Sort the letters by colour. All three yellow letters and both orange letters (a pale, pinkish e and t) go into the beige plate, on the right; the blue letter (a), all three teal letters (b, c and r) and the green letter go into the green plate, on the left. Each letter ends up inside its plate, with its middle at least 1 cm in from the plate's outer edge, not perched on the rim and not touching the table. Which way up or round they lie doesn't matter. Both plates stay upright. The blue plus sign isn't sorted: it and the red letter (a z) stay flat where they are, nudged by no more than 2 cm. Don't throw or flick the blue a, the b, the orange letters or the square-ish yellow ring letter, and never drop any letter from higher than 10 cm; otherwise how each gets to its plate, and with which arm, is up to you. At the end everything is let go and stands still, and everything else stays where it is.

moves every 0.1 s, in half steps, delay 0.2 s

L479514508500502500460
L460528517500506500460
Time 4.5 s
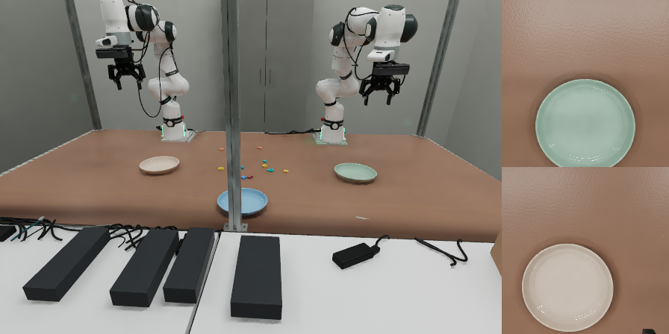C524 R372551561503600501401503512089e373487679 L632562538503600505400503501089e633491653

L439544525498510501460
L425550533498510501472
L429546538496510501488
L429542544496508501500
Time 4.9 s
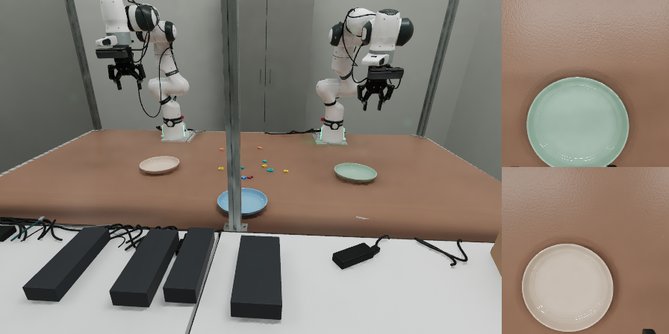C524 R372551561503600501401503512089e373487679 L625568539503600506400503506049e632491653

L432538547496508501500
L437536547496506500500
L434538546494508500500
L432540547494508500500
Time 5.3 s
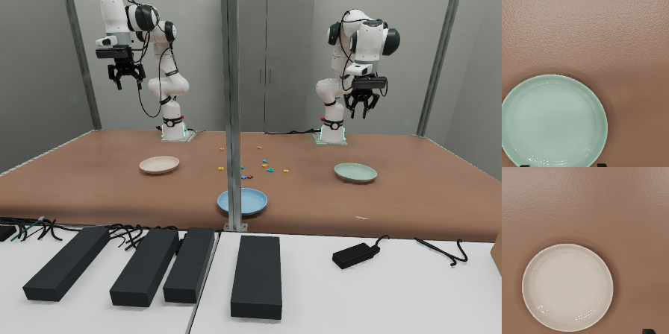C524 R372551561503600501401503512089e373487679 L613576543503600506401502512045e630490656

L438538545494508502500
L436538546496508501500
L435538544496508501500
L436536541496506501500
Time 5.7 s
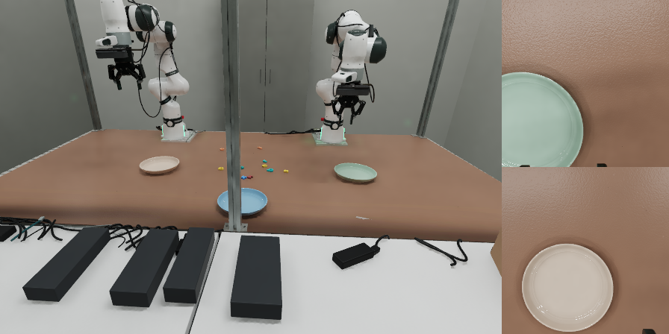C524 R372551561503600501401503512089e373487679 L603583548503600505402502518045e628489658

L435538542494506502500
L433540543494506502500
L436536541494506502500
L435538542496508501500
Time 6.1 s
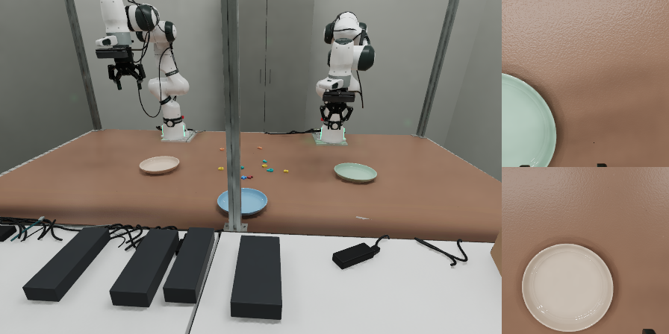C524 R372551561503600501401503512089e373487679 L592591553502600505403501523045e626489659

L434538540496508501500
L437536537496506501500
L434542534494506502500
L431546532496508501500
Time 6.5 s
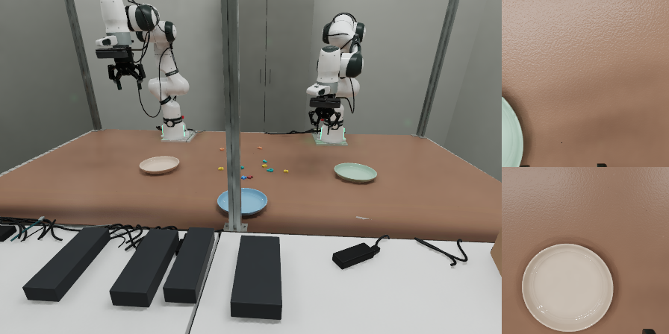C524 R372551561503600501401503512089e373487679 L582597559502600504404501528045e624489659

L434546529496508500500
L431550528496508500500
L431552526496508500500
L436550524496508500500
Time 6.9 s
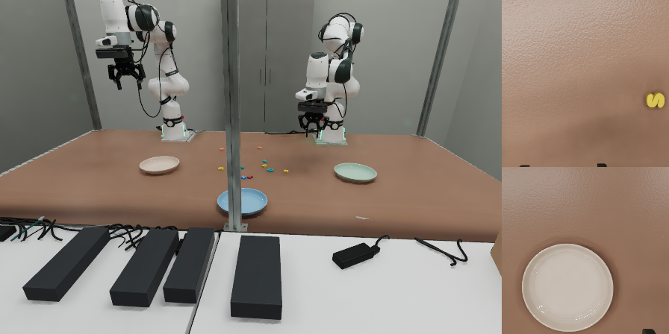C524 R372551561503600501401503512089e373487679 L571604564501600504406500533045e622490659

L436552522496508500500
L434552523496508500500
L438550521495508498500
L434550523495510498500
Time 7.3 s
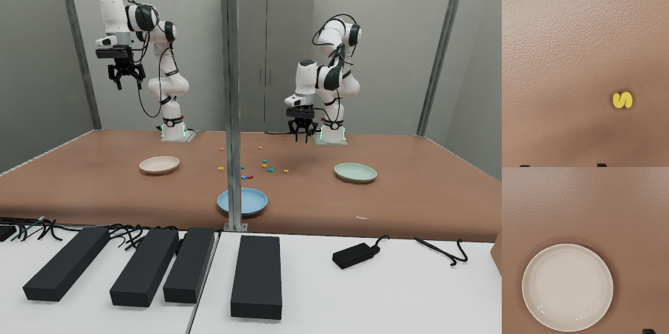C524 R372551561503600501401503512089e373487679 L561611569500600503407499538045e619491657

L432552524495510498500
L435548520496510500500
L432550519496508500500
L432550517496508500500
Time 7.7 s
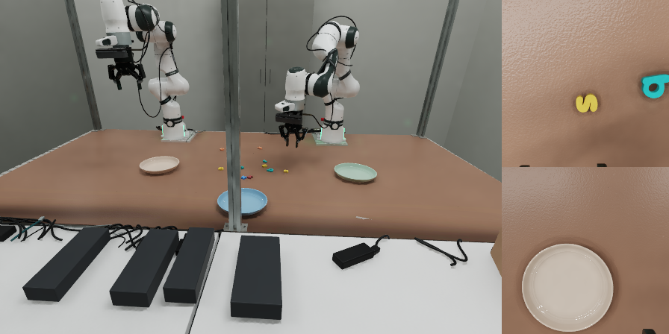C524 R372551561503600501401503512089e373487679 L551619574501600503410499543045e615494654

L435546514496508500500
L449532506496506500500
L453526501496504500500
L460520496496504500500
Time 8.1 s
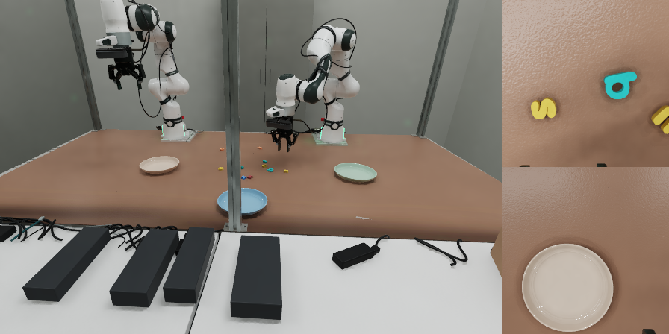C524 R372551561503600501401503512089e373487679 L542626579500600503412499547045e611497651

L462518495494504500500
L464518496
L469516497
L476510494
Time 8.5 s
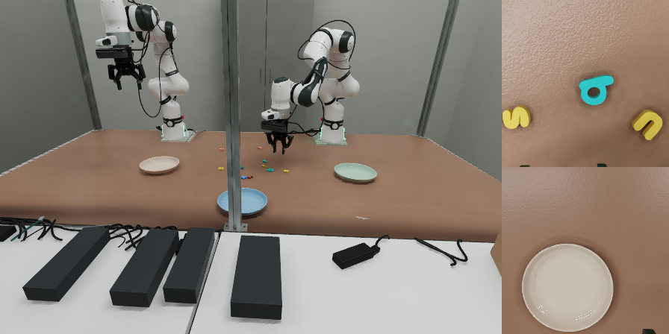C524 R372551561503600501401503512089e373487679 L537629581500600502413499550045e609499650

L478508491
L478508491496502500500
L476510492
L474512495
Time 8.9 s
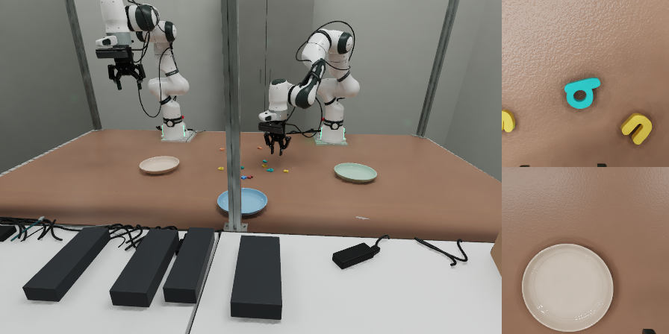C524 R372551561503600501401503512089e373487679 L535631582500600502414499550045e607500649

L476510494
L481506490
L487502488
L489500487
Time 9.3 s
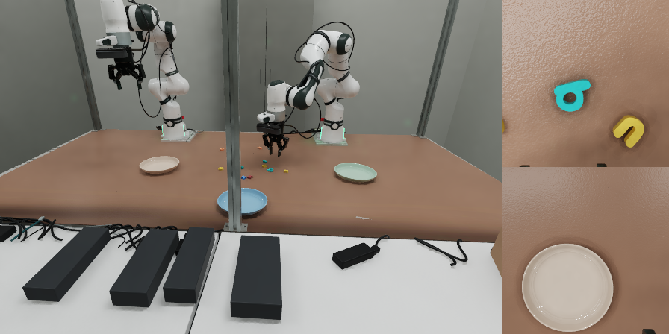C524 R372551561503600501401503512089e373487679 L533633583501600502414499551045e606500648

L491500486
L491500488
L490500491
L493502494
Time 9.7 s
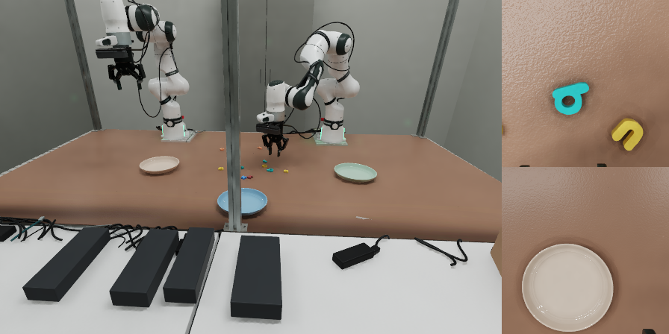C524 R372551561503600501401503512089e373487679 L533632582501600501414500551045e606501648

L495502498
hold
hold
hold
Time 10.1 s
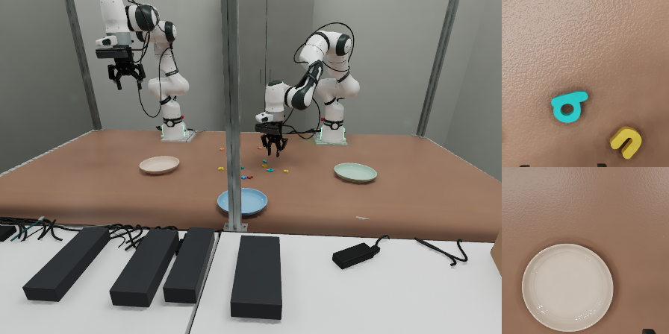C524 R372551561503600501401503512089e373487679 L532633581501600500414500551045e605501648

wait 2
L500502496500506500500
L499506492500510500500
L496510489501514502500
L493514488503516501500
L495516487503516501500
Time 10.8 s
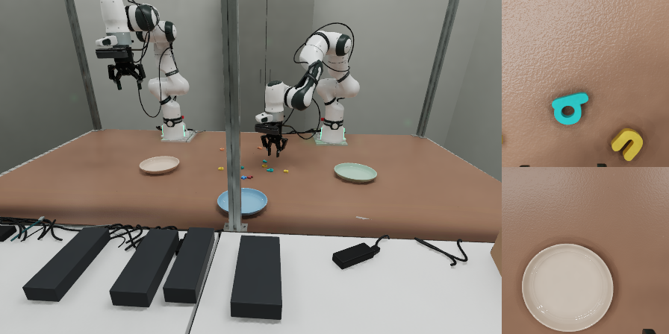C524 R372551561503600501401503512089e373487679 L532633580501600499415501552045e605502647

L494516485503518501500
L494516485503520501500
L496516484503520501500
L497516486503520501500
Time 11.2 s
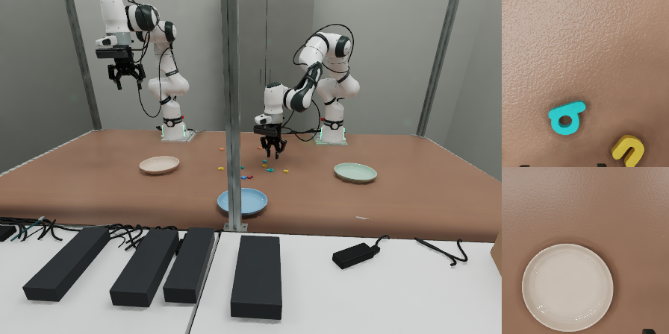C524 R372551561503600501401503512089e373487679 L531635579501600500418501557045e604504645

L498516488503518501500
L498516488503518501500
L498516488503518501500
L498518488501520502500
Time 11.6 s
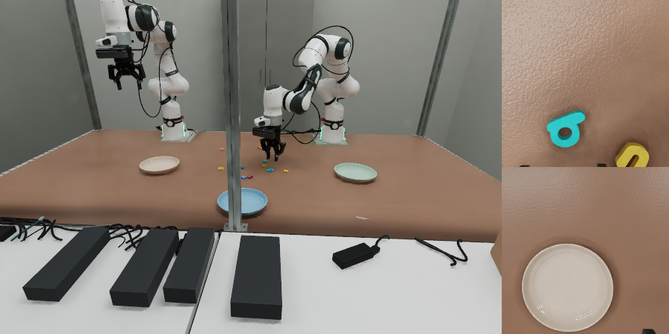C524 R372551561503600501401503512089e373487679 L530637577501600500422501563045e603506643

L497518486501520502500
L496516489503518501500
L496516491503518501500
L496518491503520501500
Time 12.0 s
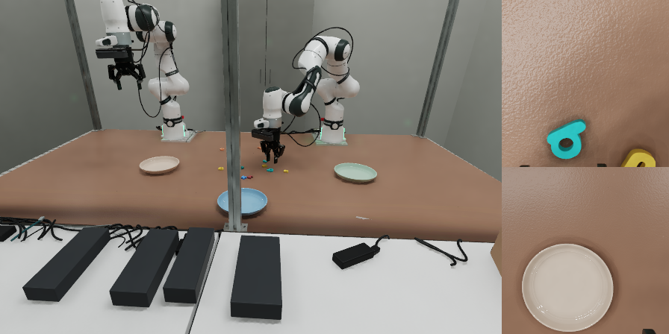C524 R372551561503600501401503512089e373487679 L529640576501600499427501568045e603507642

L499520492503520501500
L499520492503520503500
L499518492503518503500
L499518492503518503500
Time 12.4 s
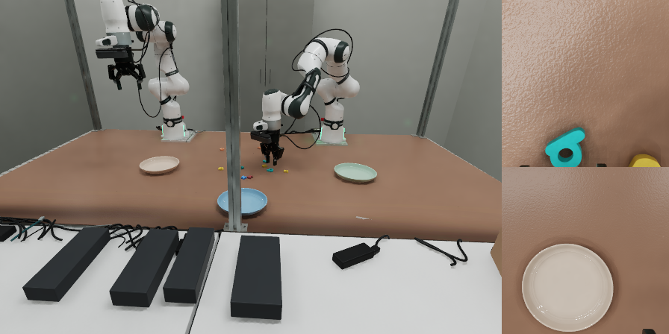C524 R372551561503600501401503512089e373487679 L529642575501600499432501573045e602509640

L500518494501520502500
L500520494501520502500
L500520496503520501500
L500518496503518501500
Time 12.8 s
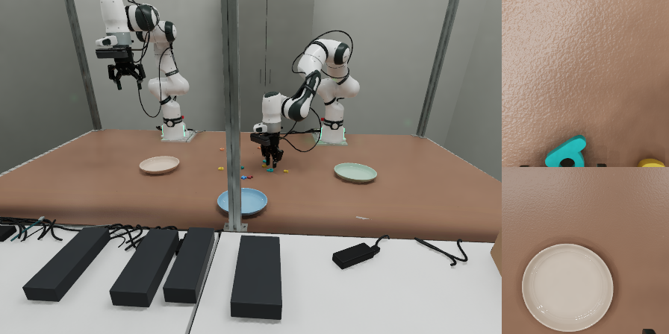C524 R372551561503600501401503512089e373487679 L529645574501600499437501578045e602511639

L500512496503514501500
L500506496503510501500
L501502497501508502500
L501500497501508502500
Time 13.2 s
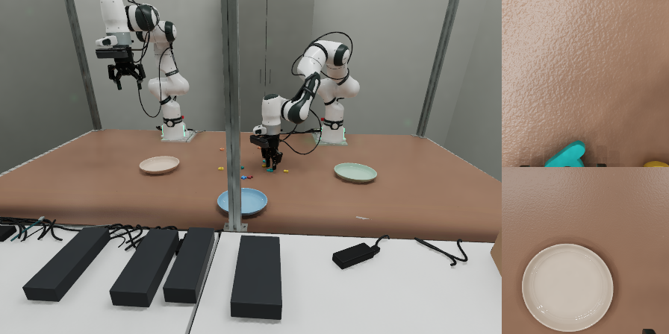C524 R372551561503600501401503512089e373487679 L529647574501600500441501581045e601512638

L502500499503508501500
L502500499503506501500
L504502499
L503506501
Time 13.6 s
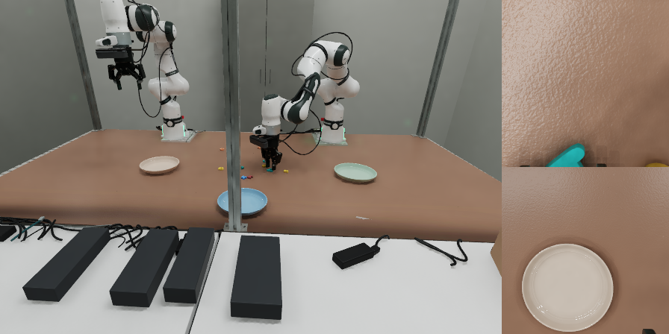C524 R372551561503600501401503512089e373487679 L528647574501600499443501582045e601513637

L501508502
L499510503
L497508503
L496508501
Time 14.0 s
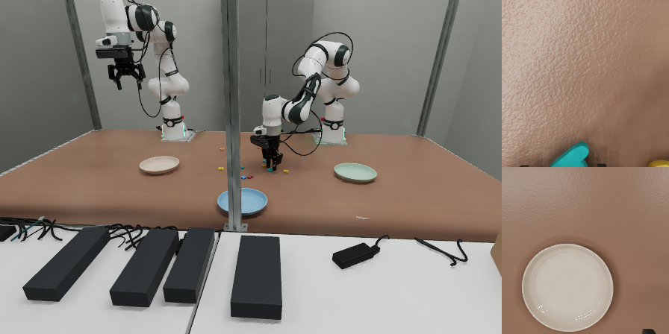C524 R372551561503600501401503512089e373487679 L529648574501600500443500582045e602513637

L496508500
L496508500
L497508499
L497508499
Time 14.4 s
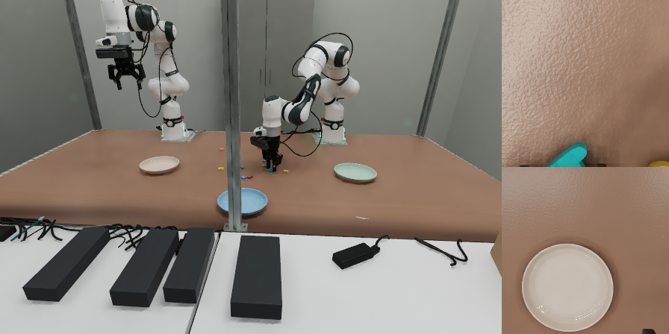C524 R372551561503600501401503512089e373487679 L529649574501600501443500582045e602513636

L497508499
L497508497
L499508496
L499508496
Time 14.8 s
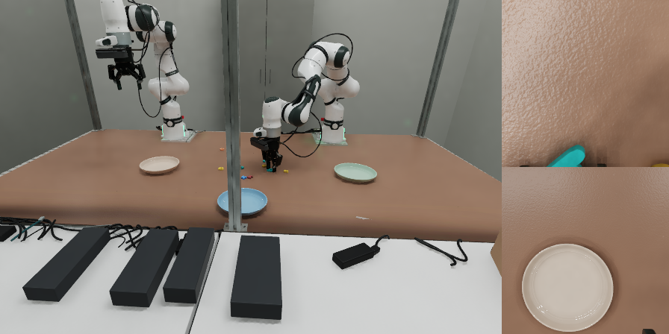C524 R372551561503600501401503512089e373487679 L529650574501600501443500582045e601514636

L499510496
L499510496
L499514496
L499516496
L499518496
L499520496
L500500500
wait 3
L499498498
L499494496
L499494498498500501460
L499494498500500500460
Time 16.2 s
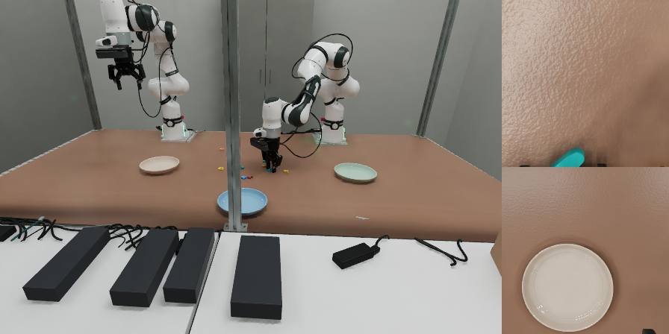C524 R372551561503600501401503512089e373487679 L529650574500600501443500582045e601514636

L500496500500500500460
L501498502500500500473
L501498502500500500474
L501498502500500500474
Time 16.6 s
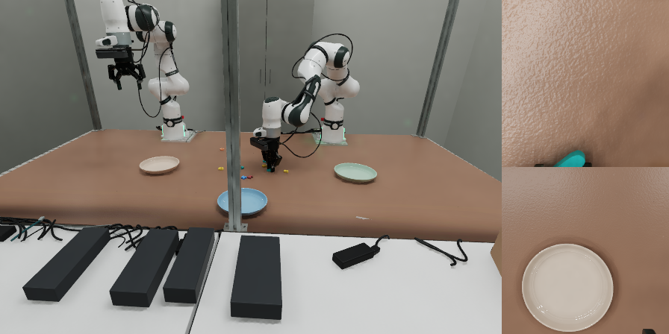C524 R372551561503600501401503512089e373487679 L528650574500600500443500582027e601514636

hold
hold
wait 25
R519518506500496500460 L500484500
R538536511500494500460 L502470499
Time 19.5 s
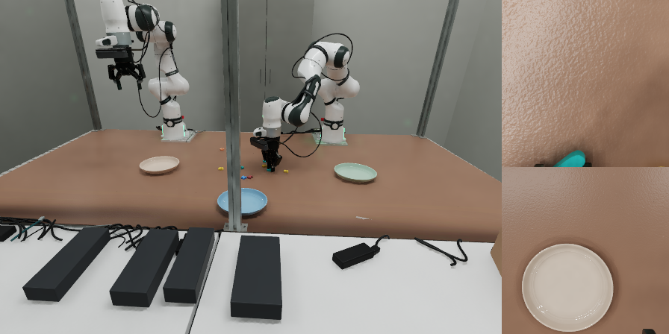C524 R372551561503600501401503512089e373487679 L529650574500600500443500582027e602514636

R559554516500490500460 L512452498
R572566520498488501472 L525440497
R573564524498488501487 L536438499
R571562529496490501500 L562446496
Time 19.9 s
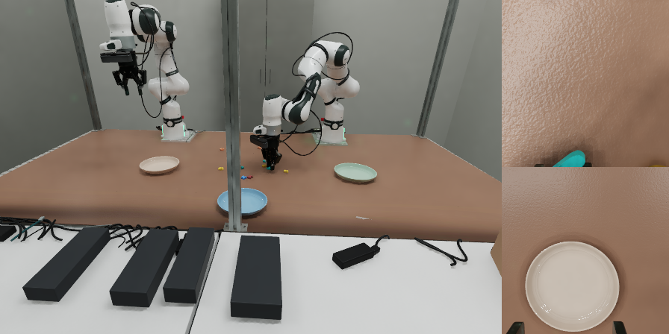C524 R379557562503600503400503508049e374487679 L528645573499600499443500582027e603511638

R568558534496490501500 L583456494
R565554535496492501500 L593464493
R565552537496492501500 L600476494
R567552535494492502500 L600484492
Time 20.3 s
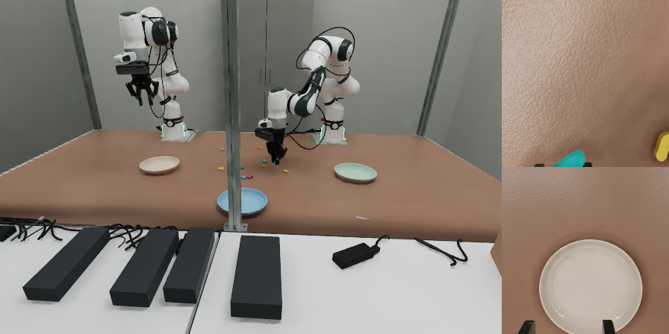C524 R390567564503600503400503500044e376486680 L537638571499600499443501582027e607505641

R564552534494492502500 L594490494
R565554535494492502500 L591494491
R565554535495492504500 L590496489
R562552534497492503500 L588498488
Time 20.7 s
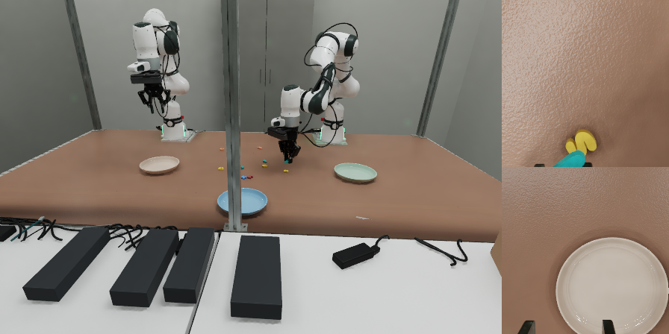C524 R400577567503600503400503495044e377486681 L553636569501600500443500582027e614501643

R561552532495492504500 L589498486
R562554528495492504500 L591496485
R559556525495492504500 L588496484
R560560522495490504500 L590496483
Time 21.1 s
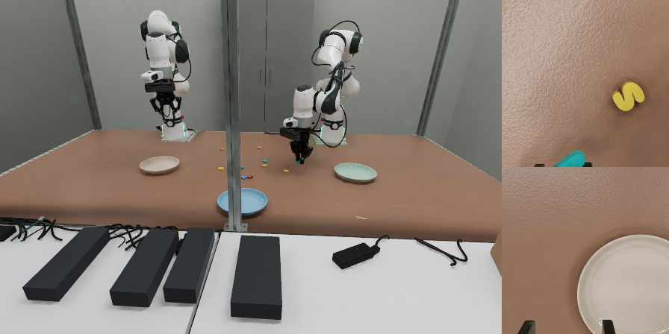C524 R411585571503600503401503489044e379486681 L567636566500600500443500582027e619499645

R561564520495490504500 L590496483
R559564516496490506500 L588496484
R561566515498490505500 L588496484
R563566515498490505500 L587496482
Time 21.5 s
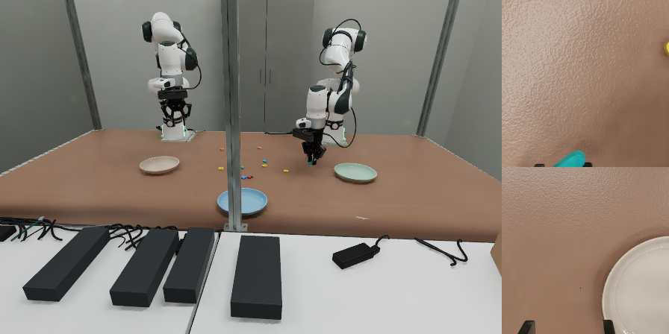C524 R421594575503600502401503483044e381487680 L581636563500600500443500582027e624497646

R563564513495490504500 L585496483
R563564513495490504500 L587496482
R563566513495490504500 L587498482
R561564513496490506500 L587498480
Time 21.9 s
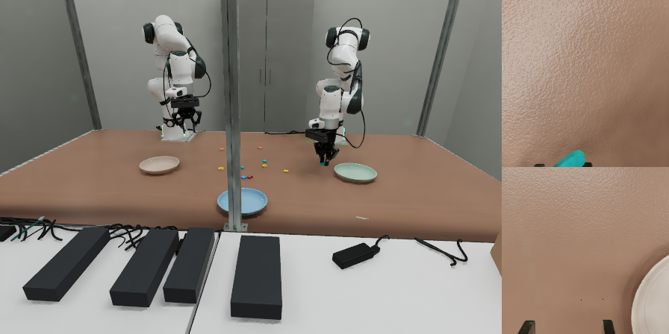C524 R431604578503600502403503477044e384489676 L595636561500600500443500582027e628496646

R563564515496490506500 L587502480
R565564514495490504500 L587508480
R565564514497490503500 L583512482
R567564513497490503500 L570524482
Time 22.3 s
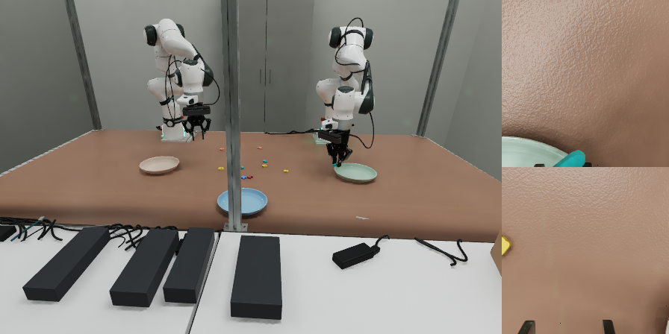C524 R441613581502600502404502471044e387491671 L610636558500600500443500582027e632495647

R566564511497490503500 L558534483
R565558508495492504500 L543540484
R549542501496494501500 L526540484
R544536496496496501500 L511544485
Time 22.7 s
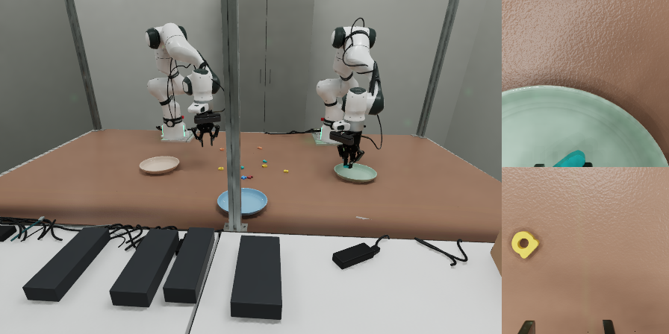C524 R450623585501600502406501466044e390494667 L621638557501600500443501582027e635496646

R537528495496496501500 L503544486
R534526494494496502500 L499542485
R533524496494496502500 L499540485
R530520495 L501536485
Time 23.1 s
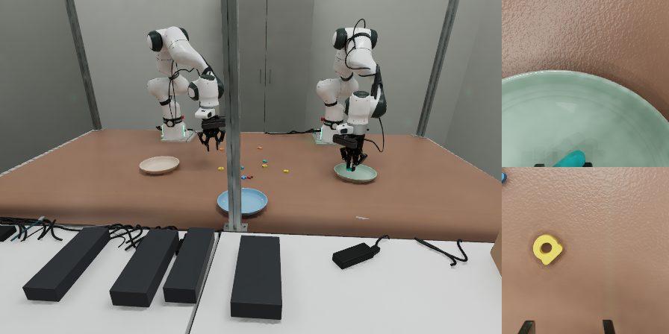C524 R455628586501600502407501463044e393497663 L623642557500600500442500582027e636497644

R521514494 L500530483
R519510493 L500526483
R519510493496498501500 L500524483
R519512493 L500524483
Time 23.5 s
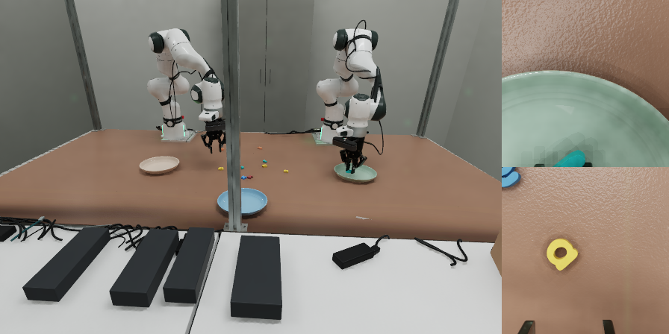C524 R458631586501600502408501462044e395499662 L623644557499600500442500582027e636498642

R521514494 L499526481
R521514494 L500526483
R517510494 L499524481
R512506493 L499522481
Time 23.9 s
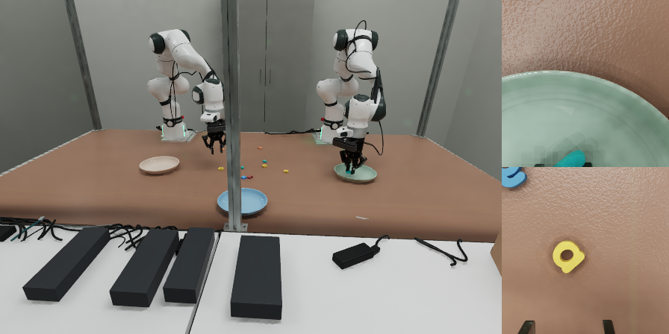C524 R460632587501600502408501461044e395499661 L623645557499600500442499581027e636498642

R510502492 L499520481
R507500491 L499518481
R507500491 L499518481
R507500491 L499516481
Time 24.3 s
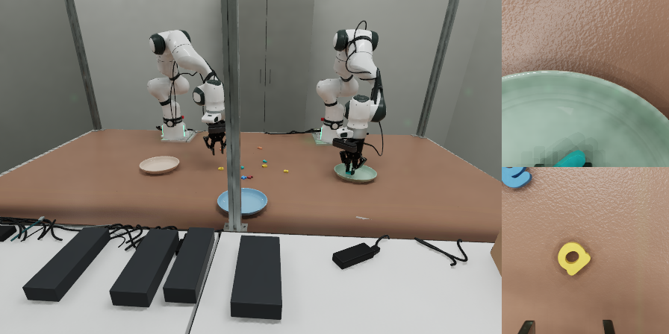C524 R461633587501600502408501461044e396500660 L623646557499600500442499581027e636499641

R507502495 L498514484501502497514
R506502498 L498508488500502500509
R504502499 L498502494500500500509
hold
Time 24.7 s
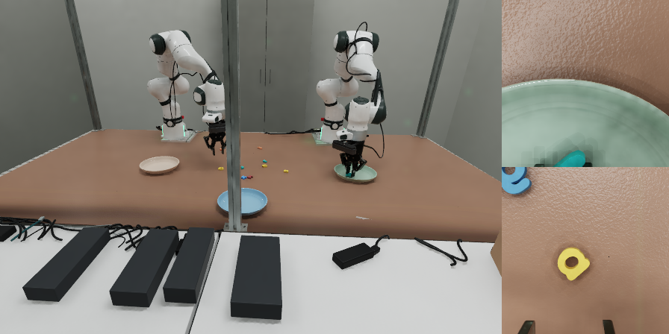C524 R461633586500600500408500461044e396500660 L623648555500600500444500583032e637501639

L500494504
L500494506
L500494506
L500494506
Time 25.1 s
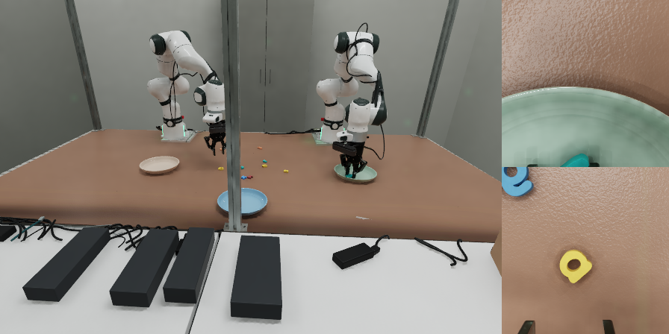C524 R462633586500600500408500461044e396500660 L623649554500600500444500583035e637501638

L500494506
L500494506
L500494506
L500494506
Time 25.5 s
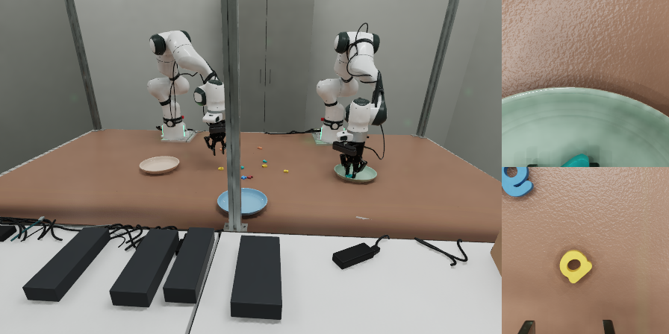C524 R462633586500600500408500461044e396500660 L623649554500600500444500583035e637501638

L501494508
L503496507
L501496508
L501498508
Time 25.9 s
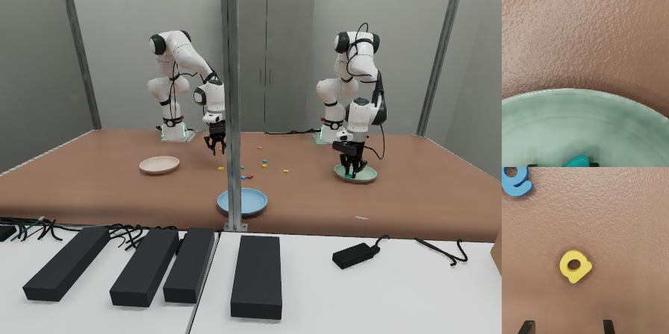C524 R462633586500600500408500461044e396500660 L623648554500600500444500583035e637501638

L501498504
hold
hold
hold
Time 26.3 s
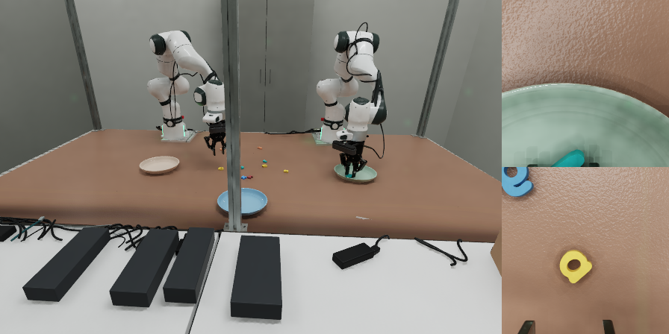C524 R462633586500600500408500461044e396500660 L623648555500600500444500583035e637501639

R500502496500504500500
R502506493500510500500
R504510488500516500500
R506514483500518500500
R506516481500518500500
R507520480500518500500
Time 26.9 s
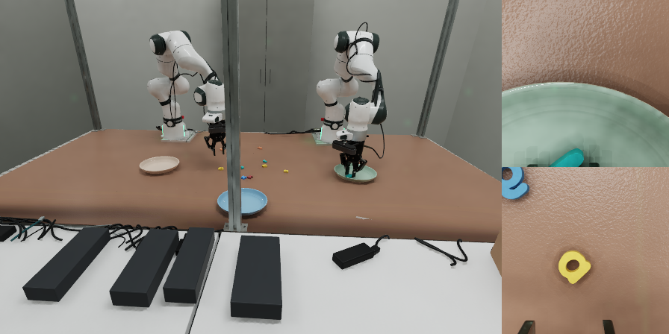C524 R462633585500600500406500467044e397501659 L623648555500600500444500583035e637501639

R507520480500520500500
R510520481500520500500
R512520481500520500500
R513518482500518500500
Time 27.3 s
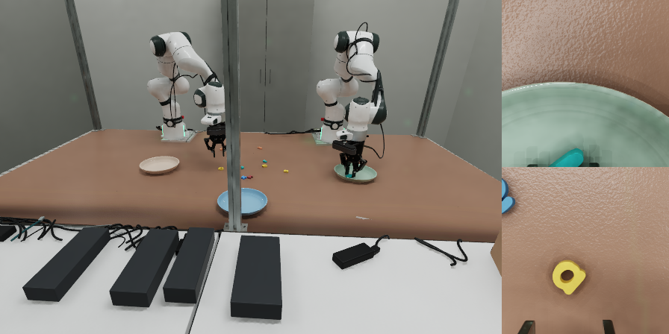C524 R462635583500600500403500476044e397503657 L623648555500600500444500583035e637501639

R513518482500518500500
R511520483500520500500
R511520485500520500500
R511522485500520500500
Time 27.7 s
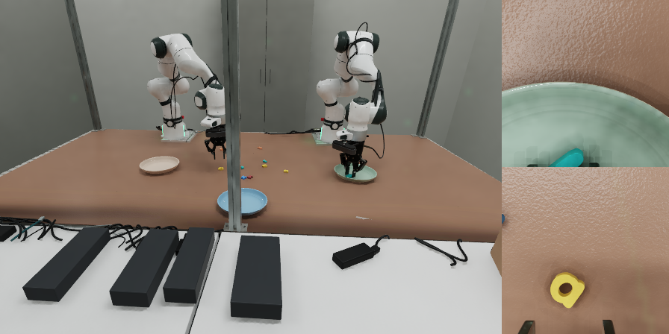C524 R463638581500600500401500485044e399505656 L623648555500600500444500583035e637501639

R511520485500520500500
R510520488499520498500
R510522488499520498500
R511522489499520498500
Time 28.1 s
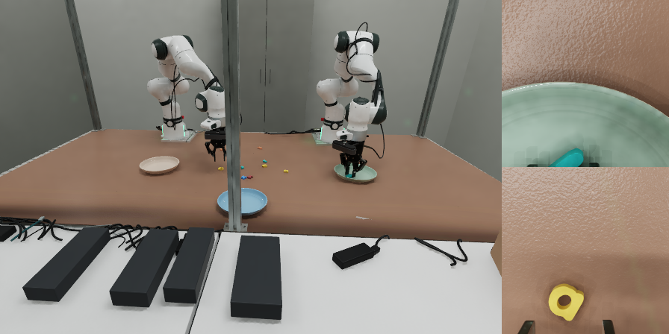C524 R463640580499600500400499495044e400507654 L623648555500600500444500583035e637501639

R511522489499520498500
R511520489499520498500
R510522492501520497500
R510522492501520497500
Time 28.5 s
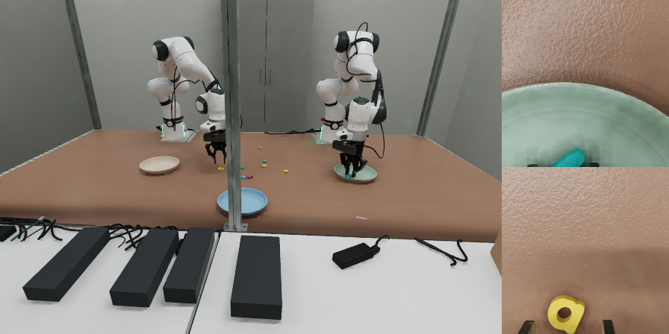C524 R464643579499600500400499504044e401508653 L623648555500600500444500583035e637501639

R509522495501522497500
R511524494501522497500
R511522496501522497500
R512516498501516497500
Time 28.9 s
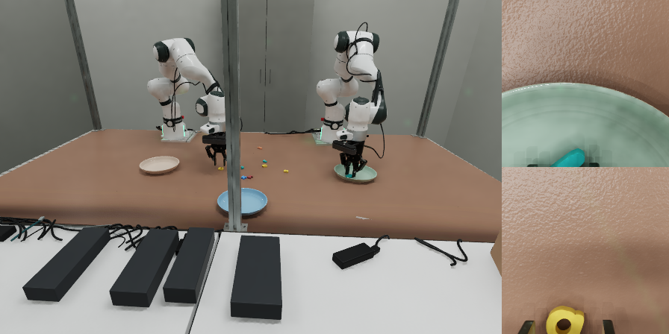C524 R464646578499600499401499514044e402510652 L623648555500600500444500583035e637501639

R512510498501510497500
R510504498503506497500
R510502498
R508502499
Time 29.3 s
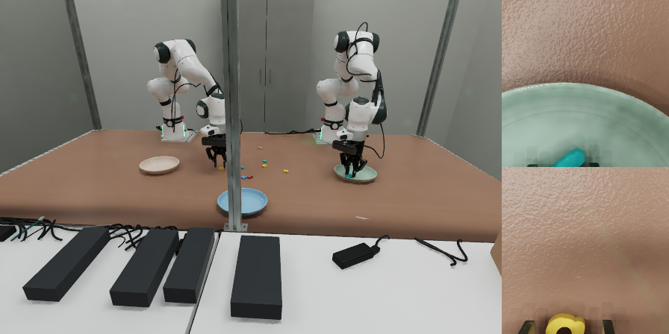C524 R464647578498600499402498519044e403511652 L623648555500600500444500583035e637501639

R507502502
R507506502
R505508502
R503508501
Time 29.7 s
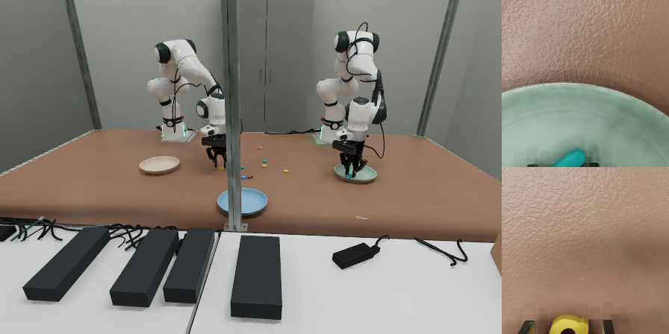C524 R465647578499600500402499521044e404511652 L623648555500600500444500583035e637501639

R503508501
R502508499
R502508499
R502508499
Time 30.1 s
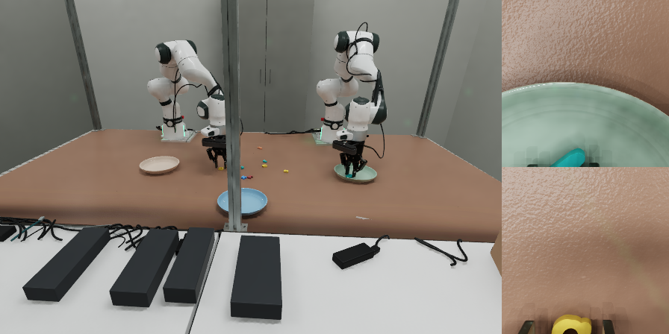C524 R465649578499600500402499522044e405512651 L623648555500600500444500583035e637501639

R502508499
R501508497
R501508497
R501508497
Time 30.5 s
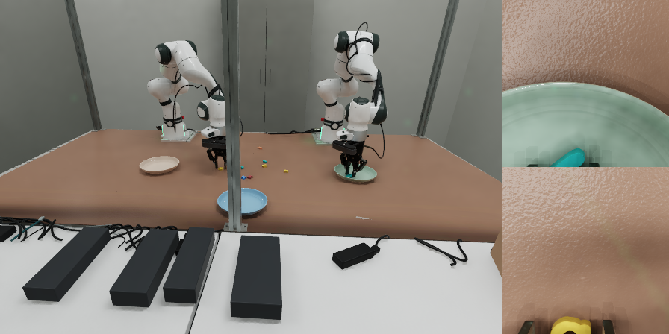C524 R465650578499600501402499522044e405512651 L623648555500600500444500583035e637501639

R501508497
R502508499
R502508499
R502510499
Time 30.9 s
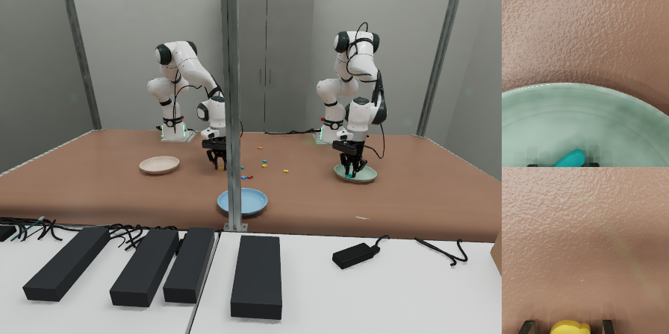C524 R465651578499600501402499522044e405513651 L623648555500600500444500583035e637501639

R500500500500500500500
hold
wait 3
R501498502
R503494501499496498500
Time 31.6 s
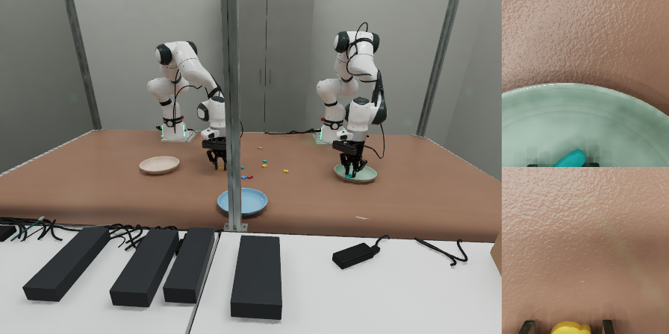C524 R465651578499600501402499522044e405513651 L623648555500600500444500583035e637501639

R503494501499496498460
R500494500499496498460
R500494500499496498460
R497498503499498498472
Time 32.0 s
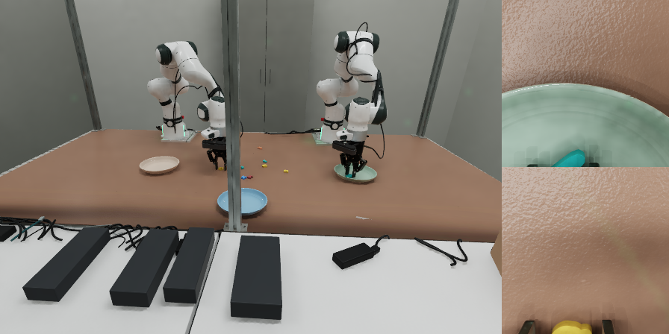C524 R466650577499600500402499522028e405513651 L623648555500600500444500583035e637501639

R495498504500498500476
R495498504500498500476
R495498504500498500476
R495498504
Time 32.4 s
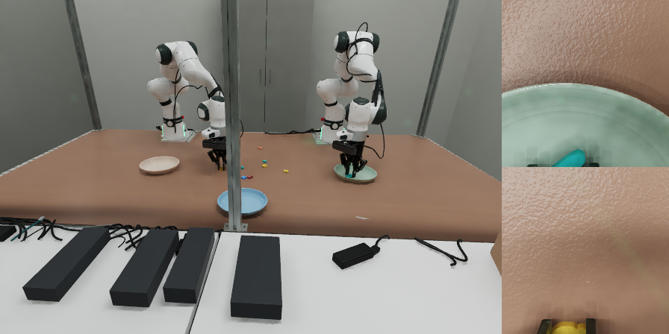C524 R466650577499600500402499521024e405513651 L623648555500600500444500583035e637501639

R495498504
R495498504
R495498504
R495498504
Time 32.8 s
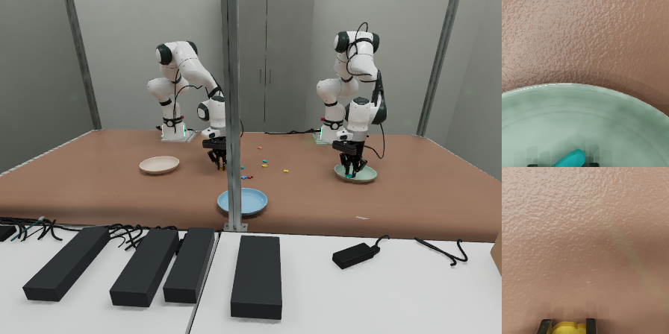C524 R466650577499600500402499521024e405513651 L623648555500600500444500583035e637501639

R495498504
R495498504
R495498504
R497498503
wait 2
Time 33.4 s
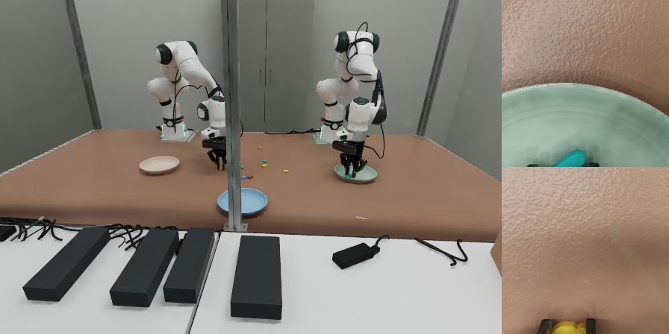C524 R465650578499600500402499521024e405513651 L623648555500600500444500583035e637501639

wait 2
R501484497 L498482501
R501468497 L498462501
R487444499 L483434511500496500509
R472424500 L465410526502492499509
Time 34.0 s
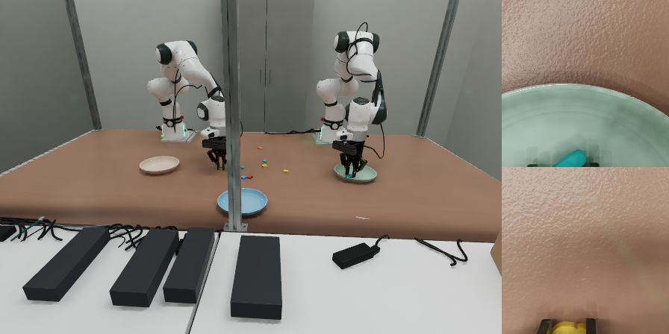C524 R465649578500600500402500521024e405511652 L623647554500600500444500583035e637500640

R448426503 L440410544503488501509
R427434504 L422422559501486502500
R419450505 L419440569501486502500
R412468505 L418464578503486501500
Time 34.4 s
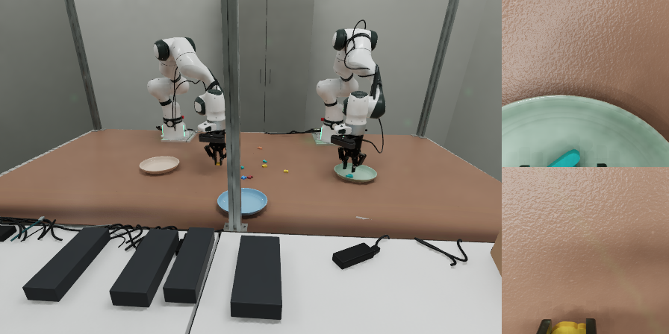C524 R459640576500600499402500521024e401507655 L617638555500600500442500581045e634497644

R410480506 L421476579503484501500
R416488504 L424482576502484499500
R417492501 L423484574502484499500
R418492497 L422484572500484500500
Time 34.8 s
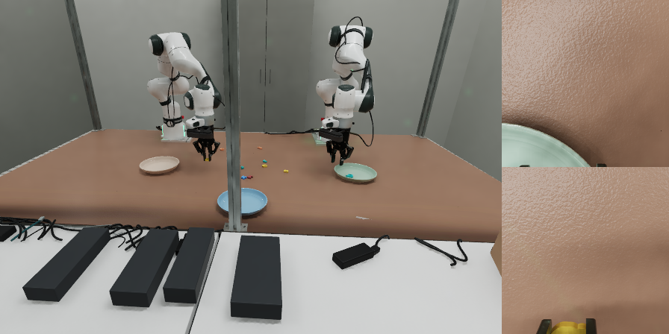C524 R445637576499600500402499521024e395501658 L604635562500600500438500578045e630493650

R421492494 L426484571500486500500
R418492492 L426484571501486502500
R417492491 L426484571499484503500
R420492492 L427484568498484501500
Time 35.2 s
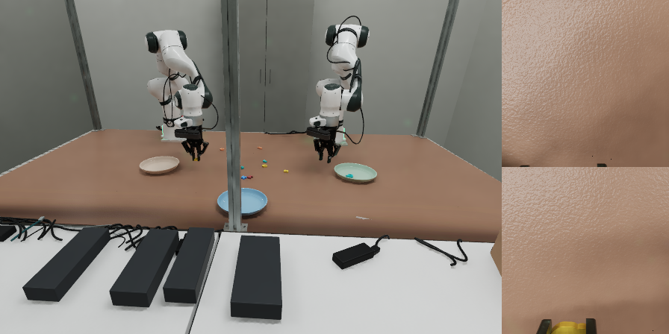C524 R431637576499600501402498521024e390499660 L591635570501600501434500575045e627492652

R419492490 L427484566498484501500
R419490490 L425484567498484501500
R421490489 L426486564498486501500
R420492487 L429486565498486501500
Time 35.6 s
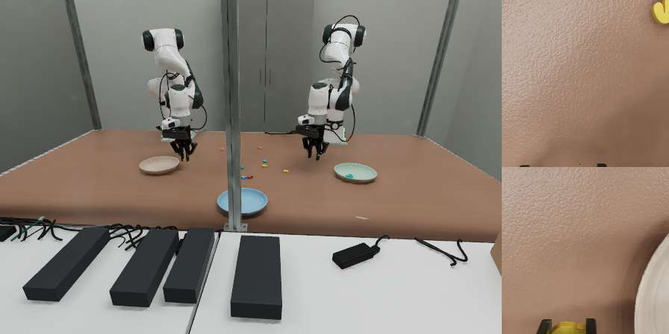C524 R417637575499600501402499521024e385497661 L578634578501600501429500571045e623492654

R419492488 L429486565498486501500
R420492487 L432486562498484501500
R420498487 L430486563498484501500
R420504485 L429488561498484501500
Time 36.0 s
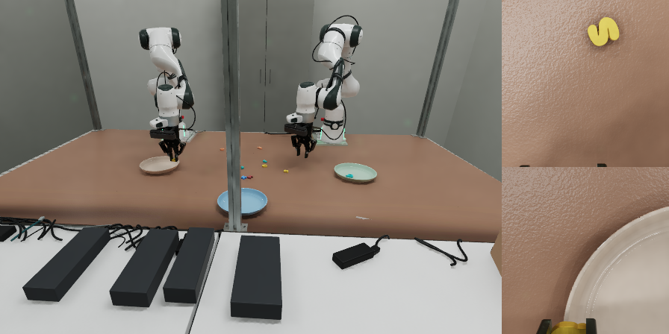C524 R403637575499600502402499521024e381496662 L566634585500600501426499567045e620492656

R424508486 L430488558498486501500
R435518486 L428488557498486501500
R448526486 L424488554498486501500
R459534483 L425488550498486501500
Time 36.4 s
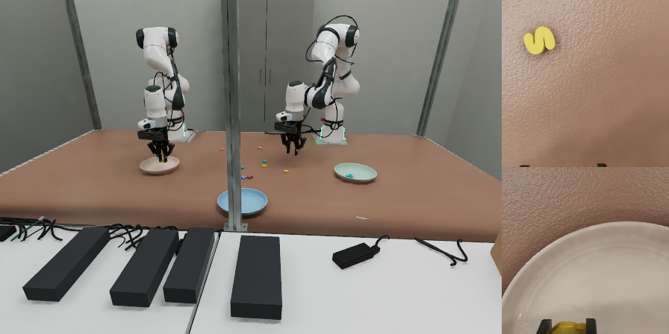C524 R390638574499600501402499521024e378495662 L554634593500600501422500563045e616492658

R477540483 L422490549500486500500
R490546480 L421494547500486500500
R500546478 L427498545501488497500
R504538477 L446502533501490497500
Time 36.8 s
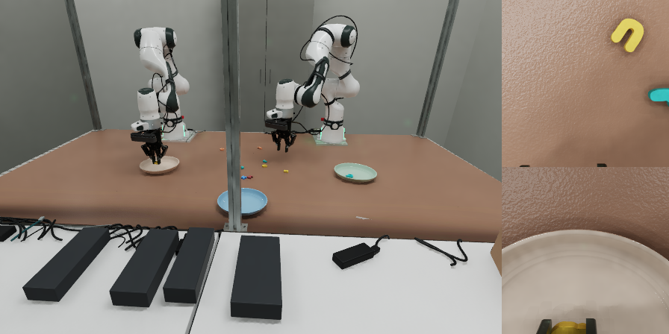C524 R384642575499600501402499521024e376496661 L542632601499600500419499558045e613492659

R506530476 L454504526501492497500
R506522476 L462504519501492497500
R505518474 L466504517501492497500
R505516474 L468502516501494497500
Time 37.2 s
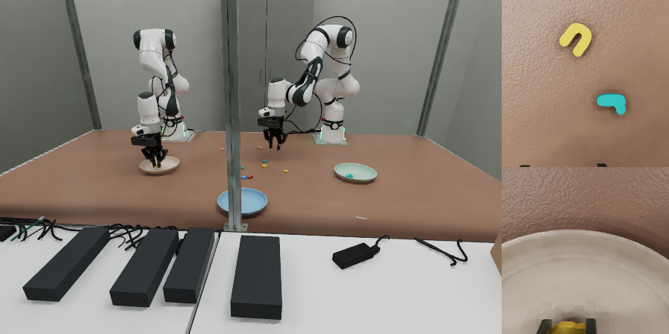C524 R384646575499600501402499521024e376498658 L534632606499600500416499555045e610493659

R505516474 L471502515499494496500
R503516475 L483500511
R503514475 L485500510
R505514474 L486500509
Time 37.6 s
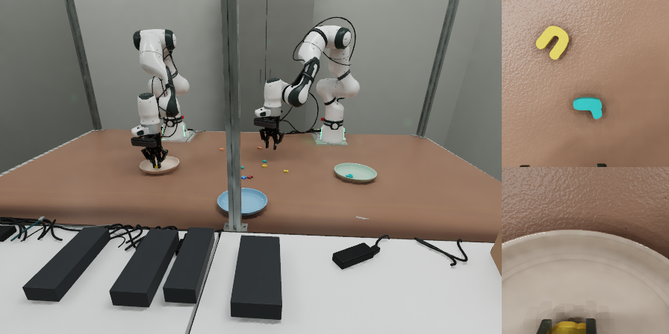C524 R384646575499600501402499521024e376498658 L529633608499600500415499553045e608494659

R505512474 L486500508501496497500
R505512474 L484500508
R504510477 L486500508
R504508481 L488500509
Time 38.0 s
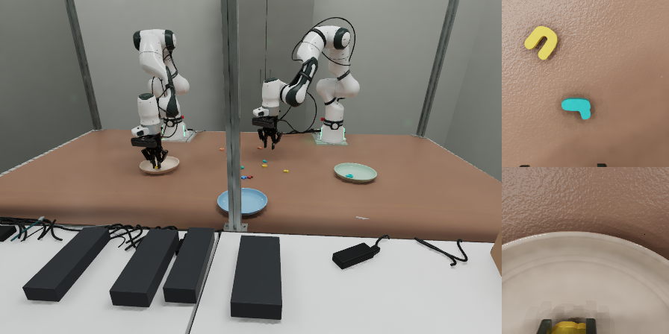C524 R384647575499600500402499521024e376499657 L528633609499600500415499553045e608494659

R503506486 L492500507
R502502493 L496500506
L498500505
R501496504500498500514
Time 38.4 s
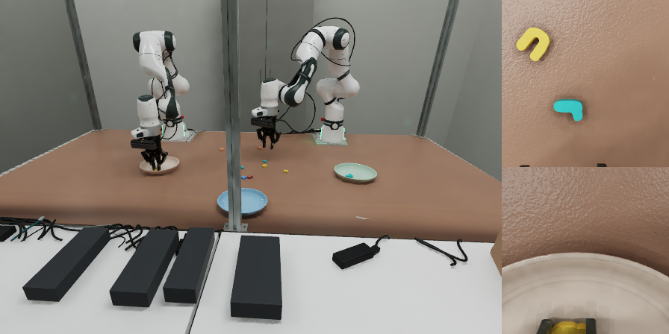C524 R384648572500600500402500521024e376500655 L526633610499600501415499553045e607494658

R502496506502500499509
R502496506502500499509
R502496506
R502496506 L502500495
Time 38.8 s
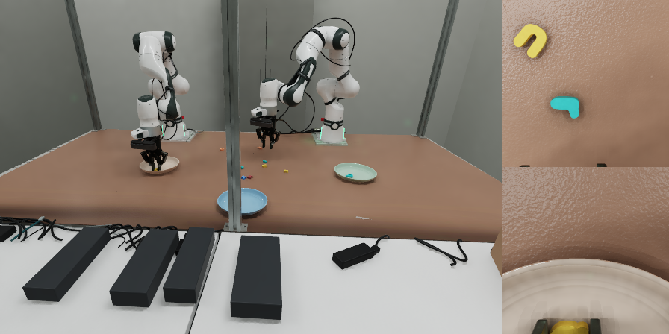C524 R384649572500600500402500520035e376500655 L526633611500600501414500552045e607495658

R502496506 L503500497
R502496506
R502496506
R502496506
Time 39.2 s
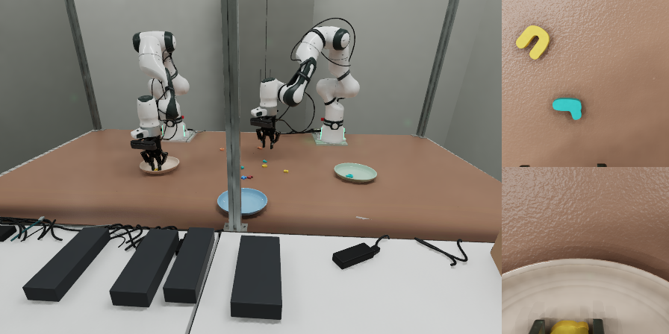C524 R384649572500600500402500521033e376500655 L526633610500600501414500551045e607495658

R501496504
R501494502
R501494502
R500494500
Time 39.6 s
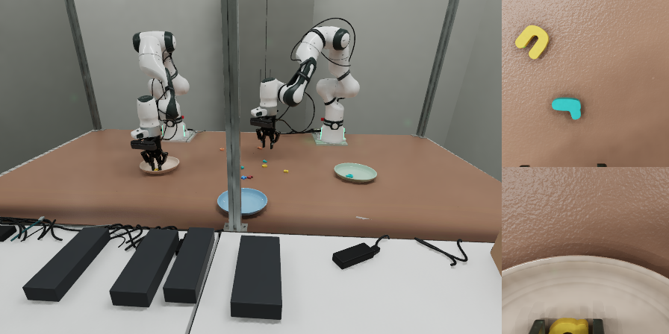C524 R384649572500600501402500521033e376500655 L526633610500600501414500551045e607495658

R500496500
hold
hold
hold
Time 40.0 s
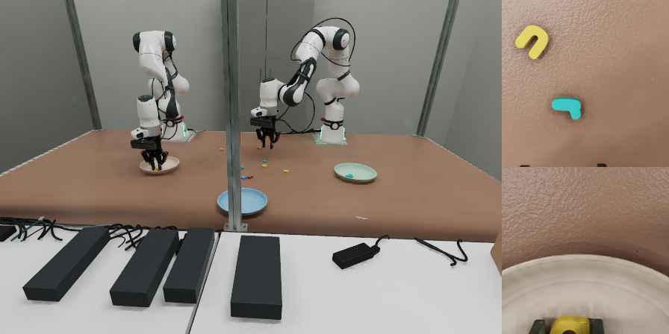C524 R385648572500600501402500521033e376500655 L526633610500600501414500551045e607495658

hold
L493524481
L485542467
L479556457
L479550461
L478552470
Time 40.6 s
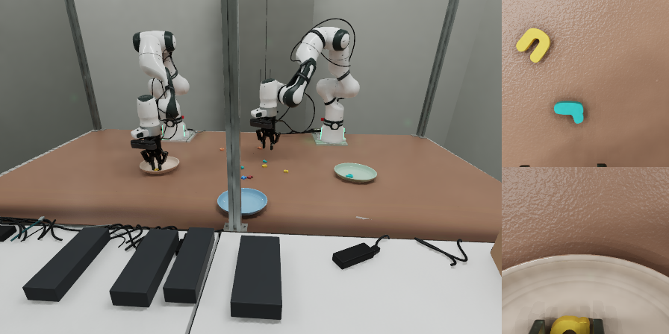C524 R385648572500600501402500521033e376500655 L526635608501600501415501553045e606497655

L479548478
L481542484497496503500
L482538486495496504500
L482530487495496504500
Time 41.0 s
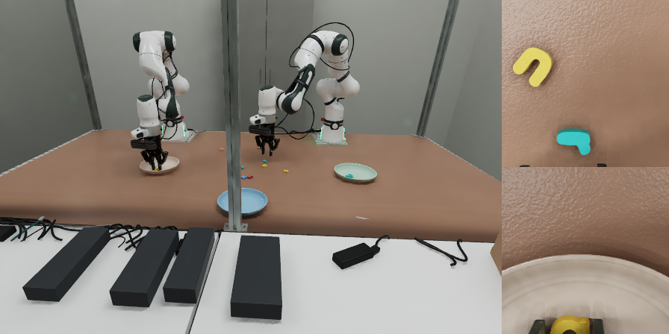C524 R385648572500600501402500521033e376500655 L525642605501600502415500552045e603501650

L485524489
L488522490
L489522489
L489518489
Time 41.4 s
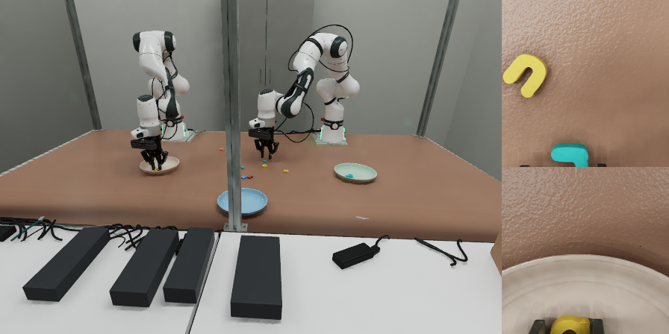C524 R385648572500600501402500521033e376500655 L524646605501600502414500552045e601503648

L490514491
L488508492
L488506492
L490504491
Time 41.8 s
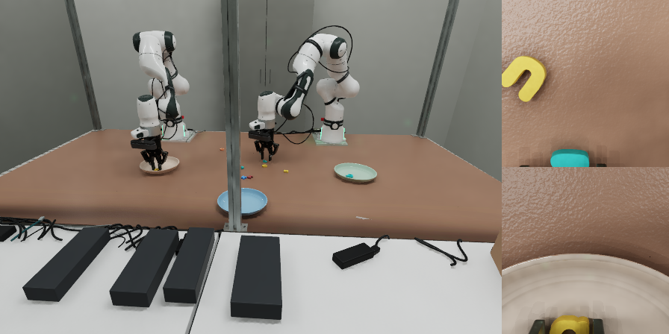C524 R384648572500600501402500521033e376500655 L524648605501600502414500552045e601504647

L490504491
L493510492
L494512496
L497512499
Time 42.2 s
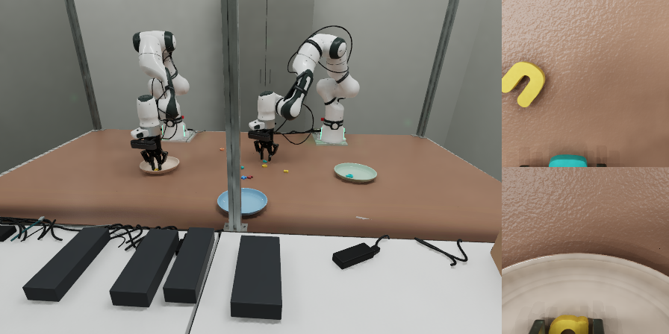C524 R384648572500600501402500521033e376500655 L523648604500600501414500551045e600505647

L497508499
L499504498
hold
L499500498500500500460
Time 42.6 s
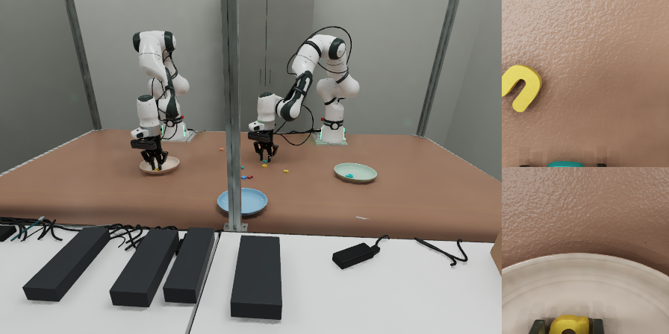C524 R385648572500600501402500521033e376500655 L523650604500600500414500551045e599505647

L499500498500500500460
L499500498500500500460
L500500500500500500473
L500500500500500500477
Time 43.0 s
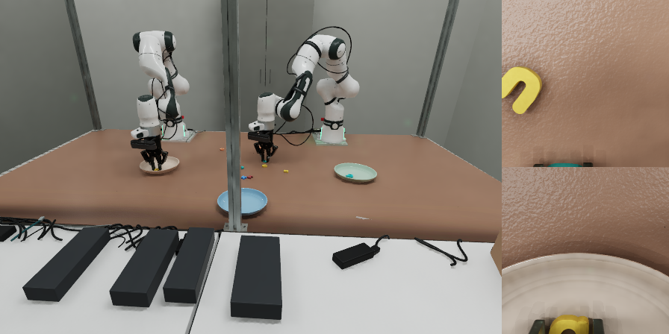C524 R384648572500600501402500521033e376500655 L523650604500600500414500551024e599505647

L500500500500500500477
L500500500500500500477
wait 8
R500480500 L500486500
R500460500 L500470500
R520432503498496501510 L516444496
R540410510500492500510 L534422494
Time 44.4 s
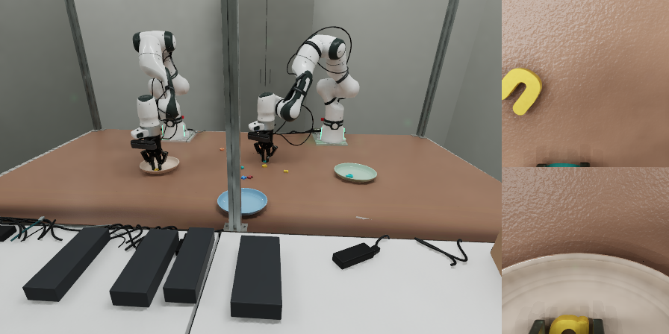C524 R385647572500600500402500521033e376499656 L522649603499600500414500551024e600505647

R565416520502490499510 L564418489
R581430527503488501500 L588422488
R587450531503490501500 L604436493506502498490
R591472532503492501500 L613456498506504498490
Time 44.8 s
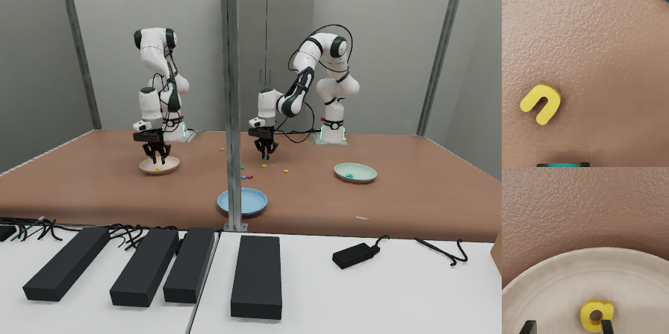C524 R392637572501600499401501516043e377496661 L525642598499600497413501550024e603502649

R592484529503494503500 L614468502508504499490
R592490527501494504500 L610476503506504500490
R591492526501494504500 L607480500507502502490
R590492524501494504500 L604482499
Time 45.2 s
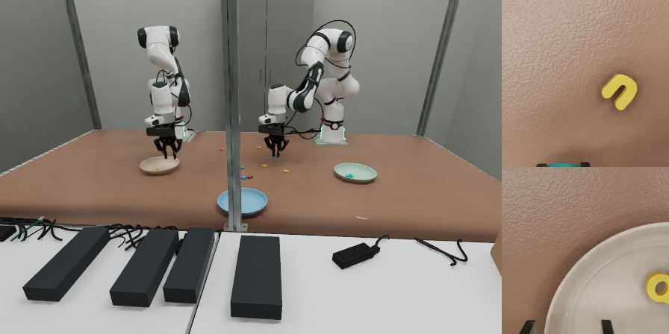C524 R407634575502600500400502509043e381494664 L540638593501600498414502550024e610497652

R587494521502494506500 L601482496
R587494516502494506500 L602482493
R588494512500494506500 L603482491
R586496508500492506500 L602482492
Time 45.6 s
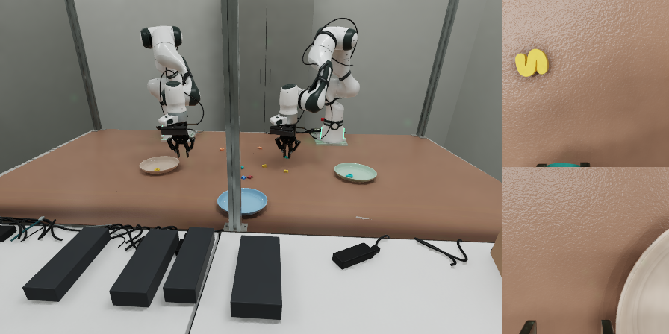C524 R421633580503600500400503504043e384494665 L553638588501600500413501550024e615495653

R588500505501492508500 L602484492
R589504503501492508500 L602484492
R590508500501492508500 L600484492
R592510500501492508500 L600484492
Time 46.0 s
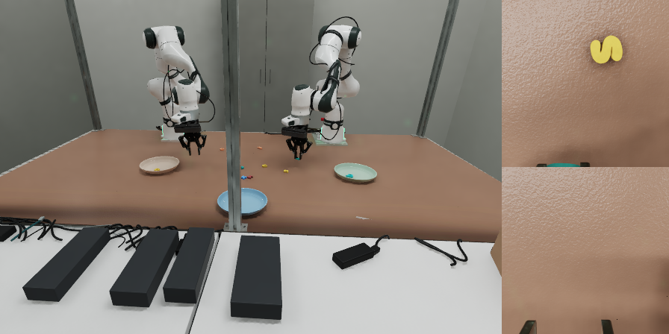C524 R435631583504600500400504499043e388494666 L567638583501600500413501550024e619493653

R592512500499492509500 L600484492
R591512498499492509500 L598484493
R593512497499492509500 L596484494
R593510497499492509500 L595484492
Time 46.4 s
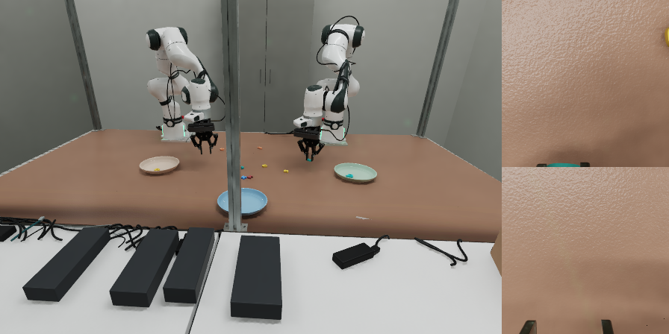C524 R450631586504600500400504493043e392496664 L581638578502600500413501550024e623492653

R593510497499492509500 L593484493
R593510497499492509500 L593484493
R595512496499492509500 L593484493
R593512497498494507500 L592486493
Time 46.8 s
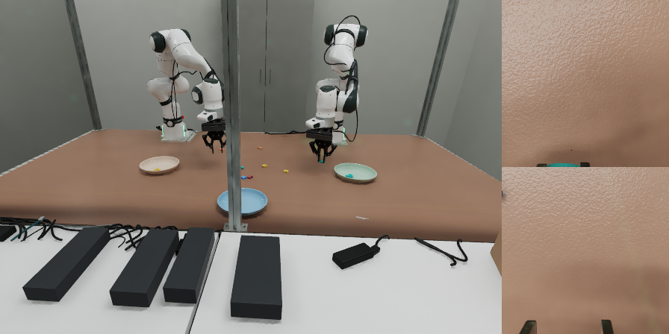C524 R464631589503600501401503488043e397499662 L595638573502600500413501550024e627492653

R595514496498494507500 L591490491
R595514496497492510500 L588494490
R595514496497492510500 L586498489
R597514496497492510500 L571512490
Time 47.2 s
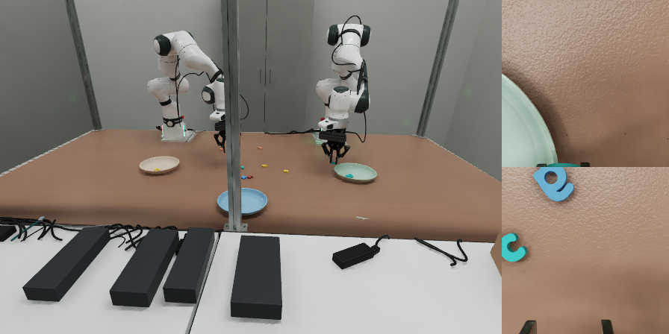C524 R478631591504600501402504482043e402503660 L609638569502600500413502550024e631492652

R597514496497494508500 L559524493
R596514494497494508500 L547536493500502506490
R596516494497494508500 L528542496502504506490
R596516494497494510500 L516544498502504506490
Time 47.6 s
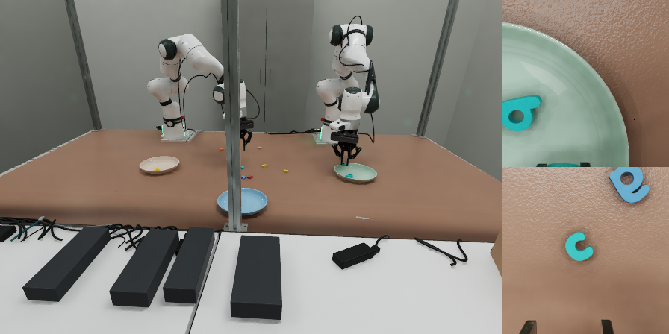C524 R492631594504600502403504477043e409507659 L620639567502600500413502550024e633493651

R592516493495494510500 L506540500
R569518489495496508500 L504530499
R560518488495498508500 L504520499
R548518486495498508500 L504514500
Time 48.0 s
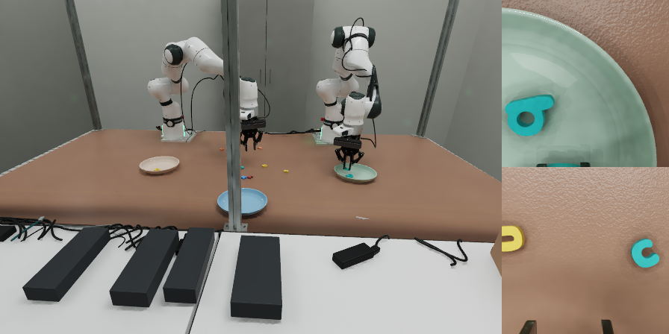C524 R506631596504600502404504472043e415513657 L622645566501600500413501550024e634495647

R542514486495500508500 L504508500
R538514488495500508500 L505508502
R534514487495500508500 L505506502
R523514487495502508500 L507506502
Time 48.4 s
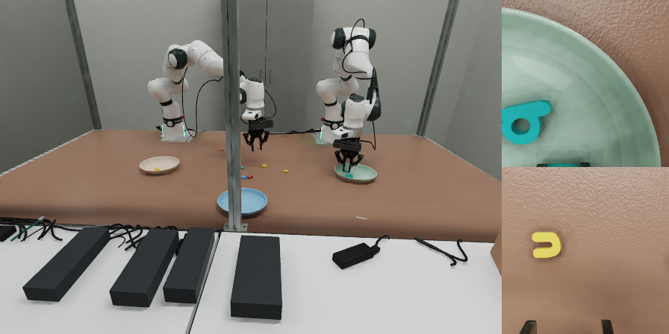C524 R512631597504600503405504470043e419517656 L622647566500600500413500550024e634496645

R518516487495502508500 L507504502
R517516487495502508500 L507502502
R519516488493502509500 L505502502
R520514490493500509500 L505502502
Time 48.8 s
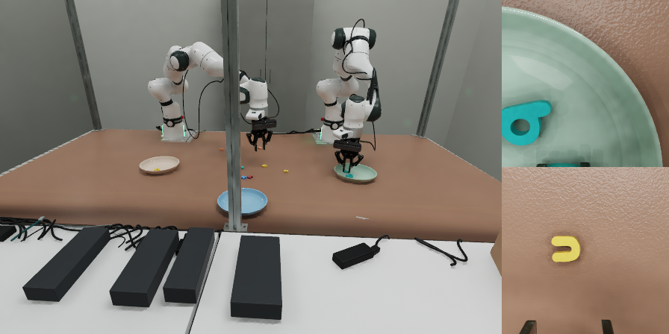C524 R516631597504600503405505469043e420519656 L622647566500600500413500549024e634496645

R520514490493500511500 L504502500
R513514489495502510500
R508516486495502508500
R503516484495504508500
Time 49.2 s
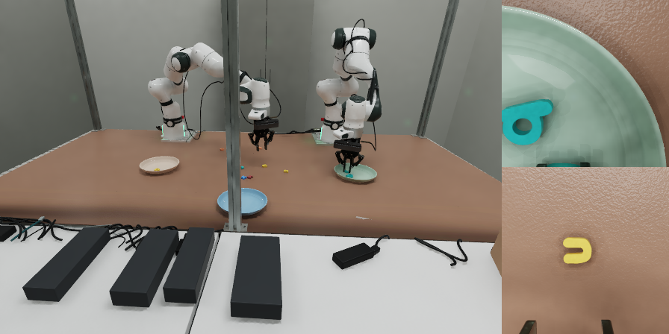C524 R518631597503600503406504467043e422521656 L623648566500600500414500551024e635496645

R501516485493504509500 L496500501
R499516487493504509500 L494500502500498500514
R499514487493504509500 L494498502500498500509
R503514490494502507500 L494498502500498500509
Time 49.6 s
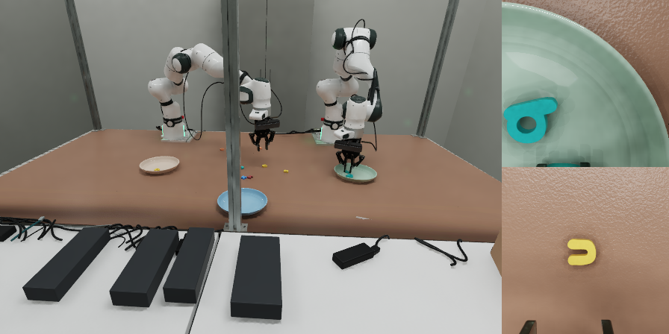C524 R518631597503600502405503468043e423522656 L623648566500600500414500552024e635496645

R503510492 L494498502
R502506493 L494498502
R498500494 L494498502
R496498495 L494498502
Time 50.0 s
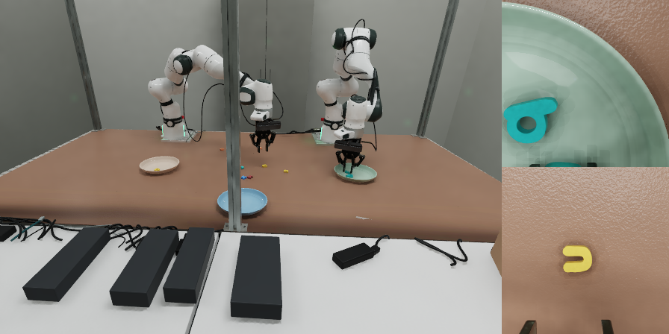C524 R519633596500600500405500468043e424524656 L623648566500600500414500551033e635496645

R495496498 L496498501
R496496501
R497498503
R497498503
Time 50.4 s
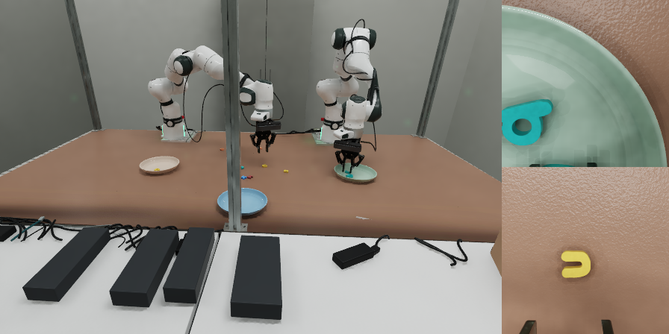C524 R519633595500600500405500469043e424525655 L623648566500600500414500552033e635496645

R497496503
R497496503
R496496501
R496496501
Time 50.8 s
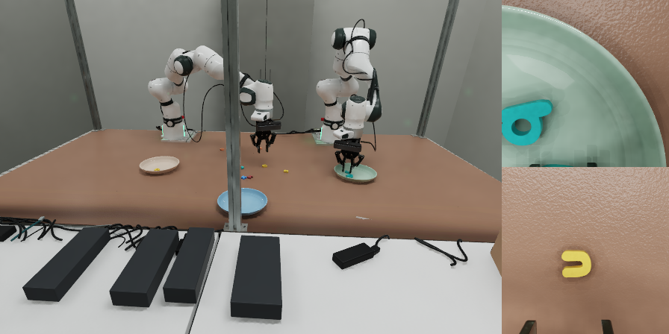C524 R519633595500600500405500469043e424525656 L623648566500600500414500551033e635496645

R496496501
R496496501
R497498503
R497498503
R495500504
R495500504
R497502503
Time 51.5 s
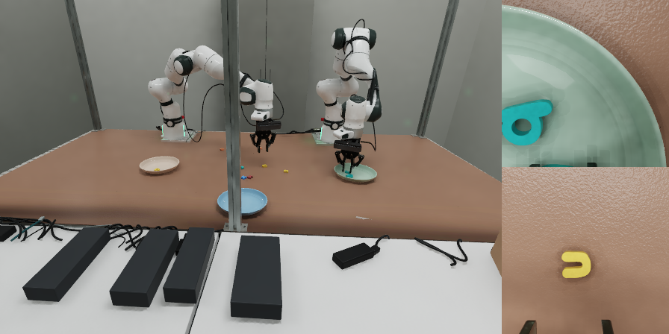C524 R519633595500600500405500469043e424524656 L623648566500600500414500551033e635496645

hold
hold
hold
hold
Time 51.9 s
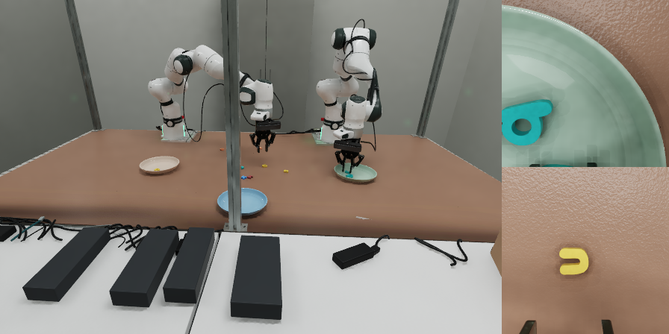C524 R518633596499600500405499468043e424524656 L623648566500600500414500551033e635496645

R509520479
R515538460
R521552449
R525550454
R528558462
R527556470
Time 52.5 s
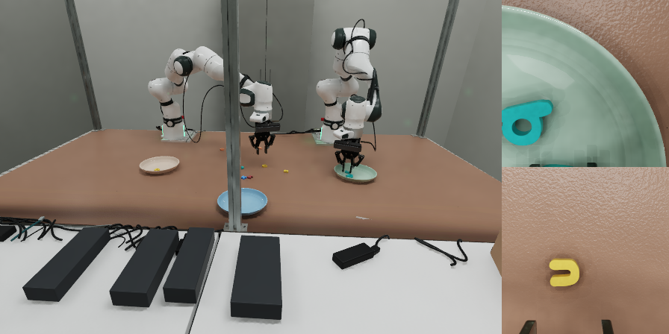C524 R518636591499600499405499469043e425527654 L623648566500600500414500551033e635496645

R525552476
R524548478
R523540481
R521536483
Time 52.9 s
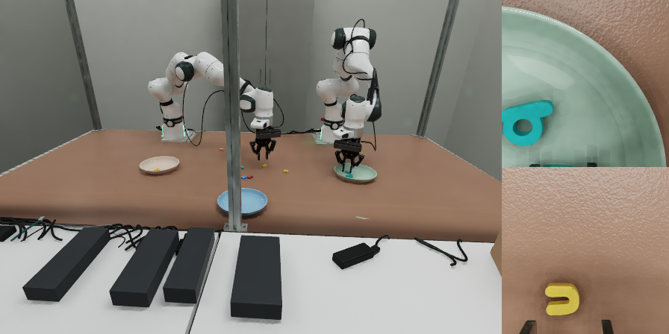C524 R519643589499600500405499469043e427533653 L623648566500600500414500551033e635496645

R520532484
R518532485
R516528485
R516524485
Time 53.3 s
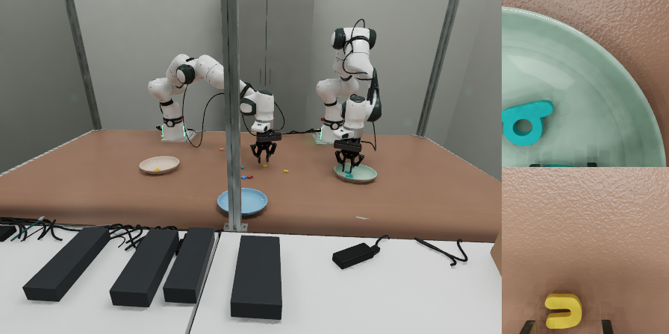C524 R519646589499600501405499470043e428535652 L623648566500600500414500551033e635496645

R516518485
R518516485
R518516485
R516516485
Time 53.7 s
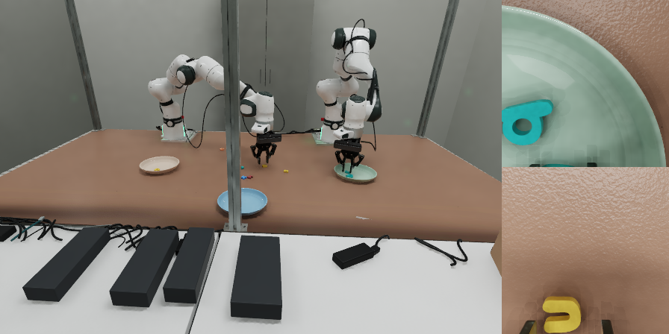C524 R519646589499600501405499470043e428537652 L623648566500600500414500551033e635496645

R516520485
R512518487
R511510489
R507500491
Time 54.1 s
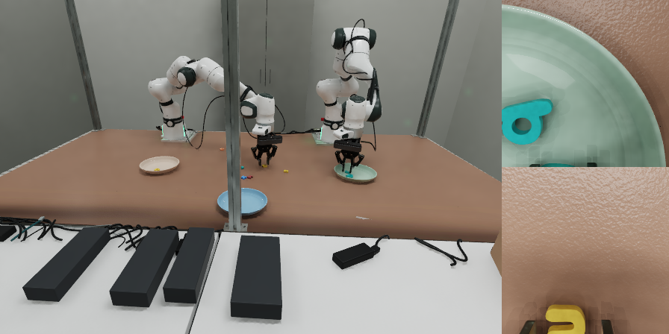C524 R521650588499600501405499468043e429539651 L623648566500600500414500551033e635496645

R506494493
R504492494
R502494495500500500460
R502494495500500500460
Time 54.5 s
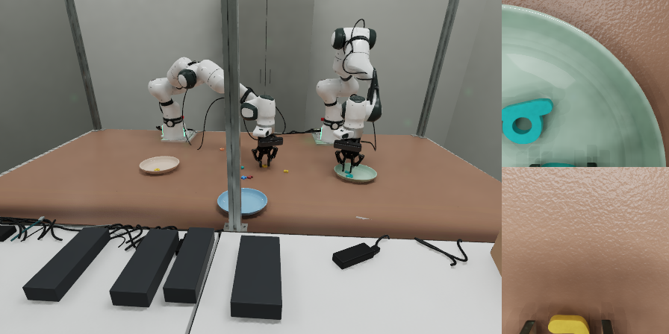C524 R521651588499600501405500468043e429541651 L623648566500600500414500551033e635496645

R500494496500500500460
R499496498500500500474
R498498501500500500477
R498498501501500502477
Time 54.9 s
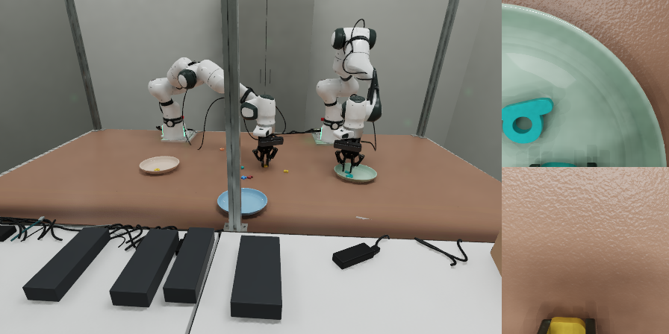C524 R522650587500600500405500468024e430541651 L623648566500600500414500551033e635496645

R498500501501500502477
hold
hold
hold
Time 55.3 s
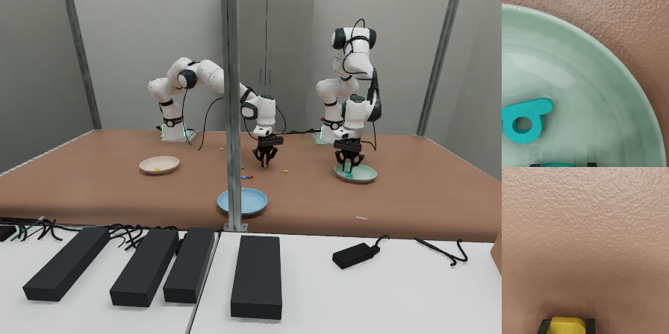C524 R521650587499600500405500468024e430541651 L623648566500600500414500551033e635496645

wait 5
R498482501 L500482500
R498468501 L498464501
R482444503 L482438503500500500512
R463422505 L462418506499500503512
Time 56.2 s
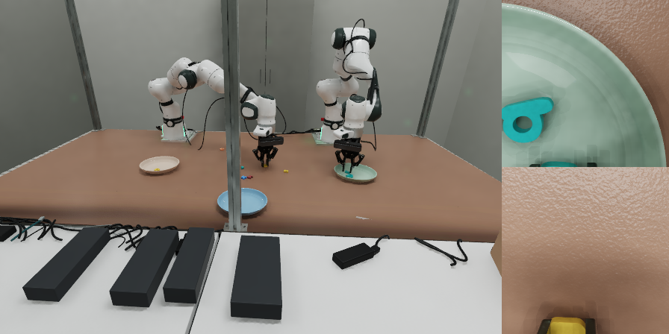C524 R522649587499600500405499468024e429541651 L623646566501600501414500551033e634495647

R434422508 L434426512499500503511
R404432513 L413440518
R386446520 L403460522
R379464524 L398480524502498506500
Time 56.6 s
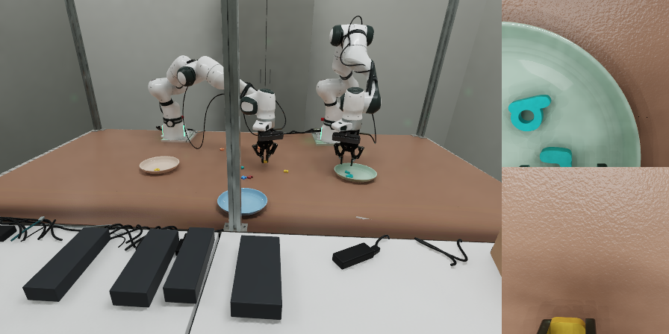C524 R518641584499600499405499468024e427535652 L618635566503600500415502552045e633492652

R379476531 L397492522503498507500
R385484535504502494490 L401500520503498507500
R386488537504502494490 L400502519503496507500
R386488539503502492490 L399502515502496506500
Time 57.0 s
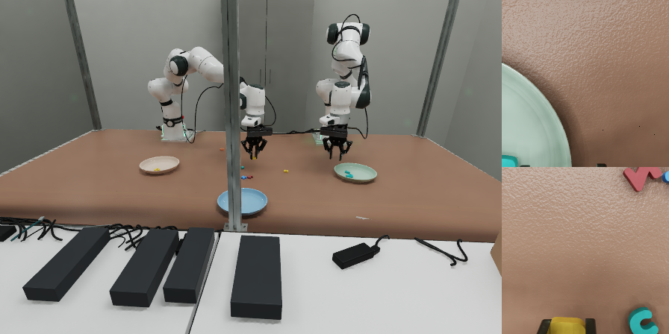C524 R503637583497600499405496468024e419523652 L604632570503600500415503552045e629490656

R391488539503502492490 L398502513502496506500
R391486539503502492490 L395502510502498506500
R391486541505502492490 L393502506502498506500
R395484540505502492490 L396504503502498506500
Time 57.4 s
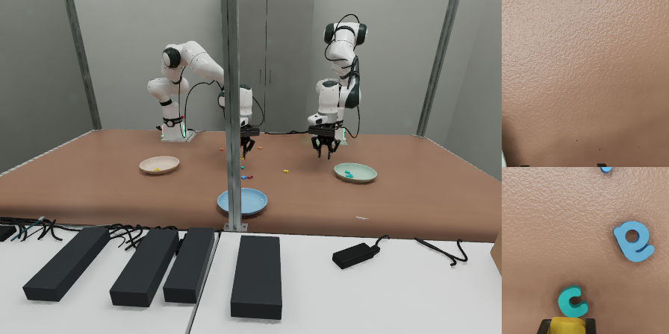C524 R487638583496600498405496468024e411514653 L591632574503600499414503552045e626490657

R395484540505502492490 L394508502502498506500
R395484538503504492490 L394512502504498505500
R397484539503504490490 L393516500504500505500
R397486539503504490490 L390520499504500505500
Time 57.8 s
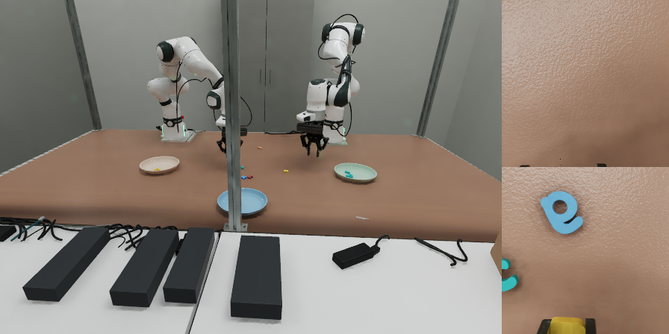C524 R472637584496600499406496467024e404507656 L578630577502600498414503551045e622490657

R396486537503504490490 L390520499504500505500
R396486537501504491490 L392522498
R396484535501504491490 L392520498
R396484535501504491490 L390520499
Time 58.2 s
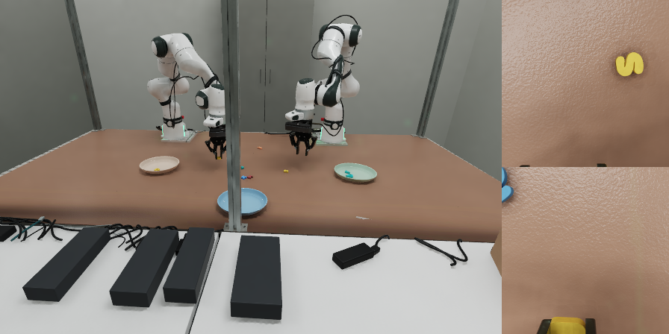C524 R458638585496600500406496467024e398502658 L564630579501600498414502551045e619492656

R398484534501504491490 L390520499
R397484533499506492490 L389520499
R396486531499506492490 L387520500
R396486531498506494490 L389520499
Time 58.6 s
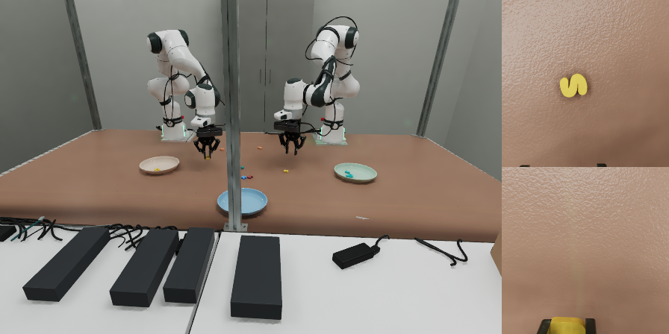C524 R443637585497600501406497466024e392498661 L551630582501600498414502551045e614494654

R394486531498506494490 L387520500
R396486531497506493490 L387520500
R398486530497504493490 L387522500
R396486531497504493490 L387522500
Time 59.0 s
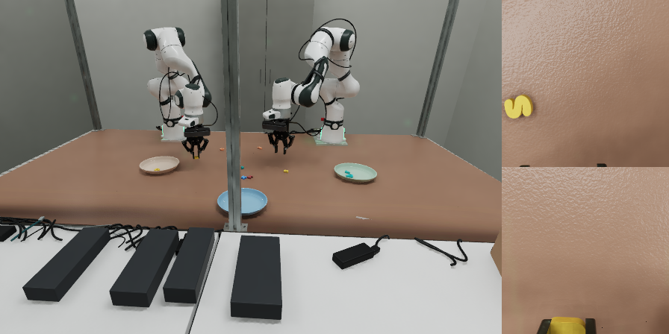C524 R429637586497600501406497467024e387495664 L537630584501600498414502551045e609497651

R395486529497506493490 L385522501505500502500
R398486530497506493490 L387522502505500502500
R400490529497506493490 L386524503505500502500
R400496529495506493490 L384524503506498504500
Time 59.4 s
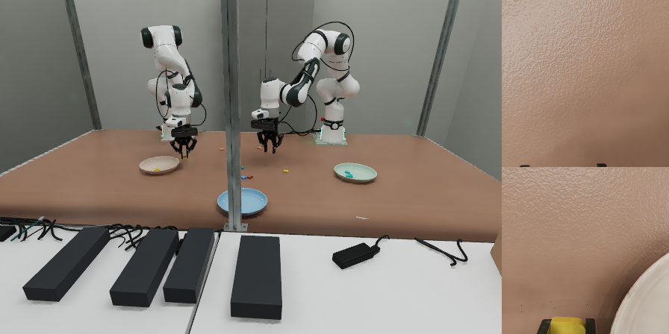C524 R414637586497600502406498466024e382493667 L524630586502600498414502552045e603501649

R404500528495506493490 L386524503506498504500
R431498528496506495490 L413524496506498504500
R444506528496506495490 L421524496505500502500
R456512525496506495490 L430524495
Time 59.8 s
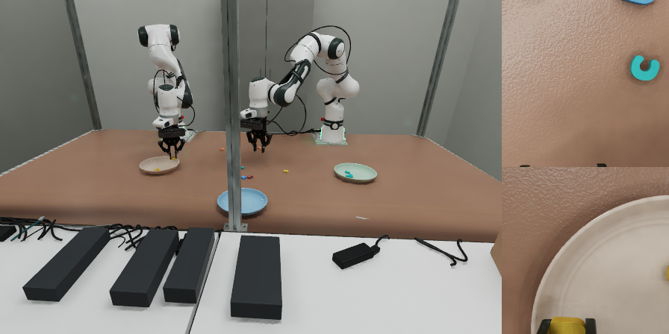C524 R399639587497600502406498466024e379492668 L511630588501600498414502551045e598506648

R458516524495504493490 L432524496
R462518523495504493490 L437524496506498504500
R472522521496506495490 L445524495506498504500
R484526519496506495490 L453524494505498502500
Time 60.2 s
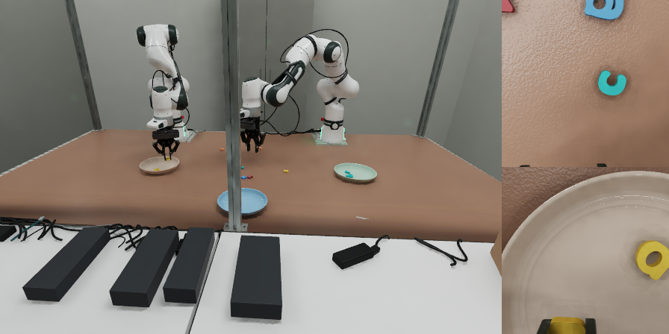C524 R393641588498600502406498466024e377492668 L504630589502600498414502552045e594510646

R491526516496506495490 L459524494
R495528515496504495490 L462522495
R492526514496504495490 L462522495
R492520514496504495490 L468524495
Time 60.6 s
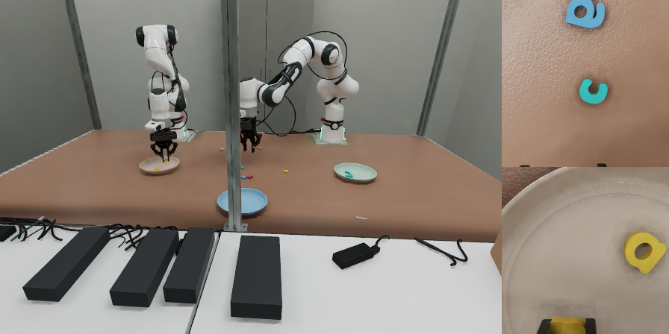C524 R392644589498600502406499467024e377493666 L500630589502600498414502551045e592512646

R492518512497504497490 L474524493
R492518512497504497490 L478524493
R492514512497504497490 L480524493
R492510512497504497490 L480522493
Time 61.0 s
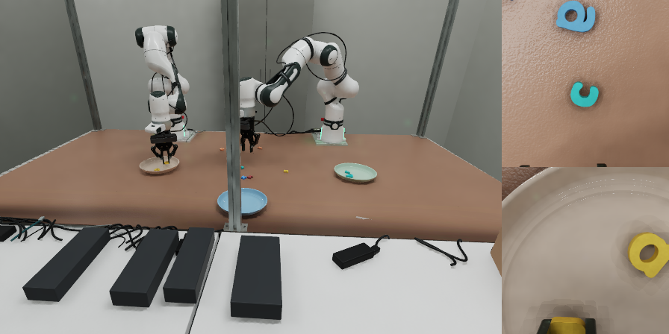C524 R392646589499600502406499467024e377494664 L499630590502600498414502551045e590513646

R493506511497504497490 L481522494
R493504509497504497490 L484516497
R493502509497504497490 L489508500
R493502509497504497490 L496500500
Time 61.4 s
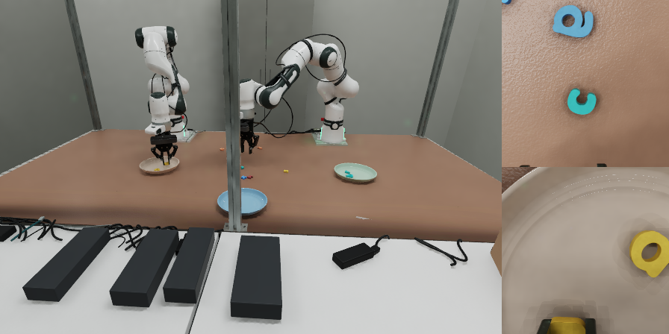C524 R392647589499600502406499467024e377494664 L497633589501600500414501551045e589515644

R493504511497504497514 L500494500
R495502510497504497509 L504492500
R497500510499502498509 L507494502
R500496506 L507496502
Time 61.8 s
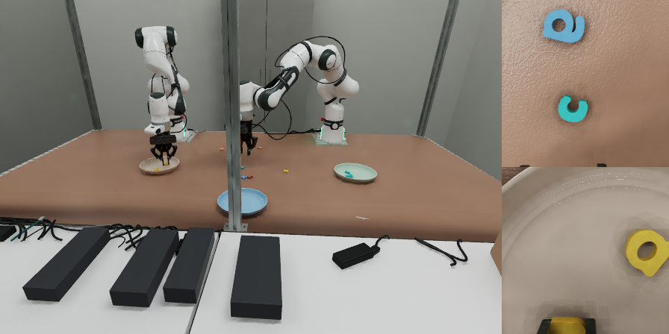C524 R391648590499600500405499468029e376494664 L495633588501600500414500551045e589517643

R503492503 L508496503
R504492500 L506496504
R502492499 L506496504
R502492499 L506498504
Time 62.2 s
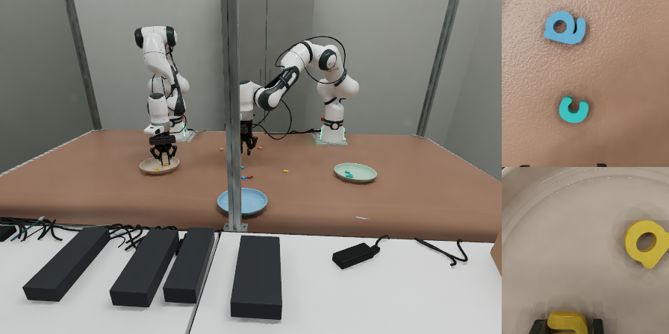C524 R391649590500600501405500469032e376494664 L495633588500600501414500550045e589517643

R503492501 L508498503
R503494501 L508498503
R503496503 L505498502
R502498506 L504498500
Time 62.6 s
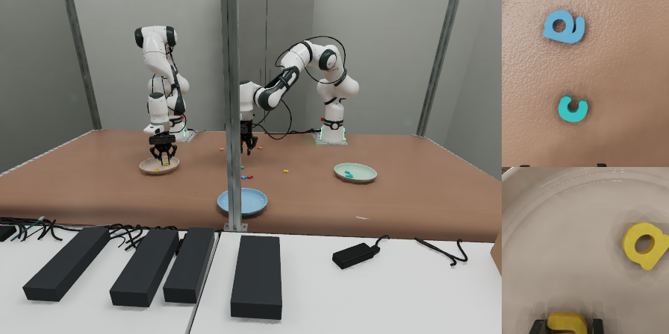C524 R391648590500600500405500468032e376494664 L495633589501600501414500551045e589517643

R502500506
R502500506
R501500504
hold
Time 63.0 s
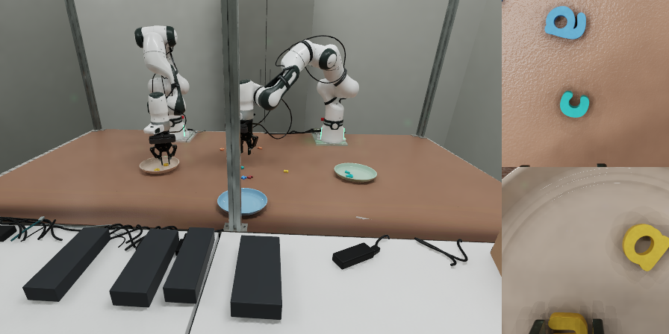C524 R391648590500600500405500468032e376494664 L496633589501600501414500551045e589516643

hold
hold
L485524482499510503500
L475542469499518503500
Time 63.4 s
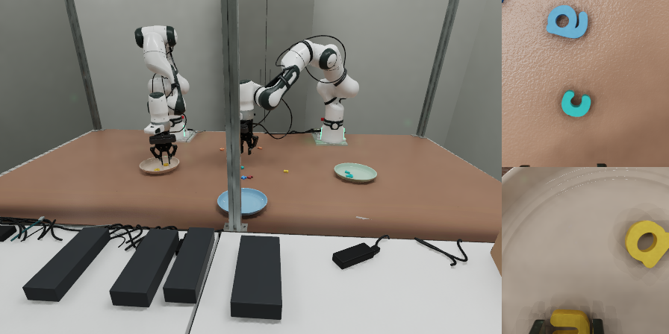C524 R391648590500600501405500468032e376494664 L496633589501600501414500551045e589516643

L467556459501522502500
L464552462501516502500
L462558467501512504500
L466558472501512502500
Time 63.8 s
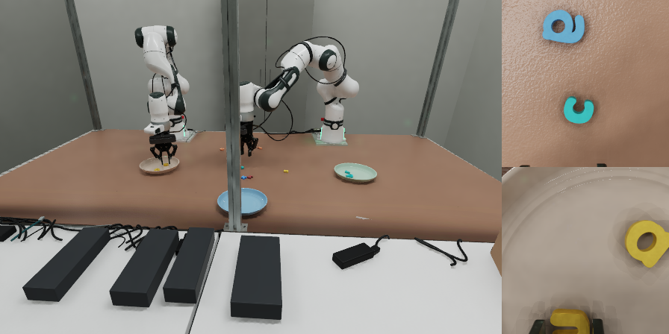C524 R391648590500600501405500468032e376494664 L496636586501600500419501559045e588519642

L468554478501512502500
L469548480499510503500
L468540482500508504500
L469534486500504504500
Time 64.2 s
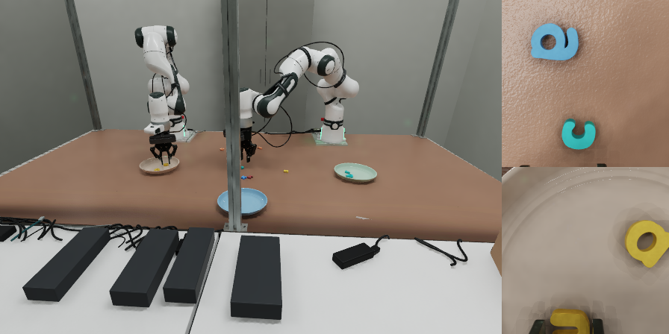C524 R391648590500600501405500468032e376494664 L495643584502600501423501564045e586524639

L472532487
L474532488
L475528490
L475524490
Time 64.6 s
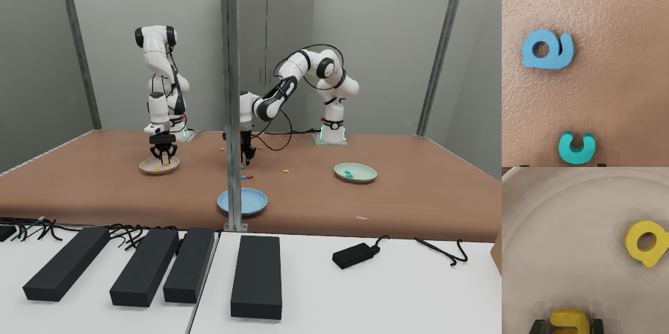C524 R391648590500600501405500468032e376494664 L494645584501600501424500565045e586526638

L475520490
L474516488
L474516488
L477516490
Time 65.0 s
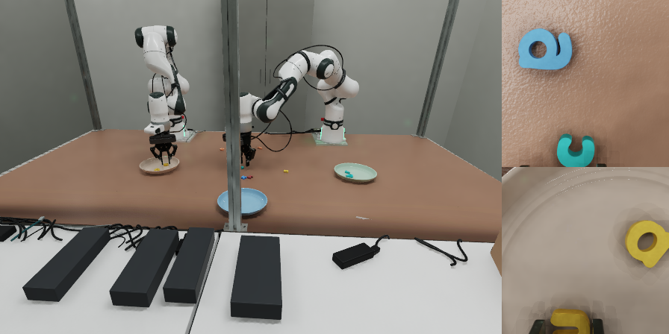C524 R391648590500600501405500468032e376494664 L494646584501600501424500565045e585527638

L479520491
L484520491
L490514491
L495506491
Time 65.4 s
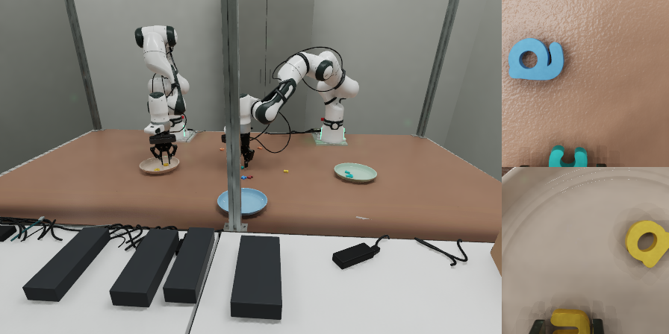C524 R391648590500600501405500468032e376494664 L492649584500600501424500565045e584529638

L497498493
L498494494
L500492496498500501460
L501494497497500499460
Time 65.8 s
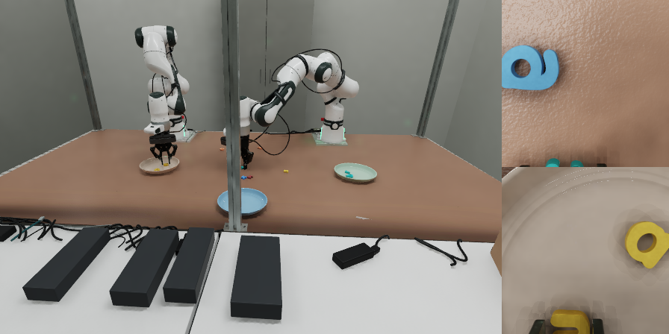C524 R391647590500600500405500468032e376494664 L491650583500600501424499565045e583531637

L502496499499500498460
L502496499499500498473
L503496501500500500477
L503498501500500500477
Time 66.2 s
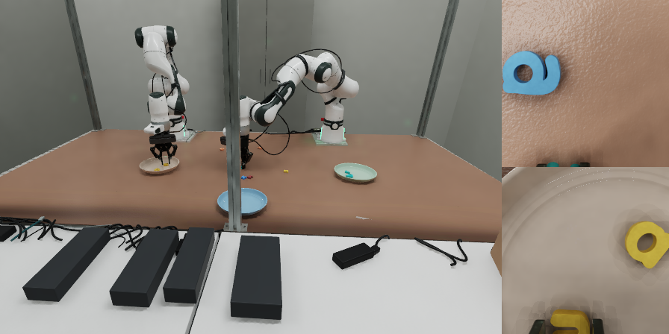C524 R391647590500600501405500468032e376494664 L491650582500600500424500565024e583531638

L505498502500500500477
L505498502
L503498503
L503498503
L503498503
L503498503
L503498503
L503498503
L503498503
L503498503
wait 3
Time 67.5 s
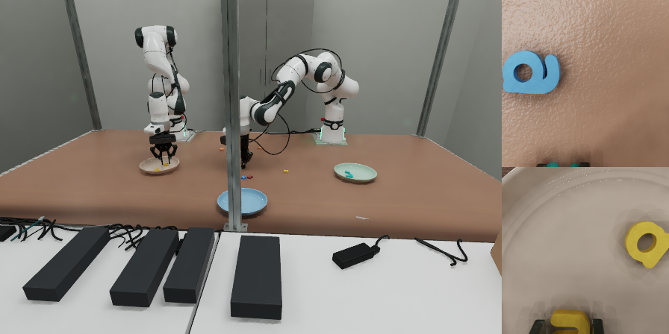C524 R391647590500600501405500468032e376494664 L491650583500600500424500565024e583531638

hold
hold
hold
hold
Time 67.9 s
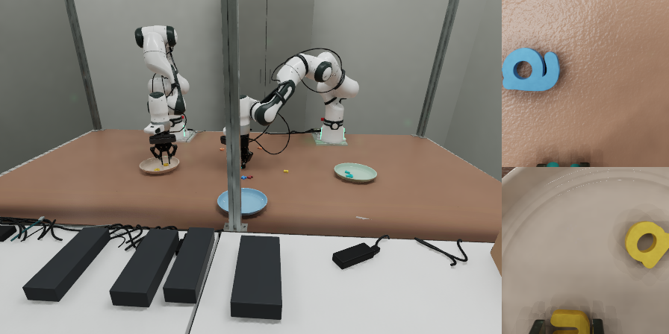C524 R391647590500600501405500468032e376493665 L491649582500600500424500565024e584530638

R500482500 L500484500
R503464501 L500468500
R525440499497496499506 L516444498
R548422497494488496506 L534426500
R574426498493484494506 L565430501
R585440500493480494500 L586442506506500498490
R586458502494480496500 L599456512507500497490
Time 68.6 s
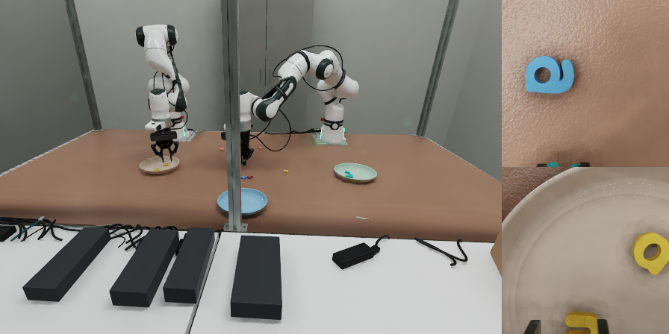C524 R397640588502600499406501467038e378492668 L494642580499600497424501565024e587525639

R585476500494478496500 L600472516508500499490
R586486495494480496500 L596484517507502502490
R585492493493480494500 L592490517508502503490
R588496488493482494500 L589494515506500504490
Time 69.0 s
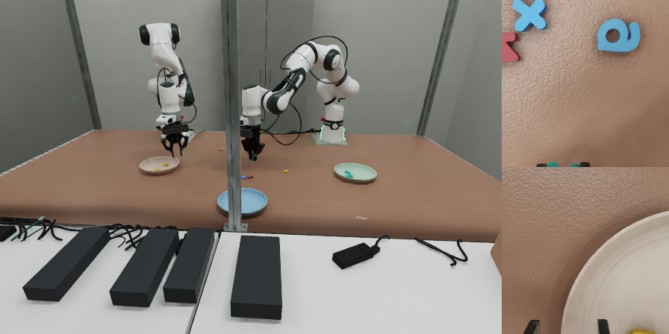C524 R411635589504600497409502458038e380490672 L510636578502600497424503565024e595515640

R591500485493482494500 L589494514506500504490
R594506482493482492500 L586492512507500506490
R597510478493482492500 L584490513507500506490
R596512477493484492500 L585488511504500505490
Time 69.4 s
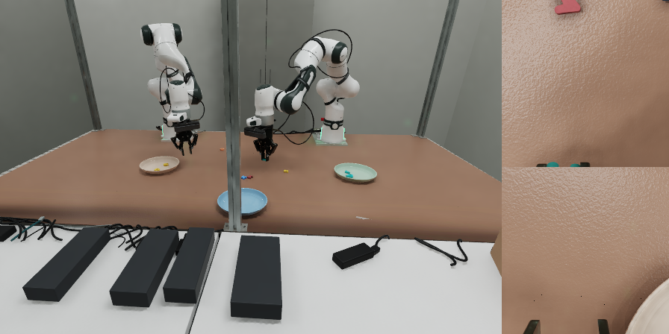C524 R424633589506600495414503450038e383490671 L525637577503600498424503565024e602508642

R596512477491484493500 L583488509504500505490
R597512474491484493500 L581488510504500505490
R597512474491482493500 L582488508504500505490
R595512475489482493500 L581488504504500505490
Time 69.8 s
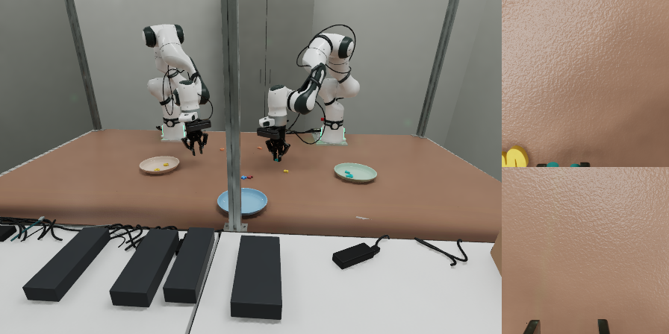C524 R438634588510599494418505443038e386492668 L540637577503600499424503565024e609503644

R595512473489482493500 L580488502502502506490
R594512471490482495500 L579488500502502506490
R594510471490482495500 L579488500502500506490
R596510470490482495500 L581488499
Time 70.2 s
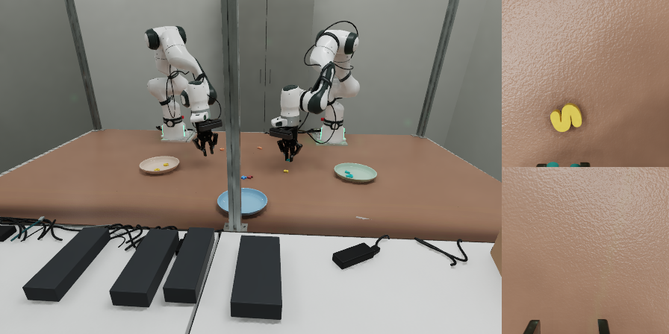C524 R452634587514599493423506437038e390495665 L555637576502600499424502565024e615498647

R596510470490482495500 L582486497
R596512470490482495500 L581486495
R596512470489482493500 L581486493
R596512472489482493500 L581486493
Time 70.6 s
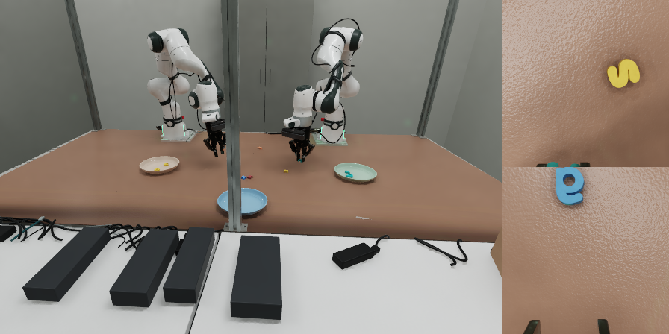C524 R466633585517598491428506430038e394499661 L569637575502600500424502565024e620495649

R596512470489482493500 L580488491
R598512470487482494500 L580488491
R598510470487482494500 L579488489
R598510470489482493500 L579486489
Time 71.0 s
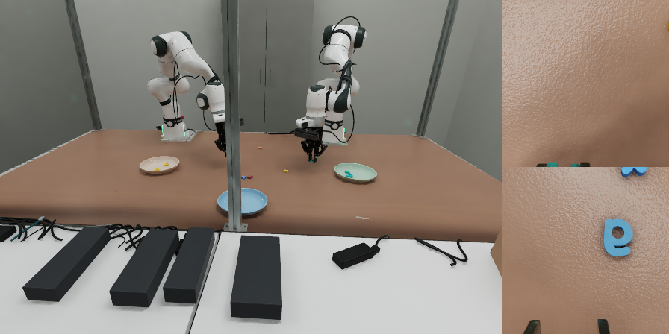C524 R480634584520597490435506425038e399503658 L584637574502600500424501565024e625493652

R598510470489482493500 L579486487
R598512470489482493500 L580486487
R598512470490480495500 L580486487
R598512470490480495500 L580488485
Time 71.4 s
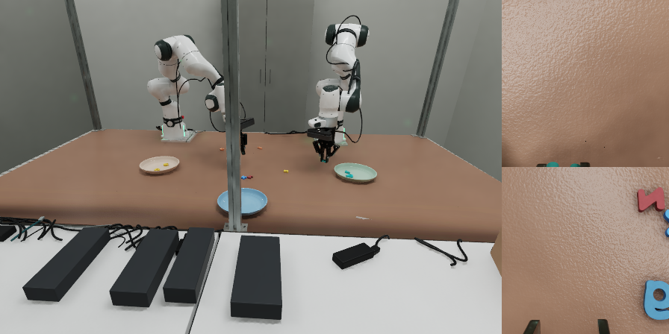C524 R494634582524596488441505420038e404508655 L599637573502600501424501565024e629491654

R598512470490480495500 L580488485
R595512468490478495500 L579488483
R593512469490478497500 L579494483
R593512469490478497500 L579498483
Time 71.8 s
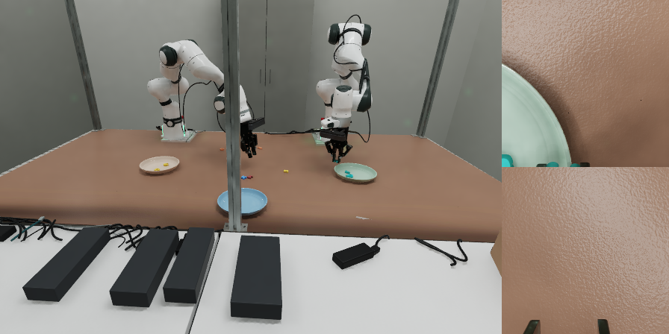C524 R509634581528595487447504415038e410514652 L614637573502600501424501565024e632490655

R593512469490478497500 L577502484
R568512470492484497500 L549500483
R559512469492484497500 L539510483
R550512468492486497500 L527518481
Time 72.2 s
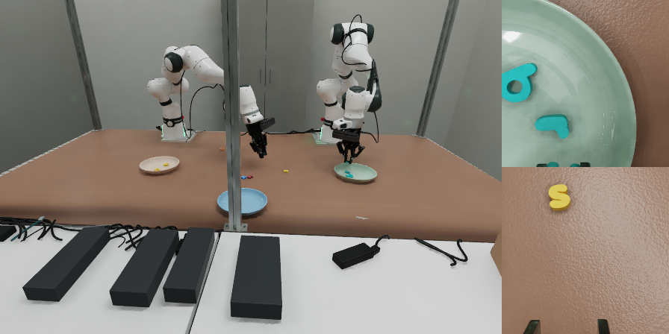C524 R523634580531594488454504411038e415521650 L628638572502600501424501565024e635490655

R546508470491486499500 L525524482
R541508474491488499500 L520528480
R536508476493488498500 L513534478
R528510477494490500500 L504536477
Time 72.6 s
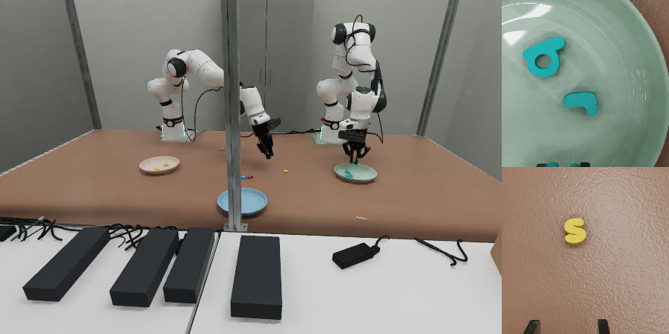C524 R530634579533594488458503409038e419527649 L633639572502600500424501565024e637491654

R519510476494490500500 L498536477
R516508475494492500500 L495534476
R515508477494492500500 L495530476
R509508479494494500500 L497524475
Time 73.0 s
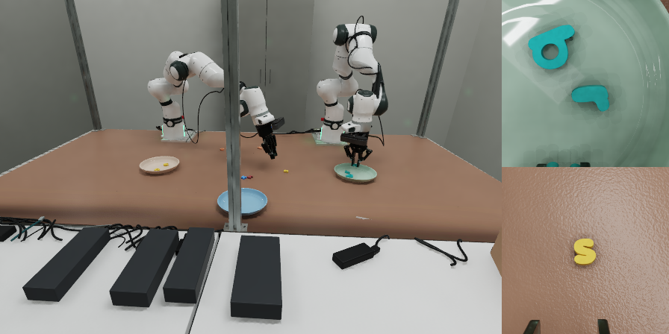C524 R534634578534593488460503408038e421530649 L634643572501600500423501564024e638492652

R505508479494494500500 L497522475
R501510480494494500500 L496524474
R497508480494494500500 L496520474
R497508480494494500500 L496518474
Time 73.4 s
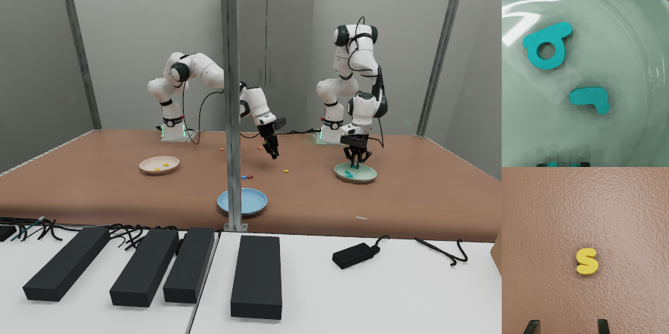C524 R535634578535593488461503408038e422531649 L634645573500600500423500564024e638493650

R497508480494494500500 L496514474
R498508484 L498512473
R498506488 L498510473
R499502492 L496510474
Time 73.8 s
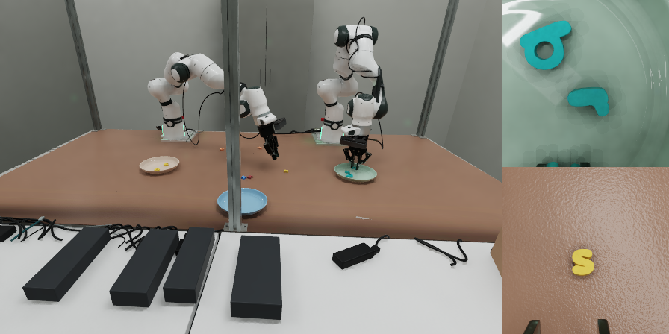C524 R535635577534593486462500407038e422532648 L634646573500600500423500564024e639493649

L497508480500502500514
R502496499 L497506486500502500509
R503498503 L498504494502502499509
R503498503
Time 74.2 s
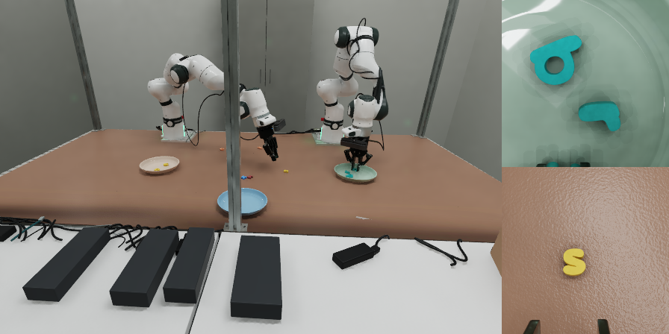C524 R534635575534593487463500407038e421533647 L634648569500600500424500565029e639495647

L501496504
L502494506
L502494506
L502494506
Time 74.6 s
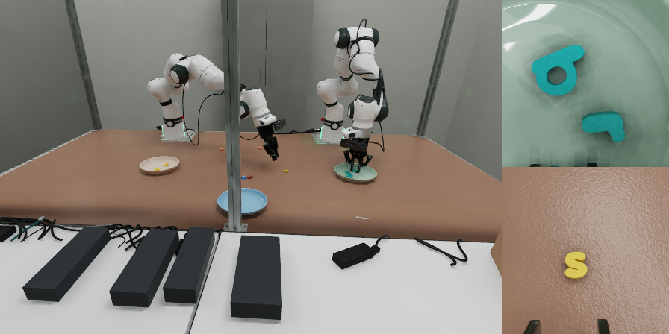C524 R535635575535593486463500407038e421533647 L634648569500600500424500565033e639496646

L500494506
L500494506
L501494504
L501492504
L501492502
L501494502
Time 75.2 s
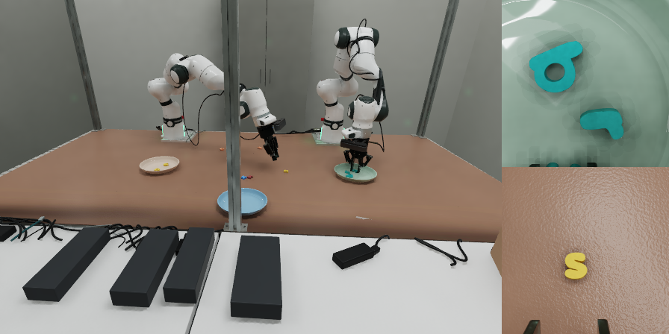C524 R535635576535593486463500407038e421533647 L634649569500600501424499565033e639495646

L501494502
hold
hold
L500502504
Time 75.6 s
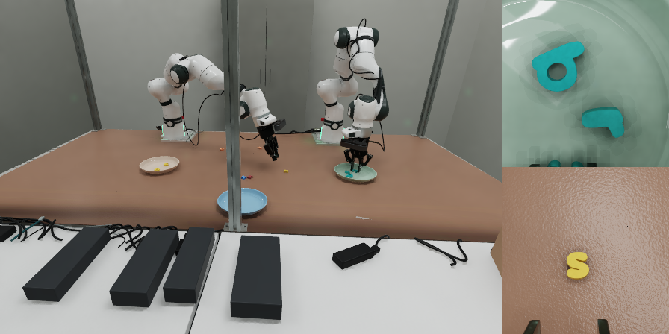C524 R535635576535593487463500407038e421533647 L634647569500600501424500565033e639495647

L500502504
L500502504
L500502504
L500502504
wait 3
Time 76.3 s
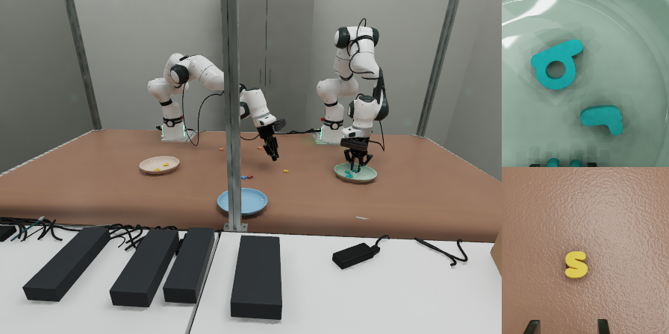C524 R535635576535593486463500407038e421533647 L634648570500600501424499565033e639495647

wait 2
R522508492
R546518480499502498500
R566530471
R573544468500502496500
R567550468
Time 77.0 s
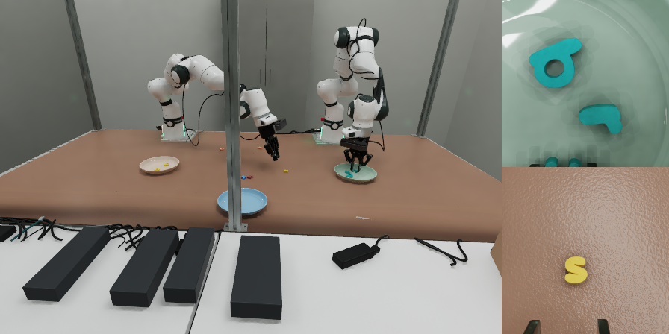C524 R538635575535592485463499407038e423536648 L634648570500600501424499565033e639495647

R553554469
R537552473
R525544476
R518536480501498497500
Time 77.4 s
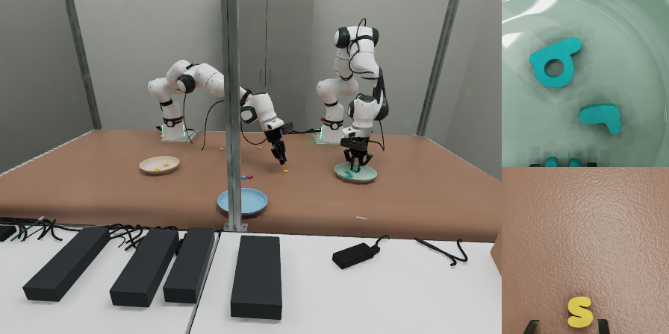C524 R546641572537592484462499407038e429547648 L634648570500600501424500565033e639495647

R511530485
R507528489
R503528490
R503522492
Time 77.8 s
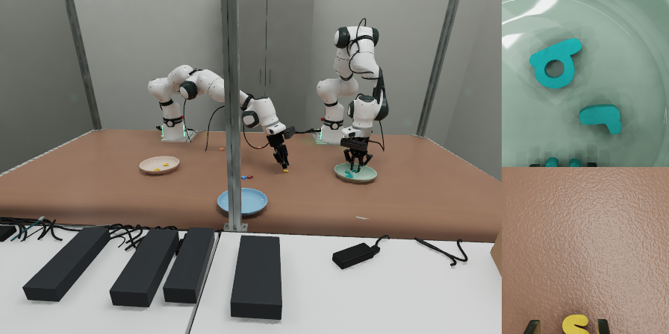C524 R548645571537591484462499407038e431554649 L634648570500600501424500565033e639495647

R503518492
R503514492
R502512493
R502512493
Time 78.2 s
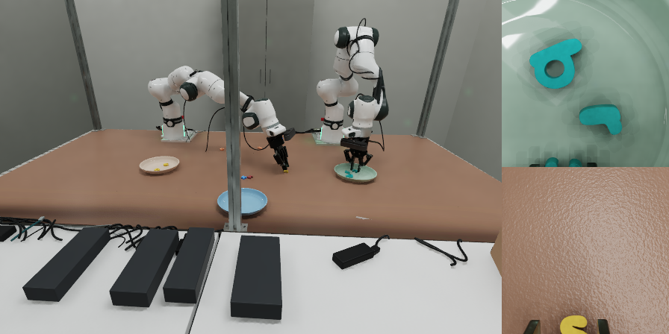C524 R548646571537591484462499407038e431555649 L634648570500600501424500565033e639495647

R502514493
R502516493
R502516495
R506508498
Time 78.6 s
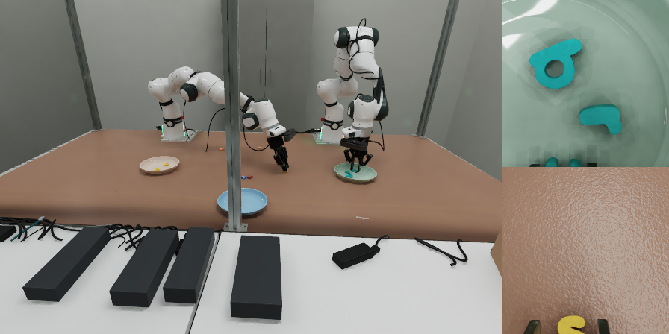C524 R548648570537592484463499407038e431557649 L634648570500600501424500565033e639495647

R504502500
R505496502
R503492503
R503494503502500499462
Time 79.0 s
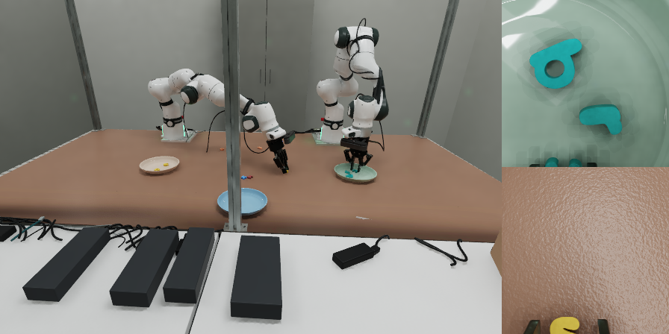C524 R548650570537591484463499407038e431560649 L634648570500600501424500565033e639495647

R503494503502500499462
R503494503504500499462
R501496504504500499478
R501498504502500499482
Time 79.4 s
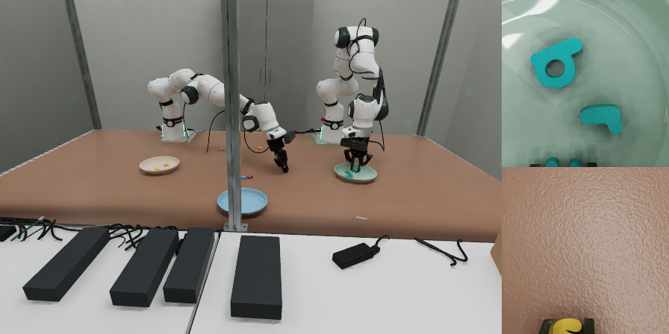C524 R548649570537592484463499407019e431560649 L634648570500600501424500565033e639495647

R501500502502500499482
R501500502502500499482
hold
hold
hold
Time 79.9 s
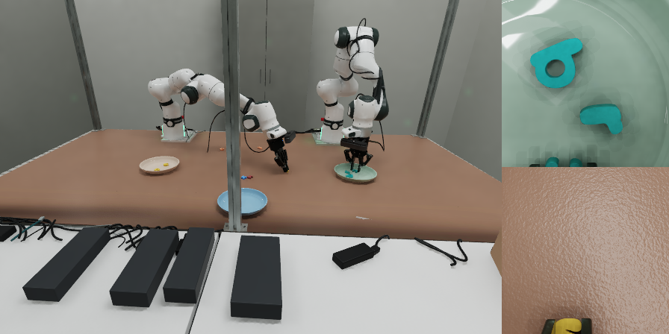C524 R548649570537592485463499407019e432560649 L634648569500600501424500565033e639495647

hold
hold
hold
hold
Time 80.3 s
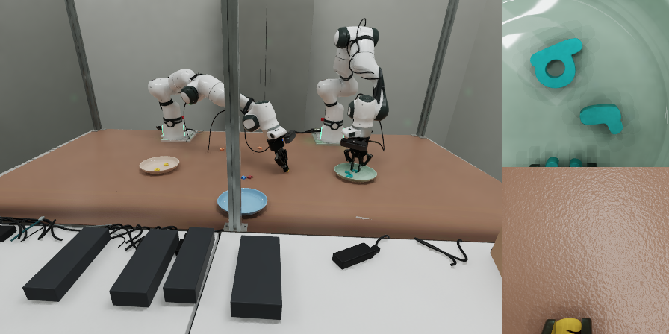C524 R548649570538592485463500407019e431559649 L634648569500600501424500565033e638494648

hold
R497484499 L497482499
R497470499 L497462499
R481446501501500502490 L481436507500500500512
R461426504502500506490 L465414520500500500512
R431428509504500509490 L441418535503498501511
R401440516505500513490 L426432547
R386456522505500513490 L420450554
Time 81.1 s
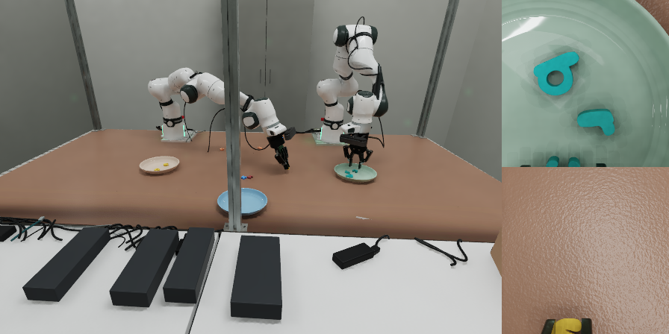C524 R548642568539591485463500407019e429554648 L630639569500600499425501566045e637492653

R374474528505500513490 L414470554
R372484529504500511490 L411482553
R375490530504500509490 L412488550
R375492530504500509490 L412490550
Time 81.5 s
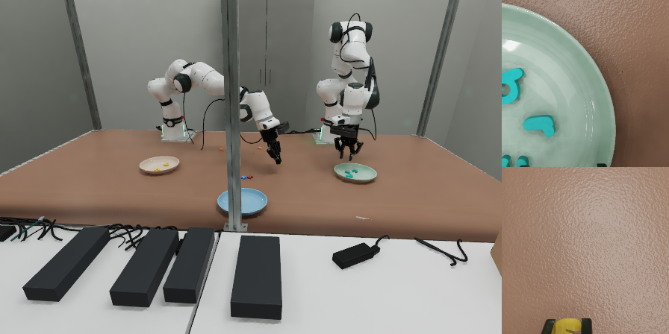C524 R534637568534593487463500407019e423541645 L618634575500600499425501567045e633488660

R375492530502500510490 L411490548
R376490528501500508490 L413490546
R376490528501502508490 L413490546
R375490526501502508490 L411488547
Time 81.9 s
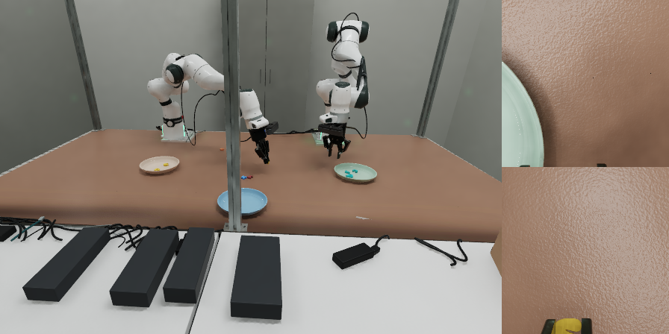C524 R520637569530595489463501407019e415530644 L605634581500600500425500567045e630487663

R377490525501502508490 L412488544
R377488525500502506490 L412488544
R377488525500502506490 L412490544
R377488525500502506490 L414490545
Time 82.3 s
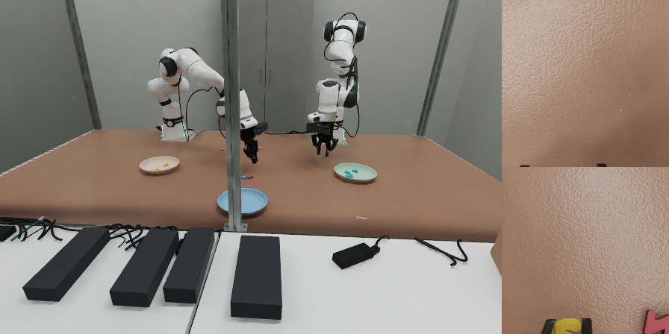C524 R505637570526596491464501407019e408522645 L592634587500600500425500567045e627487665

R375488526500502506490 L413490546
R375488526500502506490 L412490544
R379488524498502507490 L414490543
R379488524498504507490 L411490542
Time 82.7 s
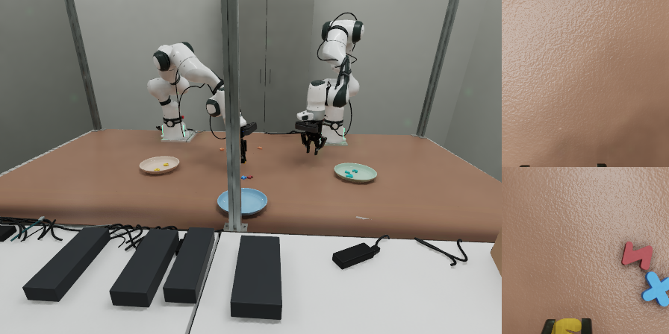C524 R490637571523597493464502407019e401516646 L580634593500600499425500566045e624487666

R379488524499504509490 L408490539
R379488524498504507490 L408492535
R379488524498502507490 L406492533
R377486525498502507490 L405496532
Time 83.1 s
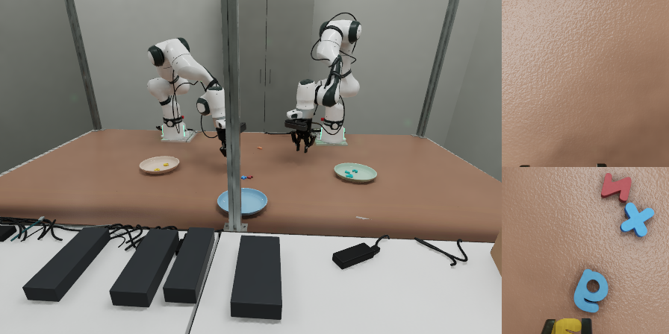C524 R476637572519598494464502407019e395510648 L568633600499600499425500566045e622487667

R379486524498504507490 L405498532
R379486524498504507490 L402504530
R379486524498504507490 L401506531
R381488524499504509490 L402510529505498496500
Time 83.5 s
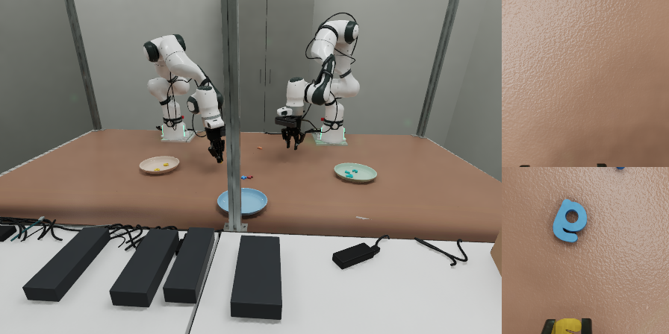C524 R461637572516599496464502407019e389506651 L555631606499600498425500566045e619487668

R379488524499504509490 L400510529505498496500
R378488527499504509490 L400510529505498496500
R378486527501504508490 L400510529505498496500
R376486528499504509490 L400510529505498496500
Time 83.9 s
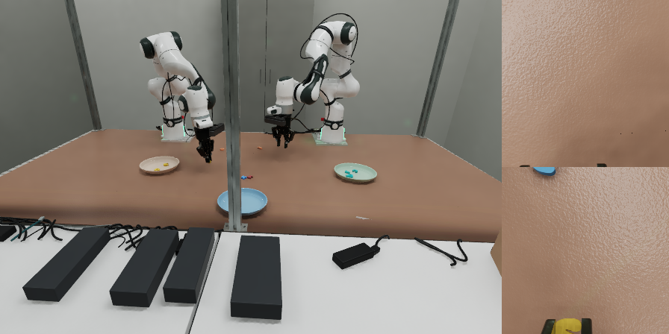C524 R447637573513599497465502406019e384502653 L543631612499600498425500566045e615489666

R376486528500504511490 L398510530
R376486530500504511490 L400510529
R376486530500504511490 L400512529
R372486529501506513490 L401512531
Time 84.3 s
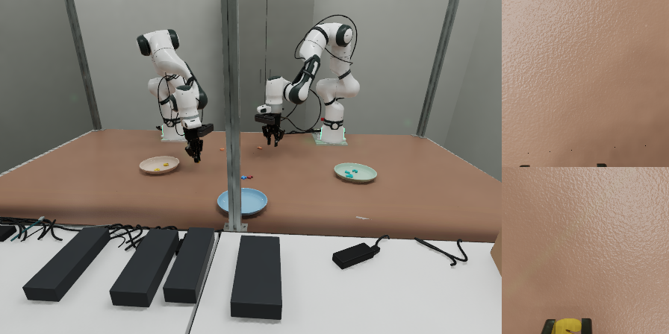C524 R433637573510599498465502406019e380500656 L530631618498600499425500566045e611491663

R372486529502506512490 L401512531
R372488529502506512490 L401512531
R374492528501504513490 L398512530
R376494530500504511490 L400514529
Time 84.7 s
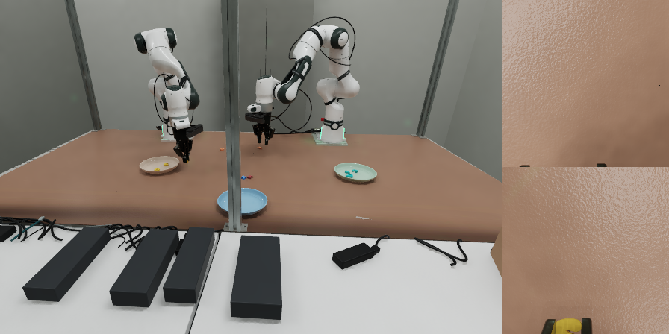C524 R418637574507600499465502406019e377498658 L517631624498600499425499566045e605494661

R388504532500504511490 L400514529
R398510530500504511490 L402516529
R412512527500504511490 L407516525
R431508522497502510490 L428516514
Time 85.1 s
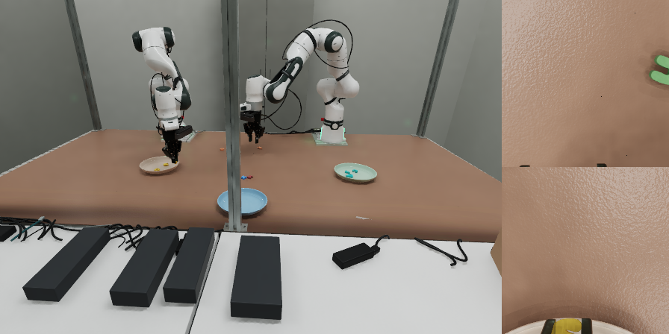C524 R405639575504600501464503407019e374497660 L504631630498600500425499566045e599498659

R447512518497502508490 L437518509
R459516516495502508490 L448518505
R463520514494502507490 L452516503500498494500
R466522511494502507490 L456516502500498494500
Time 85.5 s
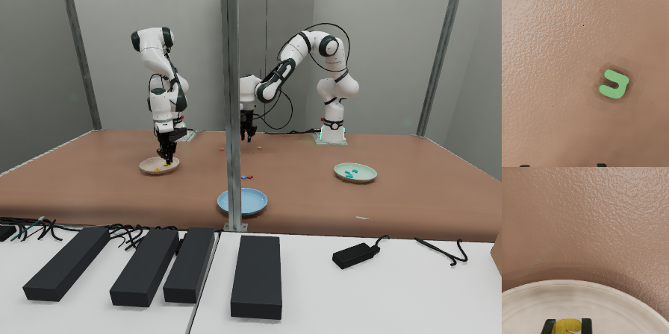C524 R400641577503600503463504407019e373497659 L495631634498600501425498566045e594502657

R467522508494502507490 L461516500498498494500
R471518507494500507490 L471516496498496494500
R472516504494502507490 L475516497498496494500
R472514504494502507490 L477516496500496494500
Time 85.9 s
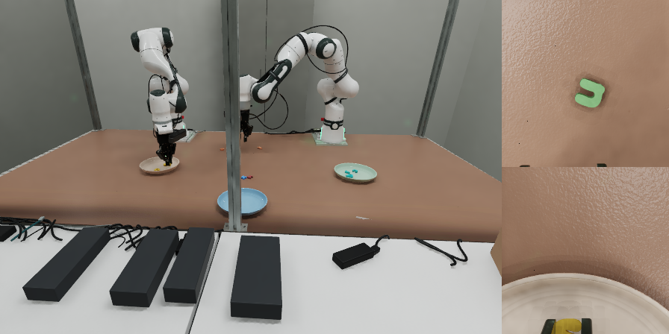C524 R399643578503600503463504407019e372497659 L490631636497600501425498566045e592504657

R472514504494502507490 L475516497500498494500
R474514504494502507490 L473516497500498494500
R474512504494502507490 L474516499498498494500
R475510503492502507490 L480516497498498494500
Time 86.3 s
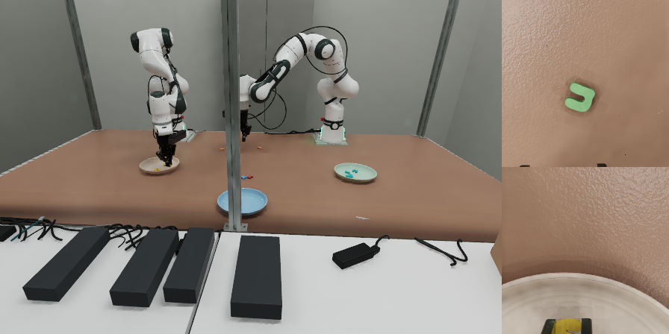C524 R398645578503600503464504407019e372498658 L488631636497600501425497566045e591505657

R475508503492502507490 L485516495497496493500
R475506503494502507490 L490516491497496493500
R474506505494504507490 L490516491497496493500
R474506505494504507490 L490516491498498494500
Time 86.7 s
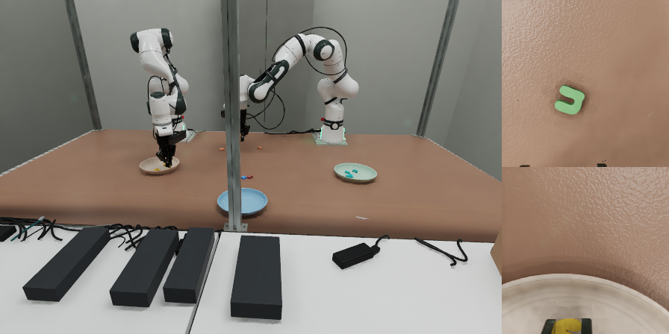C524 R398645578503600503464504407019e372498658 L486631637497600501425497566045e590506657

R479504506494504507490 L490516491498498494500
R488502507497502503514 L491514493
R496496506499502503509 L492510495
R499492503498500501509 L495506498
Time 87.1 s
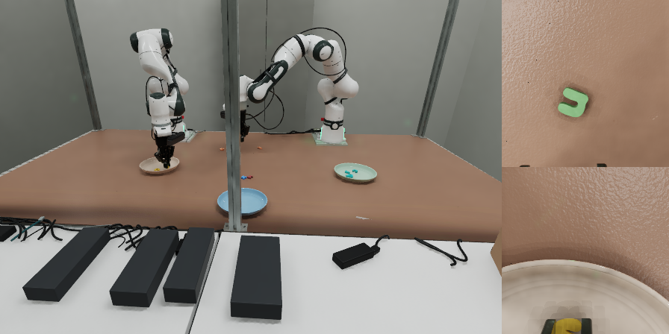C524 R395647578500600501463501407019e372498657 L486632636499600500425500566045e588507657

R498492501
R496492501 L502496499
R496492501 L504494499
R497492503 L504494500
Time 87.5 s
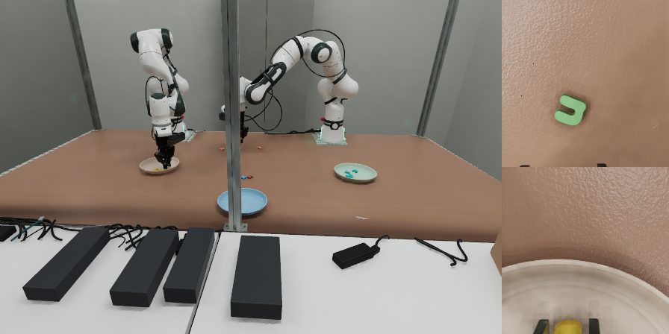C524 R396647578500600500463500407028e372498658 L485633636500600500424500565045e587508656

R499494503 L504496500
L504496500
L504496500
L504496500
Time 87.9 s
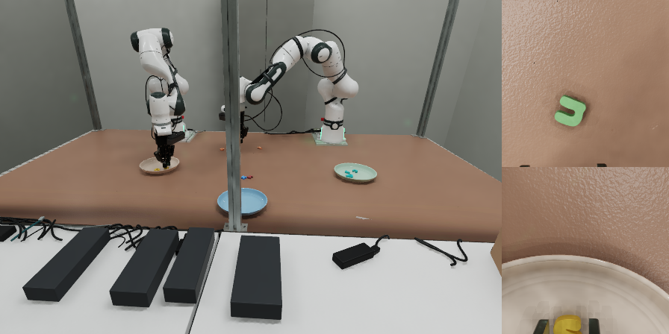C524 R395646578500600500463500407028e372497659 L485633636500600500424500565045e587508656

L504496500
L504496500
L504496500
L504496500
L504496500
L505498502
L505500502
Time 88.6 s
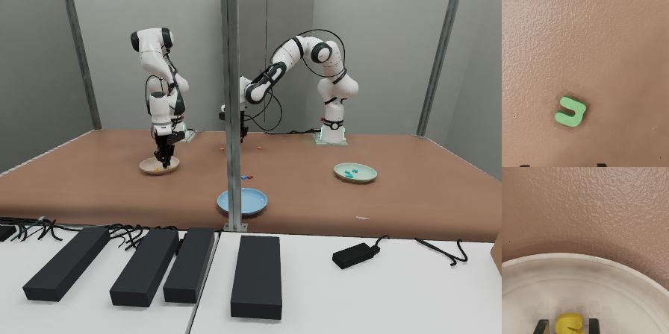C524 R395646578500600500463500407028e372497659 L485633636500600500424500565045e587508656

L505502502
L503502503
hold
hold
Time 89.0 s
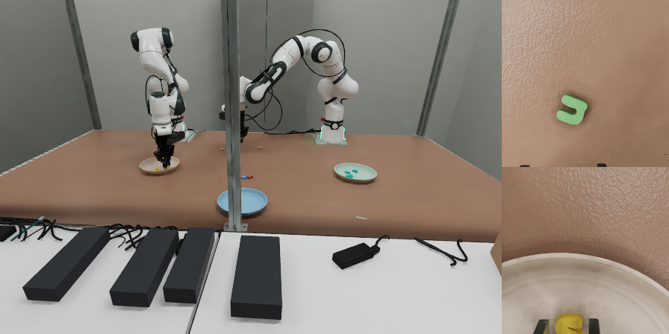C524 R395646578500600500463500407028e372497659 L485633636500600500424500565045e587508656

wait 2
L487516488500514500500
L476534475502530499500
L469552469503542501500
L464566467504544500500
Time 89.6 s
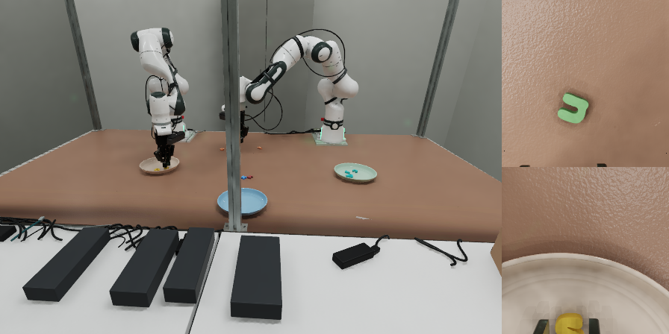C524 R395646578500600500463500407028e372497659 L486633635501600499427501569045e587509656

L462566472504536500500
L462566480504530500500
L463558486503528503500
L466550489503526503500
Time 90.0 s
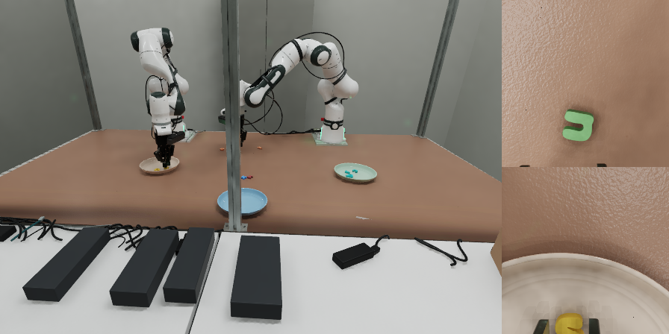C524 R395646578500600500463500407028e372497659 L485639632502600499441502581045e585512653

L467540491503520503500
L469534492503512503500
L470534494501508504500
L473536495501506504500
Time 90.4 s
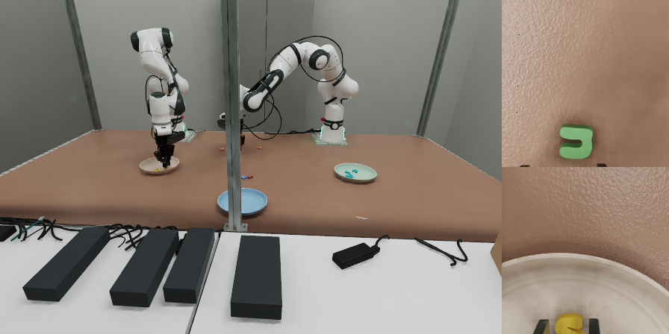C524 R395646578500600500463500407028e372497659 L484644631502600499449502586045e583516651

L473532495501506504500
L473528495501504504500
L473524495501504504500
L472522494501504504500
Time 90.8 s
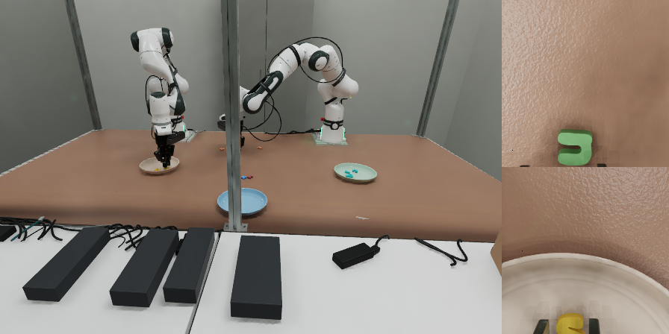C524 R395646578500600500463500407028e372497659 L484646631502600499449501586045e582517650

L474520493501504504500
L474520493
L476524494
L481526496
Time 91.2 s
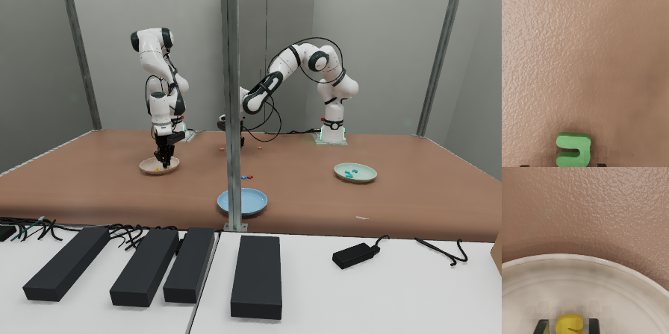C524 R395646578500600500463500407028e372497659 L483646631501600500450501587045e582518650

L489518498
L494510500
hold
L497496499
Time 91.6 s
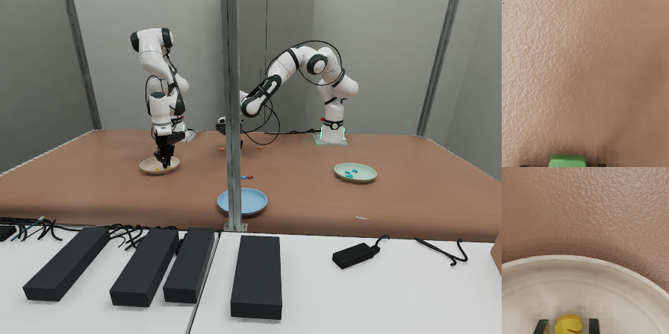C524 R395646578500600500463500407028e372497658 L481650631500600500451500587045e580521649

L499494498500502500460
L499494498500502500460
L502496499500500500460
L502498499500500500473
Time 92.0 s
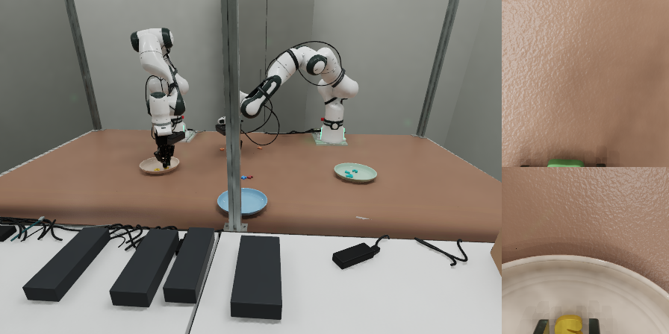C524 R395646578500600500463500407028e372497658 L480650631500600500451500587028e580521649

L503498501500500500478
L503498501500500500478
L503498501500500500478
L503498501
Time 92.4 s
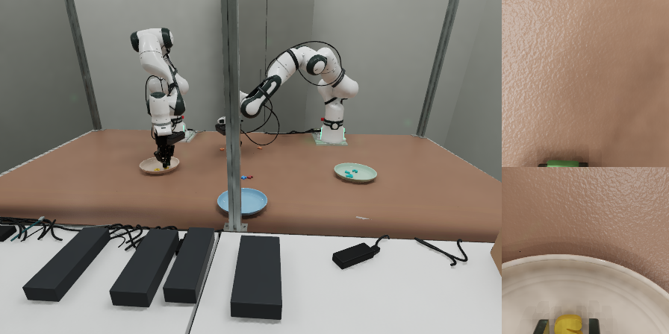C524 R395646578500600500463500407028e372497658 L480650631500600500451500587022e580521649

L503498501
L503498501
L503498501
L503498501
L503498501
L503498501
L503498501
L503498501
L503498501
L503498501
L503498501
L503498501
L503498501
L503498501
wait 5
R500482500 L500486500
R501462502 L500470500
R518438514501502502516 L514444492
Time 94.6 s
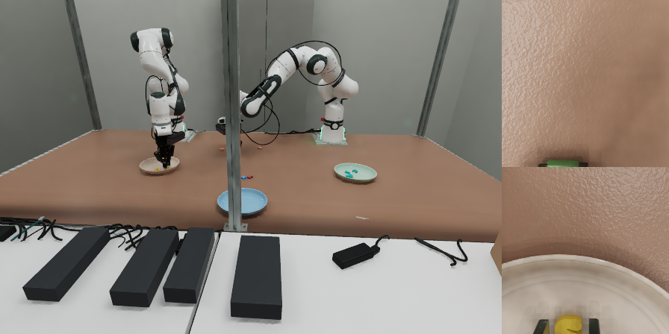C524 R395646578500600500463500407028e372497659 L480649631500600500451500587022e580520649

R532418528499506503516 L532426488502502499490
R550422543499506503516 L560428477
R561434558497508503500 L582440473503504497490
R561454567498510505500 L592454472505504496490
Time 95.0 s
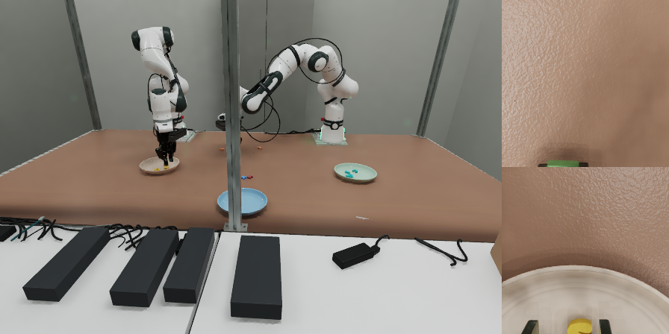C524 R401639579502600502462502407044e374495663 L481642628498600498452501588022e584516650

R564470572498510505500 L596472472505504496490
R565480571498510505500 L593484474506504498490
R564484568497512503500 L587490476506504500490
R563486566495512504500 L583494475505504502490
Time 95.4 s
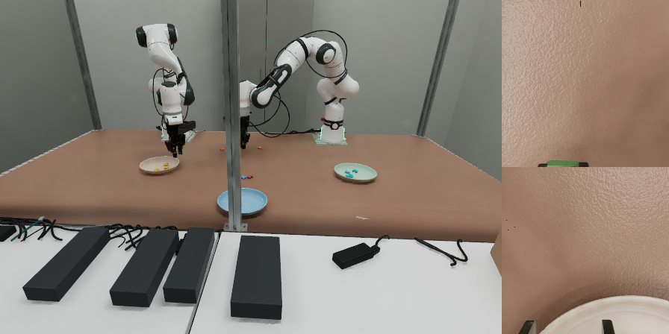C524 R412634588501600502460503408044e377491669 L495636620501600498454502589022e592508650

R565486563495512504500 L583494475505504502490
R564486561494512502500 L578492475
R567486558493512503500 L578490475505504502490
R567486558493512503500 L577488473
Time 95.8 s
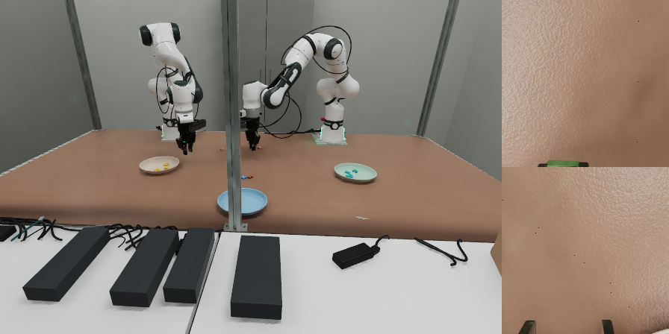C524 R423634598501600504457503410044e381490673 L509637614501600499456502590022e599503650

R566486556492510501500 L575488472503504503490
R568486556492510501500 L575490472
R568486556492512501500 L575490472501506504490
R567486552492512501500 L573490472503506503490
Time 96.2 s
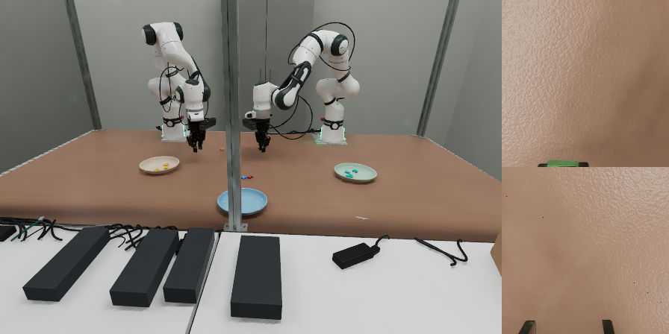C524 R434634606500600504454504411044e384489675 L522637607501600499457501590022e606499651

R569486553491512499500 L574488470503506503490
R569488553491510499500 L573488468
R567488552491510499500 L570488469501504502490
R569488553491512499500 L569490468
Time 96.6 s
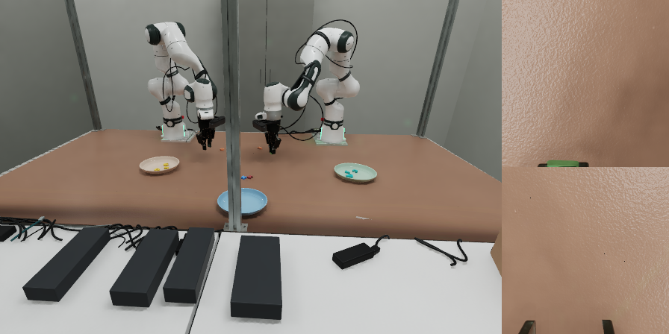C524 R446634615500600504451504413044e387489677 L535637601501600500459501591022e611496652

R571490552491512499500 L569490468501506504490
R570490550492510501500 L568490466501506504490
R572492548492510501500 L571490462501506504490
R575492545492510501500 L573490462
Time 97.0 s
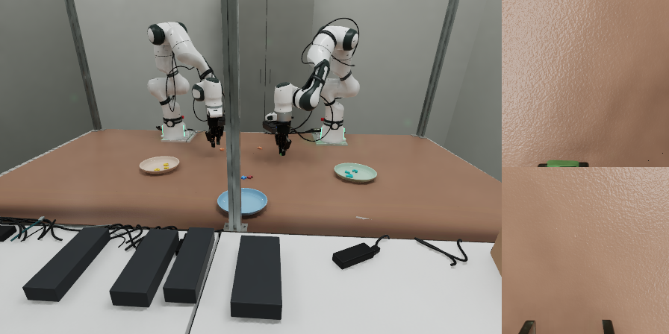C524 R456634624500600504448504415044e390489678 L548637595501600500461500592022e616494653

R575494540492510501500 L571490460
R577496539492508501500 L571490460501504502490
R579500541492508501500 L572490458501506502490
R579504541494508502500 L568490459499506503490
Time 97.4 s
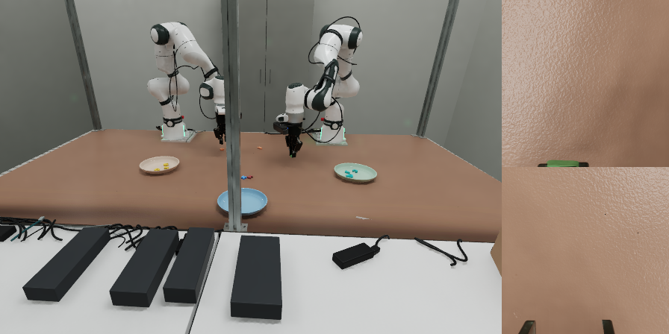C524 R467632633500600503444503417044e393489680 L561637589501600501463500593022e621493653

R582506542494508502500 L570492459499506503490
R584506541494508502500 L570492459
R581506540494508502500 L570492459501504502490
R582506542496508501500 L569492457501506504490
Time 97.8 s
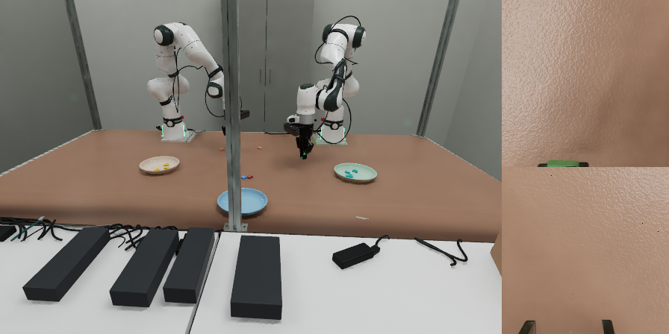C524 R478632642501600502441502419044e396490679 L574636582501600500465500594022e625492653

R584506541496508501500 L570492454501506504490
R583506539494508502500 L568492455501506504490
R584506541494508502500 L568492455
R586508540494508502500 L567492451499504503490
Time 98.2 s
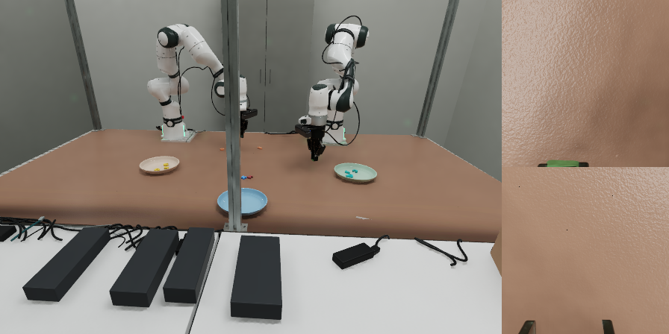C524 R489632650501600503438503421044e401492678 L587636576501600501467500595022e628492653

R583508539494508502500 L564492450499506503490
R577510533494506502500 L566492447499506503490
R569510525494506502500 L567492445501506502490
R563510519493506503500 L564492442
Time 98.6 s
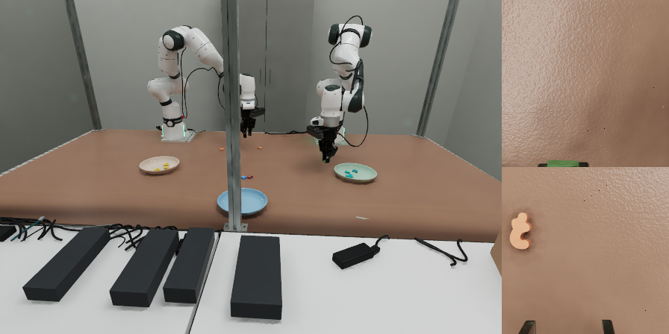C524 R501631659501600503436503423044e406495676 L600636571501600500469500595022e632492652

R550512509493506503500 L565494439501506504490
R544512503492506501500 L565500439501506504490
R535512497492506501500 L565504441503506503490
R524510491490504502500 L565514439506504504490
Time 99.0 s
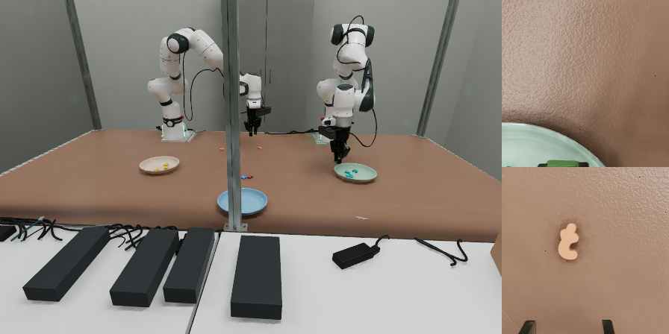C524 R508631665500600504435504424044e410498675 L613634564502600498471502596022e635492652

R516510485490502502500 L564522437506506504490
R511508483490502502500 L562528438506506504490
R508508482490502502500 L553540442506504504490
R507508480490502502500 L540546448506504504490
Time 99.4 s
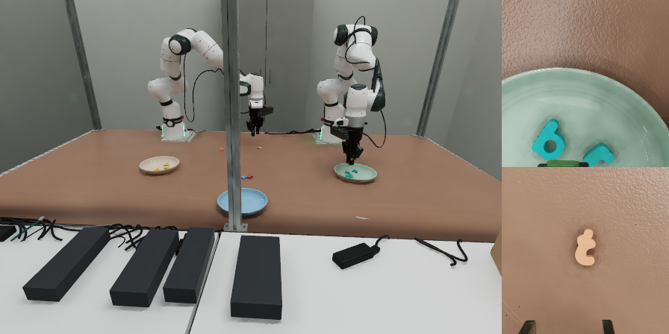C524 R510632666501600505434504425044e412499675 L625634558501600498473503596022e639493649

R508510482490502502500 L528548455505504502490
R508508486492502501500 L519544459505504502490
R506506493 L507542463503504501490
R503504497 L502540467
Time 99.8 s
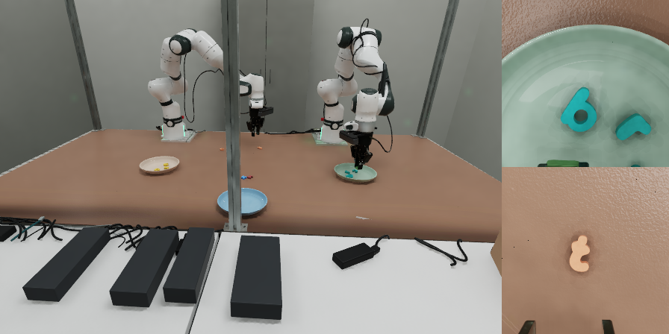C524 R511632664500600501434501425044e413499675 L632639555500600499473501596022e642496645

L499538470
L498536471
L498536471
L498530471
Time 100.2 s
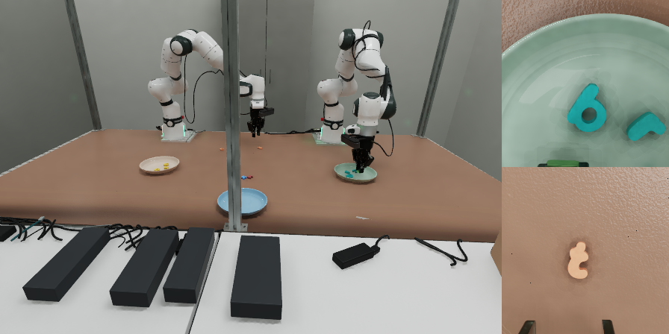C524 R511633664500600500433500425044e414500675 L633642554500600500474500596022e643498642

L496530472
L494532472
L494528472
L494524472
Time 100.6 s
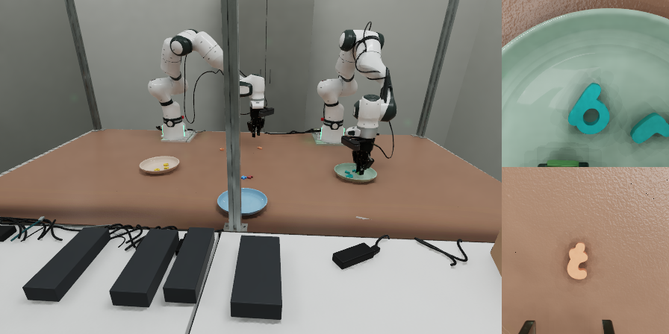C524 R511633664500600500433500425044e414500675 L634645554500600500474500597022e644500641

L494520472
L494518472
L493516477
L494512483
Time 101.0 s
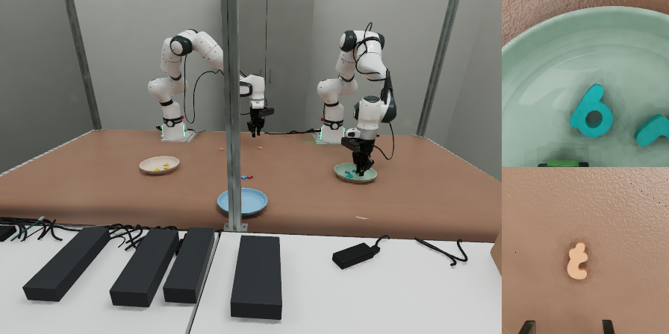C524 R511633664500600500433500425044e414500675 L634646552500600500475500597022e644501639

L496508491502498499514
L499500498502498499509
L501496504502500499509
L502496506
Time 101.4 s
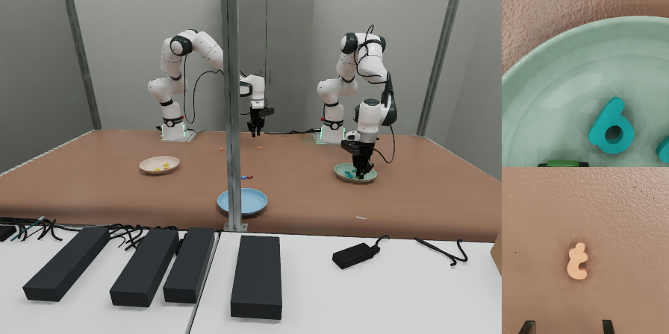C524 R511633664500600500433500425044e414500675 L633648550500600500476500597028e645503637

L501496508
L500496506
L500496506
L501496504
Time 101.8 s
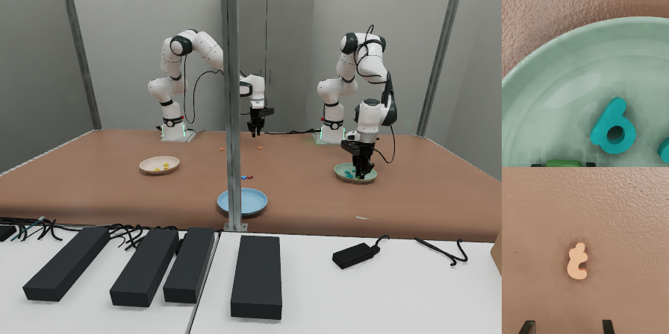C524 R511633664500600500433500425044e414500675 L633648550500600500476500597031e645503637

L501494502
L501494502
L501494502
L501494502
L499494503
L499494503
L499496503
L501496502
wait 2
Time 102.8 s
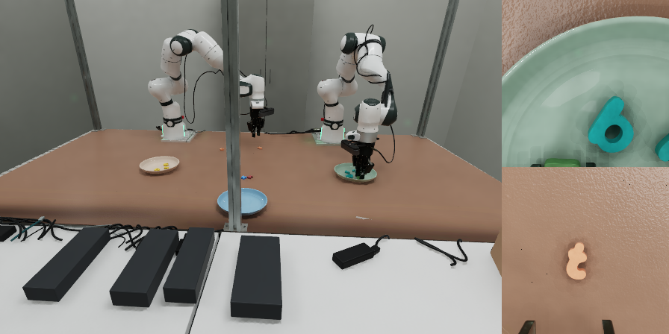C524 R511633663500600500433500426044e414500675 L633648550500600500476500597031e645503637

hold
L500502504
L500502504
L500502504
L500502504
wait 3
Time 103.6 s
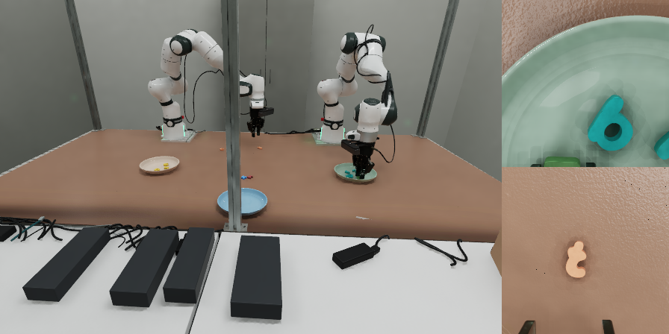C524 R511633664500600500433500425044e413500675 L633648550500600501476499597031e645503637

R515522484500500500492
R527540470500500500492
R536554461500500500492
R539552466
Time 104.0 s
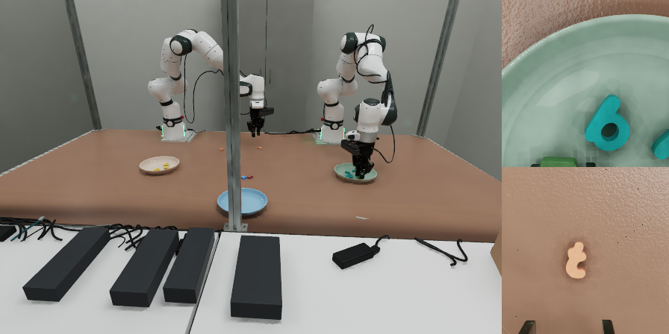C524 R511633663500600499434499425036e414500674 L633648551500600501476499597031e645503637

R538562477
R537562484
R533560490
R531556491
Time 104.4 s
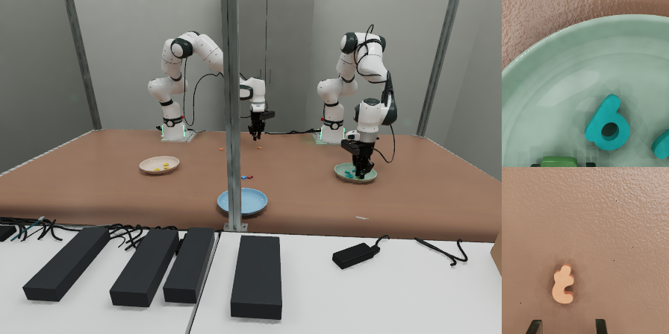C524 R513638658501600500434500425036e416504671 L633648551500600501476499597031e645503637

R529548491
R525544493
R523540493
R519540495
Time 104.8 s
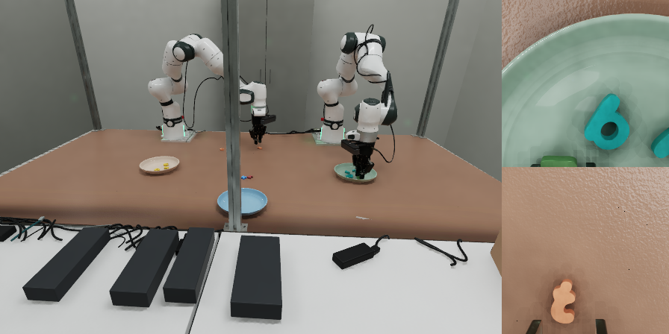C524 R514643658501600500434501425036e419507669 L633648551500600501476499597031e645503637

R519536495
R518530496
R519526495
R519524495
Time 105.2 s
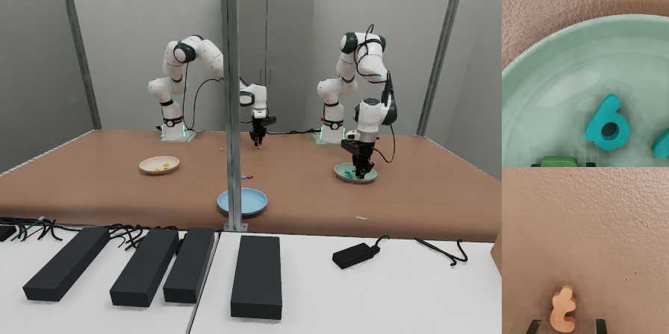C524 R515645658501600501434501425036e420508668 L633648551500600500476500597031e645503637

R517522494
R517524494
R516526496
R512526498
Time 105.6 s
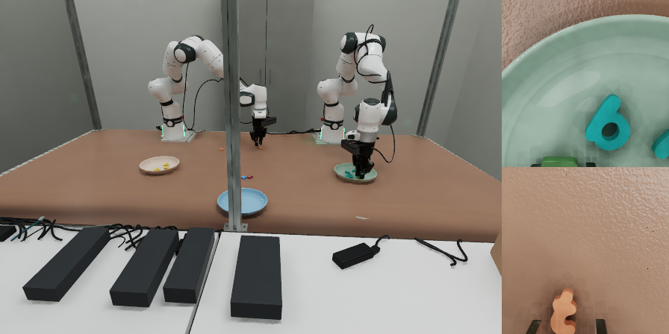C524 R515646657501600500434500425036e421509668 L633648550500600500476500597031e645503637

R506518500
R502510499
hold
R501498497
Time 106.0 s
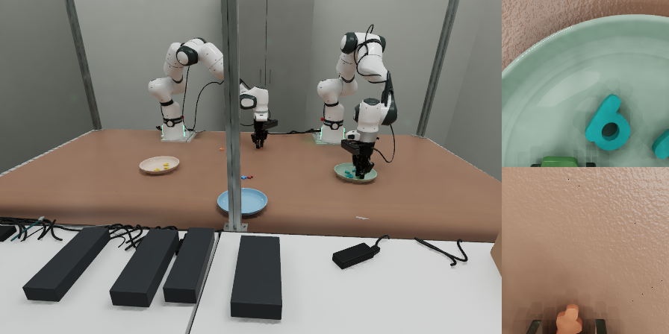C524 R517650657500600500434500425036e423512667 L633648550500600500476500597031e645503637

R499496498500500500464
R499496498500500500464
R499496498500500500465
R497498499500500500481
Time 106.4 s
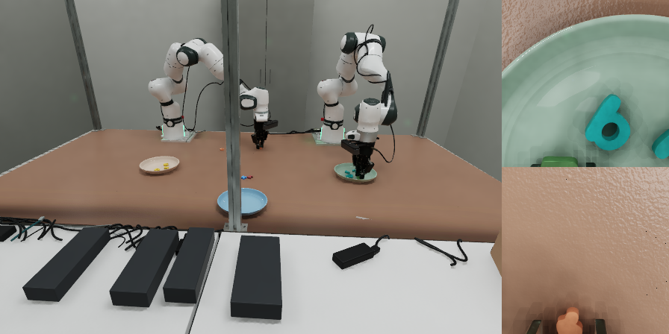C524 R517650657500600500433500425019e423512667 L633648550500600500476500597031e645503637

R497498499500500500484
R497498499500500500484
R497498499500500500484
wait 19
R497500503
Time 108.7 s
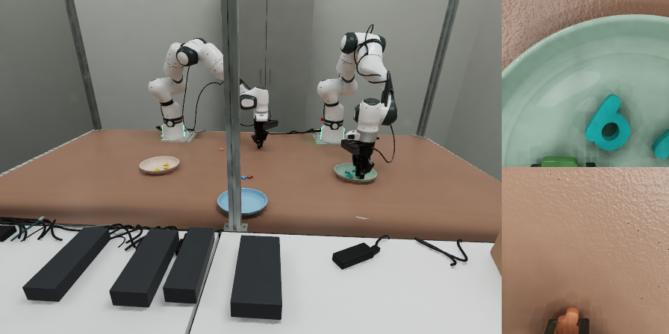C524 R517650657500600500433500425016e423512667 L633648550500600500476500597031e645503637

R497500503
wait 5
R500484500 L500480500
R500468500 L498460501
R485444495 L478434504500494500513
R469426490 L459412509502488499513
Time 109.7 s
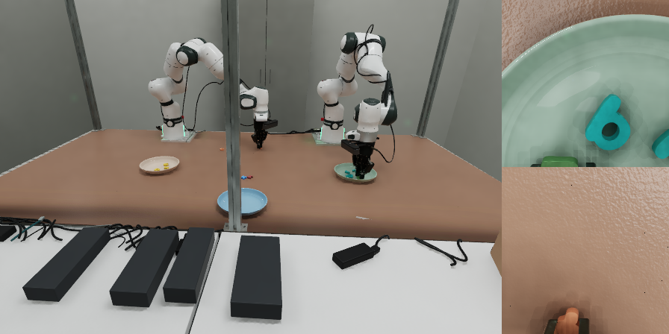C524 R517648657500600499433500425016e422510668 L633647550500600500476500597031e644502638

R439430480 L434418518504486499513
R417442474504500505490 L418430527504482499500
R406456471504500505490 L409450530503480497500
R402472473504500505490 L405470532504480499500
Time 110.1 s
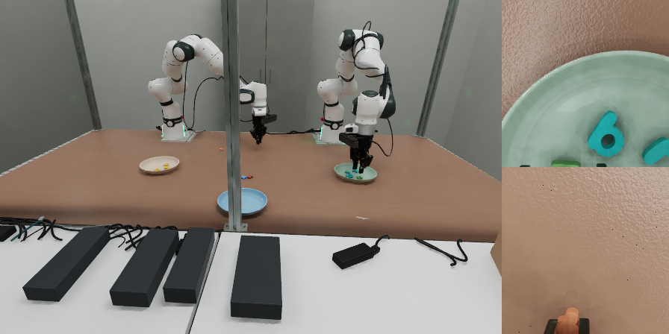C524 R513639653502600498434500425016e416505669 L626636549499600499472501596044e642498642

R405482474 L403484532504480499500
R412488476 L406490529504480499500
R415490474 L408492528506480498500
R417490474 L407490526506480498500
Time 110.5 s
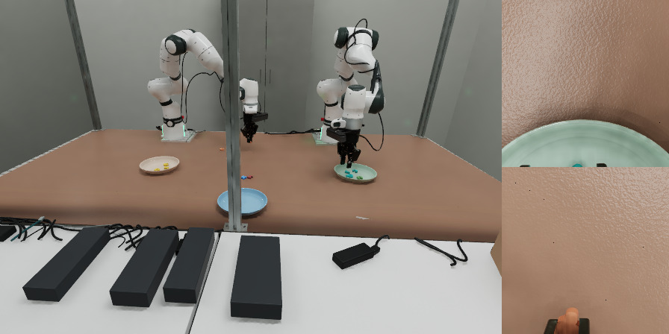C524 R498637646499600498434498425016e408498671 L611634552499600499465501594044e637496645

R421490472 L409490524503480497500
R421490472 L407490520503478497500
R422488470 L406490516503478497500
R425488471 L407490514503480497500
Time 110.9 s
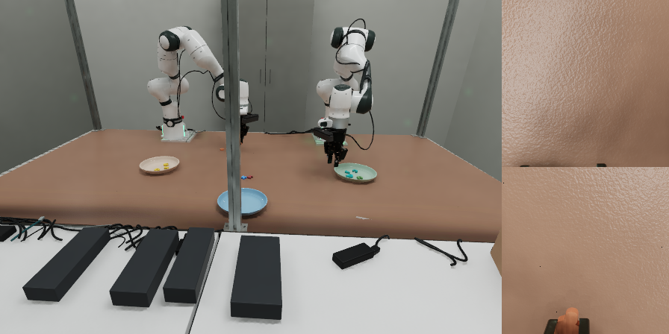C524 R484637640498600499434498425016e402494673 L597634556499600499458500591044e632496645

R424486469 L405490510503480497500
R426486468 L405494508503480497500
R428486467 L405498508504480499500
R428486467 L402502507506480498500
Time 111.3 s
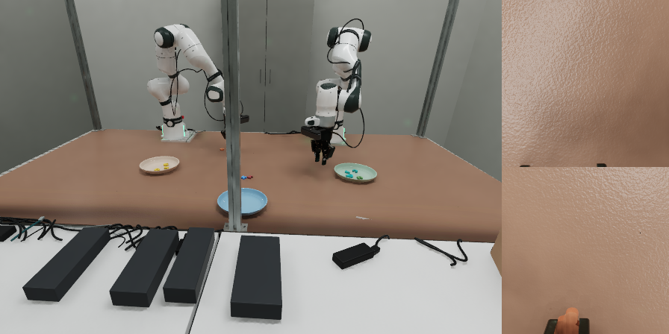C524 R470637634498600500434498425016e396491676 L583632559499600498451501587044e627497645

R427486466 L400506506506480498500
R429488465 L399508504506480498500
R428488461 L396508503506480498500
R427488459 L396508503505480496500
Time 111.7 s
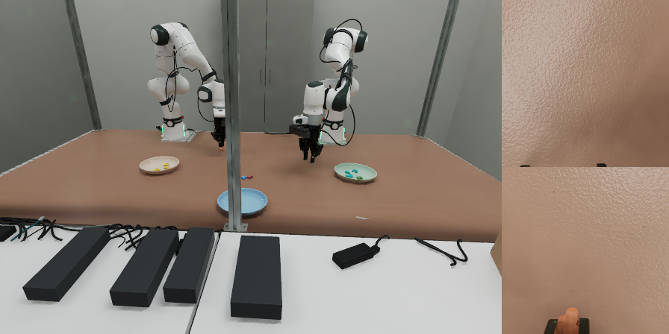C524 R457637629498600500434499425016e392489679 L569632562499600499445500583044e623498645

R429488459 L398508502503480497500
R428486457 L398508502503480497500
R428486457 L400508501503480497500
R428486457 L404508500502480495500
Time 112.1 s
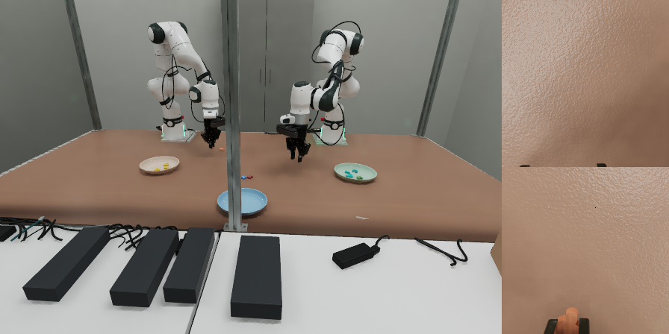C524 R444637623498600501434499425016e388487681 L554632564498600499438499579044e617500643

R427486455 L403508498502480495500
R427488455 L401510499502480495500
R429488454 L403510498502482495500
R429488454 L402512496502482493500
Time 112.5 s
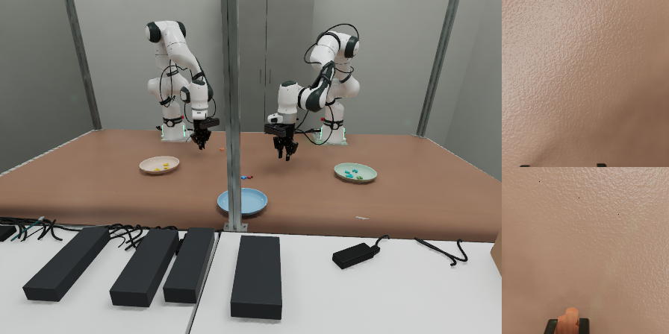C524 R431637617498600501434499425016e385486682 L540631567497600500432498574044e612504641

R429488454 L402512496502480493500
R431488453 L406512495500480494500
R428490452 L405512493499480492500
R428490452 L405512493499480492500
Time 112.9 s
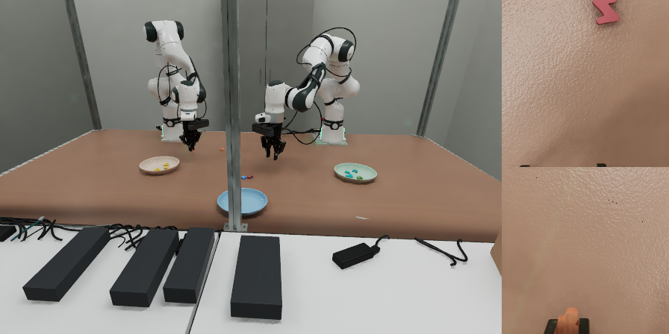C524 R418637611498600501434499425016e382486682 L525631569497600501427497568044e605508639

R430490451 L405512493499480492500
R430490451 L404512494499480492500
R429490448 L404514494499480492500
R433490446 L405514493499480492500
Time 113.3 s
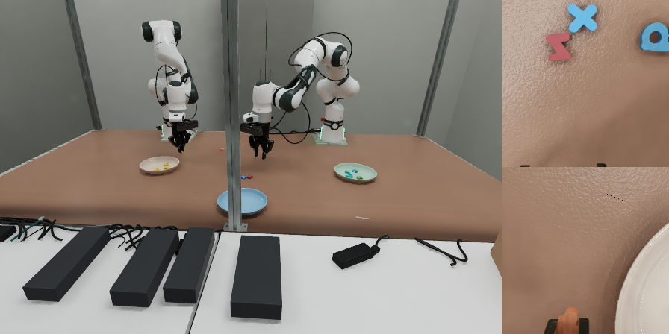C524 R405637606498600500434499425016e379486682 L511631572497600501422497563044e598514638

R431496443 L413514490497482493500
R432502440 L421514489497484493500
R434508439 L431514488497484493500
R444524442 L446514486497486493500
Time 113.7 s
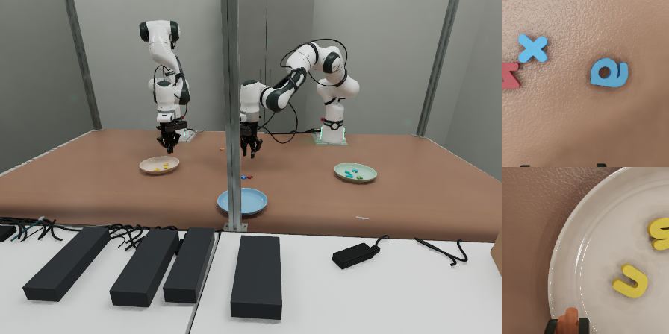C524 R392636601498600500433498425016e376486680 L497631574497600502418496557044e591522638

R456536446 L458512486497488493500
R468544450 L471512485497488493500
R479544455 L480512486496490491500
R487544460 L489510487496490491500
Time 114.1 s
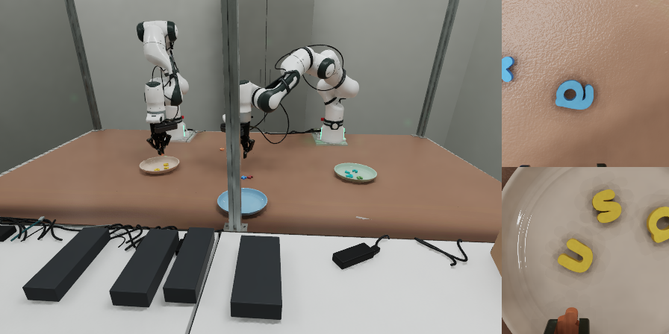C524 R382637597499600499433499426016e374487678 L490632574496600502416496555044e586527638

R493540464 L495510487496492491500
R496536467 L498510488497494493500
R499534468 L502510489497494493500
R499532468 L502510489497494493500
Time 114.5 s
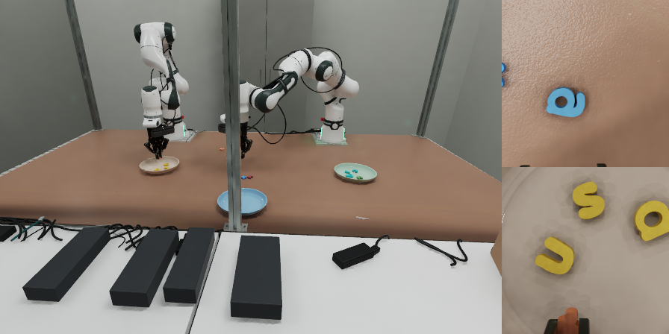C524 R381642595500600500432500426016e372489673 L488632574497600502416496554044e584530637

R499526470 L503510490497494493500
R500528472 L500508489495494493500
R500528472 L496504491496496495500
R500526472 L495500493
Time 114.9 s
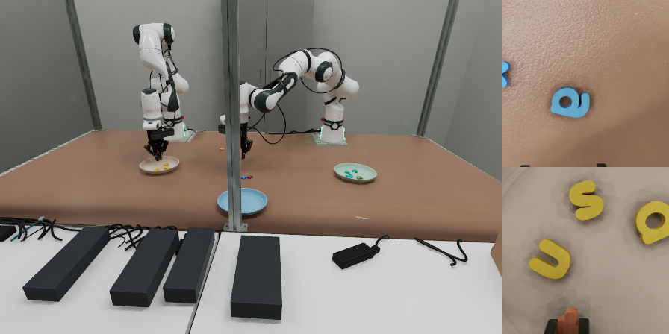C524 R380644595500600500433500426016e372490670 L489633573499600502414498552044e583531637

R500522472 L499498496
R503518473 L501496497
R503516473 L504498499
R503514473 L504498500
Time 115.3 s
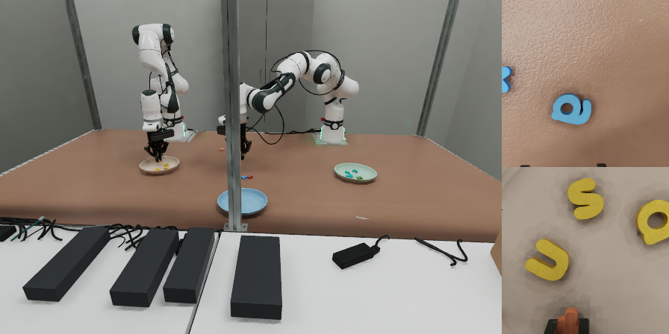C524 R380646595500600500433500426016e371491669 L488633572500600500414500551044e582533638

R502514476 L503498501
R503512484502502499514
R503508492502502499509
R504502499500502500509
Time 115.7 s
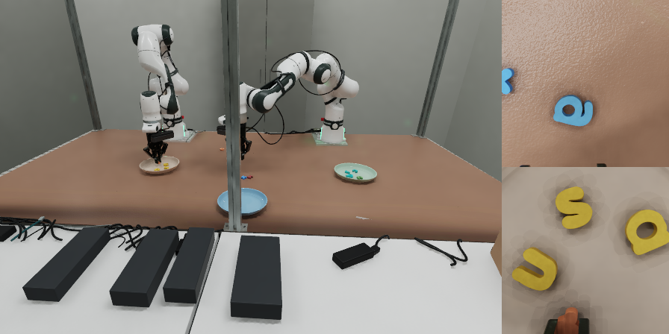C524 R380647591500600500434500425016e371492666 L488633572500600500414500551044e582533638

R503496503
R501492504
R500492504
R498492505
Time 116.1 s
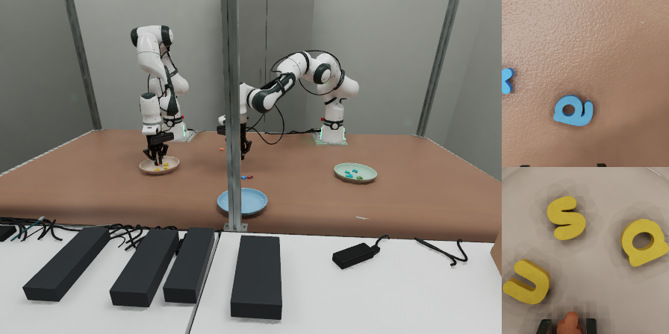C524 R381649591500600500433501426024e371493665 L488633572500600500414500551044e582533638

R495492504
R498492505
R498492505
R498492505
R498494507
R498496507
R498498507
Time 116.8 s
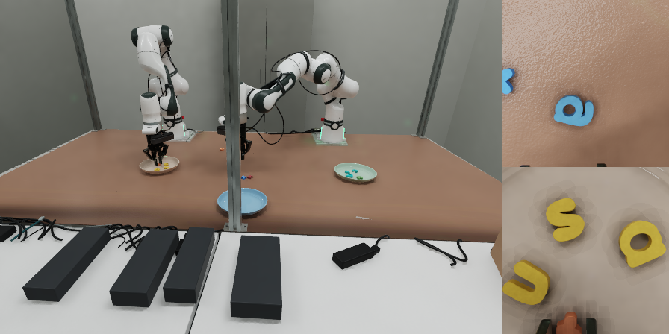C524 R381648590500600500433500426024e371493665 L488633572501600500414500551044e582533638

R500500504
hold
hold
hold
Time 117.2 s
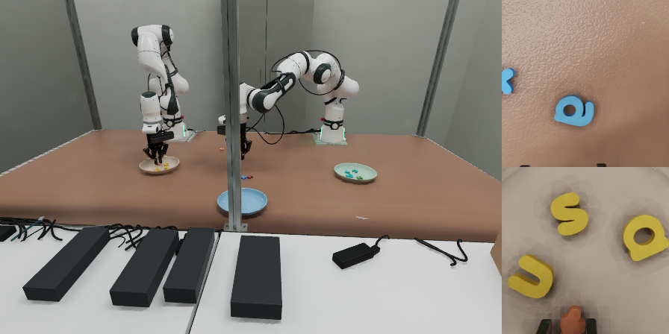C524 R380647592500600500433500426024e371493666 L488633572501600500414500551044e582533638

hold
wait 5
L491524486500506500507
L481544473500510500507
L474558465500512500507
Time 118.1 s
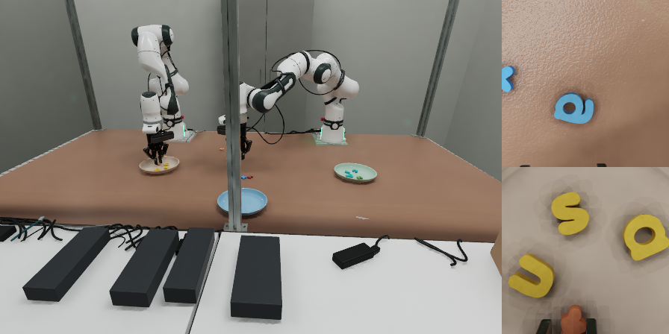C524 R380647592500600500433500426024e371493666 L488633572501600501414500551044e582534637

L471568462499512503500
L468570467499510503500
L469564473499508503500
L471552479496508501500
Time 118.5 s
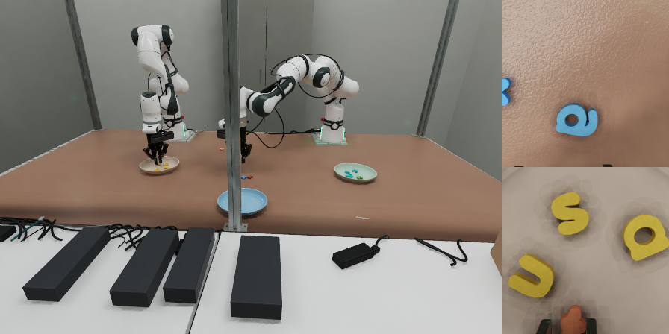C524 R380647591500600500433500426024e371493666 L488639570501600502417500556052e581539636

L473538480496506501500
L477530483496504501500
L481526484
L484528485
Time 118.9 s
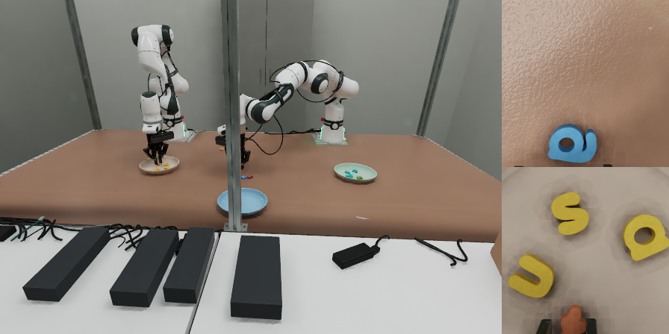C524 R380647591500600500433500426024e371493666 L486645569500600502418499557052e579545635

L484526487
L484522487
L484518487
L484514487
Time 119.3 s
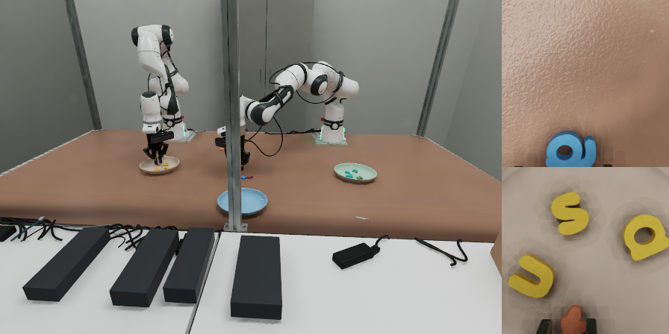C524 R380647591500600500433500426024e371493666 L486647569500600502418499557052e579547635

L485514489
L486510486
L487506483
L488498479
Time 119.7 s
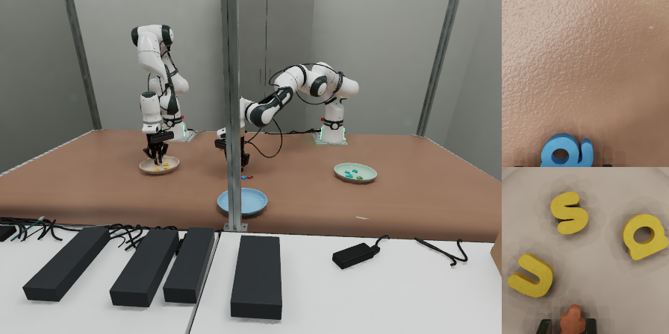C524 R380647591500600500433500426024e371493666 L486650570501600503419499558052e578549635

L492490479
L496490482
L497490486
L497490486
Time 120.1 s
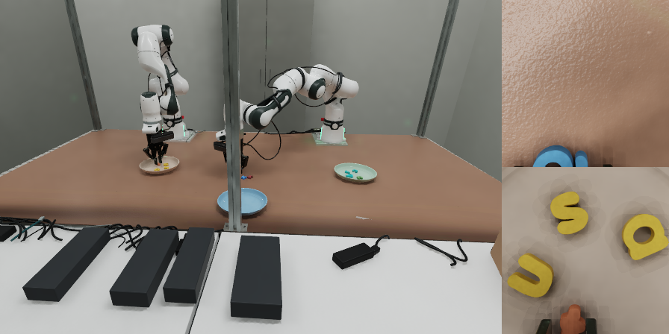C524 R380647591500600500433500426024e371493666 L484651569501600502419500559052e577552636

L498490488496500501460
L498490488496500501460
L498490488496500501460
L498496494499500503466
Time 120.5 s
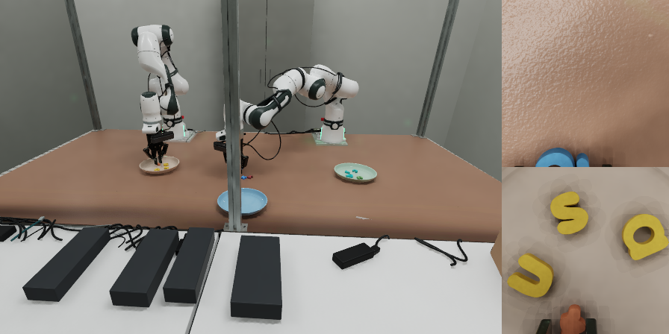C524 R380647591500600500433500426024e371493666 L484650568501600501419500559035e577552636

L497496497499500503468
L497496497499500503468
L497496499501500502468
L497496499
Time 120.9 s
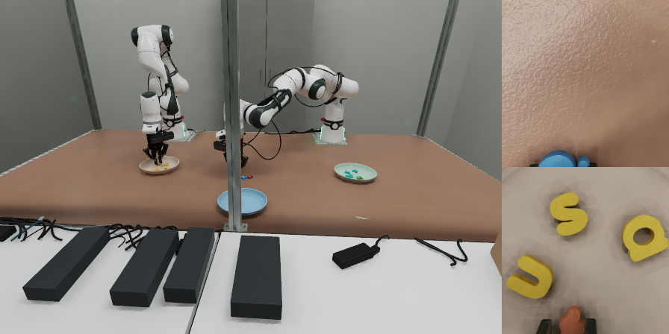C524 R380648591500600500433500426024e371493666 L484650567501600500419500559033e577552636

L500496500
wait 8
L500498504
R500480500 L500482504
R501462502 L500466504
R514436514501500502519 L517442504500498500490
R527412531503500501519 L536422506
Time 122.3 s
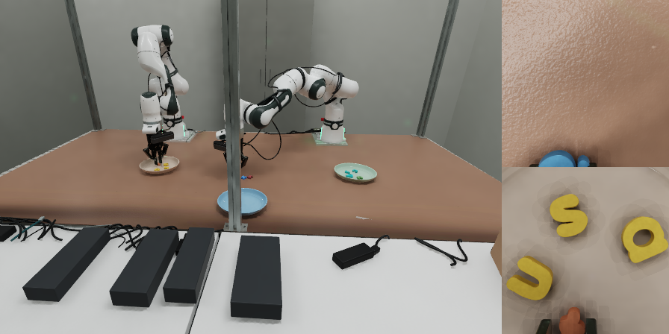C524 R381647591500600499433500426024e371492667 L484649566500600500419500559033e577551635

R544412554503500501519 L567428509504496499490
R555420571503500501506 L592440512504494499490
R558438585 L606456515504494499490
R561456593 L615474521504494499490
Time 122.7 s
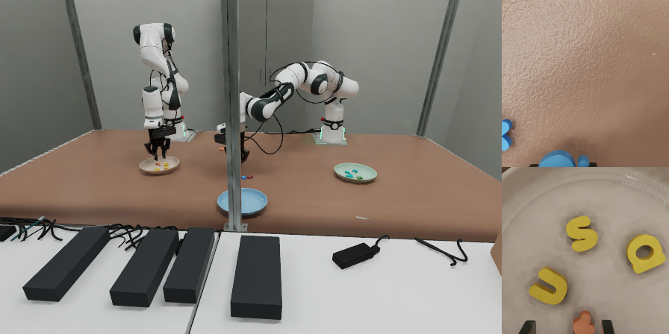C524 R386638592501600499434500425044e373489673 L488639563499600499418500558033e581542635

R565468593 L618486528504496499490
R566476590 L614492530504496499490
R566480589 L612496530
R565480587 L611494529502496499490
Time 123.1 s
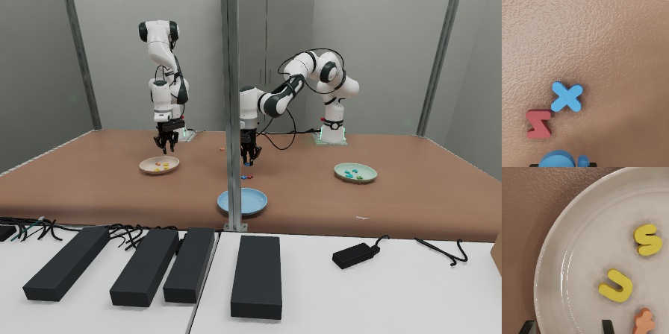C524 R396635602500600500435500424044e377486682 L504636562500600499416500555033e590528634

R563480583 L609494527
R563480581 L609492527501496502490
R562480579 L610492525501496502490
R562482579 L608492525501496502490
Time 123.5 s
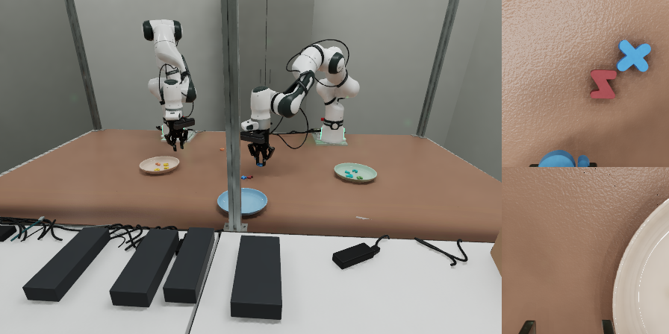C524 R407635612500600501435501424044e380485687 L519637561501600500415501553033e598519634

R561482577 L609492523501496502490
R561482577 L607490524501496502490
R561482575496504501500 L605490522501496502490
R560482574496504500500 L604490521498494501490
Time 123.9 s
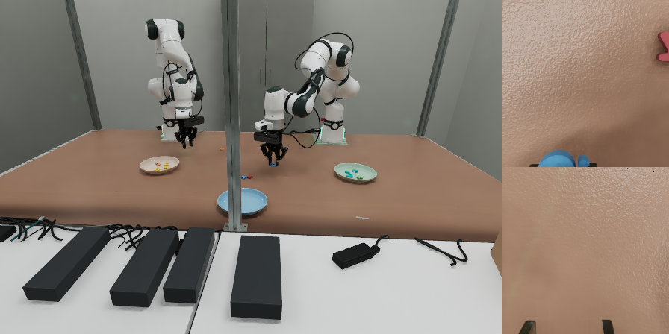C524 R418635621500600502435502424044e383484692 L534637561501600501414500551033e605512636

R560482574496504500500 L604490521
R557484572496504500500 L604492521498496501490
R557484571494506502500 L606492520498496501490
R557484571494506502500 L607490517
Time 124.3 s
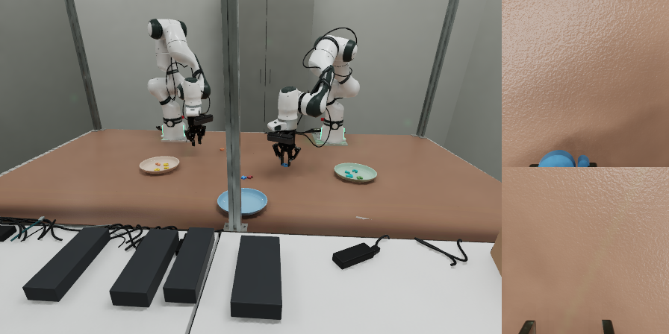C524 R428635631500600503435502424044e385483697 L549637561501600501413500549033e611506638

R558484570496506500500 L604490516498496501490
R558484570496504500500 L604490516498494501490
R556484569496504500500 L603490517
R555484567496504500500 L603490517498496501490
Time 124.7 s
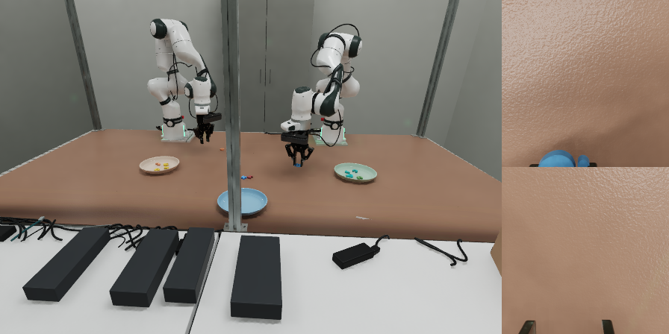C524 R439634641500600502435502424044e387483700 L564637560501600501412500547033e617502640

R550484560496504500500 L600490516499496503490
R548484553496506500500 L600490516499496503490
R545484545496506500500 L600490516498494501490
R537484535496506500500 L600492516
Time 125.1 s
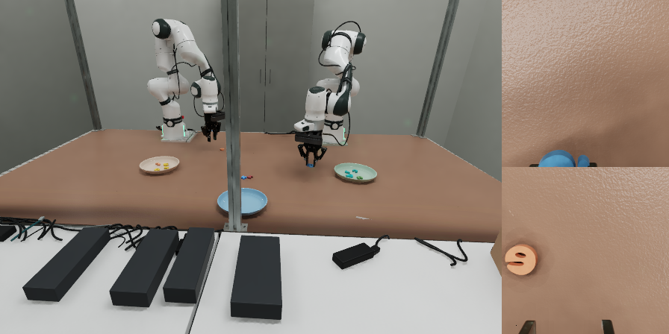C524 R447635650499600502435501424044e388483702 L579637560500600502411499545033e622499643

R530484529 L600490516
R526486524 L597490515496496501490
R517488517 L597490515496496501490
R509488512 L597490515496494501490
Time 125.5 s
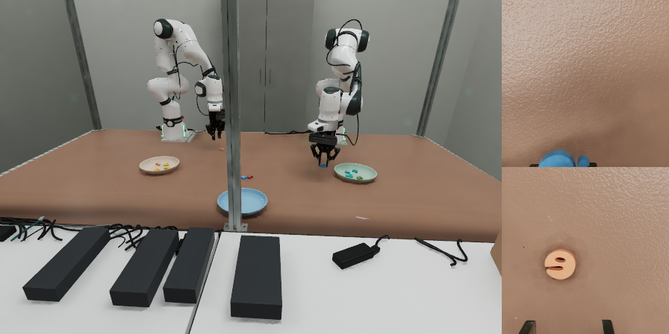C524 R452634654500600501434501425044e389483703 L594637559501600502410500543033e627497644

R503490507 L596490515
R502490506 L596492515498496501490
R502490506 L595492513498496501490
R502490506 L595492513
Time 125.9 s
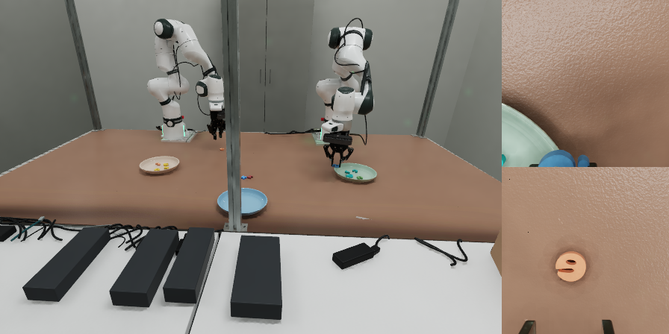C524 R453634655500600501434501425044e389483704 L609637558500600501409500540033e631496646

R500490504 L592496512498494501490
R499492503 L592500512498494501490
R496492500 L590504511496494501490
R493494498 L561502513
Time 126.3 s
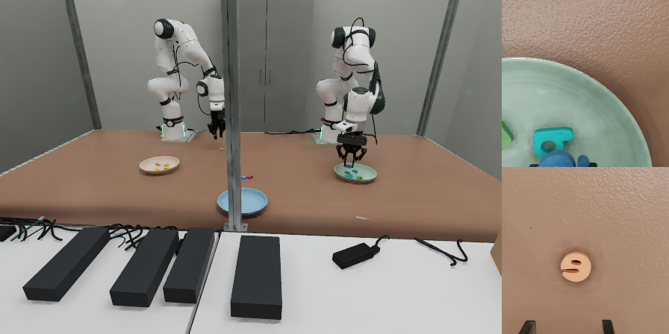C524 R454633656500600501434501425044e389483704 L624637558500600502407500538033e635495647

R491496499 L550514513
R492498501 L537522514
R494500502 L534526511
R494502502 L529528508498498501490
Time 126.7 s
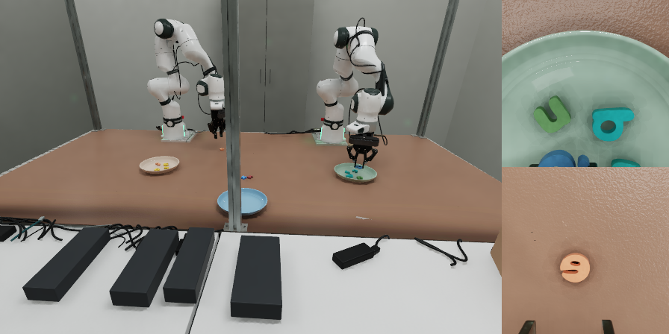C524 R454632656500600500433500426044e388483705 L634638558500600501407500536033e638495646

R496502501 L522534507
R496502501 L510536505
L504536505
L501534504
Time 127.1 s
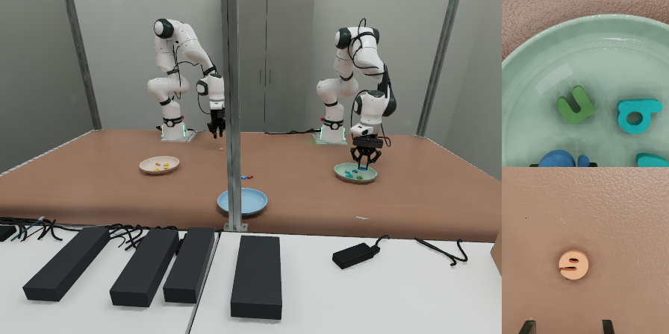C524 R454632656499600500433500426044e388483705 L638641558500600501406500535033e639496645

L501530504
L503522503
L503522503
L503522501
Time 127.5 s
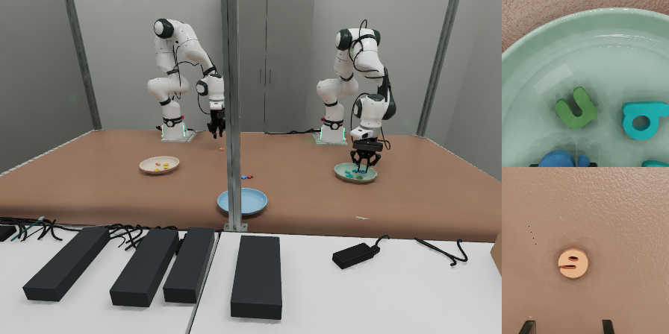C524 R453633656499600500433500426044e388483706 L638645559500600501406499535033e640498643

L503520501
L503516501
L503512501
L503510501
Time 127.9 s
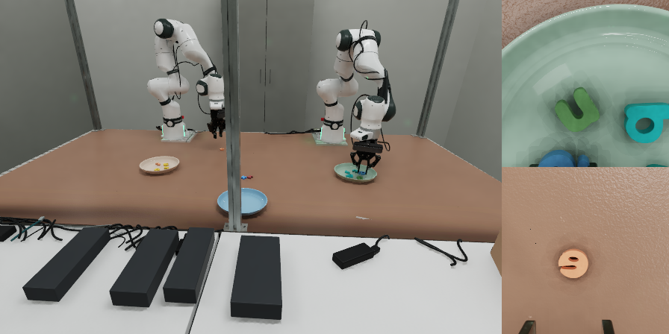C524 R453632656499600500433500426044e388483706 L638646559499600501406499535033e640498642

L502508499
L501508502
L501506502500502500514
L500504504500502500509
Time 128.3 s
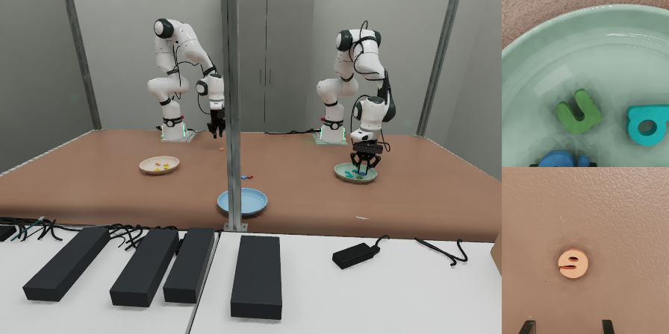C524 R453632656499600500433500426044e388483706 L639647559499600500406499535033e640499642

L501500504499500498509
L501498502499500498505
hold
hold
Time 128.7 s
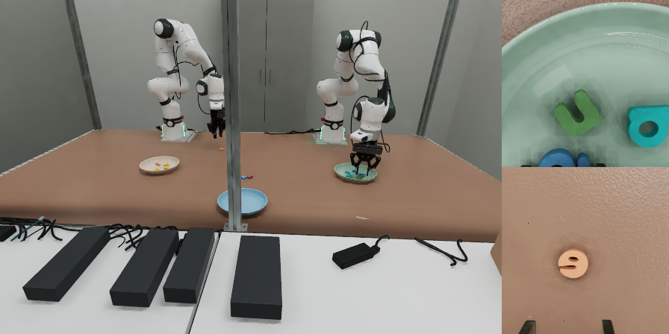C524 R453632656499600500433500426044e388483706 L639648559499600500407499536041e640499641

hold
hold
hold
hold
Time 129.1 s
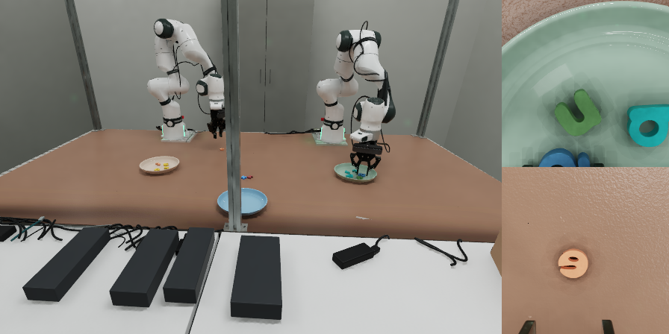C524 R453632656499600500433500426044e388483706 L639648559500600500407500536041e640499641

hold
hold
hold
hold
hold
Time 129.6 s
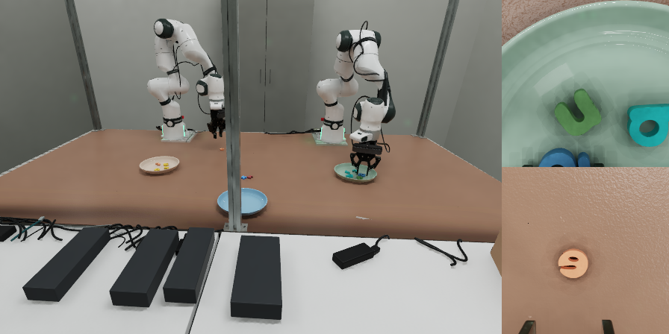C524 R453632656499600500433500426044e388483706 L639648559500600500407500536041e640499641

hold
hold
hold
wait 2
R516522485
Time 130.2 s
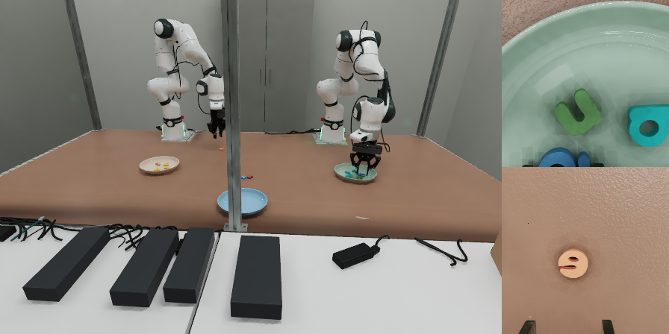C524 R453632656499600500433500426044e388483705 L639648559500600500407500535041e640499641

R529542474
R538558464
R540556476506502498500
R544562486511502496500
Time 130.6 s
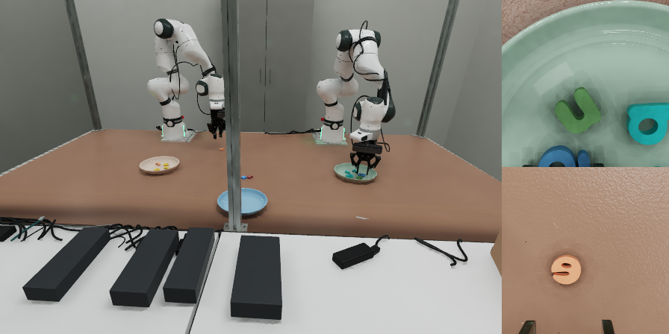C524 R453634653498600495434495425044e389484702 L639647559500600500407500536041e640499642

R541560489511502496500
R534556487507502497500
R531552491506502498500
R528546496506502498500
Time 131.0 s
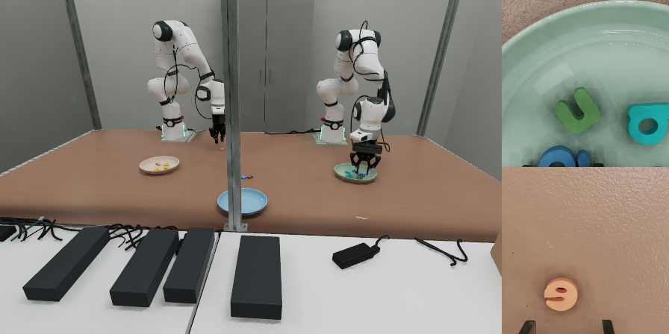C524 R456640651499600498434497425044e391486689 L639647559500600500407500536041e640499642

R527540498
R526536501
R523536500
R522530500
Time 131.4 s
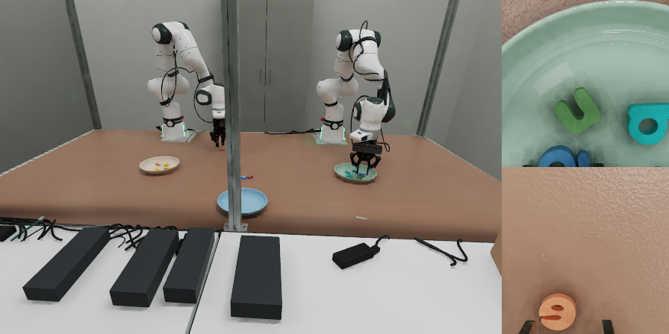C524 R457645650499600499434498425044e393488682 L639647559500600500407500536041e640499642

R520526501
R520520501
R519518499
R519518499
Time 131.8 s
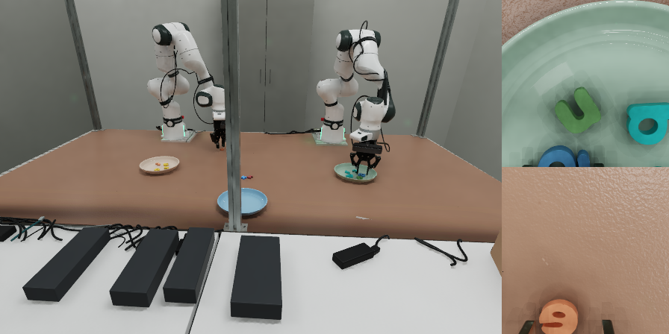C524 R457646650499600499434499425044e394489680 L639647559500600500407500536041e640499642

R517518500
R515522501
R511524502
R507520502
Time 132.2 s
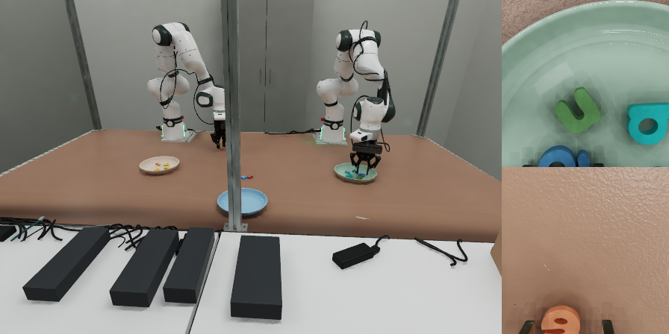C524 R459647650499600499433499426044e394490678 L639647559500600500407500536041e640499642

R503512503
R503506501
hold
R500498500497498499460
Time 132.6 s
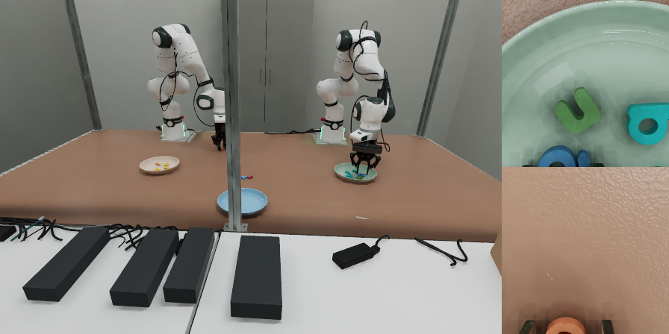C524 R459650650500600501433501426044e395492674 L639647559500600500407500536041e640499642

R500498500497498499460
R498498501498500501460
R496498501500500500473
R496498501500500500476
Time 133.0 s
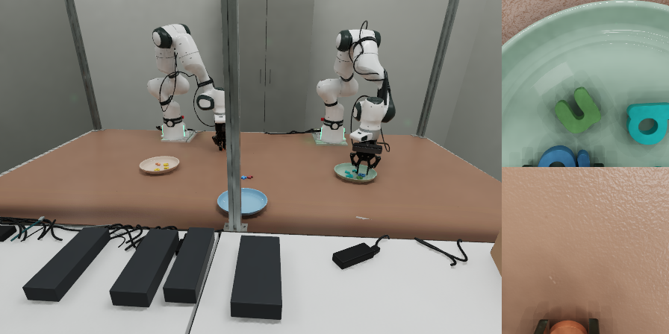C524 R460650650500600500433500426025e395492674 L639647559500600500407500536041e640499642

R496498501500500500476
R496498501500500500476
R496498501
R496498501
R496498501
R496498501
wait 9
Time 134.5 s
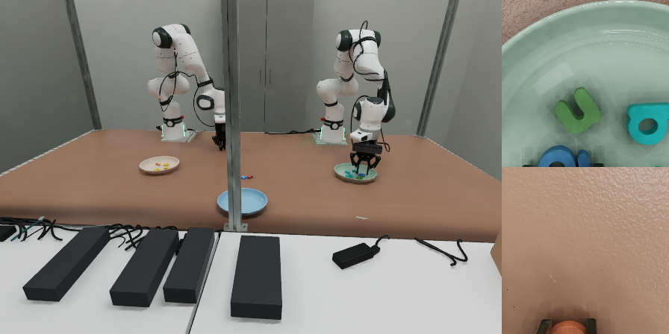C524 R460650650500600500433500426025e395492674 L639647559500600500407500536041e640499642

hold
hold
hold
R501482497 L500482500
R501468497 L500460500
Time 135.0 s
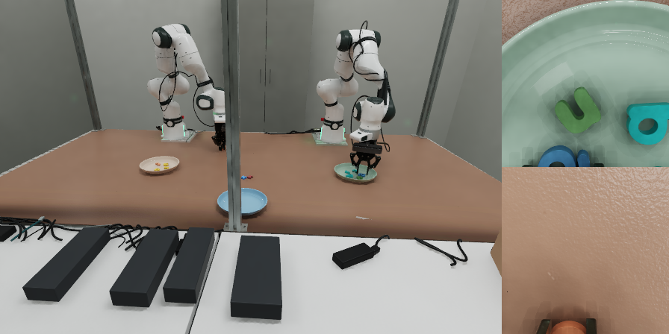C524 R459650650500600500433500426025e395491675 L639647559500600500407500536041e640498642

R487444488 L496420506
R470426477 L493382511
R444430459498498505490 L485370523
R428440446496498506490 L477372536
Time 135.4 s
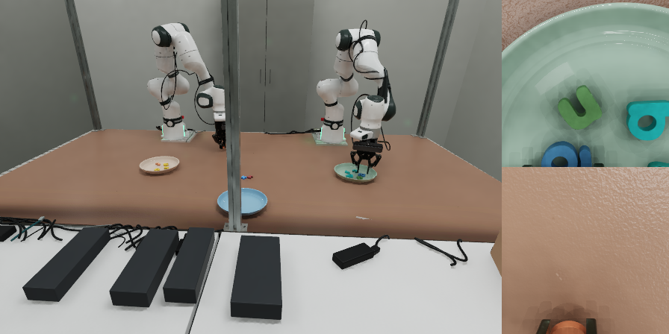C524 R460644650502600503433504426025e393489680 L639642559501600501407501536041e639496646

R420454442496500506490 L473390547
R423470444 L471418554
R426482445 L471438554500498506500
R429488443 L470452552500498506500
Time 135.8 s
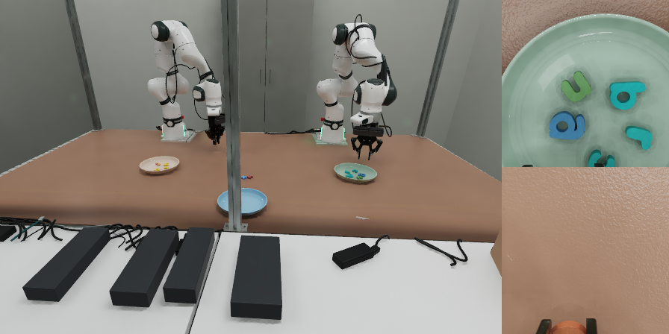C524 R449637641501600500433501426025e389485691 L637625561503600500407502536041e637490657

R429492441 L474468540500498506500
R430494439 L481480529
R432494440 L484488519
R432496440 L486492514
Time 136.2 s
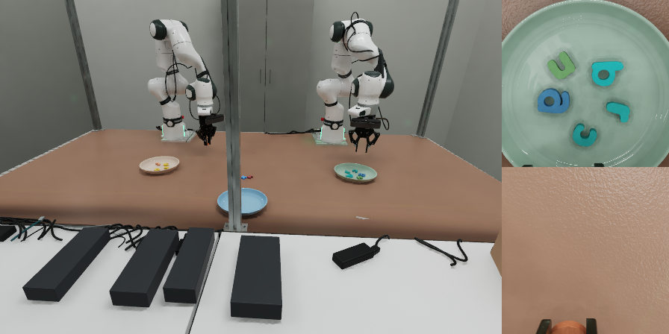C524 R437636632500600499433499426025e387484693 L635620566502600500407502536041e636487663

R432496440 L485492512
R434496439 L485492512
R433496436 L489492511
R434496433 L493492509
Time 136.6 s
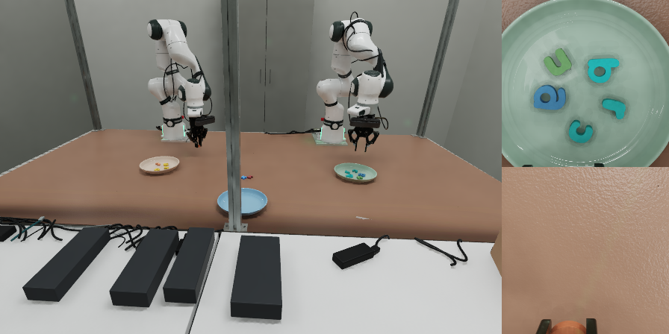C524 R426636623500600499433500426025e385484692 L634620567501600501406501535041e636486664

R435496430 L498492505
R433500429 L501496502
R432502427505496502490
R432508427505496502490
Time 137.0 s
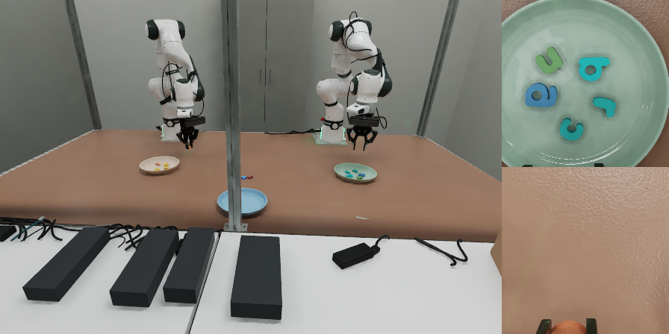C524 R415634615501600498432499427025e382484690 L633619568500600500406500535041e635486666

R434512427507496502490 L502504499
R434516427507496502490 L501504497
R434520427509496501490 L501502497
R431522424509496501490 L501502497
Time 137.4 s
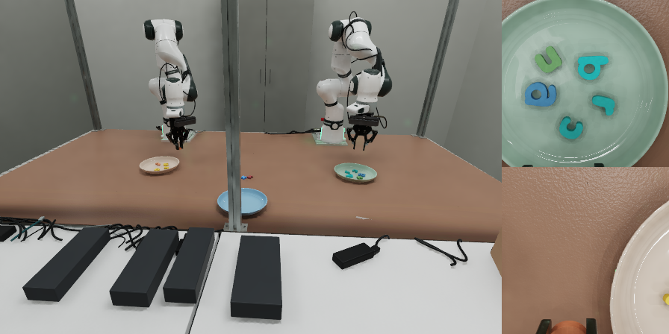C524 R403633606500600497432498427025e380484687 L633619568500600500406500535041e635486666

R430524422509496501490 L501502497
R428524422509496501490 L501502497
R428530422509496501490
R426534423509496501490
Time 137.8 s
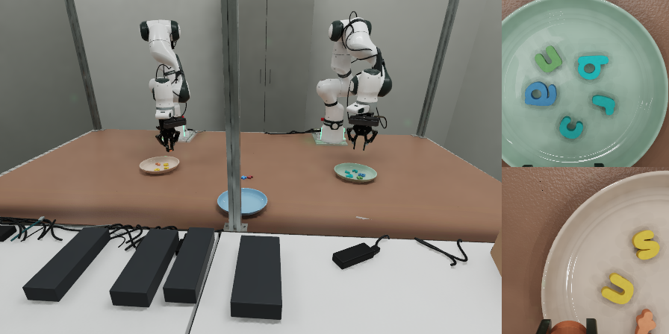C524 R393632597500600497432498426025e376486682 L634619568500600500406500535041e635486666

R425538426507498502490
R428554429507498502490
R430570433510498503490
R450566448510496503490
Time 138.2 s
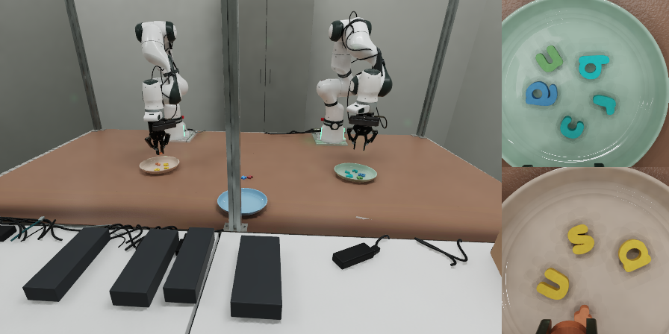C524 R383634587501600496432498427025e372488675 L634619568500600500406500535041e635486666

R466574461509496501490
R479578472507496502490
R485570478505496502490
R488564481
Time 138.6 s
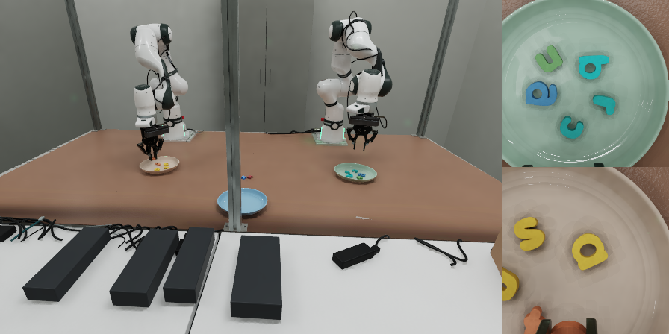C524 R377640583501600499432500426025e368492668 L634619568500600500406500535041e635486666

R489550483
R489540483
R490532485
R490530485
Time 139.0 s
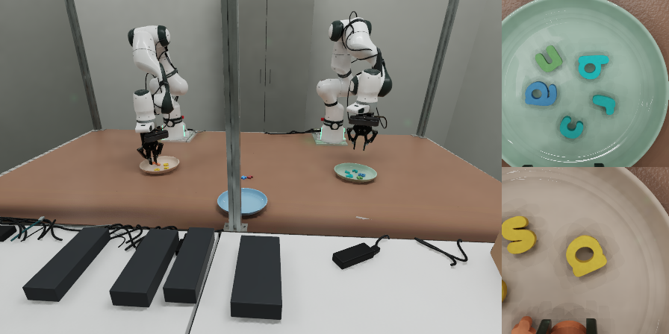C524 R377644582502600499433501426025e367494664 L634619568500600500406500535041e635486666

R490530485
R491530486 L500500496
R493528488503500503514
R499524492503500503509
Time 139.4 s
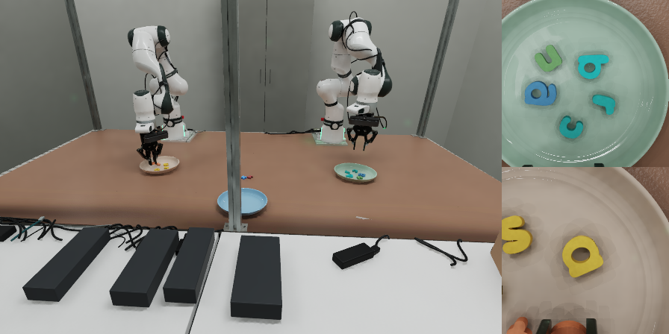C524 R376645582501600499434500425025e367495663 L634619568500600500406500535041e635486666

R502516495503500501509
R504506499
hold
R497492503
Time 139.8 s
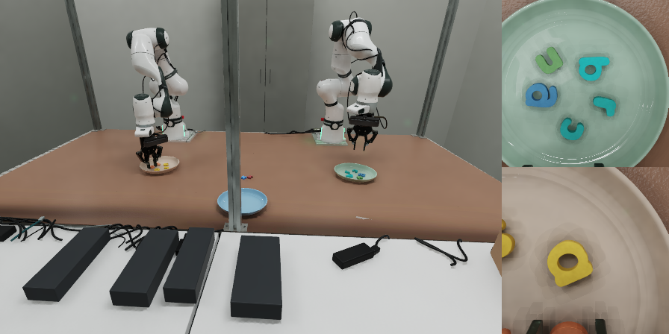C524 R376649580500600501434501425033e366497660 L634619568500600500406500535041e635486666

R498492505
R496492506
R496492506
R496492506
R496492506
R498492505
R498494507
R499496509
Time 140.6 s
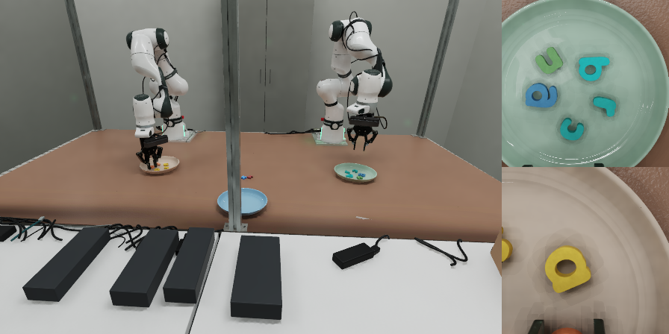C524 R376648579500600500434500425033e366497659 L634619568500600500406500535041e636486666

R497478510
R499460509
R502432510
R507412512
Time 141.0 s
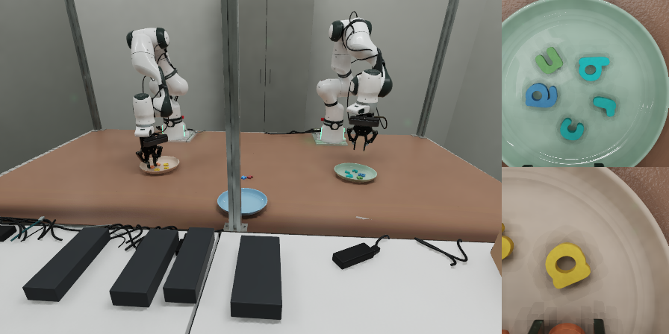C524 R375646580499600500434500425033e367496662 L634619568500600500406500535041e636486666

R512410515
R517412523
R521422528500500494500
R522436530500500494500
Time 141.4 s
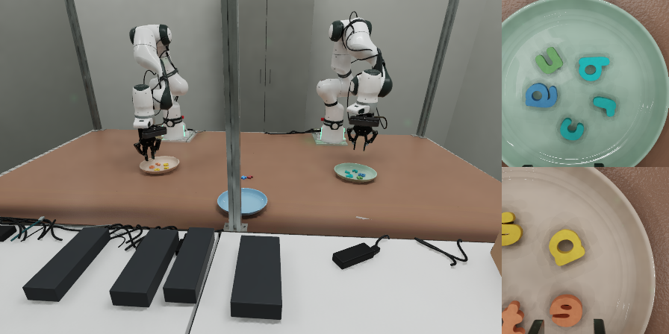C524 R375634581497600500433498426033e369491669 L634619568500600500406500535041e636486666

R521448528499498492500
R519462523501498491500
R520472518501498491500
R519478516501498491500
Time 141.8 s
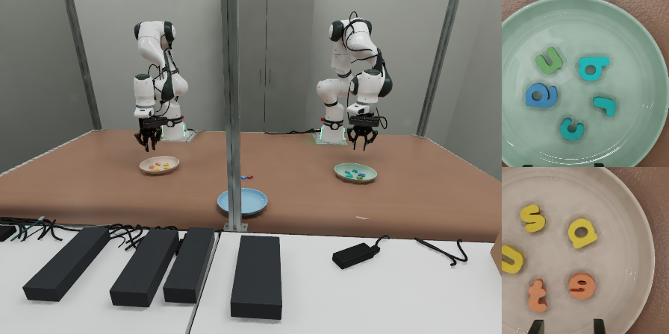C524 R376625584496600500433497426033e372487678 L634619568500600500406500535041e636486666

R520482514501498491500
R522484513501498491500
R521484511501498491500
R521482511501498491500
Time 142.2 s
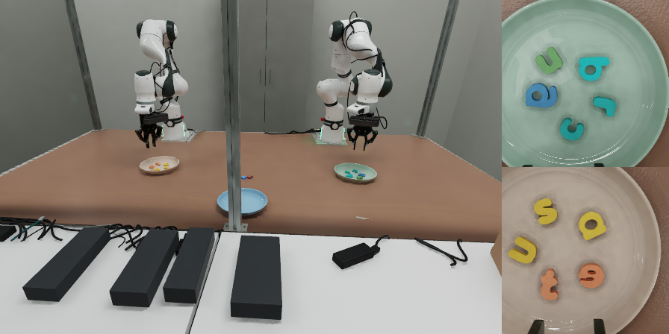C524 R376622587496600500433498426033e374486682 L634619568500600500406500535041e636486666

R521482509499498492500
R519486506499498492500
R519490504499498492500
R518494502501498491500
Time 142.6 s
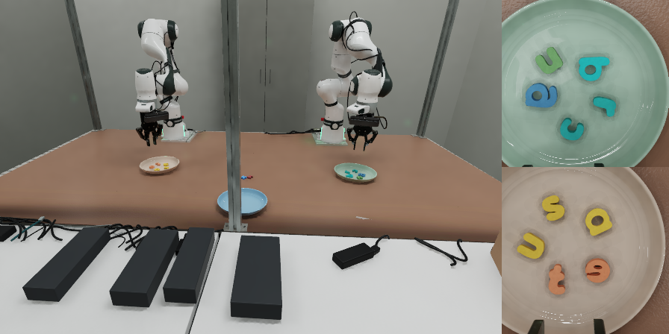C524 R377620588496600500433497426033e374485685 L634619568500600500406500535041e636486666

R519498499501498491500
R519498499501498491500
R520498497501498491500
R516498496499498492500
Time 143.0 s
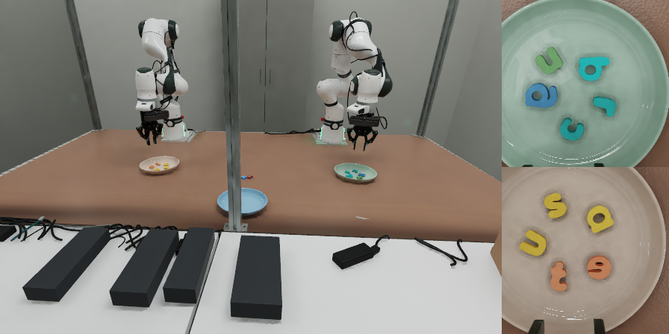C524 R377619589496600500433498426033e375485686 L634619568500600500406500535041e636486666

R509498496
R503498497
R500498496
hold
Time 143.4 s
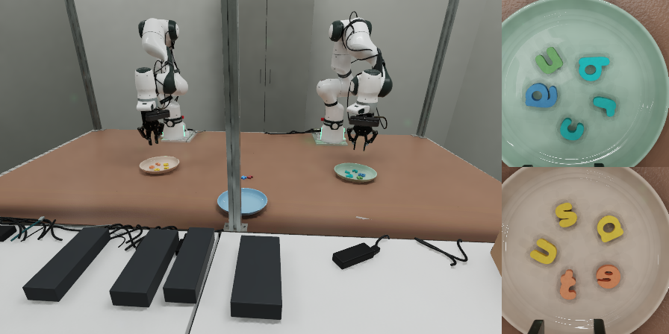C524 R379619589500600501433500425033e375485686 L634619568500600500406500535041e636486666

hold
hold
hold
hold
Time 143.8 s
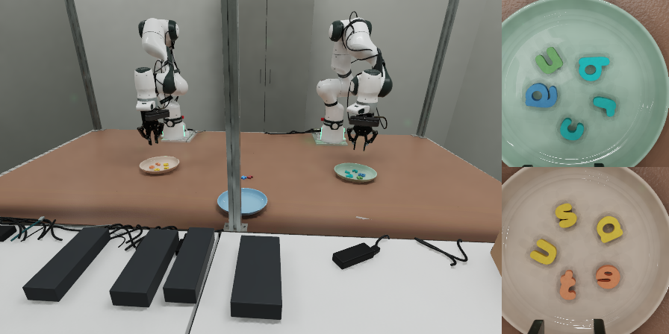C524 R379619589500600500433500425033e375485686 L634619568500600500406500535041e636486666

hold
hold
hold
hold
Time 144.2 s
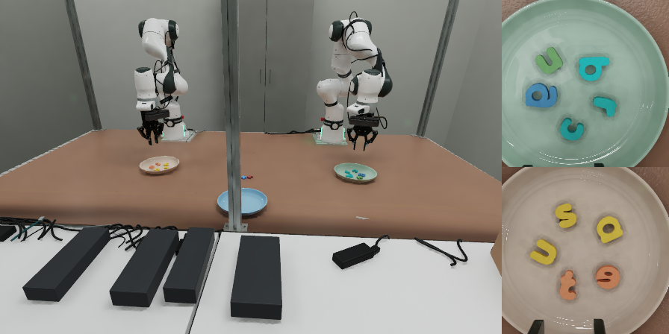C524 R379619589500600500433500425033e375485686 L634619568500600500406500535041e636486666

hold
hold
hold
hold
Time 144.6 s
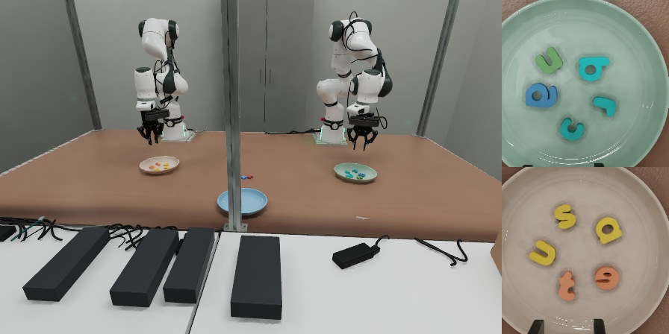C524 R379619588500600500433500425033e375485686 L634619568500600500406500535041e636486666

done
